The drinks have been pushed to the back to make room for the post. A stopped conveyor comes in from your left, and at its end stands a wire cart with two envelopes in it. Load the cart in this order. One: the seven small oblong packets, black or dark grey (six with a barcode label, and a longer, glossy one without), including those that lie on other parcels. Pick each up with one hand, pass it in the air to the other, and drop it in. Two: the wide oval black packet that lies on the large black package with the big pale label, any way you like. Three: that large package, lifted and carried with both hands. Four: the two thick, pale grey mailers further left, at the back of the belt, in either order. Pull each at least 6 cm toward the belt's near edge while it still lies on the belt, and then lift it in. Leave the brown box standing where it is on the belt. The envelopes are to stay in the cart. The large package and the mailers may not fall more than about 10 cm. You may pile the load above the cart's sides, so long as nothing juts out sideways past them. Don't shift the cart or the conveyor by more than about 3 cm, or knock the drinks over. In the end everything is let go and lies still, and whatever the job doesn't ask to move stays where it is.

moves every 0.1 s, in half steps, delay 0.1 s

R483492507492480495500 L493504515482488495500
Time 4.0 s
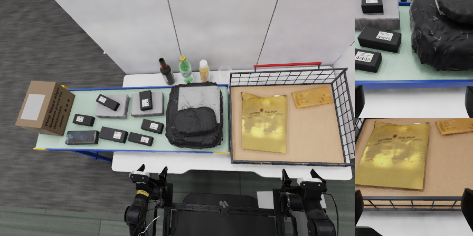C569 R577747270495554584600509500098 L434747277514558580599490489098

R465484515483458489500 L486508531463476491500
R446474524476440482500 L476512552447462484500
R438468529476432476500 L471512565438452479500
R427462536481430469500 L466512577438444475492
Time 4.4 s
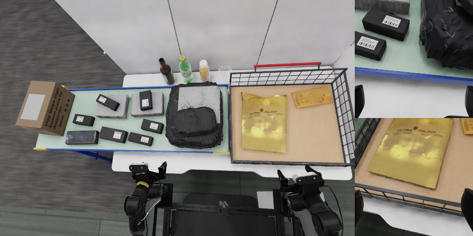C569 R571745272479562575597505523098 L432749282509573567599484505098

R417456543485430465500 L463512585440440475492
R408450550493434460500 L456516598444436474492
R427460538498454472500 L468512571464456483495
R423456544504458472500 L466514575467452485500
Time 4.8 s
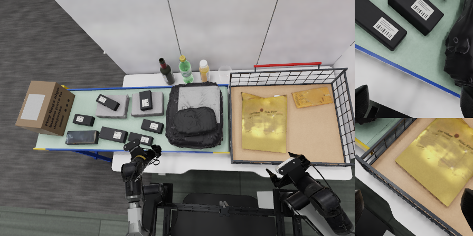C569 R557738278464574557580493560098 L427751295503592540588479542088

R412450553508462469500 L460518598468442483495
R389440561513454465500 L448524627466426479495
R381438564519458468500 L439528639472418480492
R381438566524464470500 L436530646479416484494
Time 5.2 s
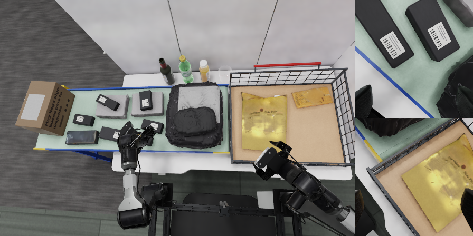C569 R543731285464578551564481574098 L422754309502597525572481567082

R379436568528470474500 L442528629487426489493
R379436568530474477500 L451524610491436491500
R381436568530478479500 L469516565496462494500
R381434568533482483500 L482508530496480498500
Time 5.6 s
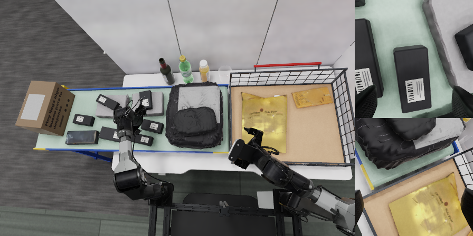C569 R520720298465576555543461581098 L412759334502599516533485593073

R395442561529486488500 L491504507496494500500
R410450554527490490500 L494504500
R446468532517494493500 L494504500
R477484518510498495500 L494504500
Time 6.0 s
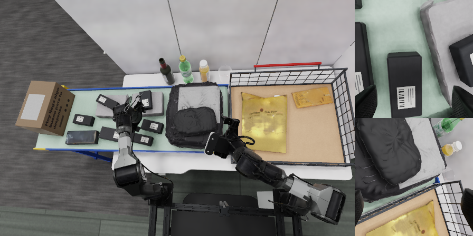C569 R503713306465570562534448578098 L411759336501599515529485595073

R497492506 L494504500
R500496504 L496502500
R500496504
R498496504
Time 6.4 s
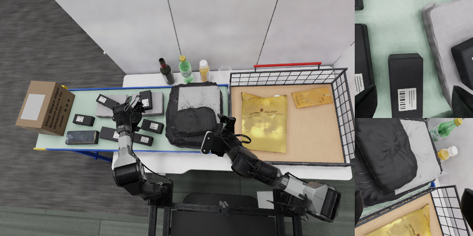C569 R500711308465568564532445577098 L410760336501599514528486595073

R498498504
R500498502
hold
hold
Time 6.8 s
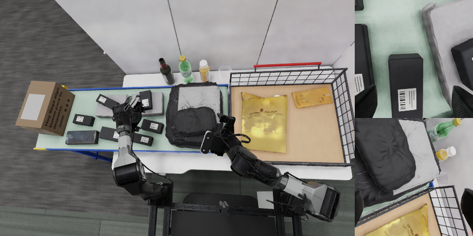C569 R500711308466568565532444576098 L410760336501599514528486595073

hold
L500532500490500501500
L500564498482500503500
L500590498476500504500
L504602496474502504500
L506594498482502501500
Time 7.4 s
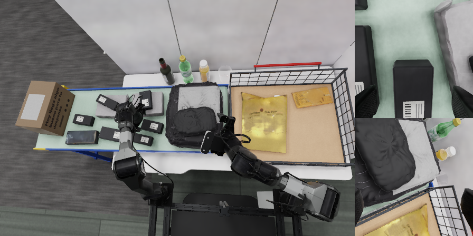C569 R500711308466568565532444576098 L409770335500600504527497596073

L506582500490502501500
L504552500496502500460
L506526502500502500460
L506510500500502500460
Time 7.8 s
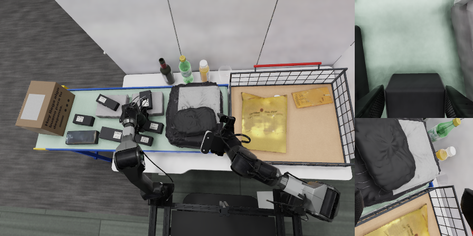C569 R500711308466568565532444576098 L409781335499600497527503596056

L506508500500502500460
L506508500500502500460
L506508500500502500460
L506508500
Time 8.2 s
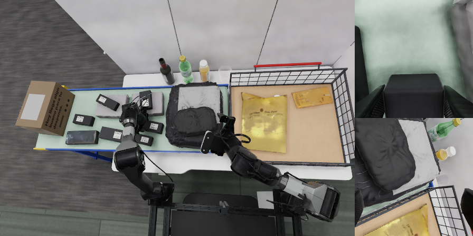C569 R500711308466568565532444576098 L409781335499600497527503596054

L506508500
L506506500
L506506498
L506506498
L506508500
L506508500
L506506498
L506472500512496501490
L506438500522490504490
L510388501539484505490
L512346505553480506490
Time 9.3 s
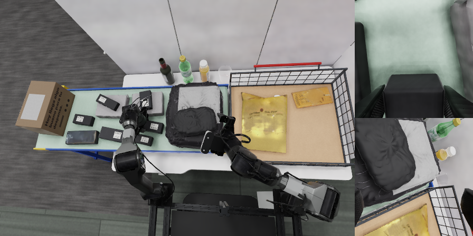C569 R500711308466568565532444576098 L410777335498600503525498597054

L518326505560480503490
L526324502562480501490
L546332498560486495490
L566338497557492491490
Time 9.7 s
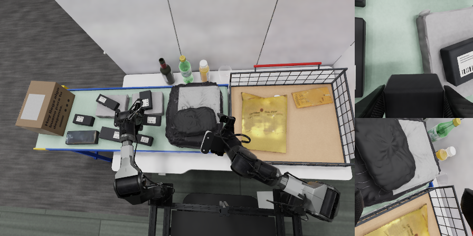C569 R500711308466568565532444576098 L413752336494595532515469594054

L600366492549506486490
L627392488541516481490
L647430482526524478490
L655458477514530477490
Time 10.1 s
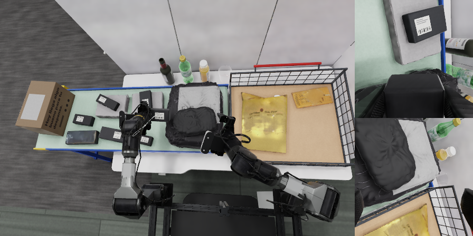C569 R500711308466568565532444576098 L427735335500586551514449585054

L658472475506532477490
L658478475502534478490
L656476475502530478490
L657472481500528478490
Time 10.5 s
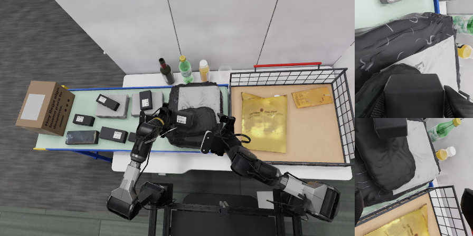C569 R500711308466568565532444576098 L457732330522583551524445580054

R489516515504496496500 L633458485504520478490
R479532532507494491500 L606444491508514477490
R468548547509490489500 L560450497509506483490
R464560555507490487500 L526462502507502489490
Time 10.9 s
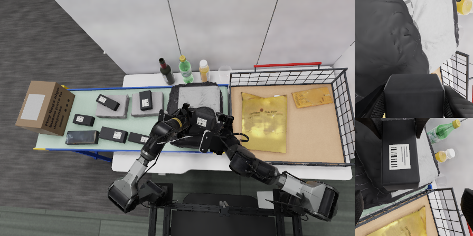C569 R499711310466567565531442576098 L477729326535581547528443577054

R468558551505492490500 L508476503506500496490
R472550546503496494500 L502480504506500498490
R482532530502498498460 L502480504506502498490
R491518517502498500460 L502480504506502498490
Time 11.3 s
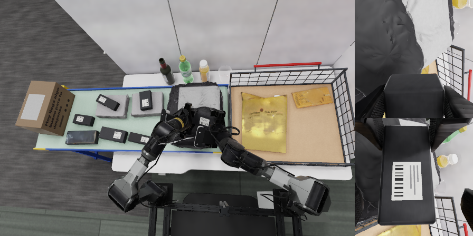C569 R494721318467568566524438575091 L480727326538579548527441576054

R497508506502498500460 L502484504
R498506502500498500460 L500488502
R500506502500500500460 L500494500
R500506502500500500460 L500494500
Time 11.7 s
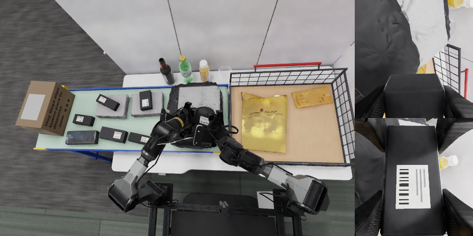C569 R493722319467567566523438575054 L480725327538578549527440576054

R500506502500500500460 L500494500
R500506502 L500494500
R500506500 L502494500
R502504500 L502496500
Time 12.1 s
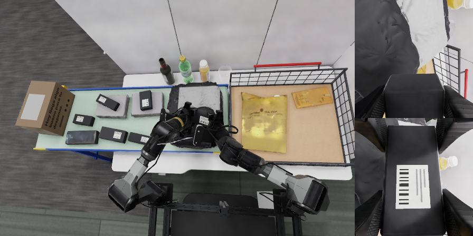C569 R493722320466567566523438575054 L480725327538578549527440575054

R502504500 L502496500
R502504500 L502496498
R502504500 L502496498
R502504500 L502496500
R502504500
R502504500
L502498500500500498535
R502504500 L502498500500500498535
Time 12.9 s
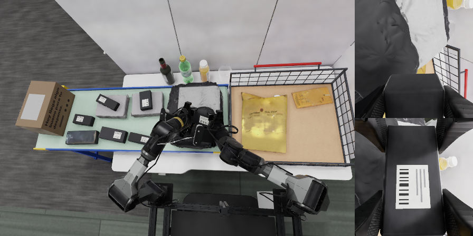C569 R493722320466567566524438575054 L480725327538578549527440575057

L500500498500500498528
R496490500 L496512496496498502508
R496484498 L494516497494496502500
R496484498 L494516498494496502500
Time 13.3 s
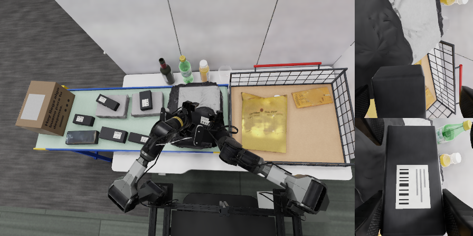C569 R494725320469569566522438575054 L481723327541576550527437573088

R496486500 L494514497494496502500
R527480484499506514490 L475492484498500506500
R560478469496510522490 L455468470501502510500
R602494492491530535490 L413482489514514529500
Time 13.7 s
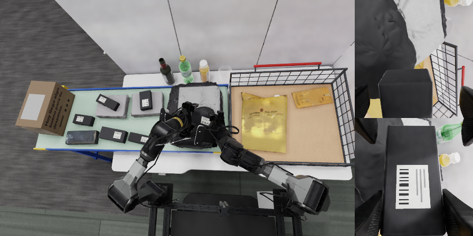C569 R496723319468568566525439575054 L480723326540578549527439575088

R626514524485548541490 L379506516526524546500
R623552558481560540490 L363538543529532560500
R610578575477562534490 L364562555525536566500
R597600580474562530490 L369568563521540566505
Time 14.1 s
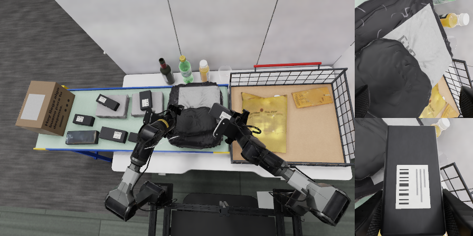C569 R516726323473567569555452568054 L461725328527580553550441563088

R589612579472562528490 L373566565519542567505
R585624579472562528490 L373566565514544567500
R585628577474562528490 L373572567508546568500
R584626575476562530490 L371574567501548566500
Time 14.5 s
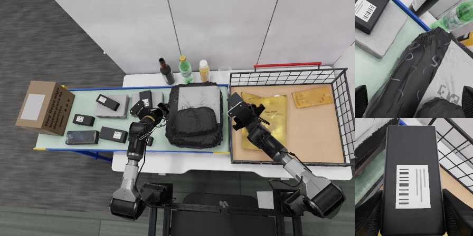C569 R530741335486573567580468551054 L442735336512581557578457546092

R582626574479562532490 L371576569497550566500
R565628561478556530490 L386566559497544556500
R550632550478550528490 L402556552496540548500
R527622534482540524490 L440534533496526530500
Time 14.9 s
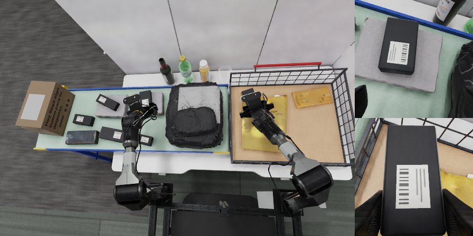C569 R545764348498580559598489519054 L419749346496584554598492519092

R512608525484532519490 L469518519499512514500
R503564514491520513525 L489502511
R499530508497510508525 L493498511
R498506504500504506521 L495500510
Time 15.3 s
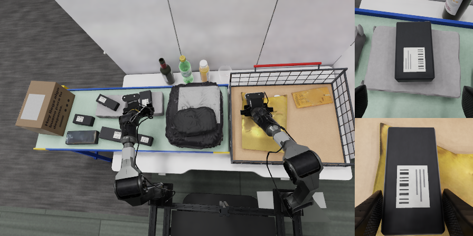C569 R548780351500585552600498503057 L414752348494584553599501510092

R498504502 L495500508
R500506500 L495498508
R500506500 L497498506
R500506498 L498498504
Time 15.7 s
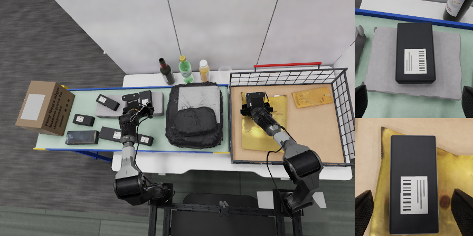C569 R548780352499585553600500502078 L413753349493584554599501511092

R500504498
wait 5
R499472488502488496500 L499528516498500502500
R498442478503476492500 L498554530496500504500
R484402457507454485500 L498578544494500504500
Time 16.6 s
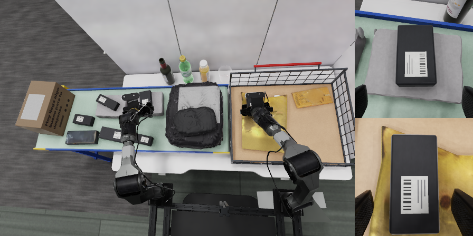C569 R548779352498585553600500505078 L413754351493584554599501511092

R471376440509438481500 L498590546494500504500
R452374426509426481505 L499582542
R435382419509420481505 L501570536
R425390418511418483506 L502542520498502502460
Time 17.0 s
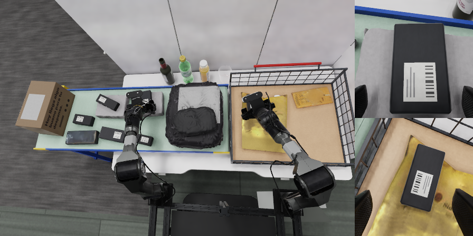C569 R544763346489583555595492531080 L411766358491585552599503512092

R423390420515416485500 L505520508498502502460
R426392424521418486505 L506506500498502502460
R426392424523418486500 L506502500500502502460
R428396426525418488505 L506502500500502500460
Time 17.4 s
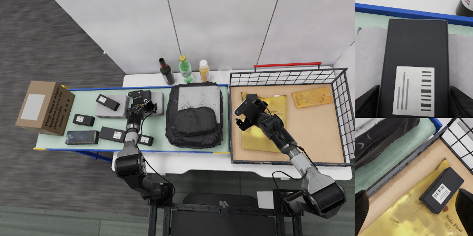C569 R531744333469580550566481572088 L411772360491585551599503512063

R430396425527418490500 L506502500500502500460
R432400425531418491500 L506502498
R432402425534420493500 L504502498
R434404427536422493505 L502502498
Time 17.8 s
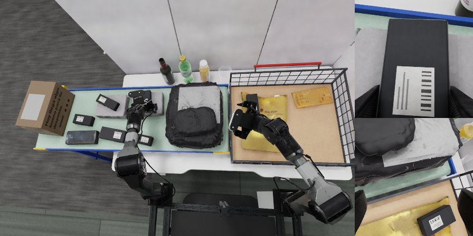C569 R519728323451575544528466590091 L411772360491585552599503512063

R436404429538424495505
R445416436536432497500
R453428442532440497500
R471452458520462498500
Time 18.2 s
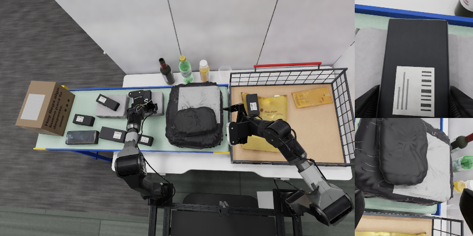C569 R510716315438570536494450586096 L411772360491585552599503511063

R486474471510480499500
R495490484502492500500
R497494488
R497494488
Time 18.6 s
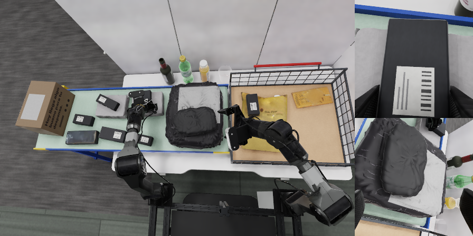C569 R507710311433567532481443580096 L411772360491585552599504511063

R497494488
R497494490
R499494492
R500496496
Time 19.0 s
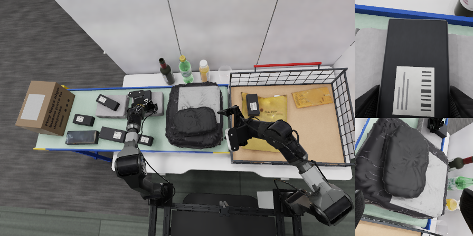C569 R506710310433568531480444580096 L411772360491585552599504511063

R502496498
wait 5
L502468498506506505490
L504436498513512511490
L525398486520526518490
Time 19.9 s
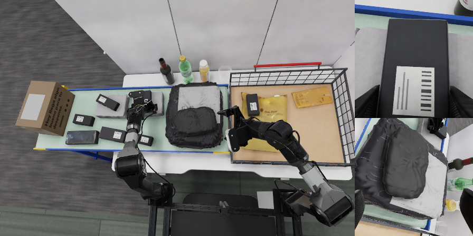C569 R506710310433567531480443580096 L412771360491585552599504510063

L544368478526538524490
L573372460526548526490
L592386446524554526490
L605402437524558524490
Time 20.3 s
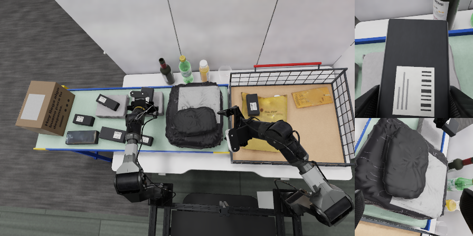C569 R506710310433567531480443580096 L419753355494577563598516490063

L609410433524558524490
L613414431526562522490
L617418428526564522490
L618426426526566522490
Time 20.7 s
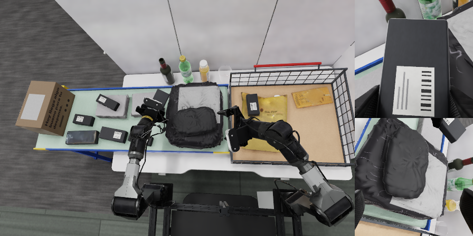C569 R506710310433567531480443580096 L435741344506570571589528464063

L622434422526568520490
L624444420524570520490
L624452418522572520490
L626460417520572518490
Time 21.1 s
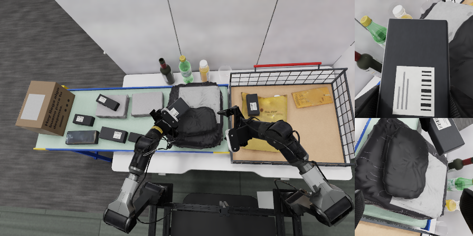C569 R506710310433567531480443580096 L458731329531563572560545434063

L624464416520574518490
R481518508 L607466429519562514490
R463534517 L588464443519552510490
R448550528 L552466470514530503490
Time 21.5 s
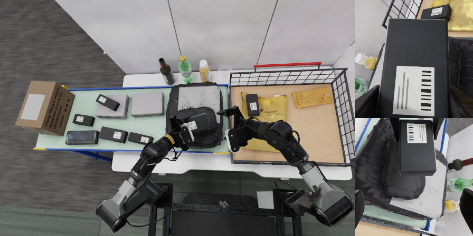C569 R505710309432567531480443579096 L477729316551562559525555420063

R441570537 L525472490510514501490
R445572537 L510478501506504498490
R451566534 L508480503
R470546525500504498460 L506480505
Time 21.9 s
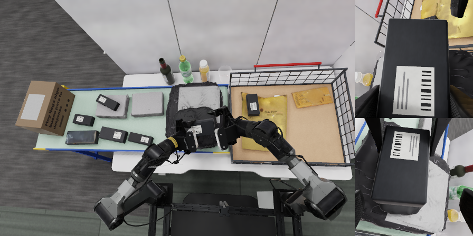C569 R497716313431566530479442579096 L481727312555562556516558420063

R485530517500502498460 L506480505
R495518514500504498460 L506484503
R495510516502504500460 L504494502
R495510516502504500460 L504494502
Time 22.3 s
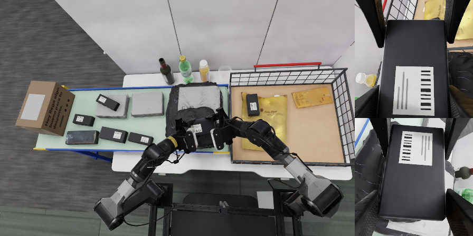C569 R494721313432567529478444580063 L481725313555560557517559421063

R495510516502504500460 L504496502
R497510514 L504496502
R497512514 L504496500
R497510512 L504496498
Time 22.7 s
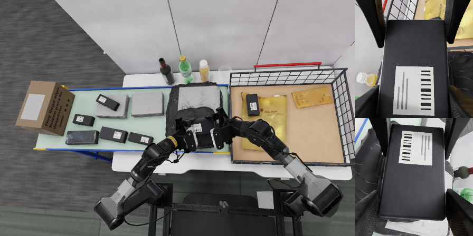C569 R494721314432567530478443579063 L481725314555560558517560422063

R497510510 L504496498
R497510508 L506496498
R497510508 L506496496
R497510508 L506496496
R499510508 L506496496
R499510508 L506496496500502498535
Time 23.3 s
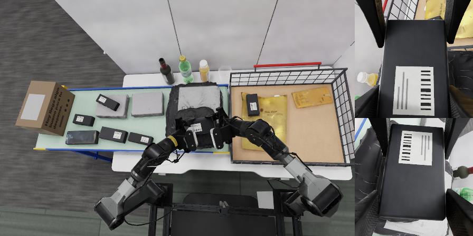C569 R494721314432567530479443579063 L481725314555560558517560422063

R499510508 L506496496500502498535
R498510506 L504498496500502498528
R502502496 L494506502500498500508
R503496494 L492506505
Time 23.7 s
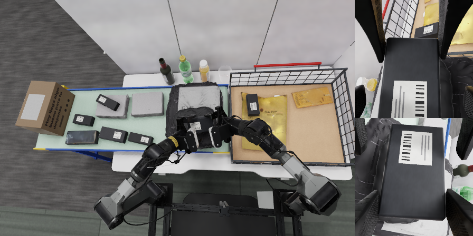C569 R493723316432567531480442579063 L483724313557559557517560421096

R503494494 L492508505
R503496494 L492508503
R536494497496510502490 L469492485496494502500
R570492502495522506490 L447476468494490500500
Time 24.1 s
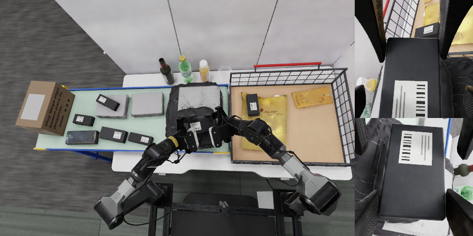C569 R493723316433567531480443579063 L483724313557559557517559421096

R613502505491538511490 L415486467481470491500
R639512503489548513490 L392500477469450485500
R646532498487554513490 L389524495462434479500
R644546492485556513490 L398544502458430477500
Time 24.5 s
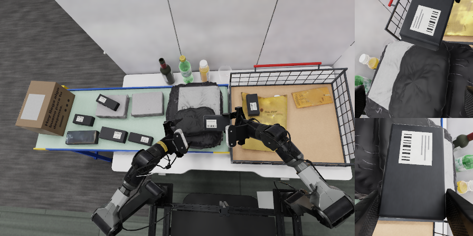C569 R512725316438567541499448585063 L469722309549562561534551421096

R641554486485560515490 L408552506458428475500
R641558486485562515490 L408552507460426475500
R641558486489564517490 L412550507462424473495
R644558488491566515490 L412548507464424475495
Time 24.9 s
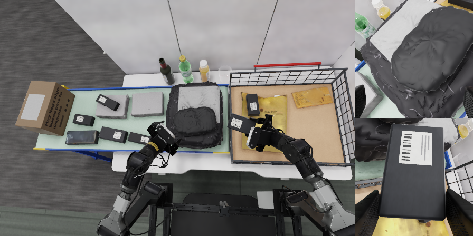C569 R534734313448568552528456585063 L455728311534569564566530432096

R643560486491570517490 L414548505464424475500
R641558486491574519490 L416548505464424475500
R641558486491578519490 L418550505466424475500
R643560486491578519490 L420552507466424473500
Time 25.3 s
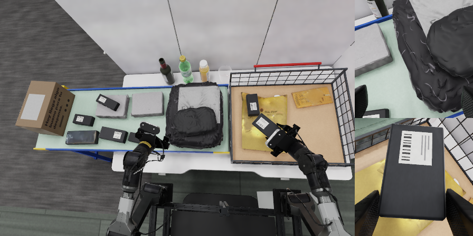C569 R558745310466569564562465570063 L441734312516576563593510464092

R645560486491580519490 L422554506466424473500
R645562484490580519490 L422554506464424473500
R641562484488580521490 L424550506466422473495
R639568485484578523490 L424546508468422473495
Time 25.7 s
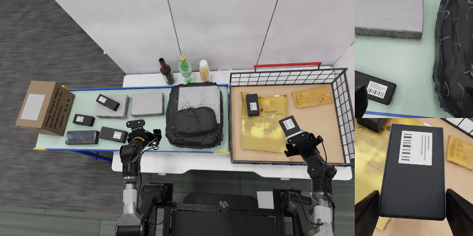C569 R582756307491572569590476537063 L428742314503585552600493506092

R614586491476566526490 L424542508470422472500
R592602494470556531490 L422542508472422474500
R554604502470538529490 L422544508472422474500
R533598505472526526490 L422542508472420474500
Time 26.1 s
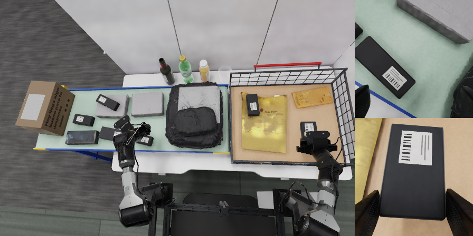C569 R603771305506582557600494498063 L413751317496594533582484555087

R517556511485512513524 L420544509474420474500
R511524509495506506524 L418546507474420474500
R509504509500504502520 L426542506478428478500
R505500508 L436536505480436480500
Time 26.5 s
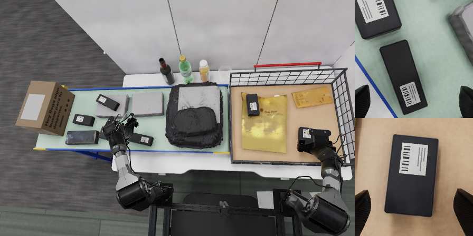C569 R605781305503587548600502490084 L399758319497598518548486587087

R504502506 L462522503487460487500
R502502504 L484510499491480493500
L498502496496492496500
L502500496496496496500
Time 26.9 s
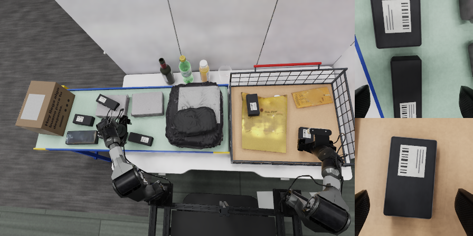C569 R606781305503587548599502489085 L393762321499599512527489596087

L502500496
L502500496
hold
hold
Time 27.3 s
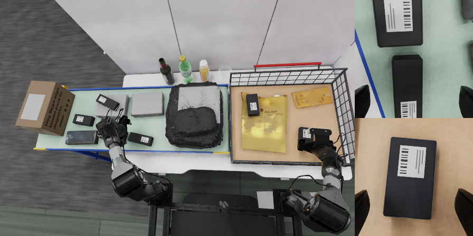C569 R606781305503587548599502489085 L393762320500599511526490596087

hold
hold
hold
R497468490507496491500 L502534498490502497500
R493436483515492483500 L506566498479502492500
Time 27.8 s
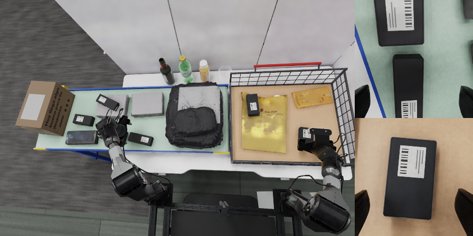C569 R606780306503587549599502489085 L393762320500600510525490596087

R458402475522476472500 L508594495473502490500
R423390470523460466500 L509606491471504488500
R382400476517440468500 L509598493479504494500
R362416483512428471500 L508584495488504497500
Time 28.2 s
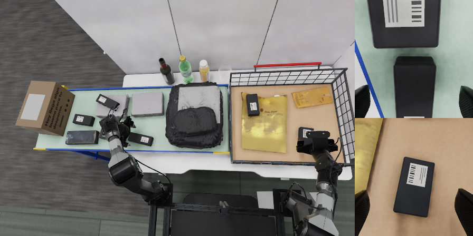C569 R599763304508578562599488503085 L394776319508600496524502597087

R353424490508422473500 L504552498496504502460
R353420496508422473500 L502526498498504502460
R353418496508424473506 L502510498500504502460
R355418496508426473506 L502506496500504502460
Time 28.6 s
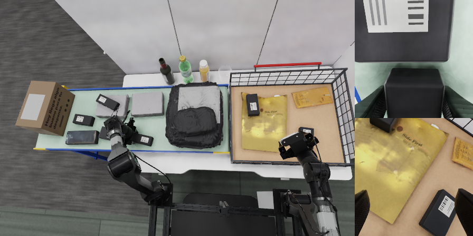C569 R574750304489574566585473545087 L394784319509599493525505597051

R359420497508432475500 L502506496500504502460
R359420499506436473500 L502506496498504502460
R360426501506446473500 L504506496498504502460
R360426501510452473500 L504506496
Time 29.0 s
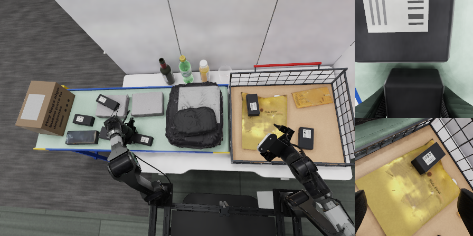C569 R548735305471572563556460572091 L394784319509599493525505597048

R362426503514462477505 L504504496
R362424505516470479505 L504506496
R364422507519478482500 L504506496
R366422507521484486500 L504506496
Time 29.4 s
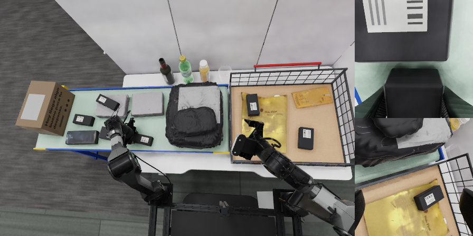C569 R522722306465572560532449580095 L394784319508599493525505597048

R384432507519492490500 L504504496
R400442506518498495500 L504504496
R446464504512502495500 L504506496
R480482504508504495500 L504506496
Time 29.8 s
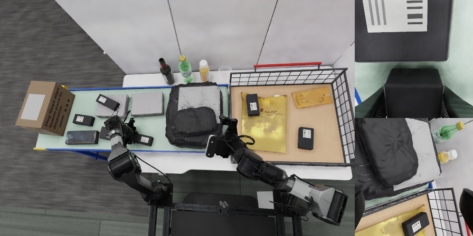C569 R503712307463568564524441577095 L394784319508599493525505597048

R502494502 L504504496
R508496503 L504504496
R508498503 L502504496
R506498502 L502504496
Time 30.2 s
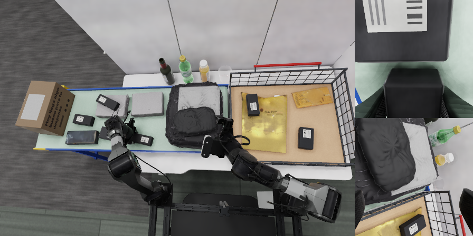C569 R500710307464567565524439575095 L394784319508599493525505597048

R506498502 L504504496
R504498500 L504504496
L504504496
L504504496
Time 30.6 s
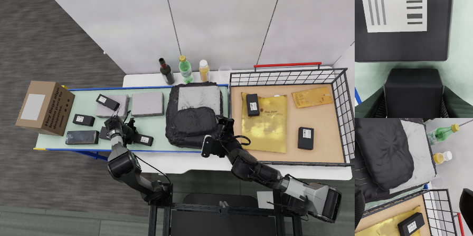C569 R500710307466566566524438575095 L394784319508599493525505597048

L504504496
L504504496
L504472496508494505490
L504440498521488510490
L514394503537482515490
L521356514552478520490
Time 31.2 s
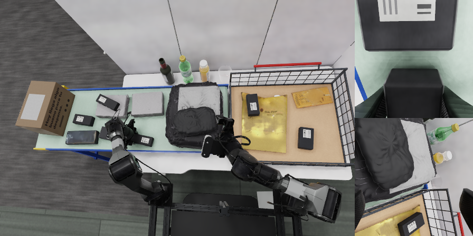C569 R500710307466566566524438575095 L395780318505600498523501597048

L541344517558482517490
L558344517559486515490
L572350518561492507490
L580354518560496499490
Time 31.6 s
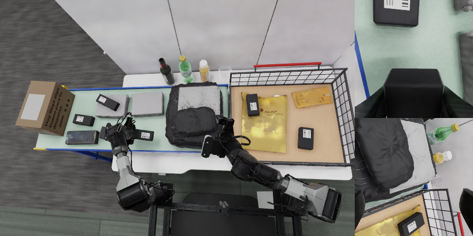C569 R500710307466566566524438575095 L402757320494596526517475595048

L596366518555504491490
L612374521551510486490
L630392523542518478490
L642406522534524475490
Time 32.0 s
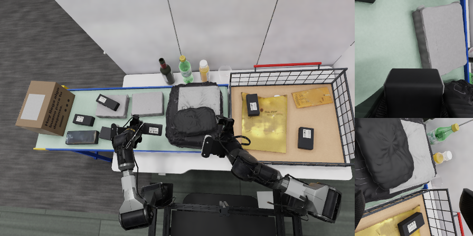C569 R500710307466566566524438575095 L416741322497588548519454587048

L650428520524528472490
L654442520516530471490
L654452518508528471490
L654460522502526472490
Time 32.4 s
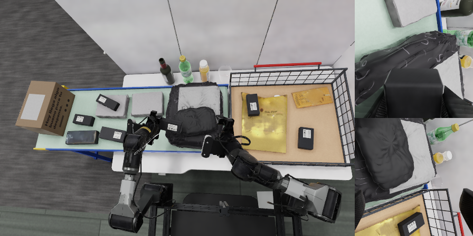C569 R500710307466566566524438575095 L441732324517581556525442577048

L656464521496522472490
L654464522496520472490
R491516519 L634466519496514476490
R481534536 L614466517496510478490
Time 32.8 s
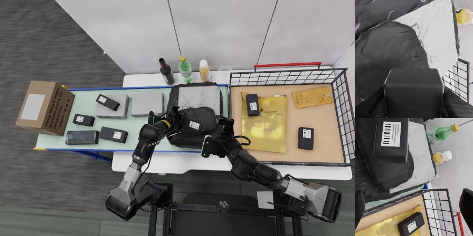C569 R500710307466566566524438575095 L470729326537580547530442576048

R472550552 L571470514499504484490
R465568559 L535472511503500488490
R466568555 L515474509505498492490
R468562549 L509472507505498492490
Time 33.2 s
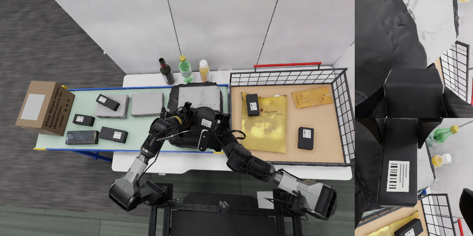C569 R497716315466565567525437574095 L480729327542580543530443576048

R478542530496498500460 L507474507505498492490
R487528515496498500460 L507474507505498494490
R495520506496498500460 L504478506503498494490
R496516504498498500460 L502486502
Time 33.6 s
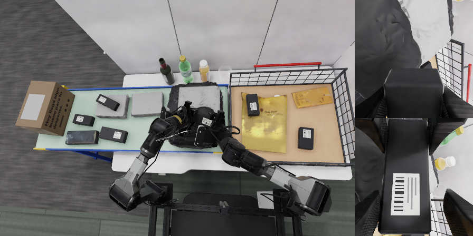C569 R494720319465566567525438574055 L481726328543578545528441576048

R498516506498500498460
R498516506498500498460
R498514504498500498460
R500514504498500498460 L500498496
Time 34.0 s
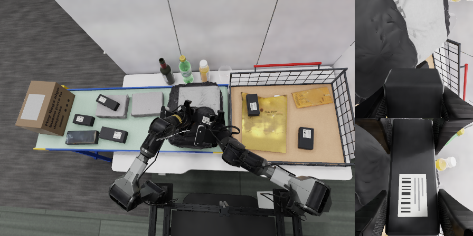C569 R494721319465566567525438574048 L481726328544577546527440575048

R500512502 L502498496
R500510502 L502496496
R502510502 L504496496
R502508502 L502496496
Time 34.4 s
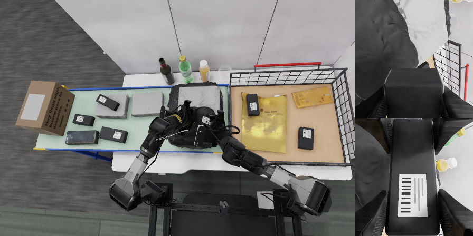C569 R493721319464566566525438575048 L481726328543578545528441576048

R502508502 L502496498
R502508502 L502496498
R502508502 L502496498
R502508502 L502496498
R502506502 L502498498502502500535
R502508502 L502498498502502500535
R502506502 L502498498500500500529
R500484496 L492508505500498504509
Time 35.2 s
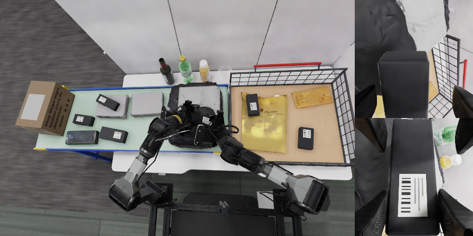C569 R494725320467568565523439576048 L482724327546577545527440575078

R498470494505498508490 L491512507
R498470494505498508490 L491512507
R498472494504498506490 L493510507
R533476483501500510490 L473490490500498506500
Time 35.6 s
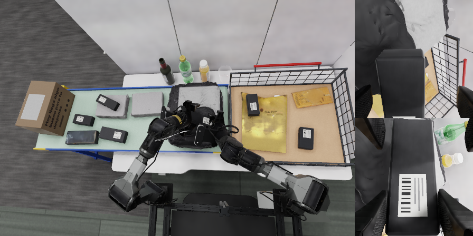C569 R494726320467569565523439576048 L482724327546577545527440575083

R568482472497504512490 L454468474500496506500
R611506479489512517490 L409482467503490516500
R638528497483522517490 L373500472508482525500
R646552520481534516490 L354534484509478537500
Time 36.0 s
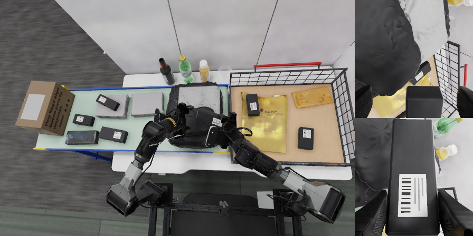C569 R507722317465567566531442575048 L473722324540578547527440575083

R643566536479540514490 L349560490506476544500
R640574547479544516490 L349572496502476548506
R641574551479548518490 L349572498500474548506
R639574551482550520490 L351570498496474548505
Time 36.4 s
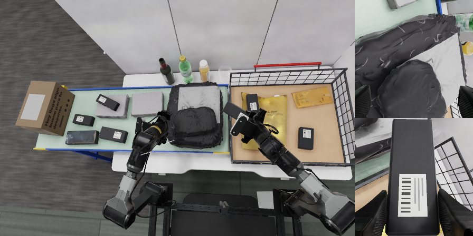C569 R533731323476572566553453571048 L448731322514584553530446578087

R639572551482552520490 L352566500494474549500
R639572551484554521490 L352566500486476547500
R639574553484554523490 L352566500482476548500
R639582553484554523490 L351570498474478546505
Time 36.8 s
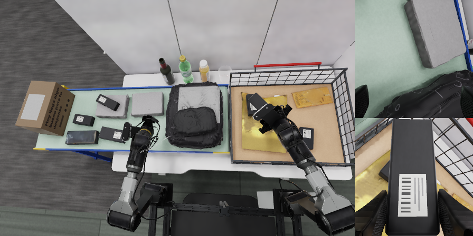C569 R558741332489575565577465553048 L423743321483586548530458586090

R639584553484554523490 L353574498466478545505
R639584553486552525490 L353574498461482541505
R639582555490552525490 L353574498457484538500
R639578557496550524490 L369568497460488531500
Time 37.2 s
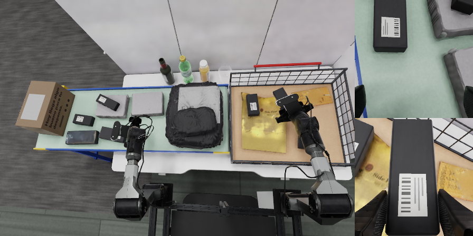C569 R582754340500580560594479528048 L398754321457586528525482595096

R639574559500550524490 L385560497464490525500
R617588555498542524490 L430536500477496516500
R596602550494536525490 L464516503489500507500
R557608537492526523490 L486502505
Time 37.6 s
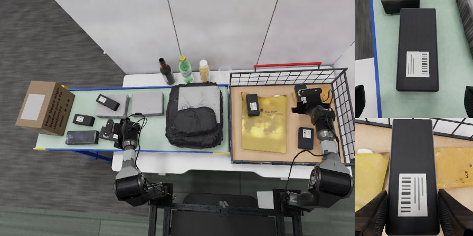C569 R602764347505582557599490505048 L383764319446583510520502598097

R530606528490520519490 L493500507
R511570517493510513525 L495500506
R505536510499506508525 L497500506
R502514506502504504521 L496502504
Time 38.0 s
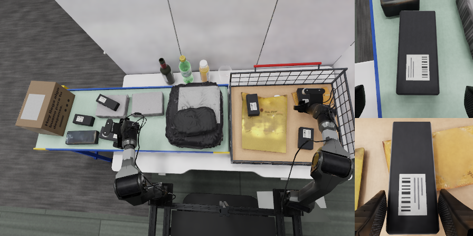C569 R609781352503586552600500493060 L381764319445583509521503598097

R502510504
R502512500
R500514498
R500514498
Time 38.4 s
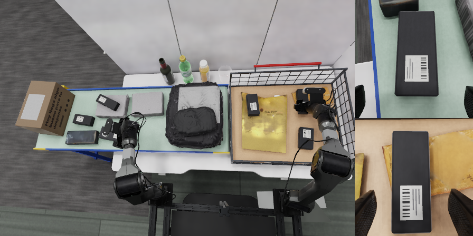C569 R609780353503585553600501493071 L381764320445583509521503598097

R500512498
R500508496
R500504496
R498504496
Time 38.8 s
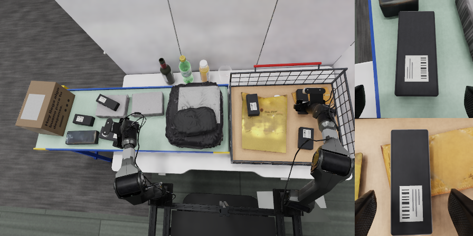C569 R609782353503585553600502492071 L381764320445583509521503598097

R498502496
R498502498
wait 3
R495470488502492496500 L488528503502500504500
R492440477503484492500 L477558508504502506500
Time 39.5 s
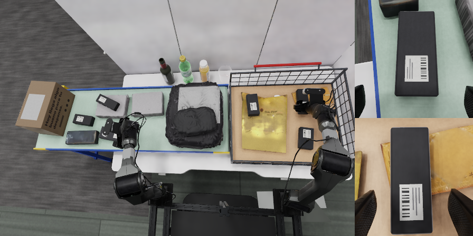C569 R609782352503585553600502492071 L381764320445583509521503598097

R465402461507468483500 L467586509506502505500
R440380451508456479500 L462598507506502503500
R403386444506442477505 L462586507
R375400444504432478505 L464570507
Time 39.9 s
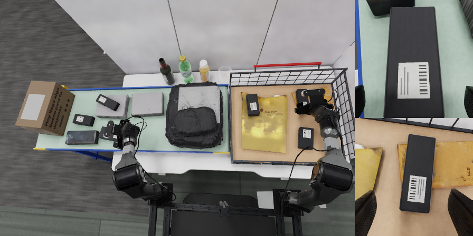C569 R604767347501583556599493509072 L375777322442581513524501597097

R361412443504426480506 L478542504502500500460
R357416441506424479500 L490522499500498500460
R357416441508424479505 L500510494500498500460
R357416441512422477500 L503506492500498500460
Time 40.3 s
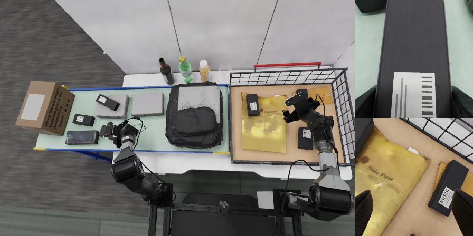C569 R582752339487581557586480547080 L371783324442580515524500597065

R359416441514420477505 L503506492500498498460
R361410443516420479500 L503508492498498498460
R365408445520420480505 L503506492
R367410445520420480500 L503506494
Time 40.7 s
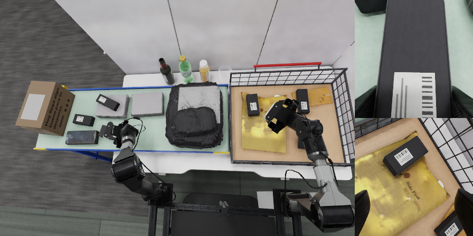C569 R559740330472579554553466578086 L371783324442580515524500597065

R367412445523420482500 L503506494
R367412445523420482500 L503506494
R369412442525420484506 L503506494
R371414442525420484506 L503504494
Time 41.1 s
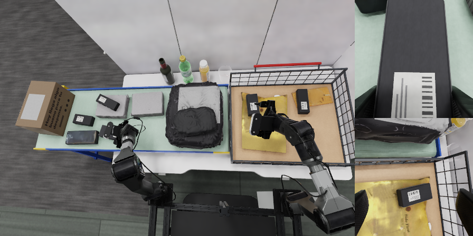C569 R539728323458577548516454587088 L371783324442580515524500597065

R369422444525420484506 L503504494
R369426444525420484500 L502504494
R383434449525430488500 L502504496
R398442454523440490500 L502504496
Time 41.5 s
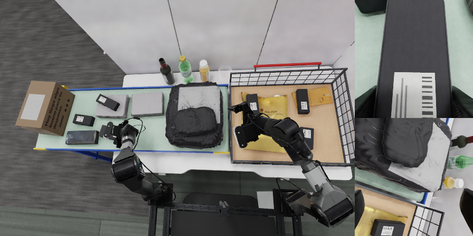C569 R515712314444574536468440574096 L371783324442580515524500597065

R439466469513462493500 L502504496
R470484482506482496500 L502504496
R491496491500494498500 L502504496
R498498494 L502504496
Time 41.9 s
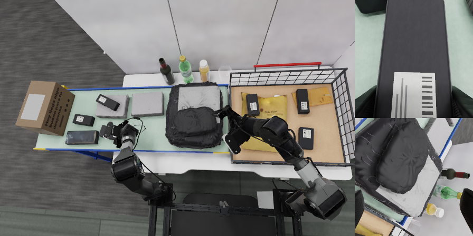C569 R505707310439573530453436560096 L371783324442580515524500597065

R498498496 L502504496
R498498496 L502504496
R498498496 L502504496
L502504496
L502504496
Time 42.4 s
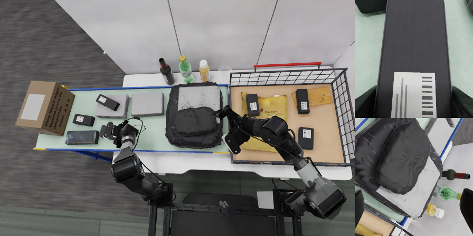C569 R505707310439574530452436560096 L371783324442580515524500597065

L502504496
L502504496
L504468496502510506490
L508434495507520513490
L532392499510540523490
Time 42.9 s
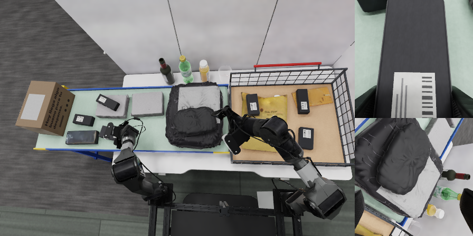C569 R505707309439574530452436560096 L372782322442580515525501597065

L553352512517558533490
L586350515519576537490
L607362511517584539490
L619376508519586539490
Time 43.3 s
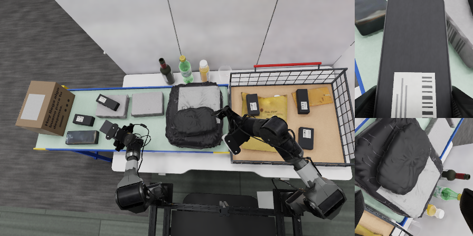C569 R505707309439574530452436560096 L382765320440571537553500585065

L621382508523586536490
L623384504529584536490
L625388502531584536490
L628394500531584536490
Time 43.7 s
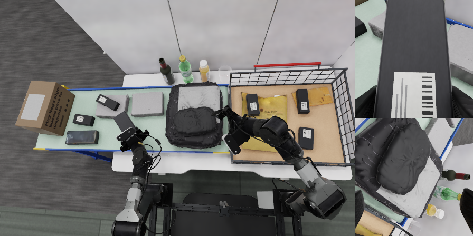C569 R505707309439574530452436560096 L400753319452559565583505556065

L628398498531582534490
L630406493529582536490
L632410489529580534490
L635418487527580536490
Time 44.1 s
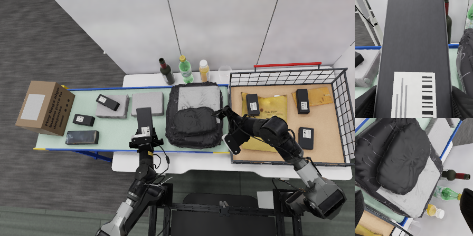C569 R505707309439574530452436560096 L423742318483544588598515512065

L637422485527578536490
L641428486525578538490
L645428486525576538490
L657434485526574542490
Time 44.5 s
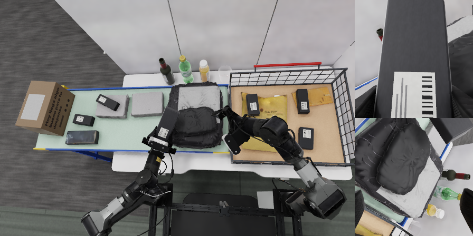C569 R505707309439574530452436560096 L448735315520536591586538466065

L669440482524572544490
R485518509 L649444484523560538490
R467536517 L625446486525548530490
R452554526 L578452492519528514490
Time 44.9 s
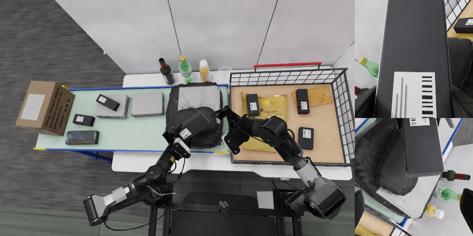C569 R503707310439574529452436560096 L472732312543538582554561443065

R448568530 L542454499514516503490
R454564532 L518454503510506495490
R460556529 L512456503509504493490
R478534522502502498460 L510456503507502491490
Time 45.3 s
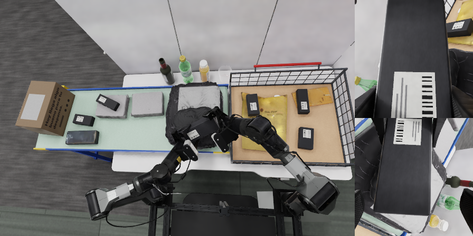C569 R496716313439574528452437561096 L478731311547539579544567440065

R491518513502502498460 L510458503507502489490
R501508508504502500460 L508466503507502491490
R502502506504502500460 L508478499504504496490
R502504506502502500460 L508482499504504496490
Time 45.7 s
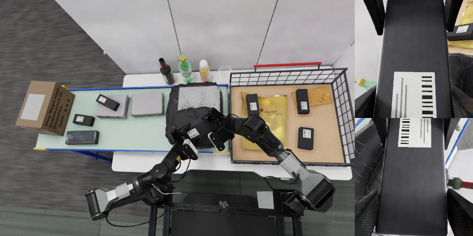C569 R493720314439574528451437561064 L478729312547537580546567442065

R500506506502502500460 L508484499502504496490
R500508504 L508488497
R500508504 L508490497
R500508502 L508494495
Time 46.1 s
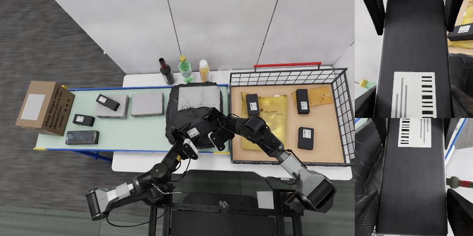C569 R493719315439573530452436560064 L478728312547536580545568443065

R500508502 L508496495
R500508502 L508496495
R500508502 L508496495
R500508500 L508496495
R498508500 L506496496
R498508500 L506496496500502496535
R498508502 L506498496500502496535
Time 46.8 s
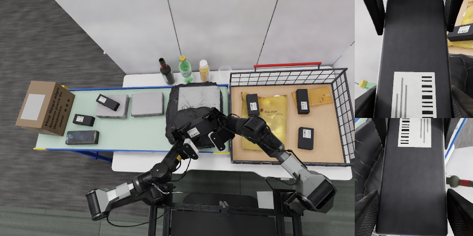C569 R493719315439573530452436560064 L479728312547536580545568443065

R498508502 L502500498500500498528
R500494502 L477522512501490512508
R500486500 L469528515501488514500
R500486500 L473526512501488514500
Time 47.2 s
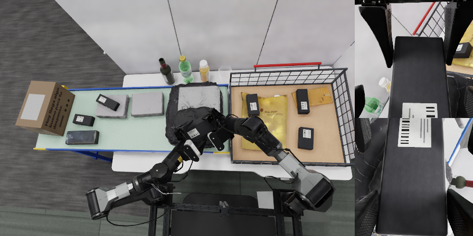C569 R493722315440575528451438561064 L484724310555532577546565439098

R502486500 L479520510501492510500
R527478510499516508490 L463502485498490504500
R554468518495534514490 L447488460496490500500
R589470533490556521490 L408494477485468493500
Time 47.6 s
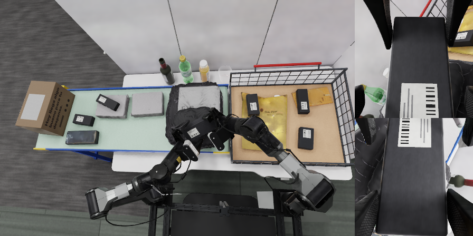C569 R494721316440574530455437563064 L479725309550534580546567442098

R612480547484572525490 L376512510475448488500
R621506556478580526490 L365528541469430485500
R621526558474584526490 L370532555468422483500
R617552559472582524490 L378528560470418480496
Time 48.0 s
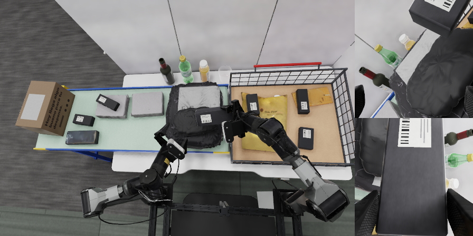C569 R511718323446570547490440579064 L459726311527541587565559452098

R613568557470582525490 L387530561472418482500
R611582555470582525490 L395532561472420482500
R609590551470582527490 L394534559474420482500
R609594551474582526490 L395534561476420480500
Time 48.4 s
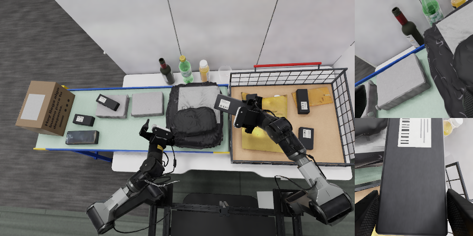C569 R530730332461573556536456582064 L438731321489554584586548481095

R609596553474582526490 L395534561478418480500
R609602555476584526490 L391534563482418475495
R611608555476584526490 L387536565484418473495
R609612553480582526490 L381540570489418469495
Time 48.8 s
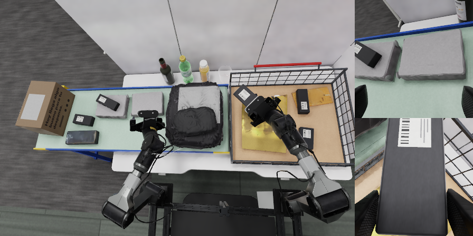C569 R547745340478577560576474560064 L420737331459566563590539517091

R607614553482582528490 L377538572495418466500
R588620547482574526490 L374540575501422466500
R572624540482568524490 L372542575505424465500
R544618526484554519490 L370544577513428467500
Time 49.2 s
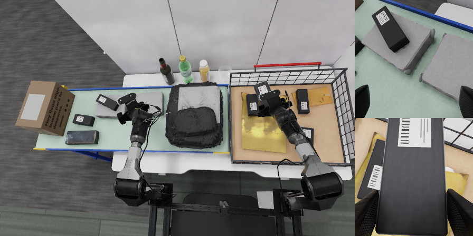C569 R563763348494581558597492522064 L399743343447576539579527556088

R528608518485544517490 L370544577517432466500
R515570509491526511525 L385540570520442470495
R510536503496512504525 L401534562520450474495
R508514499498504498520 L441522539515470483500
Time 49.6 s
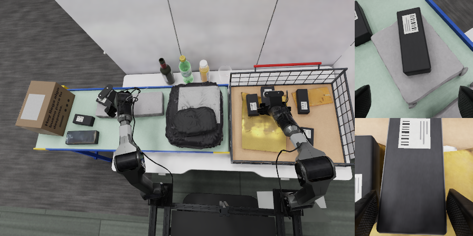C569 R567778351499585553600502499076 L378750356448582525555510583084

R509514493 L474512522509484491500
R509516491494500497500 L495504508504494496500
R507516491494500497500 L501500508
R507516491494500498500 L503500508
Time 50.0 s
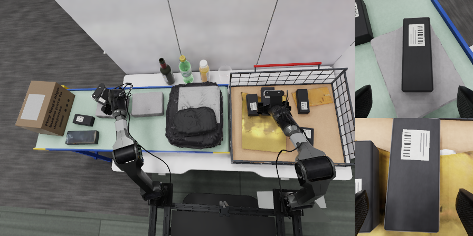C569 R567777352500584555600502498087 L372752359449583523547505588083

R505512492 L503502508
R505510492 L502504506
R502508494 L502502504
R500504496
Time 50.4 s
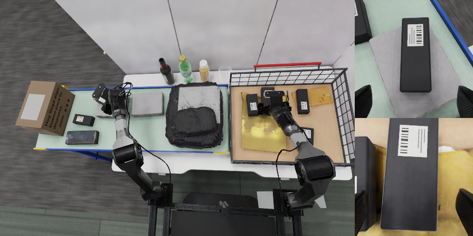C569 R568779351500585553600501498087 L372753359450583523547504588083

hold
hold
hold
hold
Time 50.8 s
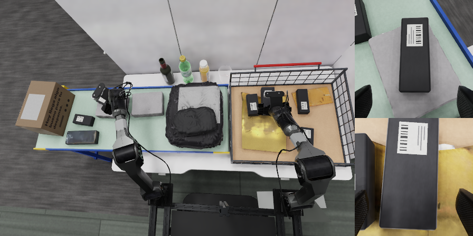C569 R568779351500585552600501499087 L372753359450583523546504588083

R497466486503488494500 L488528505504502500500
R494430474505474488500 L477556512506502500500
R468388456510450481500 L465582517506502500500
R443362444512430477500 L457592518506502500500
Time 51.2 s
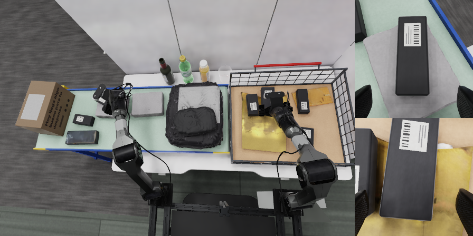C569 R568774348499585553600497507087 L371757361451583525547501588083

R412366435514416477500 L457580518
R396376430514412477500 L461566517
R388382435516410479505 L475538512502502502460
R388384437518410480505 L484518505500502502460
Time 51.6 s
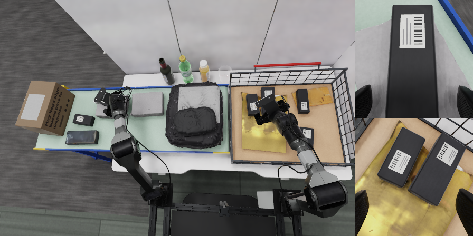C569 R555755338485583553586484549089 L365770364452583527547499588076

R393386439523410482500 L492506501500502502460
R395388438525410482500 L494502498500502502460
R397390438527412484500 L494502498500502502460
R396390436529412486500 L494500498500502502460
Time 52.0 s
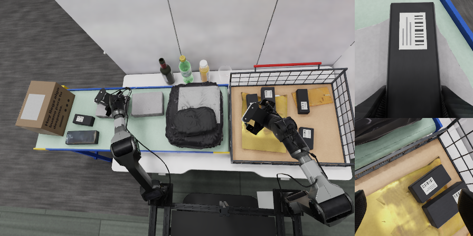C569 R537738329467581549549470582092 L365772364452583527547499588048

R400392436531412487500 L494500498
R402394436533412489500 L496502496
R405396438537414491505 L498500496
R405400438538414493505
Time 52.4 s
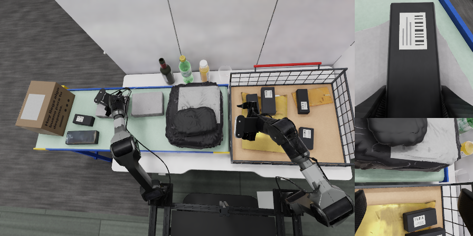C569 R521722319450577540502455589093 L364772364451583528547498588048

R415416447536424493500
R426430452532432495500
R451456470520458498500
R475476484510478499500
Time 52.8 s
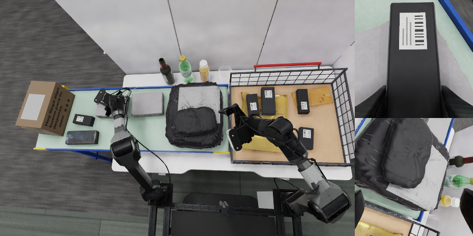C569 R508710311438572530465440572096 L364772364451583528548498588048

R487490493502492502500
R492494497
R494492497
R494492498
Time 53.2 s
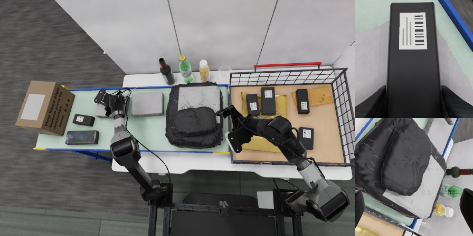C569 R506708310436572528461438568096 L364772364451583528548498588048

R496494498
R496494498
R498496498
hold
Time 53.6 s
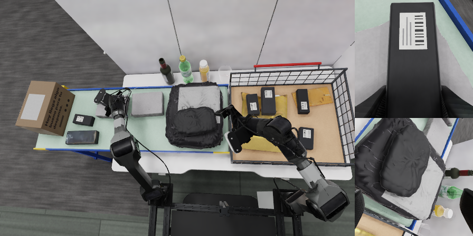C569 R506708310436571528461438568096 L364772364451583528547498588048

hold
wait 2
L504466500503508508490
L506430500505516514490
L541400487504536522490
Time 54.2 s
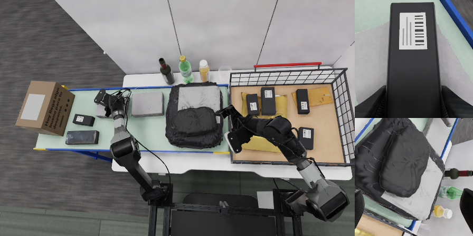C569 R506707309436571528461438568096 L364771363451583528549500587048

L576380478504550526490
L615398464498562526490
L641422462496568524490
L651442458496572524490
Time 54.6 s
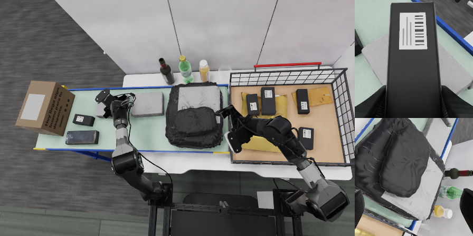C569 R506707309435571528461438568096 L375755355450578538568509572048

L655448455498574524490
L653448455504576524490
L655446453508578525490
L657446453514582525490
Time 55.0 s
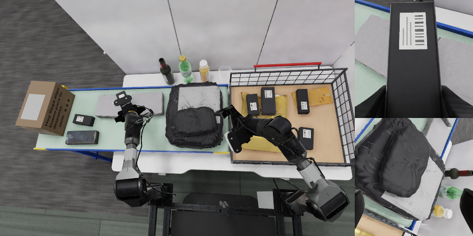C569 R506707309435571528461438568096 L396749346457575551588520544048

L657446453516584525490
L657446451520586522490
L658446449524588522490
L656446449526588520490
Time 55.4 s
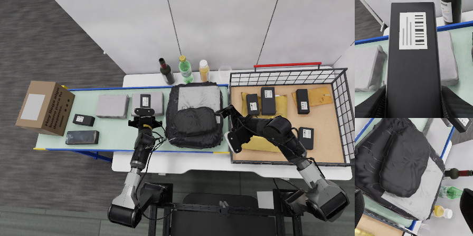C569 R506707309435571528461438568096 L424742334479566572594534497048

L656446447528588518490
L658446445527588516490
L660446441529588516490
L660446439529588516490
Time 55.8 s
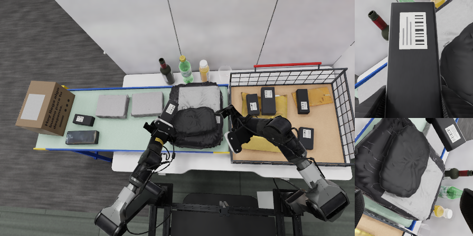C569 R506707309435571528461438568096 L448735325510556582577547458048

L661446435529588516490
R483518509 L648448440527578514490
R465536517 L634448445525568512490
R450554526 L590456467516542503490
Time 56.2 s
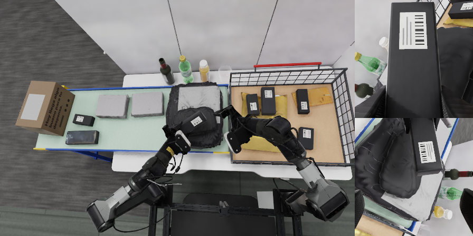C569 R504708309435571528461438568096 L470730314541549577546561436048

R446566532 L553464482512522497490
R450562532 L530478494506510496490
R458556529 L522482498503506494490
R476536522504504498460 L520484498499504492490
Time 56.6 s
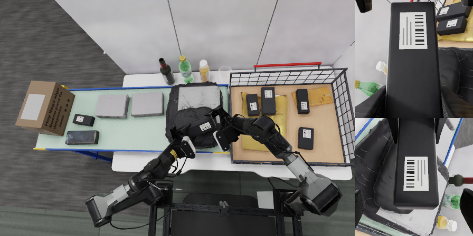C569 R496717313435571526461439568096 L477727311549546574536567435048

R491520515504502498460 L520484498499504492490
R499510510504502498460 L518486499502504494490
R502508506502502498460 L514490497500504494490
R502510504502502498460 L508492499
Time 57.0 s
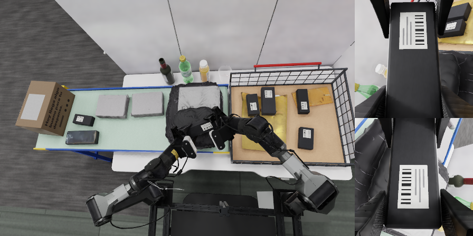C569 R493719315435570528461438568049 L478726311550545573536566434048

R502510504500500496460 L506490500
R502510502500500498460 L506490500
R502508502502500498460 L504490500
R502508502 L504490500
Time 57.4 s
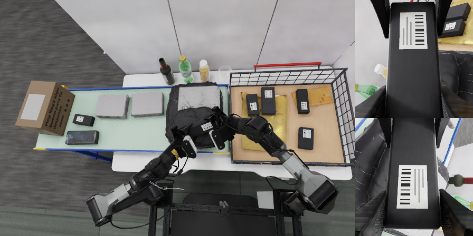C569 R493720315435571528462438568048 L478726311551546573536566434048

R502506502 L504490500
R500504500 L506492500
L506494500
L504496498
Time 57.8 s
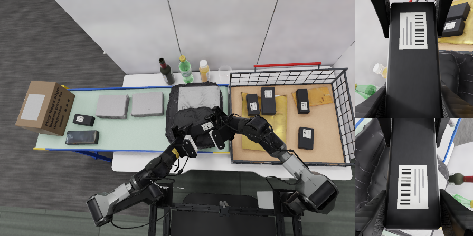C569 R494720315435571529462437568048 L479727312550547573536565433048

L504496498
L504496498
L504496498
L504496498502500498535
L504496498502500498535
L502498500500500500529
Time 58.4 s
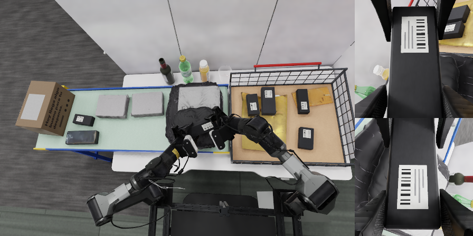C569 R494720315436571529462438568048 L479726312551546573536565433053

R500490502 L482522505497494510509
R502484504 L476532506495492514500
R502484504 L480530506495492512500
R502486502 L484524503495494508500
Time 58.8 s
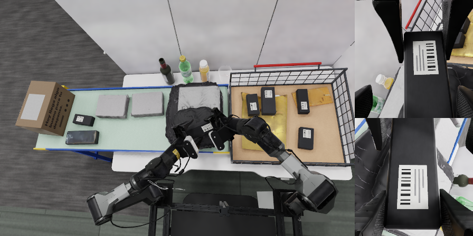C569 R493723315437572527459439568048 L482723311555542572537565434082

R533480511499514508490 L466504481496494504500
R566476521497526512490 L446484456496494500500
R609486531491546515490 L400490460491476487500
R633500537487556517490 L364504477484456477500
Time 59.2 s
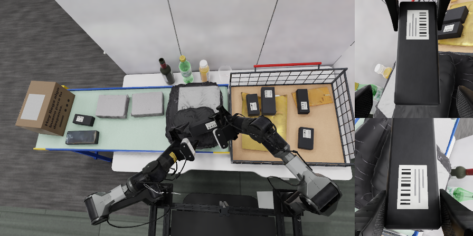C569 R500721317437571532467438571048 L475724307551545573538564434082

R644524538481564518490 L344524501481438469500
R648540540479564516490 L339536515479426468500
R643552536479566518490 L345538521482418471505
R643556536479566518490 L355540520482416475505
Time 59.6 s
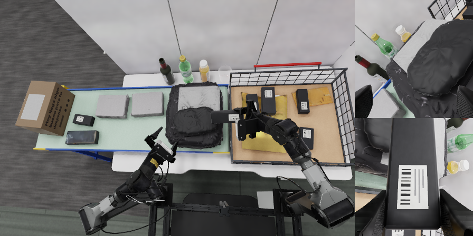C569 R524725323446571546498444583048 L450726307530546583569550447083

R641554537482568520490 L365538515480416478500
R641554537482570520490 L367534515482414481500
R643554536484570521490 L377536514480416482500
R645554536484570521490 L383536516479416484500
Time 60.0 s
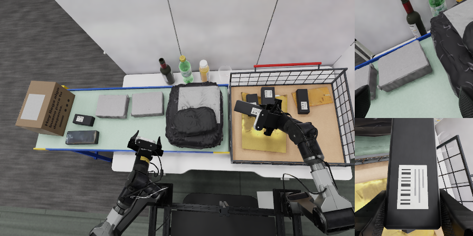C569 R548735330460573556535455582048 L427733310493554584591537483087

R645556534486568521490 L385534515476416482500
R643558536486568521490 L385530517478416482500
R643566536486566523490 L381532518480416480505
R643568536486566523490 L379534516482416479505
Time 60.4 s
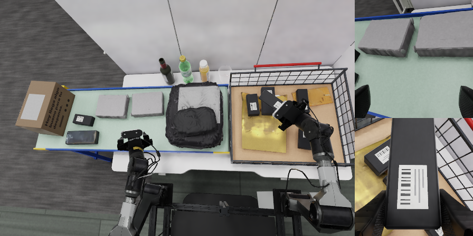C569 R570742335474574562564465568048 L409739312465565567593531519087

R643568536488564523490 L373534516486414477500
R643568536488564523490 L369536517488414477500
R646564538492560523490 L361538517494414474500
R648558540496560522490 L355542520498414474500
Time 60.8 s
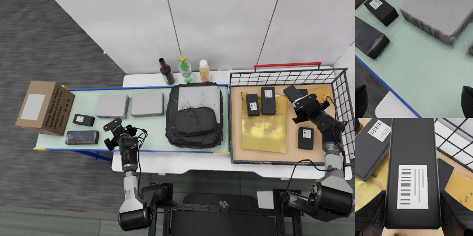C569 R596755341490578562590480539048 L385746315446578532574525563091

R646560540500556520490 L349544520506416477505
R642560539501554518490 L347544521510418479505
R617576537497548518490 L343544521517422483500
R595592534496544520490 L343544521519426484500
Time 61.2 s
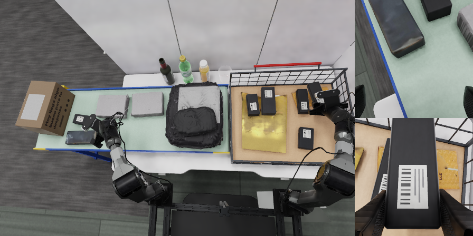C569 R620766347501579561599491509048 L360755319447585507539517591096

R558596527493534519490 L359540520521436490500
R534592519491524517490 L377536516521446492500
R517556513495514510525 L425520510514466497500
R511524507498508506525 L464508505508482499500
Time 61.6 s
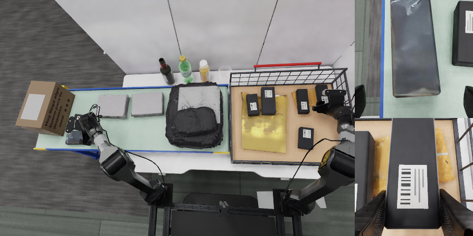C569 R628781350504582556600501492049 L338762322452588498506506600096

R508502505502504502521 L490498501504494500500
R506502502 L496494500
R504504500 L496494500
R504506500 L496494500
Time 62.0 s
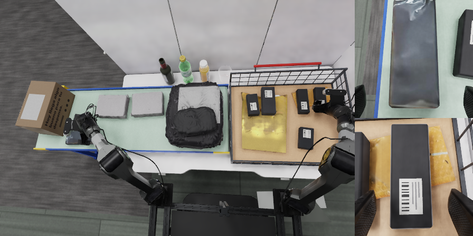C569 R629782351504582557599502490071 L335763323453588497501504600096

R504506498 L496496500
R504506498
R504504498
R504502498
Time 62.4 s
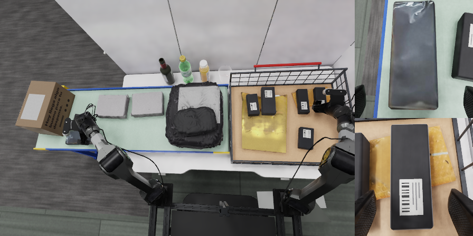C569 R629783352504582557599503489071 L335762323452588498500503600096

R502502498
R502502498
R502502498
hold
R502502498
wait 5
R497468486502494494500 L490532499
R490434473505488490500 L480562498500502502500
R452398458507474485500 L472590496
R418370451509460481500 L466602497498504504500
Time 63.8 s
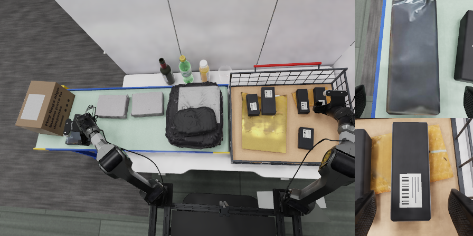C569 R629781350504582557600501491071 L334766323453588498500503600096

R374378450506446479505 L464588499
R339398449503436482505 L464572501
R321416450503430482506 L476542500502502504460
R319420447503428482500 L488520499502502502460
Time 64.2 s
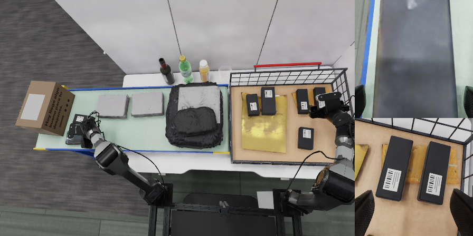C569 R616761342500578562599490513076 L328781322452588497501504600096

R321418446506426479505 L496506500500502502460
R321418444508424477500 L500504500500502502460
R323418442512420477505 L500502500500502502460
R325420440512418477500 L500502500500502502460
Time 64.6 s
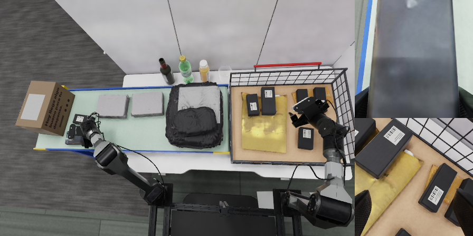C569 R586746334483576563582475552083 L327783322452587498501503600073

R326420438514416479500
R326416438516414479500
R328412438520414478506
R330412436520412478506
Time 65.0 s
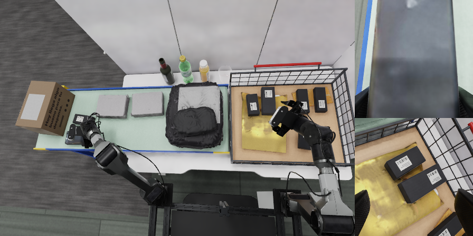C569 R562735328466574558552464577085 L327783322451587498501503600073

R332412433522412480506
R334414431523412482500
R334420433523414482500
R336424433523416482500
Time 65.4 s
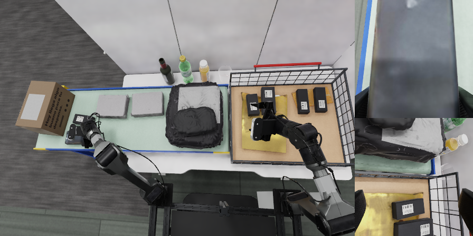C569 R532719319447571546502447585093 L327783322451587498502503600073

R354434438523426484505
R373444442521436486505
R422466456511458491500
R461486469503478494500
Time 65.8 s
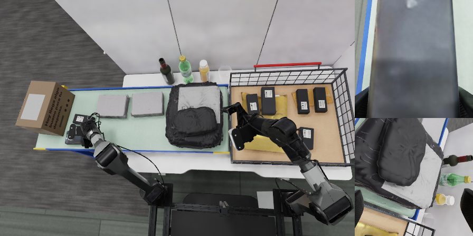C569 R511709313437570534470438572097 L327783322451587498502503600073

R486496479500490496500
R492498481498494498500
R492498481498494498500
R492498481498494498500
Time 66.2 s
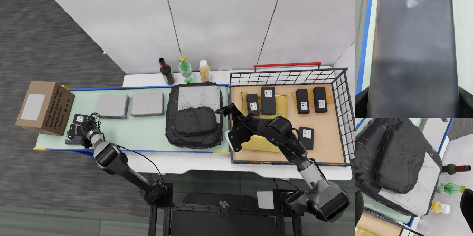C569 R507707311436570531463437568097 L327783322451587498502503600073

R495498484
R497498490
R498498496
hold
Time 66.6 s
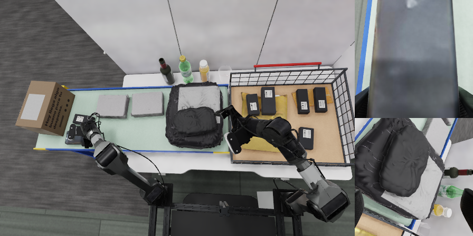C569 R506707309436571529461438568097 L327783322451587498502503600073

hold
hold
hold
L502470500500508506490
L506436500501514512490
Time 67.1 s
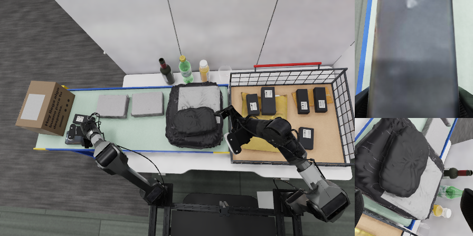C569 R506707309436571529461437567097 L327783322451587499502503600073

L538404497497530516490
L566374499496542520490
L604384501492552521490
L633406505489558517490
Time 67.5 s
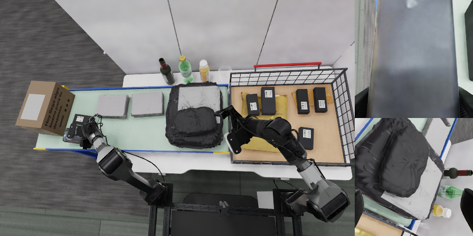C569 R506707309436571529461437568097 L334771319445583505517506598073

L647428502487562517490
L648434500489564517490
L648434500494568521490
L646434500498570522490
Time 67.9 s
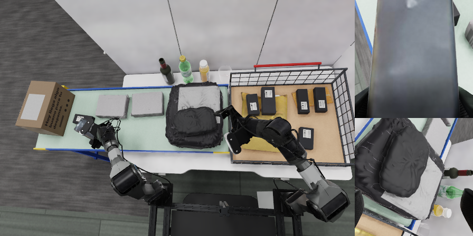C569 R506707309436571529461437568097 L358761319443580519549515586073

L648434500504574526490
L650436498508576525490
L648436498514578527490
L646438498518580527490
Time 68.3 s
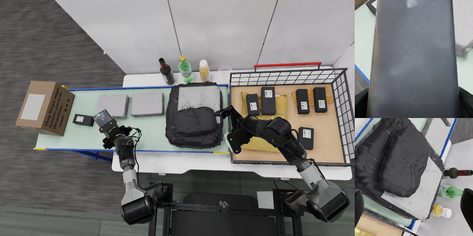C569 R506707309436571529461437568097 L382752318446572543577522559073

L642440498520580526490
L640440499522580524490
L640442497524580522490
L640442495524582520490
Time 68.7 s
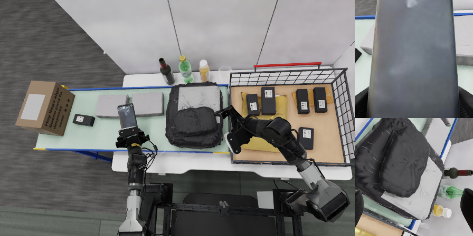C569 R506707309436571529461437568097 L403745317461562568592529527073

L644444492522582520490
L646446492520582520490
L648448488518580521490
L645450486518578523490
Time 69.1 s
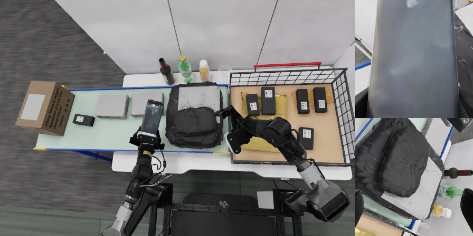C569 R506707309436571529461437568097 L431736316498549587589540480073

L647452486516574523490
L651450488516574525490
L655454487514572527490
L657456487514570527490
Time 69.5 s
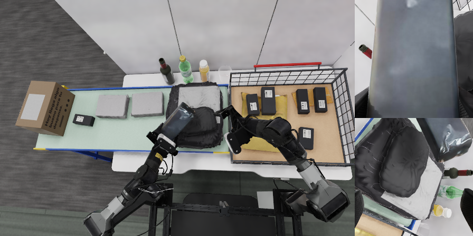C569 R506707309436571529461437568097 L455731314529544585567554449073

R485518507 L639462487512558521490
R467536515 L619468488509546515490
R452552524 L572474492507526507490
R444564531 L538480495502512502490
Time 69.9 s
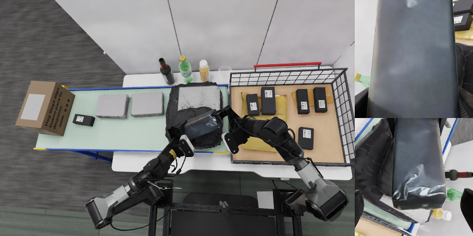C569 R502710310436571528461437567097 L476728313548546575539566435073

R448560530 L516482497
R456552526 L510482499
R473532516502502500460 L506482500
R489516509502502502460 L504484500
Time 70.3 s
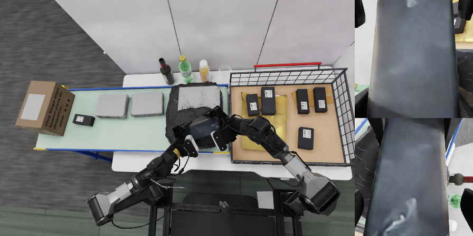C569 R495718313436572528460438568097 L479728312550546573535567434073

R496506504500500502460 L502490498
R500506502500500500460 L504492498
R500504502502500500460 L504494498
R500504502502500500460 L504494500
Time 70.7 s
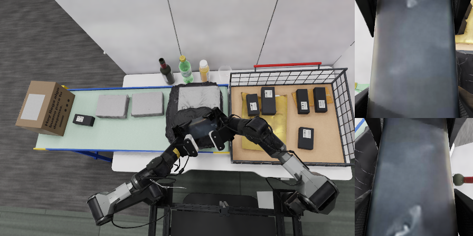C569 R493720314436571529461438568073 L479727312549547573536566434073

R500506502 L504494500
R502504502 L504494498
L504494500
L504494500
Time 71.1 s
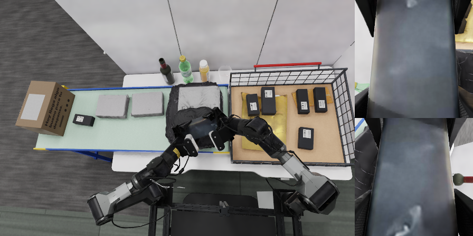C569 R493720314436571529462437568073 L479727313549547573536566434073

L504494498
L504494500
L504496500
L504496498
L504496498
L504496498
L504496500
L504496500
L504496500
L502496498502502498526
L502496498502502498526
L502498500502500498522
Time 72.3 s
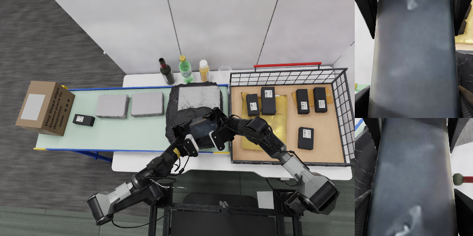C569 R493720314436571529462437568073 L479727312549547573536566434076

R498492498 L484518505497494506500
R498488498 L478524506495492508500
R498488498 L480524506497492508500
R498488500 L484520503497494506500
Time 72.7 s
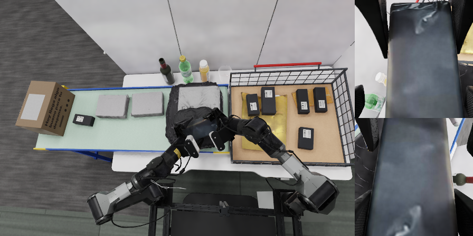C569 R494722315437572529459438567073 L482724312554543573536566434098

R533480505499512508490 L466502483496492502500
R567474513497524510490 L449482460496492500500
R615482511493538515490 L407486467489474493500
R643494506489548515490 L372500486481456488500
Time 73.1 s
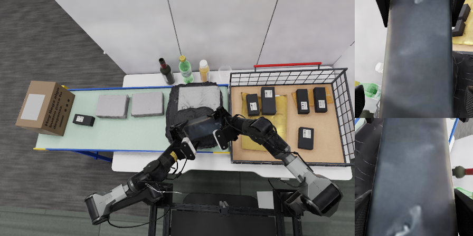C569 R500720316437571533467438571073 L476724308549546574538565434098

R654520495487554515490 L356520512477436484500
R653538487483556513490 L354536526472426482500
R651550482483560515490 L360540532472422482500
R651552482485562515490 L370540533473422484500
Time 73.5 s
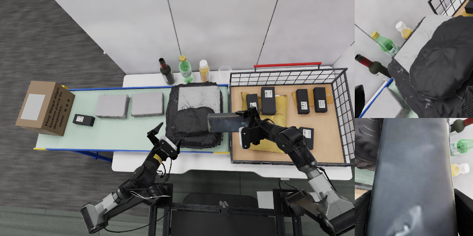C569 R526723315445570546494442581073 L452726310526551582565553446098

R651552482487566517490 L378538530473422484500
R651552482490570519490 L384536530473422484500
R651554480491574519490 L388534531473422484500
R651554480493576519490 L390532531473422484500
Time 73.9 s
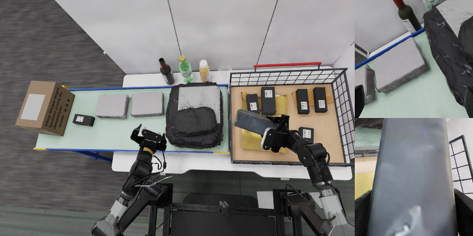C569 R552733312460570559531449580073 L430732315493563578588541475098

R651554480492580521490 L388534531474420482500
R653554479492582521490 L386534531474420480500
R653554479492582523490 L382534534478420478495
R653554479490582523490 L378536534480422476495
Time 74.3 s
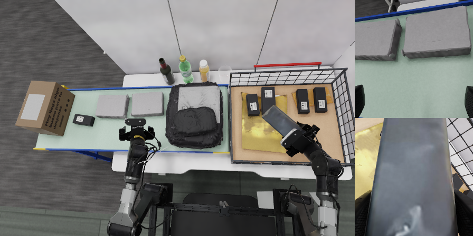C569 R575741309481571568565457563073 L414737319470573561594533508098

R651556480490580525490 L372538535484422473500
R651558480488578527490 L367542537486422471500
R649566480486574531490 L363540539493424468500
R647568478485570533490 L359542540497424468500
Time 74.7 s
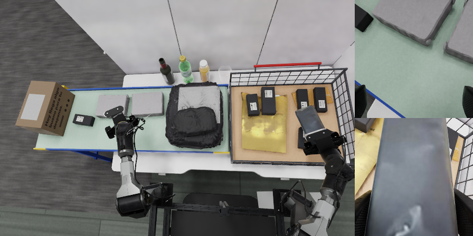C569 R604750305507574567593471523073 L390744326458586531583522551094

R623582486483560536490 L357544540504428470500
R604594494483550538490 L357544540506432469500
R564598503483534536490 L357544542512438473500
R537596507483522532490 L359544542516442475500
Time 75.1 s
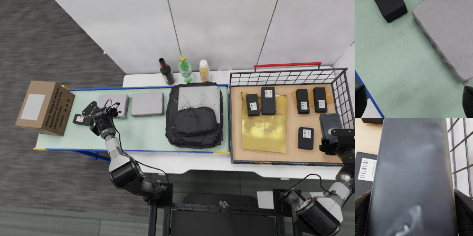C569 R624765303511583554599492493073 L366751333464592515558510581094

R515560507490512521525 L359544542520446478500
R506528505497506510525 L359544542522450480500
R502506504500502504521 L371540539525458484495
L386536533525464486495
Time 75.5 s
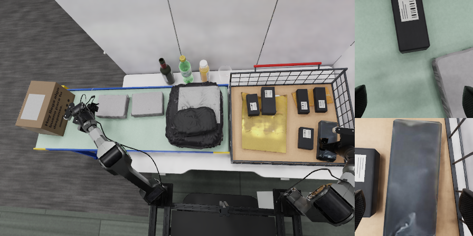C569 R627774303506587549599502485095 L341759340470594515531495595093

L432522522515478491500
R498504500 L469512511508490495500
R498504498 L495504506
L498500506
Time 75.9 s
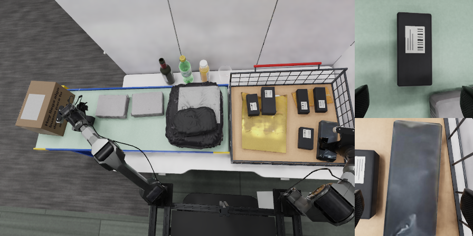C569 R627774304505587549599502485097 L330763343472594518519487597089

L498500504
L498500504
hold
hold
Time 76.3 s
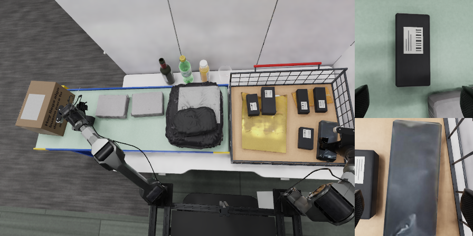C569 R627775304505587549599503484097 L330762344472594519519486597089

hold
hold
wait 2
R495468490505498490500 L494530504496500504500
R493434483512494479500 L489560509491500507500
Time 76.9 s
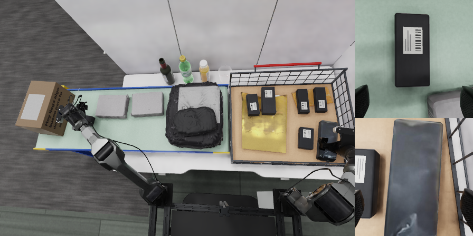C569 R627774303505587549599503485097 L330763344472594519519486597089

R456400478517478464500 L483586513489500509500
R420388476519464458500 L479600516485500511500
R378402486519446458500 L479590516489502509500
R353418496515434461500 L477574514495502508500
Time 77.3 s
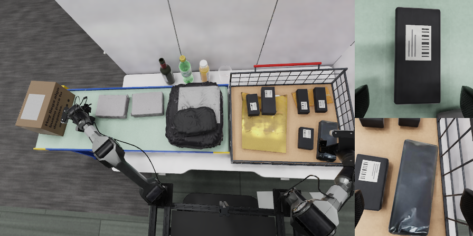C569 R622760301514581558599489492097 L328774344469594514517491598089

R344432501515426463500 L485544511498502506460
R344436501515424467500 L493520507498502504460
R350440500514420469500 L496506502498502504460
R352440502514420471500 L498500502498502504460
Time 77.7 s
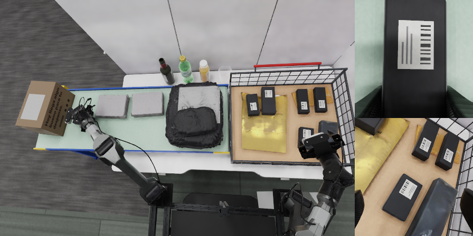C569 R594745302501571571588466534097 L326783346467594512518494598056

R356436502512418473500 L498500502498502504460
R360432503512418475500 L498500502498502502460
R360430501512418477500
R358430502512418479500
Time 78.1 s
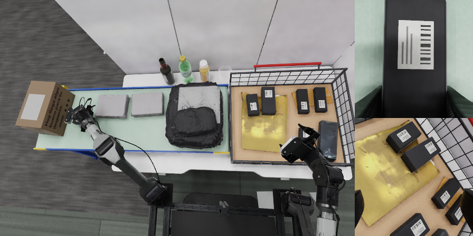C569 R572736303479568570562454563097 L325783346467594511518495598056

R354434506510418479500
R350436506510418479500
R348434506512422479500
R346434507512426479500
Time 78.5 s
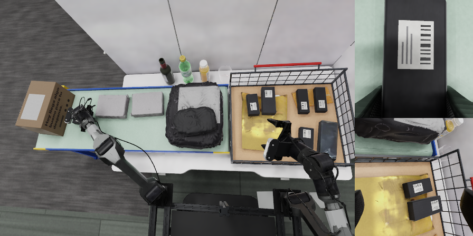C569 R544722304451567556515443581097 L325783346466594511518495598056

R346434507517432483500
R346434507519436484500
R366442505519448486500
R384448503519456490500
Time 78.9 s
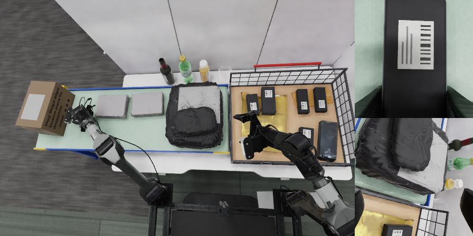C569 R518711306438568539478437575097 L325783346466594511518495598056

R432470502513474493500
R468488501508488495500
R492498501
hold
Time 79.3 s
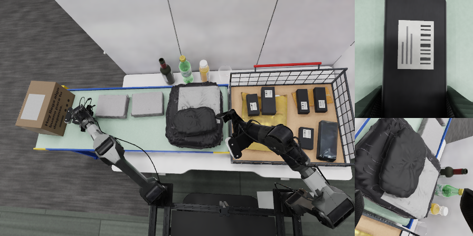C569 R506707306435568533465434566097 L325783346466594511518495598056

hold
hold
L504464500503508508490
L506428500505514516490
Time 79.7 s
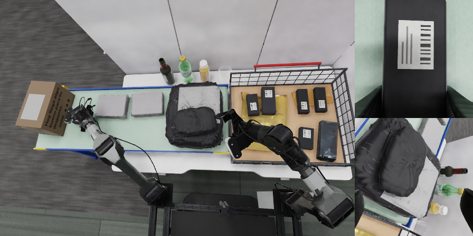C569 R506707307435569534464434566097 L325783346466593511518495598056

L528382496504526524490
L546342492507534532490
L575334490505540532490
L595342484503542532490
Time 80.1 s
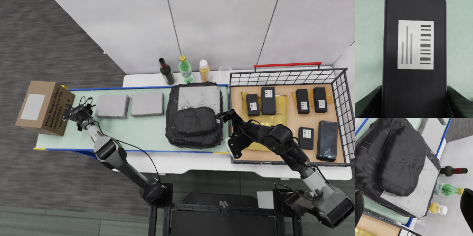C569 R506707307436569534464434566097 L330768345459590517532497595056

L611358479503544532490
L616368476505546534490
L624378476507550534490
L630386473507554536490
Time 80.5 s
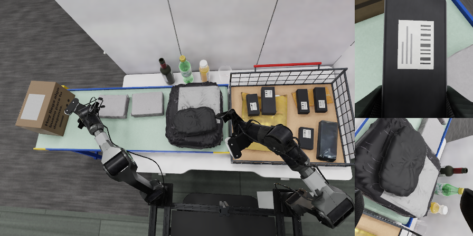C569 R506707307436569534464434566097 L346748342452584527552502585056

L640402470507558536490
L646418470505560534490
L654438467505562532490
L658454467504564530490
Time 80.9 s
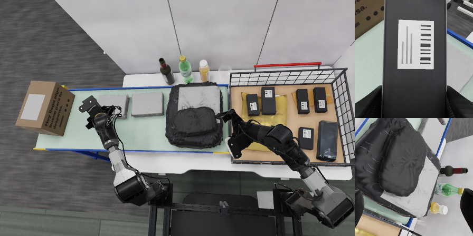C569 R506707307436569534464434566097 L372732337451573547578513561056

L660470465506568530490
L662478465508572529490
L662484465510578529490
L664486465514582527490
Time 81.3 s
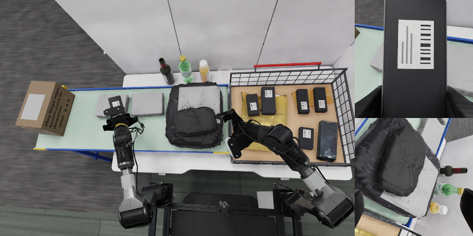C569 R506707307436568534464434566097 L396728331461567563592524531056

L662486465516584527490
L662488465518584525490
L660488465520586522490
L660488463520586520490
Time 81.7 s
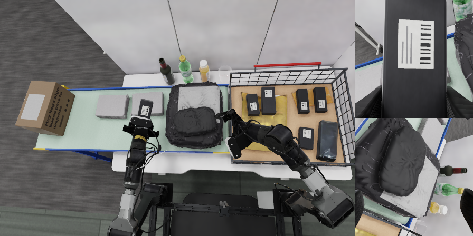C569 R506707307435568534464434566097 L423728326487559579592537487056

L661488463520586520490
L663488461518586521490
L663488461518582521490
L663490461518580523490
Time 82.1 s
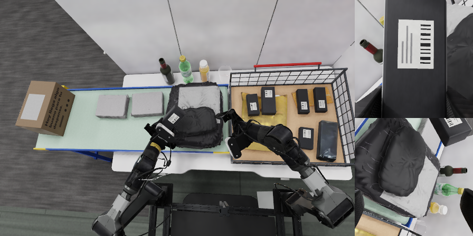C569 R506707307435568534464434566097 L454727319526553581566552445056

R483516509 L648490464516568519490
R465534519 L630490471515556517490
R452550526 L581488483511534507490
R446564530 L542486493508516501490
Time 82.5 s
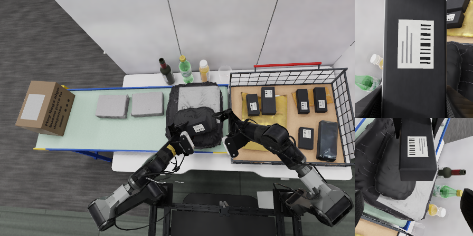C569 R502709308435568534464433565097 L477727313549552570534562430056

R450562528 L516488499504506498490
R456554526 L508486499
R475534514498500500460 L504488500
R491520507498500500460 L504490500
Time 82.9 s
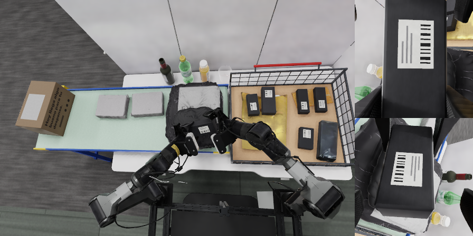C569 R495717313435568534464433565097 L480728312550553569529564429056

R500510500498500500460 L504490500
R502506498500500500460 L504492500
R500502500500500500460 L504496498
R500502500500500500460 L504496498
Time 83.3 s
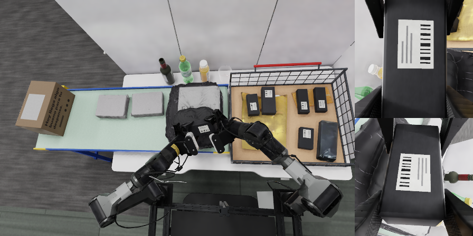C569 R494719313435569534464434566055 L480727313551552569530564430056

R500502500500500500460 L504496498
L504496498
L504496498
L504496498
L504498498
L504498500
L504498500
L502496498
L502498500
hold
L502498500500500498534
L502498500500500498534
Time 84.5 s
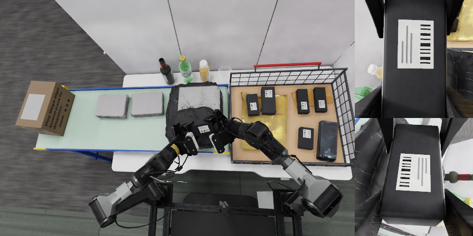C569 R494719313435569534464434566055 L480727313551552569530564429056

L500498500500500498528
L488512503497496506508
R502494500 L484516503497494508500
R502496500 L484514503499494508500
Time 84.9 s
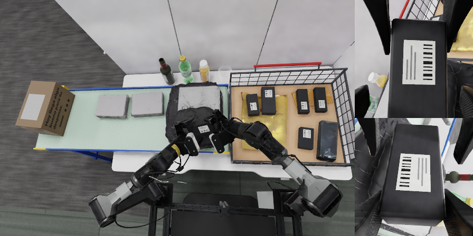C569 R493720313436569533463434566055 L482725312555549568531563429089

R500496498 L486512503498496506500
R532486501497516508490 L474492478
R567476507493532515490 L458472453
R612484523486556521490 L430490474482480497500
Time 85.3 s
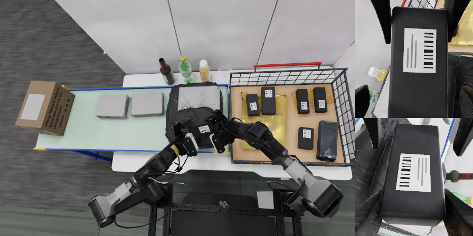C569 R495720313436569535467435568055 L479725310552551568531564429089

R639496537482572524490 L408514507465460491500
R647528550476580524490 L395520545460442477500
R645552556472580522490 L393514561461434467500
R641566561470580523490 L397516569466434457485
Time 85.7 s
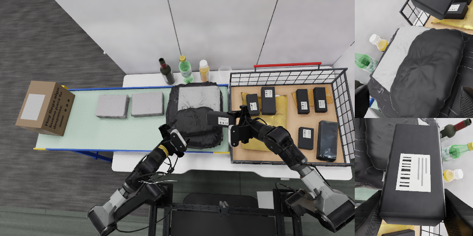C569 R517722319445567550503442581055 L464726312539559570552549430089

R639568559470580523490 L405526568468436452485
R637568559474582522490 L426560558464446447460
R637568559476582522490 L444590551459452443460
R639570559478582524490 L467602533462464447460
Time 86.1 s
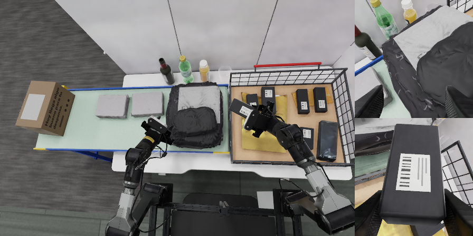C569 R539734329462571559547460579055 L448730322530564571584518449050

R639576561478582524490 L482600522466472455460
R639580561480580524490 L493564513480484472473
R639580559482578524490 L499534508491492487492
R635582557484576523490 L498512504
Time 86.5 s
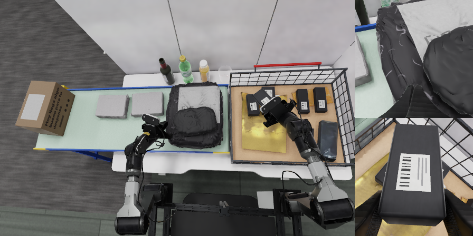C569 R562746339482576563582477552055 L446744325535569563591489461000

R631582556486574523490 L496508504
R608592549484568523490 L498510502
R588598547486562523490 L498510502
R555594538486548519490 L498508502
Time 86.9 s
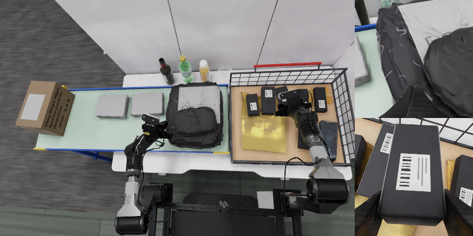C569 R580760346495581559598491519055 L446744325535569563592489462000

R534588527487536515490 L498506502
R517552517493520507524
R511520511498510502524
R509498509502502500520
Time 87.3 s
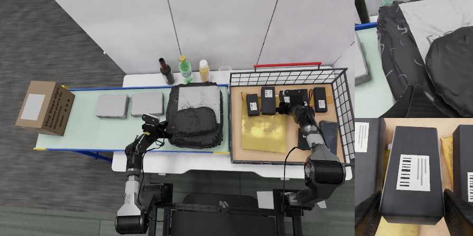C569 R586776349500586551600502496058 L446745325535569563592488462000

R506496505
R506500502
R504502502
hold
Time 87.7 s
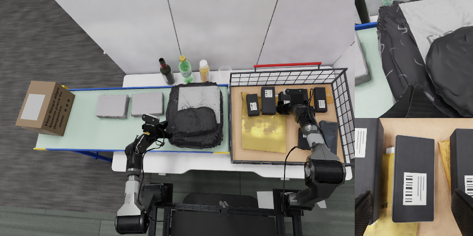C569 R587775350501585552600502495078 L446745325535569563592488462000

hold
hold
R497470488508504501500
R490438477514506503500
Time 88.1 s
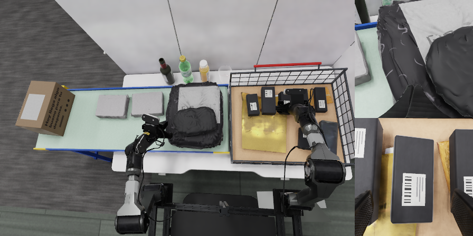C569 R588775351501585552600501495078 L446745325535569563592488462000

R455412464521504506490
R422400456523498510490
R386424457517488511483
R368446459511482511488
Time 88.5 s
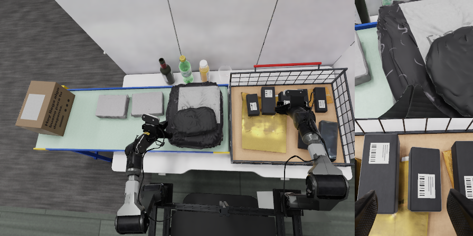C569 R580761347498578562600506495066 L446745325535569563592488462000

R358466459505478512482
R358472457503476512487
R358472459503476512481
R360470459501476514487
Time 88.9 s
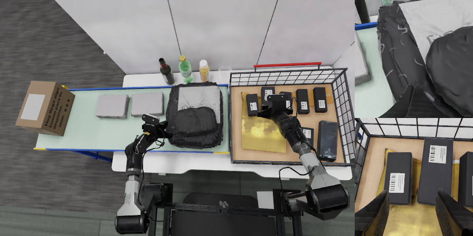C569 R556755342485575565599512509042 L446745325535569563592488462000

R360468461501476514482
R361462465503476514487
R359460465503478516483
R359466467501480516488
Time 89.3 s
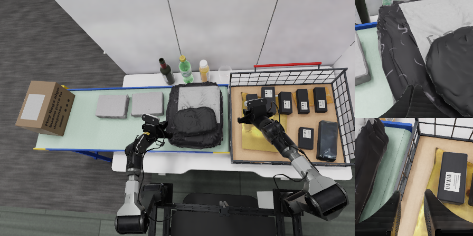C569 R536750337472572563596518522021 L446745325535569563592488462000

R375476470499484512485
R391480473497486510491
R434490481497492506500
R471498488
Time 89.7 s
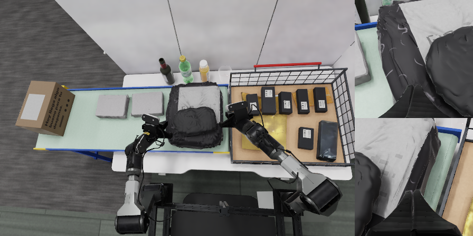C569 R512744333458568560590527533000 L446745325535569563592488462000

R494504495
R500506496
R500504496
R500504494
R500504496
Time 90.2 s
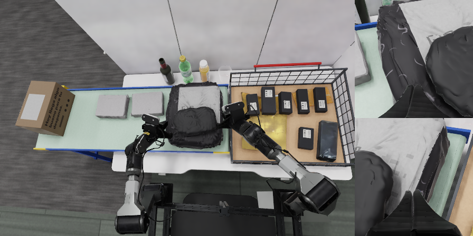C569 R510744332457568560590527534000 L446745325535569563592488462000

hold
hold
hold
R486518499 L512516499
R474534498500498498500 L522534500500498500500
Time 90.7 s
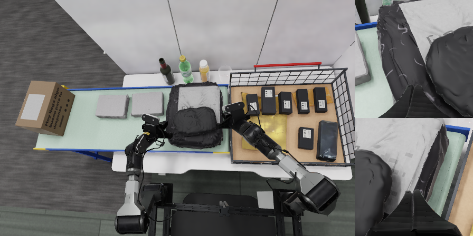C569 R510744332457568559590527534000 L446745325535569563592488462000

R464540499 L532540501
R462540499 L536538503
R464522497504496502500 L532522501
R465506495506494503500 L526508500500500498500
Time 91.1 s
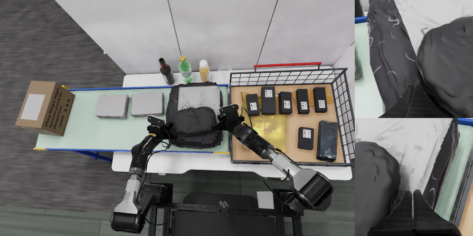C569 R504750331457569558590528533000 L451752325534570563592488463000

R469494494506492505500 L520500496498502498500
R471490492506492505500 L520498494498504496500
R471474494506492505500 L518482495
R473458494507492507500 L516466497
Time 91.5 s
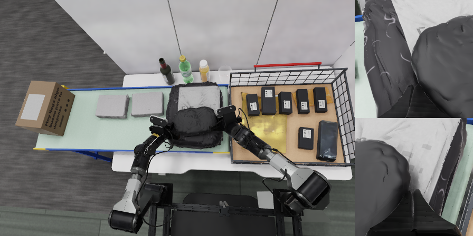C569 R502751331456568559590528534000 L452753325534570563593487464000

R473442494506492505500 L516448497
R475430494506492505500 L516434499502504498500
R475426492509492507500 L516434497504504496500
R475430490509492507500 L518438495504504496500
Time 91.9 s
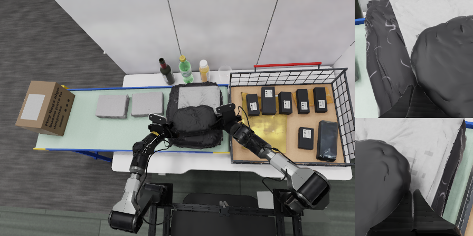C569 R502746332457569558590528534000 L452748326534571562593487465000

R477444490509492507500 L518452495504504496500
R475458490509492507500 L515464493504504496500
R475466490507492507500 L515474493504506496500
R475468490507492507500 L515476493506506496500
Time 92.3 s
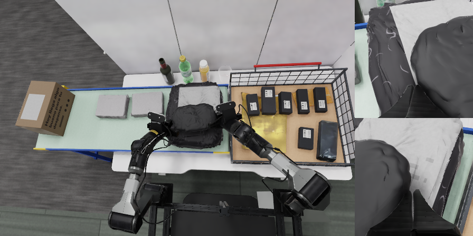C569 R502742332458569558590527533000 L452744326534571562593487465000

R475468490509492509500 L516476495506504496500
R475468492509492509500 L516476495506504496500
R475472492509492509500 L514480495504504496500
R475474492509492507500 L514482497504504498500
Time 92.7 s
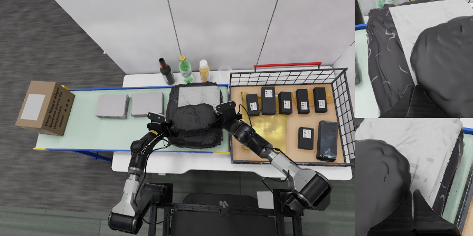C569 R502742331457569558590527534000 L452743326534571562593487464000

R475474492507492507500 L514482497504504498500
R503474488507496507500 L540480497502506498500
R531474485505500508500 L566480499502510498500
R572478478501504508500 L608480499502514500500
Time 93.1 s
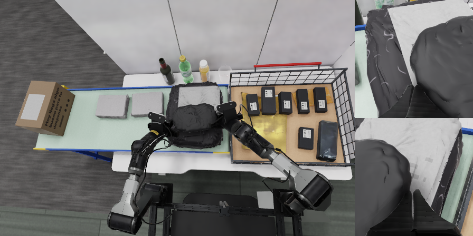C569 R504741331458569558590527533000 L454742326534571562592487464000

R602484474498508506500 L637484501500518500500
R626486470497512506500 L660486499498520500500
R638484467495514506500 L673484500498520500500
R644486466495514506500 L680486497496522502500
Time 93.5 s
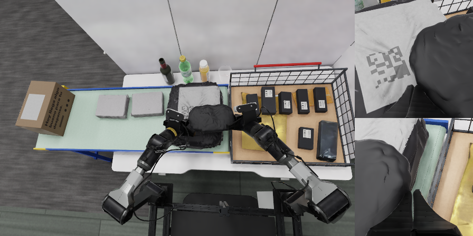C569 R524740327462571559593528525000 L474741325537573557589489456000

R646488464493514507500 L684488495496522502500
R643490462493514507500 L684490491496524502500
R641492460491512507500 L686490489496524502500
R637500459491512507500 L686496487498524502500
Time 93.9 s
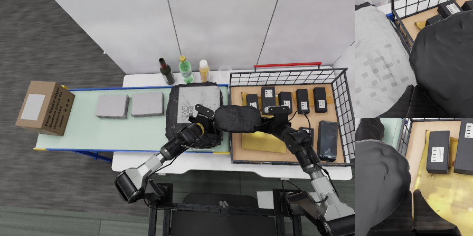C569 R552739322468575558594530513000 L502741325540578549585490447000

R631508459491510509500 L683504483498524504500
R619530458491508509500 L675524478498524502500
R609548457491506511500 L666542474498522502500
R587576457493502511500 L644566470500520500500
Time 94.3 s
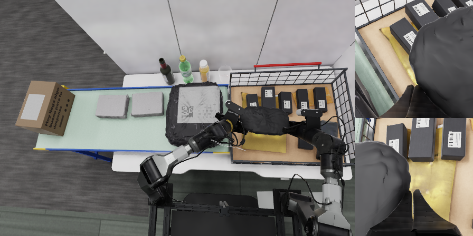C569 R578742316473577558595532502000 L528745324540581542579492440000

R567598458493500511500 L626582468500518500500
R539622465491496511500 L602596470502514496500
R524632470493496511500 L588596473505510492500
R508632473495494510500 L572594476507508487500
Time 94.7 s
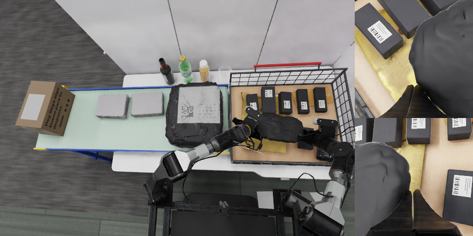C569 R593757311475578557594533497000 L543763320537585536576494435000

R496632472497492512500 L562592475507508487500
R486610475497492512500 L554574476507508485500
R480590478497492512500 L548554478507508485500
R485554485497494508500 L531526489505506490500
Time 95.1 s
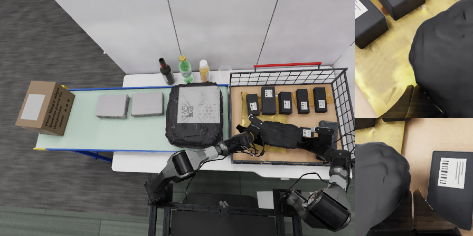C569 R597777308474578556594534496000 L547782318537585537576495435000

R489528489498498506500 L516510499504504496500
R495512490498500504500 L504500506504502498500
R503508492498502502500 L495500512504500502500
R494480497500500502500 L479466516504502500500
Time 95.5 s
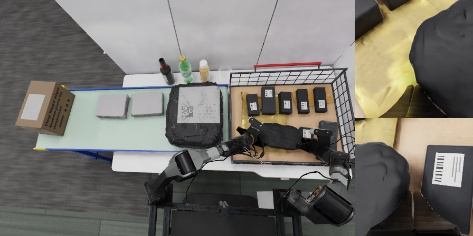C569 R597781308475578557594533497000 L547787317537586537576495435000

R482454501500494504500 L463434519506506500500
R436434521502488506500 L453384520507512493500
R392430535503480508500 L449346518509518489500
R383448536499480512500 L443334519513522485500
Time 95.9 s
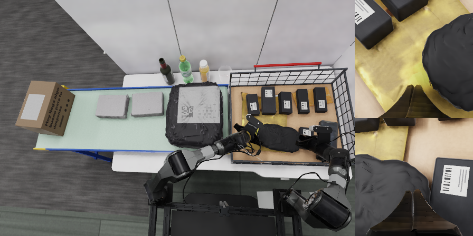C569 R593773312473577558595532501000 L543776319540584536573495432000

R394464529497484512500 L435336517515526485500
R408476526493486513500 L409360521513524491500
R414480525493488511500 L386382523512522495500
R418488527489488511500 L358422528508518501500
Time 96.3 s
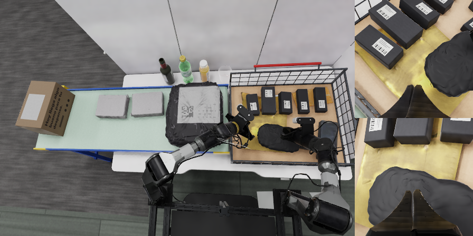C569 R577767317464575555592537510000 L536752322552578535563493423000

R418498527487490511500 L342452531506512505500
R420502527485492511500 L334480532504506506500
R420504529485494509500 L332492530502502506500
R422504530485496509500 L332496530504496504500
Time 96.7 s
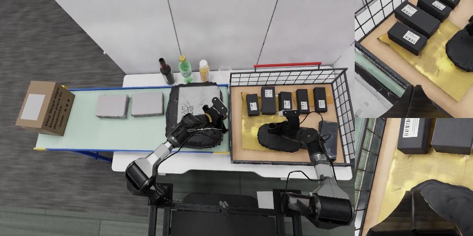C569 R560764324454575548588544515000 L508741328554577534558495418000

R422504530487496507500 L332496530506492502500
R424504530487498507500 L334498530510488499500
R424502532489500507500 L336498527512486499500
R424502532489502507500 L336502527512482497500
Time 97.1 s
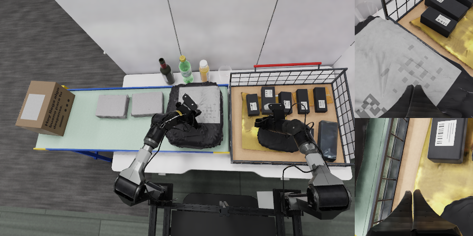C569 R548763328450575542586549515000 L484740333553576538562497421000

R425502534489502507500 L338506527514482497500
R425504534489504507500 L345528525510482495500
R425504534489506507500 L355548522505484492500
R432504532489506507500 L377580518499490486500
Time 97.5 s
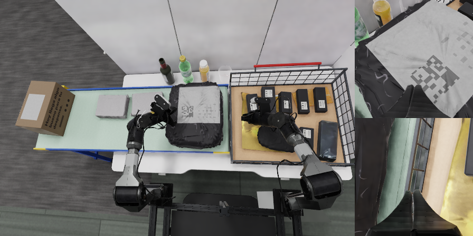C569 R532762335446575538583554512000 L453742340549571551572500430000

R438504529491506507500 L395608515493494483500
R448504526492506505500 L426614508488500481500
R450506524492506505500 L450606504486502481500
R471506516494504502500 L476564498491502487500
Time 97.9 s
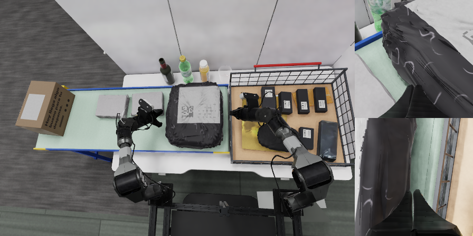C569 R520762340443574536581558508000 L436758344552568552575492435000

R493508509 L492532495495502492500
R506508503 L499510492
R508510503 L503506492
R510510503 L503506492
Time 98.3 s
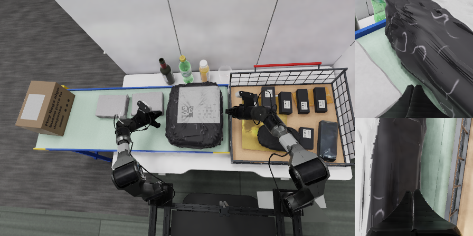C569 R516761341442573536580560507000 L434763345554567551575489435000

R510510501 L503506492
R508508499 L502506494
R506506500 L502504496
R506504500
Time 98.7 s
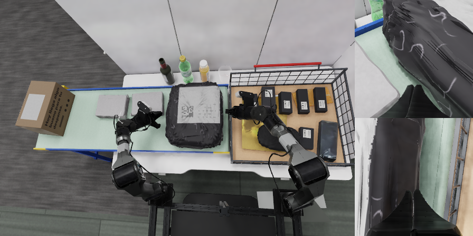C569 R516762342443574536580559506000 L434764344555567549574487434000

R504504500
R502502498
hold
hold
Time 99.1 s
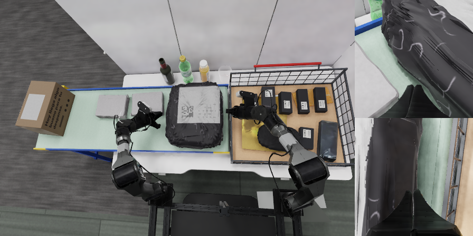C569 R517762342443574536581559506000 L434764343556567549574487434000

hold
R489518489500502500500 L510518495500502500500
R478534482500504500500 L521534492
R466542483 L533542491500504500500
R457536487 L538538497
R453516492 L544522494500506498500
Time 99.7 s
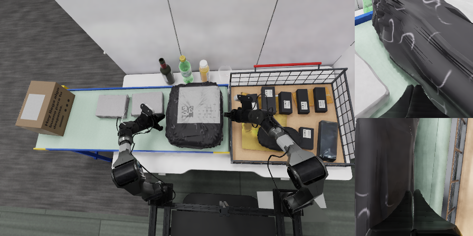C569 R515767339445575536581558505000 L437768342557567548573485434000

R453500492500500506500 L547508490500510496500
R457490489500498506500 L555498481497516492500
R455486488503494508500 L566494473495522488500
R446482482503492508500 L577492464495526482500
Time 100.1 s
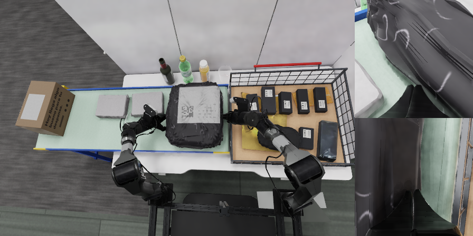C569 R511769338445575536581558504000 L439771342556567549574486434000

R436478477503490510500 L589490457492530481500
R436468481505492512500 L587484459494530480500
R437458485507492513500 L587478463496528480500
R435448487509492513500 L587472465498528480500
R435440491511492515500 L588466467500528480500
R433412493516494519500 L588444469502528480500
R433386495518494521500 L588424469502528480500
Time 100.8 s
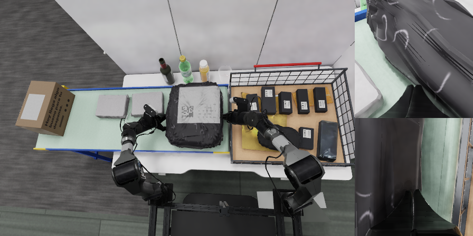C569 R511769338445575536581558504000 L440771342556567549574486434000

R431364496518494521500 L588400469502528480500
R431342494518494523500 L586380471504528480500
R433332489518494523500 L588370469504530480500
R433332485518494523500 L587370465504530480500
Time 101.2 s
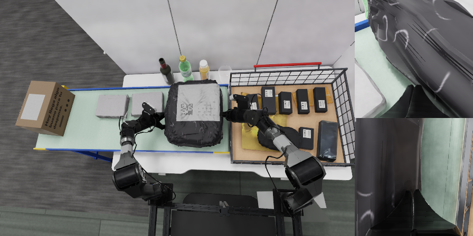C569 R511763339445575536581558503000 L439764343555567550575487435000

R432344481518494523500 L587382461502530480500
R430356482518492525500 L585394461502530480500
R430380482518492525500 L585416461500530480500
R430396484518492525500 L583432461500530480500
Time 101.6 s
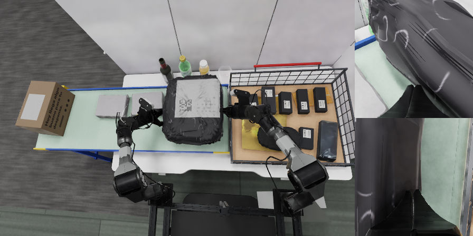C569 R511752339445575536582558503000 L440753343555567550575487435000

R430404484518492525500 L585442461502530480500
R431406486520492524500 L585444463503530482500
R431406488520492524500 L585442463505530482500
R431406488520492524500 L583442465505530482500
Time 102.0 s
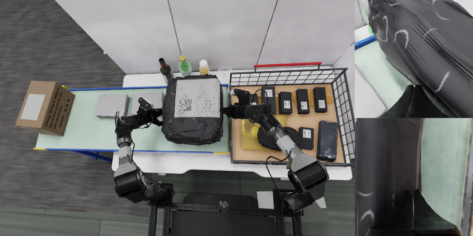C569 R511751339445576535582558502000 L439753343555567549575486435000

R431406488520492524500 L585442465505530482500
R431406488520494524500 L583442465505530482500
R457408487522494522500 L607442463502530480500
R483410485524496522500 L631442463500530480500
R521416482526498520500 L665442462501532482500
R543422482526500518500 L685442461499532482500
R555424483528500518500 L693442458497530482500
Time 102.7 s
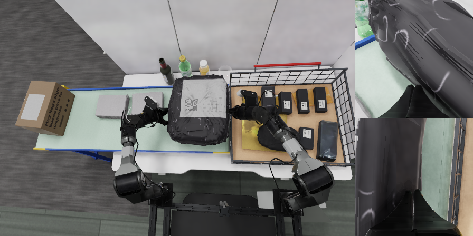C569 R518751337446576537582557502000 L446752343556568547573485434000

R561426487527500516500 L695440458497528482500
R563428487527498516500 L695438458497526482500
R563432487525498516500 L695438460497526482500
R563436485523498514500 L693440460497524482500
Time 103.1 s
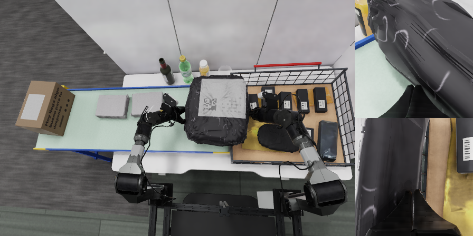C569 R541750335450575543583555501000 L469751343558569543570484431000

R561440483523496514500 L692440462497524482500
R559442481523494514500 L692438462499522484500
R555442481523494514500 L692434462501520482500
R553444482521492514500 L690428462503518482500
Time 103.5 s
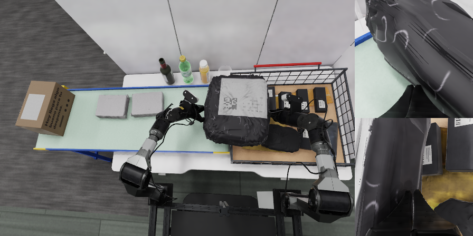C569 R562750333453573550584554500000 L491752343561570537567480429000

R551446482521490514500 L690424462503518482500
R547448484521488514500 L691422460504518480500
R543452484521488512500 L691420456506518479500
R527472486517486515500 L677436455506518479500
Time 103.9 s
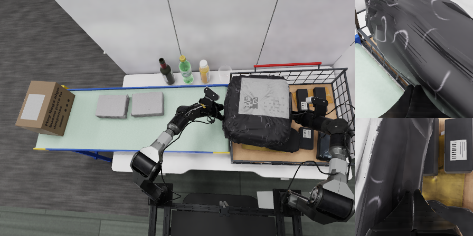C569 R583749330458571557585552498000 L513752342562572532564477427000

R513492491515484515500 L665450456508518479500
R488514495513482517500 L639468459508516479500
R468528497512480519500 L621478460510516479500
R446538496508480521500 L599492462510514481500
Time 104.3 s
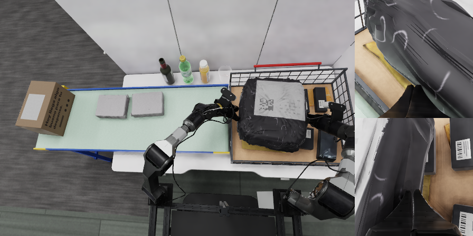C569 R598755328462570560587550497000 L527760341562574526562474426000

R436540497506480522500 L587498463511514483500
R448526498503486518500 L562500473509510489500
R464518499501492512500 L539506481505506494500
R480504504501496508500 L524494496505502494500
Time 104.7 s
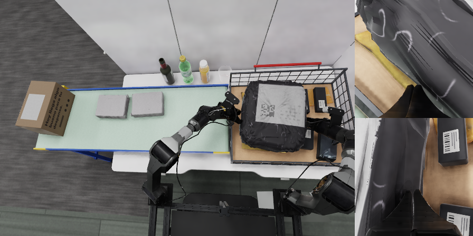C569 R601764327462570561587550497000 L530769341561575523560475424000

R500500506502502502500 L509494509508498497500
R518482501508494495500 L477484514506496498514
R536466493515484489500 L445472517504496500506
R533450491528466474500 L394466527502488506506
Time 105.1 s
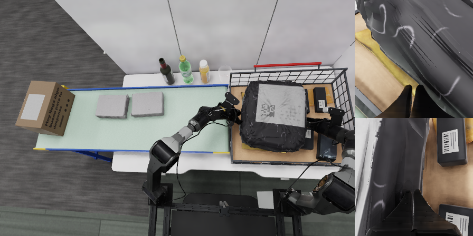C569 R602763327462569562587549499000 L529771340561576523560475424006

R523442490537454461500 L356456534499480510500
R509450491533456461500 L337458537497472512511
R502452496529464467500 L330466536497468516508
R500456500526472474500 L330470534497466516511
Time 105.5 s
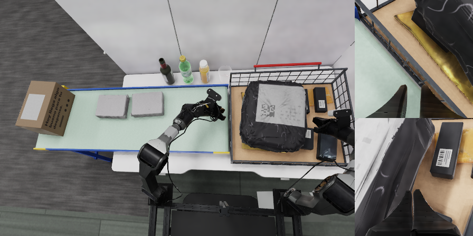C569 R606757325460566563592532524000 L506767345554580526569476432015

R498458500526474476500 L328472532497464518508
R498458500524476476500 L328470532495464518512
R498458500524476476500 L328470532495462518508
R500458500524476476500 L326472530497460518511
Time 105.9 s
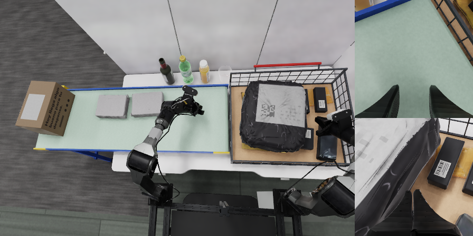C569 R607753324460565565590516540000 L478765351539587531583481448030

R500460500524476476500 L328470532499458518508
R498460500524478476500 L328468534499456518512
R498460500522478478500 L326466534499456518508
R498464500520482480500 L326462536500454520512
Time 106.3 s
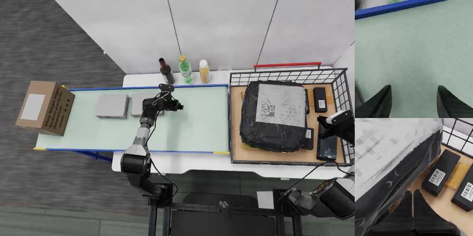C569 R607749324459563566585501552000 L449764355522592533595488470045

R498466502519484482500 L324466536500454520508
R498468502519486484500 L344474533497460518509
R498468502517486485500 L362480527497464516506
R496472502513490489500 L415484519501478512500
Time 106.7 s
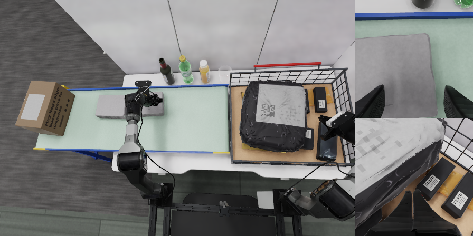C569 R607747323459562567581490558000 L425760360507594534600496492057

R496476502509494493500 L457486514503490508500
R496480502508498497500 L483488509504496506500
R496482502508498499500 L493486511506498503500
R496482504506498500500 L495486510506500503500
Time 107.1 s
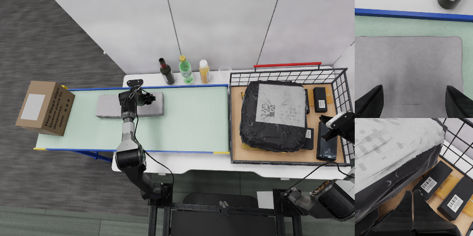C569 R608746323459562567578485561000 L415760361500595532600499501060

R494482504506500500500 L495486510506500503500
R496486502 L497488510506500503500
R496490502 L497490508
R498496502 L498492506
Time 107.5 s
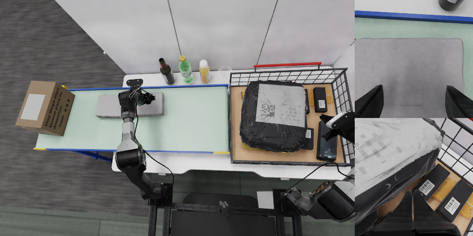C569 R607744323459560569578483561000 L414759361500595533600500501060

L500494504
L500496502
L502496502
hold
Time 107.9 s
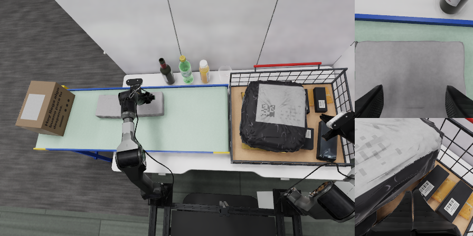C569 R607743324460560569578483560000 L414759362499594534600501502060

hold
L498512530
L497524560
L495542587498502500500
L494556597
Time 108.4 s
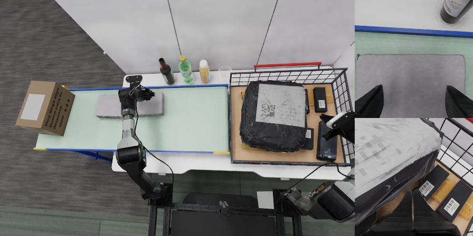C569 R607743324460560569578483560000 L413759369498593537600501502060

L494564597494504498500
L494566593494504498500
L497574562494504498500
L501582532494502498500
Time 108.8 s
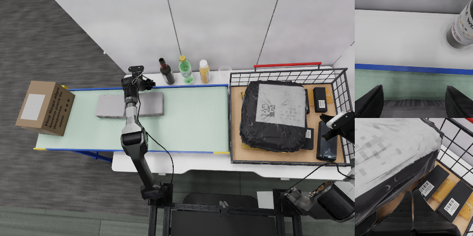C569 R607743324460560569578483560000 L412767385499593537600501501060

L504578502492502499500
L505568488492502499500
L505554465488502499500
L504544452486504499500
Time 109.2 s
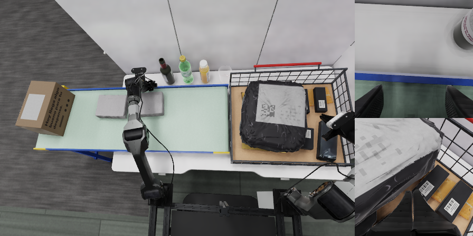C569 R607743324460560569578483560000 L411779387499594533600501501060

L503528442486504499500
L500522432484504497500
L501524418480504498500
L502526407478504498500
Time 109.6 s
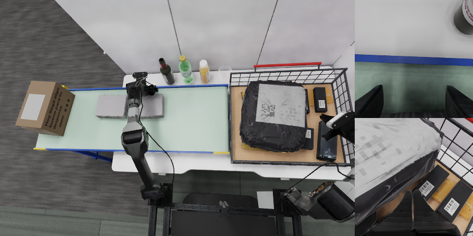C569 R607743324460560569578483560000 L412780381499595532600501499060

L500526396476504496500
L497526388476502496500
L496526382474502496500
L496524382474502496500
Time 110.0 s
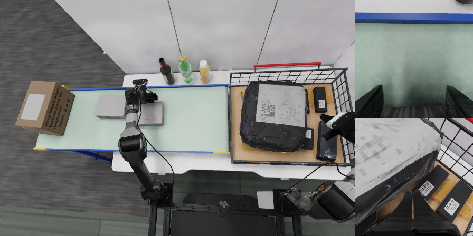C569 R607743324460560569578483560000 L412780368499596526600501497060

L496524382474502496500
L496522382474502496500
L498510424484502497500
L499498466492502499500
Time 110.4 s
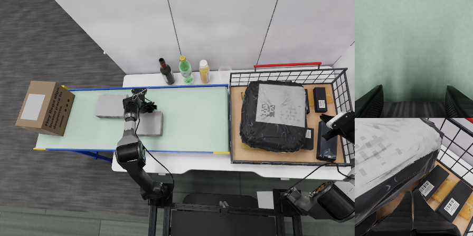C569 R607743324460560569578483560000 L411779356500598521600501495060

L501472492503510492500
L502448500513518485500
L481438488522524476489
L460438475530526469489
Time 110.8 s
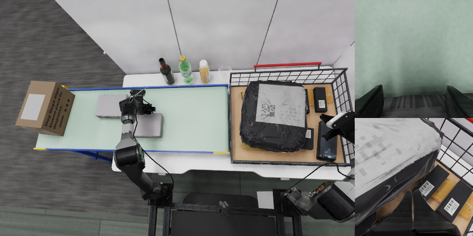C569 R607743324460560569578483560000 L411774353505597523599497490058

L430460454535518467475
L415482439535512467480
L406494433544504472471
L406494435550500478480
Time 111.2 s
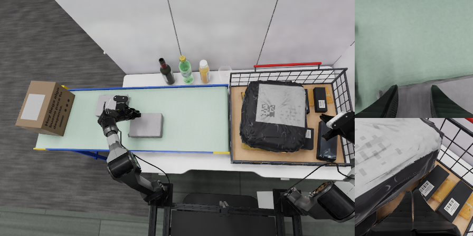C569 R607743324460560569578483560000 L397767347522588542597484481026

L423492446549496488480
L438490457544494494489
L468490477528496496500
L493492491516500495500
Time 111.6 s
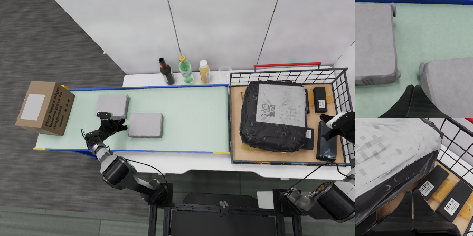C569 R607743324460560569578483560000 L383767339524574563597485481000

L508494495507502493500
L512498495503502494500
L512500495502502494500
L512500497502502494500
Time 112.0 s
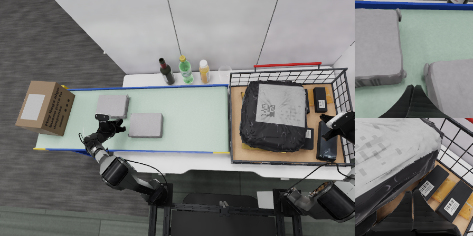C569 R607743324460560569578483560000 L382766339524571566597485481000

L510500497
L506500498
hold
hold
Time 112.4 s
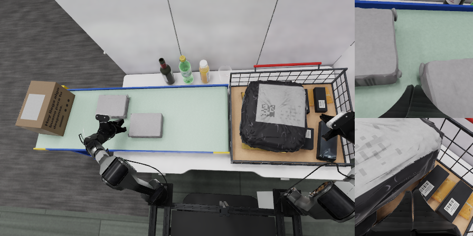C569 R607743324460560569578483560000 L383766338526570566597483480000

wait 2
R464498501494496498500 L503528516
R426496502486494495500 L508556529
R380494502477490492500 L516580527
R356496500473488490500 L524592518
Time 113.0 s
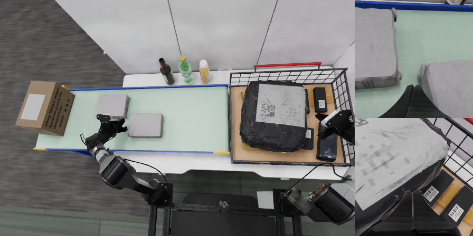C569 R603742324459561567576482562000 L383768339526569567597483480000

R345498499475486488500 L545568506
R345498499479488488500 L562540503
R348498500487490489500 L590518501
R348494504493490491500 L612506499
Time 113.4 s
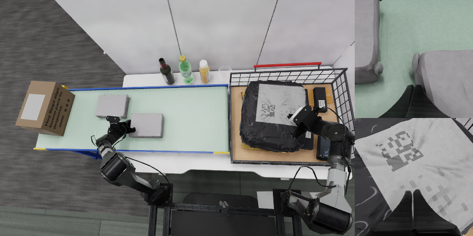C569 R572741324456573552567488574000 L391779341525570567597483482000

R350494508497492492500 L605504487498508496500
R350498512500494494500 L580502477497512492500
R351510514498498494500 L529500464497518486500
R351522516 L496500452496522480500
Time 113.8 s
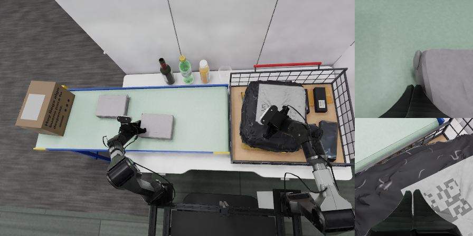C569 R545740324456577546560487579000 L404779339527570567596482480000

R351532518 L493502460495520482500
R351538518498504498500 L496504480495514490500
R353546518500506500500 L500506494498508496500
R355554518500506500500 L500506500
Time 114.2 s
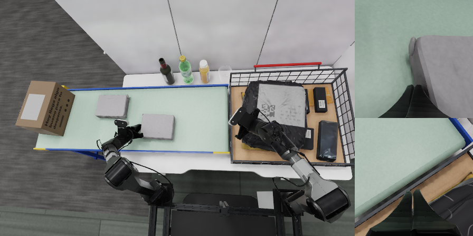C569 R520746325457579544560489579000 L404778333538568563593475472000

R357560518502510504500 L500508500
R357562518502510506500 L498508500
R355562518505512512500 L498506500
R355562516505512516500
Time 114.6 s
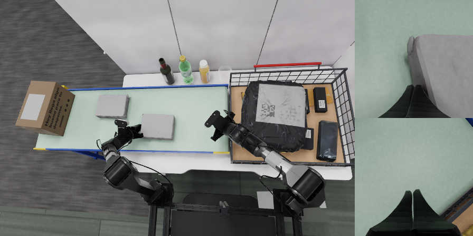C569 R496756327459579545564490576000 L404778333539567563592473471000

R353562516508512519500
R353562514508510523500
R361566513506508524500
R370570511506506524500
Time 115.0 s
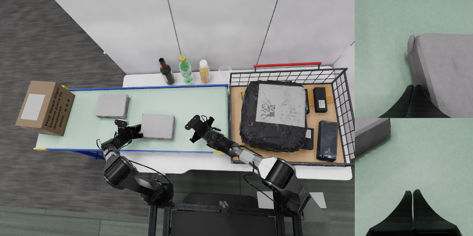C569 R473768328455574550570495571000 L404778333539568562592473471000

R402572508503504518500
R430572506503502512500
R460546505502500506500
R478520504
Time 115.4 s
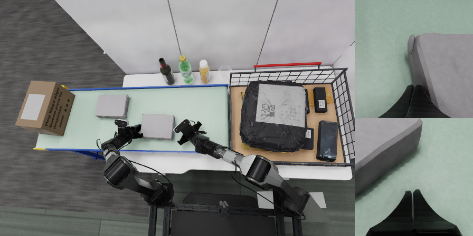C569 R458781329451570552573500569000 L404778333539568562592473471000

R488502503
R492500501
R494502500
R494500500
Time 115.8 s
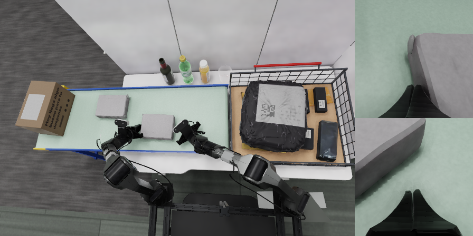C569 R457782330450569553573501568000 L404778333539568562592473471000

R496500500
hold
hold
hold
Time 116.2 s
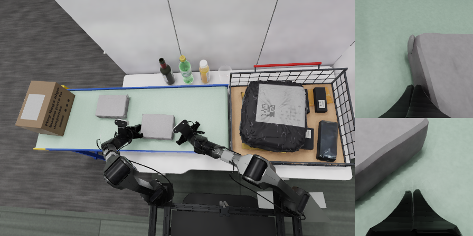C569 R456782330450568553572500569000 L404778333539568562592473471000

hold
R485502487500506500500
R472502474500510500500
R460502477500512498500
R459502485500510498500
R463494491500504500500 L519500492498510496500
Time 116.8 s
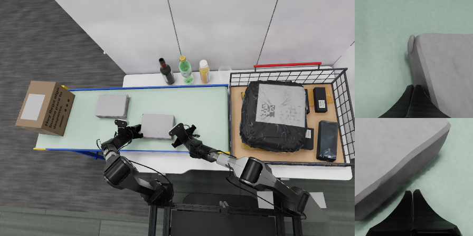C569 R450782326450567555574500567000 L404778333539568562592473471000

R467486489500498506500 L539500485498522494500
R464478483501494510500 L551502482497524490500
R456470476503490514500 L558502479497522486500
R447460468503486518500 L570502476497524482500
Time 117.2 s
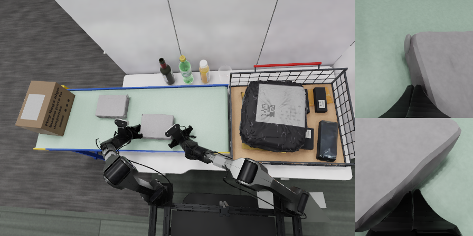C569 R448782327452567556576499565000 L404778333540568561591474468000

R437452463504482522500 L582502473496526478500
R437446463506482522500 L580498475496526478500
R435440465506482524500 L578496476496526478500
R435418465506482524500 L576478478498524480500
R435398465508482525500 L576462478498524480500
R437384467508482525500 L577442480498524480500
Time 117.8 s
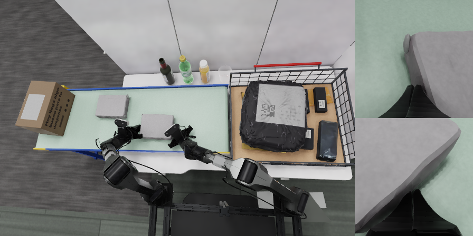C569 R447782327453568556576499565000 L404778333541568561591474468000

R441370469510484525500 L577428482498524478500
R443366469510484525500 L577428482498524478500
R445370468510484525500 L577436480496522478500
R445388468510482525500 L574456478496522478500
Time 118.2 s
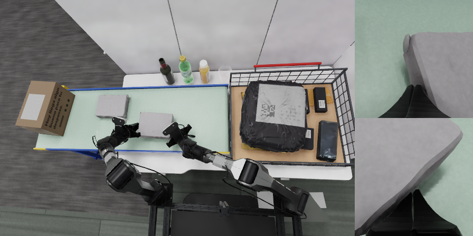C569 R447775326453568556577499564000 L404770333541568561591475466000

R443404469510482525500 L574472478496522478500
R443414469510482525500 L574482478496522478500
R443416471510482525500 L575484480496522478500
R441416471510482525500 L573484480496522480500
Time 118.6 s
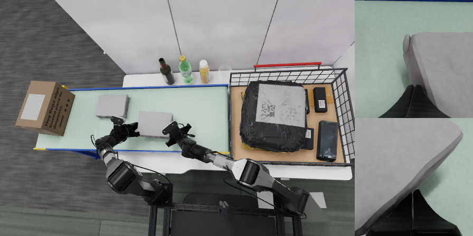C569 R447772326454569556576499565000 L404767333541568560591475466000

R441416471510482527500 L573484480498522480500
R441418471510482527500 L573484482498522480500
R441418471510482527500 L573484482498522480500
R441418471510482527500 L573484480498522480500
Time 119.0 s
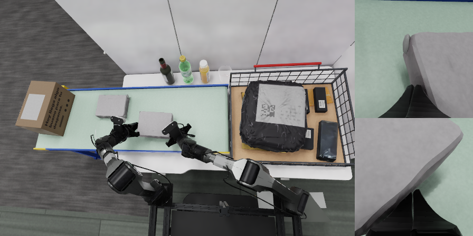C569 R447772326454569556576499565000 L404767333542568560591474466000

R460406471512484527500 L591470481498522480500
R480394472512484525500 L609458479498522480500
R512376473512484525500 L641436476496522480500
R536364475514484523500 L662424475496522478500
R558356479516484523500 L680412473494522478500
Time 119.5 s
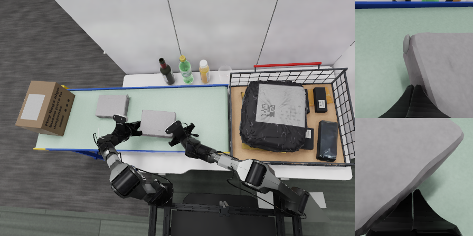C569 R452768325454569556577500564000 L409762333542568560590476465000

R571352480516486521500 L690408468492522479500
R581358481518486521500 L696414466490520479500
R585364485518486521500 L696416466490520481500
R591374489518488519500 L698426468490520481500
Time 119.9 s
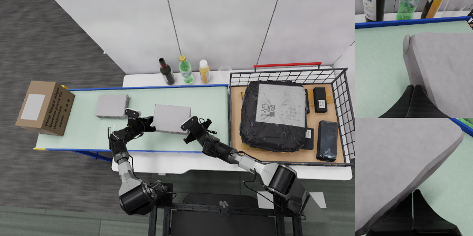C569 R475753325456569558578497562000 L432747333544567560589474463000

R594382492518488519500 L696434468491518483500
R600394496518490519500 L694444470491516483500
R604404498520492518500 L694452472491516485500
R609416503520494518500 L697460476493516487500
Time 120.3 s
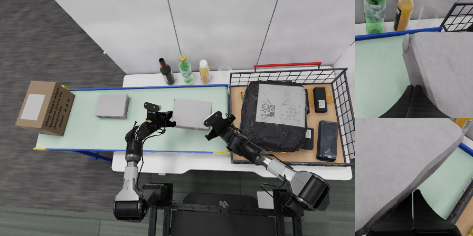C569 R500743326459569560579494561000 L457738334547566558588472460000

R613428507519498516500 L695470484495514486500
R617442510519498514500 L698476488497514484500
R619448512519500512500 L700478488499514484500
R621454512519500512500 L704476487501514484500
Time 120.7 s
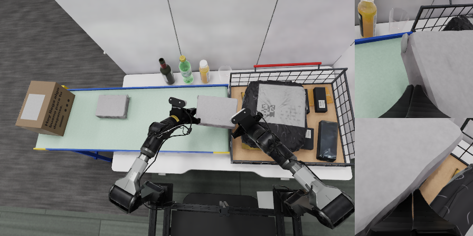C569 R526740326463570561581492558000 L484736335551567554585470457000

R621458510517500513500 L706472487503516482500
R619460508517498511500 L709470483504516480500
R617462505515496511500 L711470479504518480500
R611462503515496511500 L715468474504518480500
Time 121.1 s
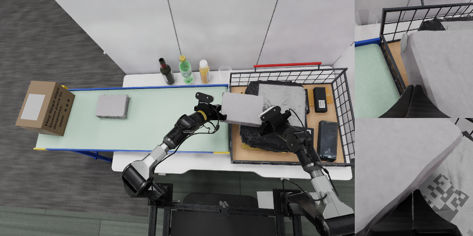C569 R553740327465569563583492555000 L510736338554567551583469454000

R604464501515494511500 L714468468502520480500
R584482499513490511500 L700484462502520480500
R566498499513488511500 L683500455502520480500
R524520498507484513500 L642522450501518482500
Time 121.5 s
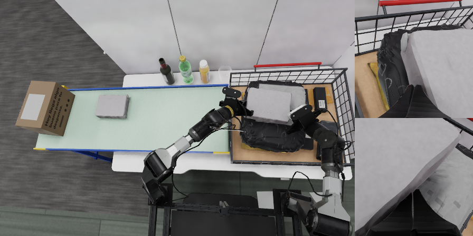C569 R578739328468566568585488551000 L536737340557565549580467451000

R490538495503482516500 L610534447501516486500
R478528496501488514500 L567528458501512490500
R482512499503494510500 L540512473503508494500
R492496503504500506500 L523494484505506494500
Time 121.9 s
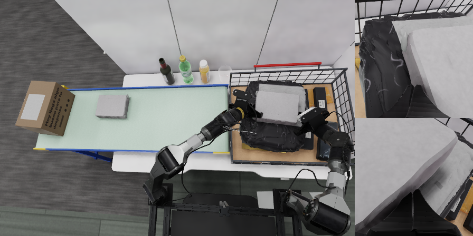C569 R586746328468565569585487552000 L544747340556568547581467451000

R506494505504504502500 L507494493504502498500
R524468494506498503500 L478488498504502500514
R539442483508488505500 L448480502502502502506
R530418473510476505500 L399482510501502508500
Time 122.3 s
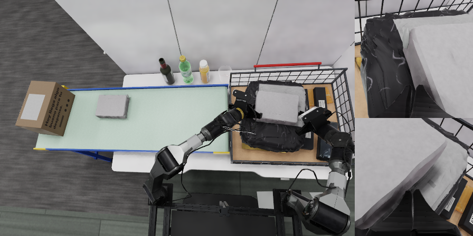C569 R588745329470564570585485550000 L543748340555569547581468451005

R514412469512466505500 L365480517501498512500
R498440478508474505500 L343486519501496516508
R491470487504484506500 L339492517499494518508
R490492495500492506500 L339496517499494516509
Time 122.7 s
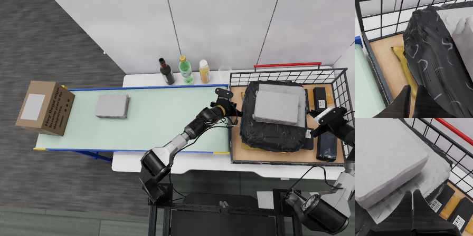C569 R594732325461560570578482560000 L523748343549574547584475452007

R492498499500496506500 L341496515497492514505
R492498499500496506500 L341498515499490512507
R492498499500496506500 L343498515499488512505
R494498500 L343500515499486510507
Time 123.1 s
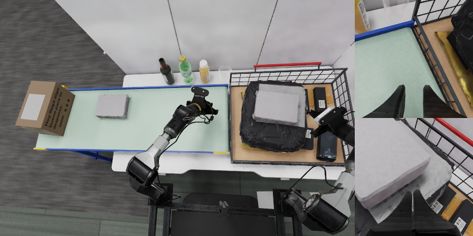C569 R593731324459560569577482562000 L492750347537581546589484458018

L343500515499484510505
L341500517499482508508
L341500517498482506506
L343502517498482506507
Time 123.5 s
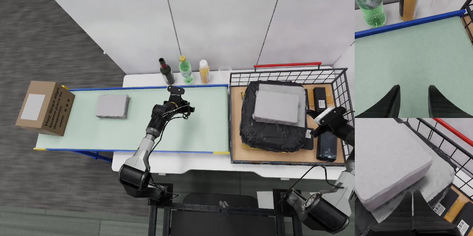C569 R592731324457559568577484562000 L464751350526585547594489467028

L343502515498480506505
L345502515498480504507
L345502517500480504505
L345504521500484502507
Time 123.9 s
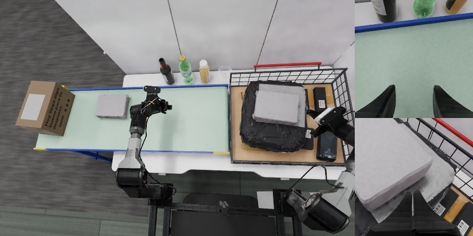C569 R592731325457559568576484562000 L436753353517587546597492479037

L344506525502484502505
L344506525504486502507
L344506525506488502505
L344506527506490503508
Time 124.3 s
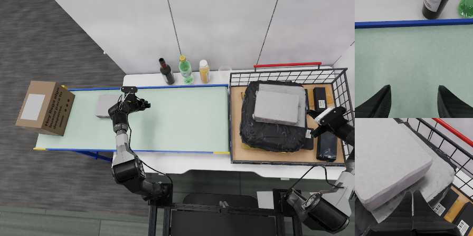C569 R592731325457559568576484562000 L413755356512588547599493488045

L344506527508492503506
L344506527510496505507
L345506525514498505505
L359504524515500507506
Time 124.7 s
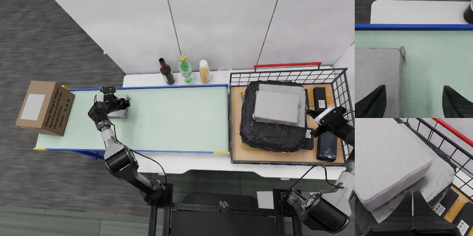C569 R592731325457559568576484562000 L382758360508586550600495493056

L371502523515502509500
L421498516512502505500
L465494511508502503500
L495492508
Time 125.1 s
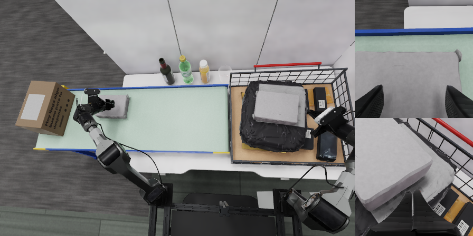C569 R592731325457559568576484562000 L363760363506584555600498492060

L503488510
L503490510
L505490508
L503492508
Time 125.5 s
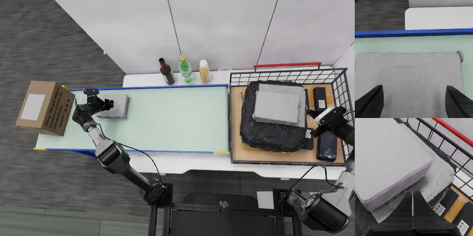C569 R592731325457559568576484562000 L363760363506583555600498492060

L502494506
L500494504
L498496502
L498496502
hold
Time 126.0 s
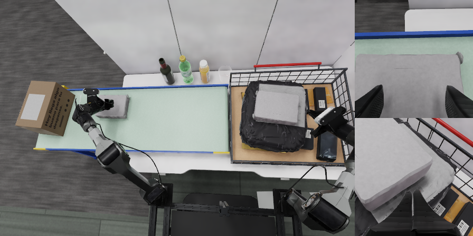C569 R592731325457559568576484562000 L363759363506583556600498492060

hold
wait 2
L500510530
L499520560502500500500
L499536586502500500500
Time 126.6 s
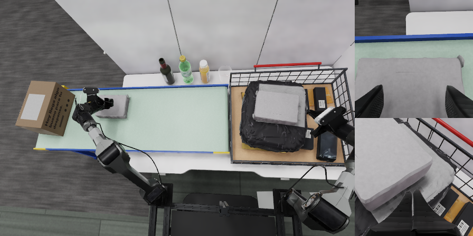C569 R592731325457559568576484562000 L362759366505582557600499491060

L496552597500500498500
L494556599500500498500
L494556599
L498566574498502498500
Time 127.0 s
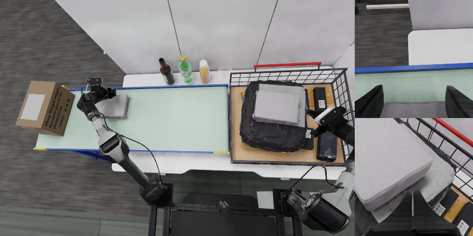C569 R592731325457559568576484562000 L362764381505580560600500491060

L500574552
L500580522494500498500
L498580504494500498500
L492566479492498499500
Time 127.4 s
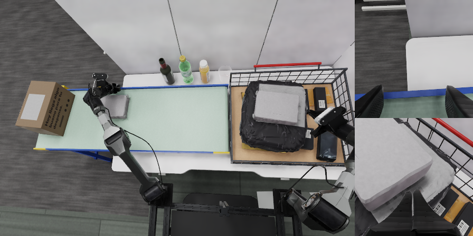C569 R592731325457559568576484562000 L363774393507580560599499489060

L491552461488500499500
L492534447486500499500
L489526435482498497500
L486530425478496496500
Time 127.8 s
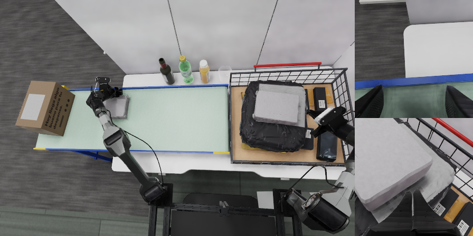C569 R592731325457559568576484562000 L363781389507582557599499489060

L483536417474496496500
L482536403470496496500
L481534389466496499500
L482534379462496499500
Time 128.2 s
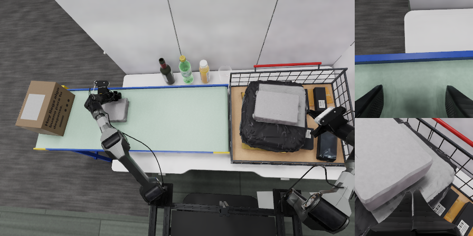C569 R592731325457559568576484562000 L363780381506585552600499491060

L484536373460496497500
L484536373460494497500
L486536373459494495500
L488526405468496497500
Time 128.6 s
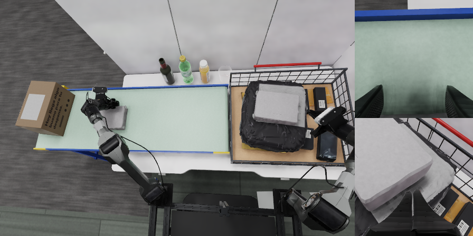C569 R592731325457559568576484562000 L361779369503590543600500492060

L493516436476496498500
L495494466490500497500
L497470484502504496500
L476452476515508493490
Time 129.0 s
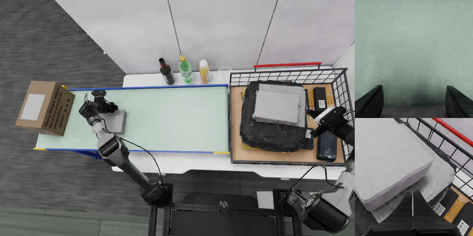C569 R592731325457559568576484562000 L360778361502593536600500494060

L455438466527510492490
L426448452533506491477
L407468439535502489481
L400486432535498489473
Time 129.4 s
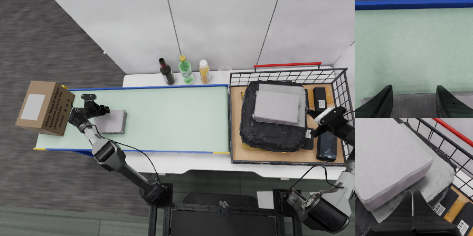C569 R592731325457559568576484562000 L352769357508587550599497491037

L398498428535496491481
L410508435534498493477
L423510442532498495486
L457512463520500496500
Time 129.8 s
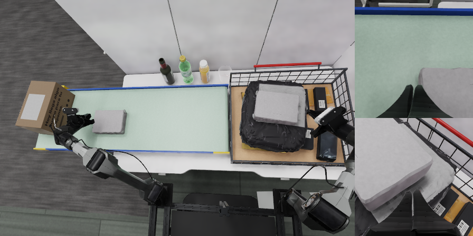C569 R592731325457559568576484562000 L334766347507574567600497494001

L484512481510502495500
L503514492502504494500
L510514495499504492500
L510514497497504492500
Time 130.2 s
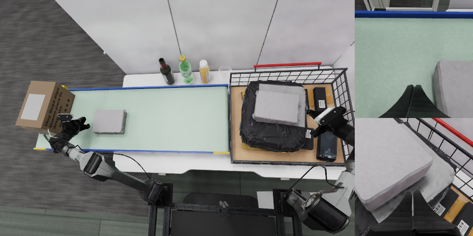C569 R592731325457559568576484562000 L329766344506569572600498494000

L508512497498502494500
L506510498
L504506498
L502504498
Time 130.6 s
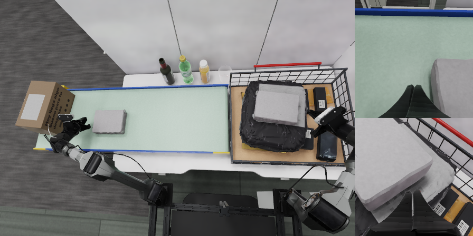C569 R592731325457559568576484562000 L330767344508569572600496493000

L502504498
L502504498
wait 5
R466496501496496498500 L502524524500504498500
R432494504492492495500 L506546550500510496500
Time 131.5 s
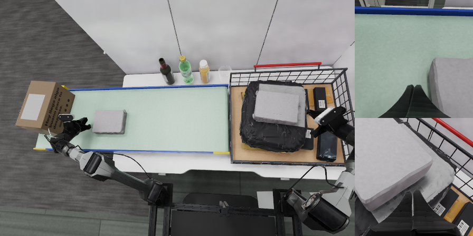C569 R592731325456559568576484563000 L330768344509569572600495493000

R390490507487488493500 L514570545498512494500
R368484507489486489500 L525582534497514492500
R356480508491486489500 L545554514498514494500
R354480508493486491500 L560528503500512494500
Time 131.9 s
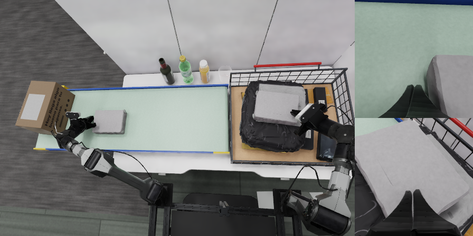C569 R576731326452564560570487570000 L333778350516570569599490488000

R354482512495490492500 L586504501500508496500
R354484512498492494500 L610490501
R355498516 L633488505502506500500
R357510520498500498500 L639486507504506500500
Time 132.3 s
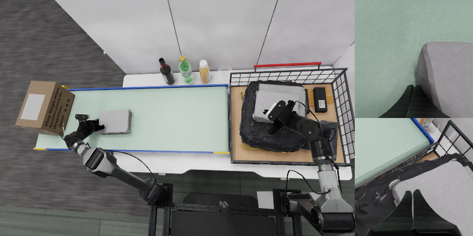C569 R550728326449569552561487578000 L344783347520571567598486486000

R357524522496502498500 L635484505504506500500
R359530522 L631484503504506500500
R361542519496506500500 L631484503504504500500
R365548519498508500500 L633486501504504500500
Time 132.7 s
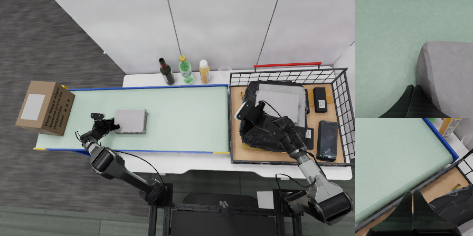C569 R525733328450573547559489580000 L366782347522571566597485484000

R369558519496510502500 L633486501
R371564521498510502500 L632488499504504500500
R373568520500512504500 L632488499504504500500
R375570518502512506500 L632490499504506498500
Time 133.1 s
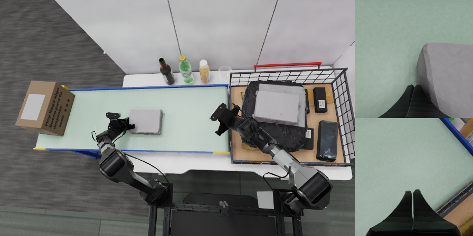C569 R500746330453576545563493578000 L390781346523571566597484483000

R375570516505512508500 L606488491502508496500
R373570516507510511500 L579488482501510492500
R371568517507510515500 L527486466501516486500
R369568517508508519500 L492486454498522480500
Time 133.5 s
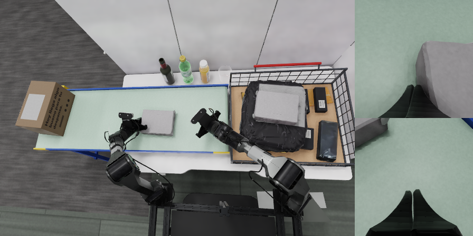C569 R480761332455576548568495573000 L405781343527571565596482480000

R381568514508508519500 L489488465499518484500
R391570511508506519500 L493492483499512490500
R416564507505502516500 L498496496
R436558505505500512500 L498496502
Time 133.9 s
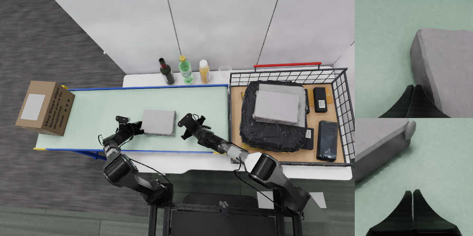C569 R463777334453572551573499569000 L404779338538569562592474472000

R460530503505498508500 L496496502
R476504502506498505500 L496496502
R488498497 L496498502
R492498495
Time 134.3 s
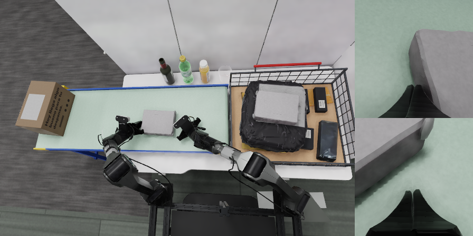C569 R457782335451569553573500568000 L404779338539568562592473471000

R492498495
R492498495
R494498497
R496498496
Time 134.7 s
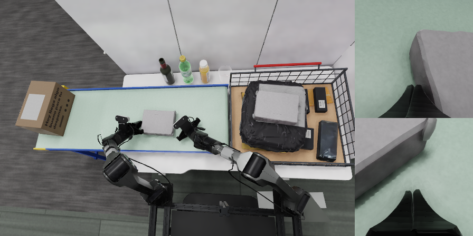C569 R457782335450568553573500569000 L404779338539568562592473471000

hold
hold
hold
hold
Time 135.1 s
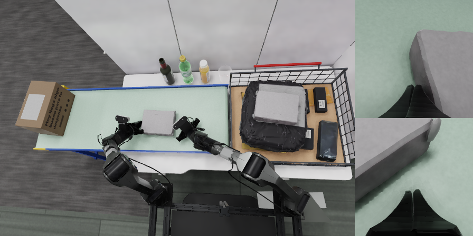C569 R456782335450568553572499569000 L404779338539568562592473471000

hold
R487500491500506500500
R472500480498514500500
R460500481498514500500
R457500487500510500500
R459492491502504502500 L522500496500512498500
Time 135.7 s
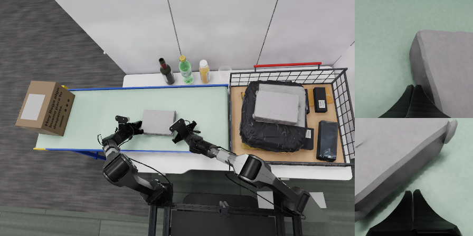C569 R451782332451568555575501566000 L404779338539568562592473471000

R461484491502498506500 L542500493500524494500
R459474487503494510500 L551500490497526490500
R450466478505490514500 L561502485497526488500
R441458471505486518500 L571500480497524484500
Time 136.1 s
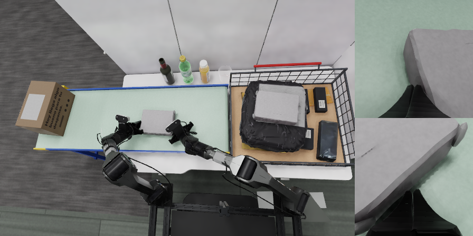C569 R448782332453568557577499564000 L404779338541568560591473468000

R433448463506482522500 L580500477496526480500
R433442465508482523500 L578498478496526480500
R433436465508482523500 L579496480499526482500
R433414467508482525500 L577478482499526482500
R431394468510482525500 L577460482499524482500
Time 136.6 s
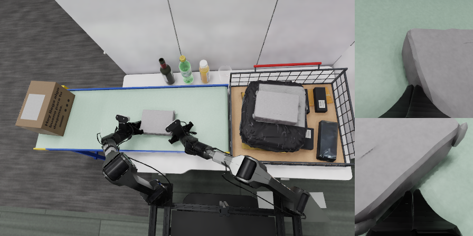C569 R448782332453568557577499564000 L405779338542568560590473467000

R433378467510482525500 L575442482499524482500
R437364469512484525500 L575426484499524482500
R439364469512484525500 L577426484498524480500
R439368469512482525500 L577432482498524480500
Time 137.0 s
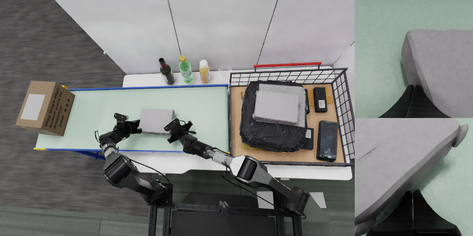C569 R448777332454569556577500563000 L404773338542569559590475466000

R439386469512482525500 L577452480498522480500
R439402469512482525500 L577468480498522480500
R439410469512482525500 L577478480498522478500
R439412469512482525500 L575482482498522478500
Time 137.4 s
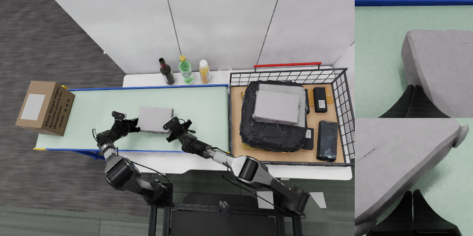C569 R448773332454569556577500563000 L404768338542569559590475465000

R437412469512482525500 L575482482498522480500
R437412471512482527500 L575482482498522480500
R437412471512482527500 L575482482498522480500
R437412471512482527500 L575482482498522480500
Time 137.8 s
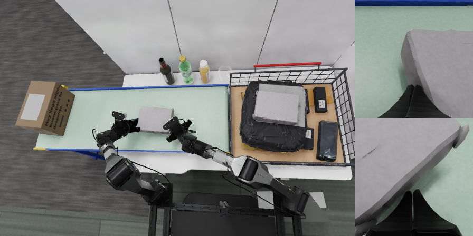C569 R448773331455569556577499563000 L405768338542569559590474465000

R437412469512482527500 L575482482498522480500
R453396470512482527500 L589462481498522480500
R469380470514482525500 L605444479498522480500
R500354474514484525500 L631412479498522480500
R520334476516484523500 L651390480496524480500
R540320477516486523500 L667372476496524480500
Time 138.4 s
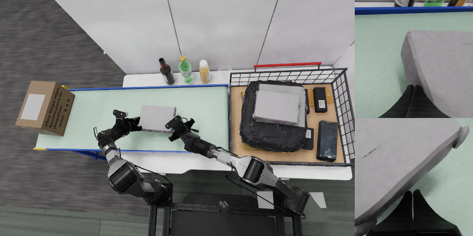C569 R453766331455569556578499563000 L410760338542568560590475465000

R550316478516486521500 L674362472496522480500
R562324477516486519500 L684368467494522480500
R570334478513486517500 L688376465492520481500
R583350479513488517500 L696392464492520481500
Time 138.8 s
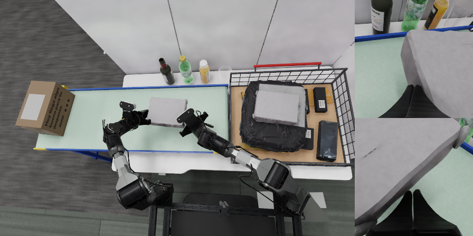C569 R468748332456568558578498562000 L425742339543567560590475463000

R589364483515488517500 L700402464492520481500
R597382484517490517500 L704420465493520483500
R601394488517490517500 L706430465493518483500
R607412489519492516500 L708448467495518482500
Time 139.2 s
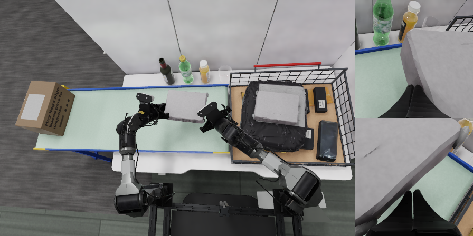C569 R495732331459569560580495560000 L452727340547567558588473461000

R612424493519492516500 L710460469495516482500
R614436497519494514500 L712476473495516482500
R616442501519496514500 L713480477497516482500
R616444501521496514500 L715478476499516482500
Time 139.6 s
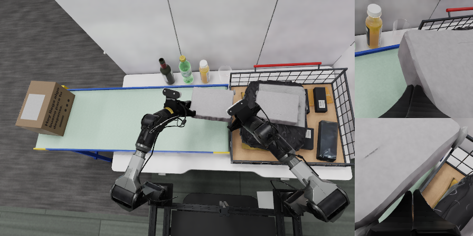C569 R523729330463571560582493558000 L480724339550568554586471457000

R618444500521498514500 L717476474500516480500
R616446499521496514500 L718474470502518480500
R616448499521496514500 L720474466502520478500
R612448497521494512500 L722474462502520478500
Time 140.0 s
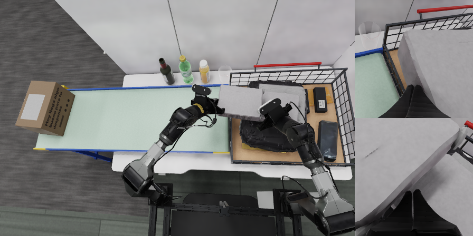C569 R547729329466570562583492555000 L505724340553568551584469455000

R608450495521492512500 L723476454500520480500
R590466493519490510500 L711490449500520480500
R574482492517486511500 L696504442500522480500
R528506494513484511500 L652528443499520484500
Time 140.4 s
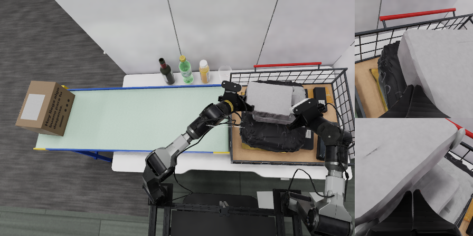C569 R578728329469567568586489550000 L535725341557566549581467451000

R492526497507482513500 L616542442499518486500
R476520500505486514500 L569532458499512492500
R482504503505492510500 L542514472503508494500
R491486509506496505500 L525494484505506494500
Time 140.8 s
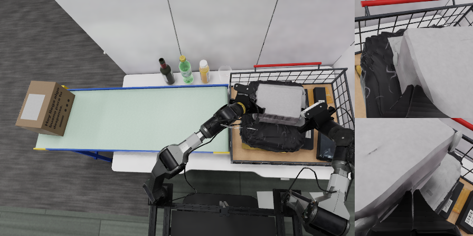C569 R586735328469566568585488551000 L544735341556569547581467451000

R505484510506502502500 L510492495506502496500
R524470498508502501514 L489478491506504496514
R543454488508504501513 L469464486504504496513
R557428463512508497540 L449436464503504494540
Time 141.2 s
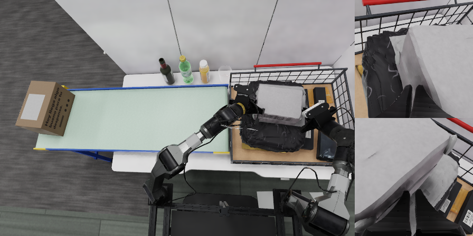C569 R588733328470565570586487549008 L542736340555569547581469451009

R561408441513512491540 L437408443505504492540
R549410438515512491540 L439408441505502492540
R536420445513510491540 L449422444505502494540
R515448467510504495539 L475452460504502496539
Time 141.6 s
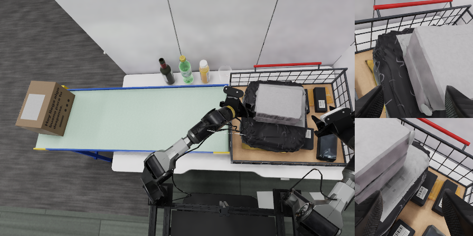C569 R600722320479562576589481541067 L533725334556568547580468450068

R501468484506500498522 L490474477502502498522
R494480495504496500507 L499486488502502498506
R492484499 L501486492
R492484499 L503484492504502496500
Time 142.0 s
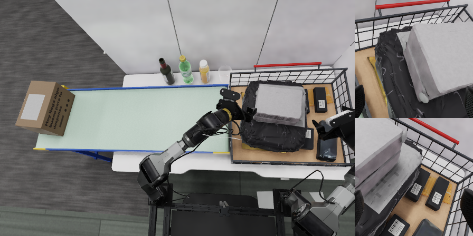C569 R602719317482561577590479538097 L530722331556568547581468450098

R492484499 L503484492504502496500
R494486500 L503484494504502496500
R496490500 L502488496
R498494500 L502492500
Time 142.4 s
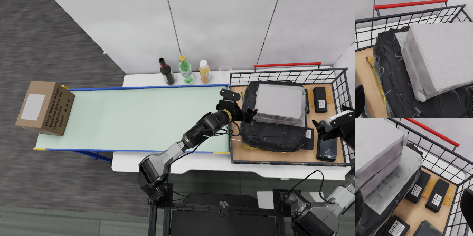C569 R601717317481560577589478539097 L530721330557568547580467450098

hold
hold
hold
hold
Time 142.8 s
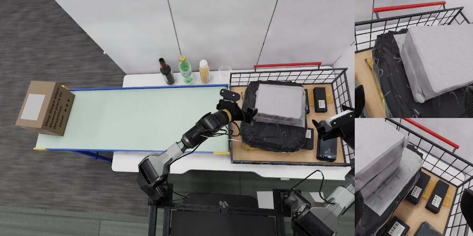C569 R601717317480560577589478540097 L530720330558567547580467449098

hold
hold
hold
hold
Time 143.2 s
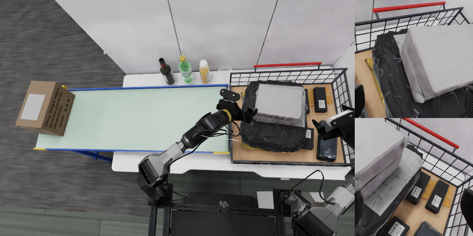C569 R601717317480560578589478540097 L530720330558566547580467449098

hold
hold
hold
hold
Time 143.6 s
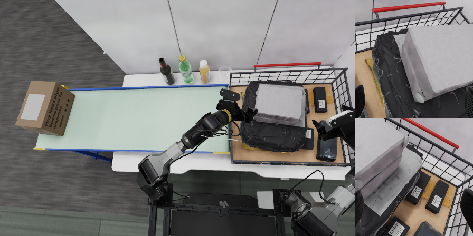C569 R601717317480560578589478540097 L530720330558566547580467449098

hold
hold
hold
hold
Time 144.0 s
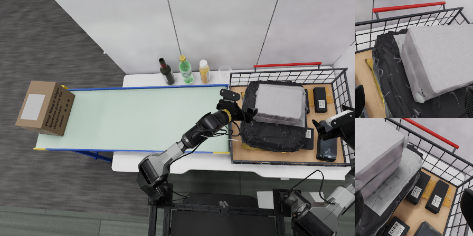C569 R601717317480560578589478540097 L530720330558566547580467449098

done
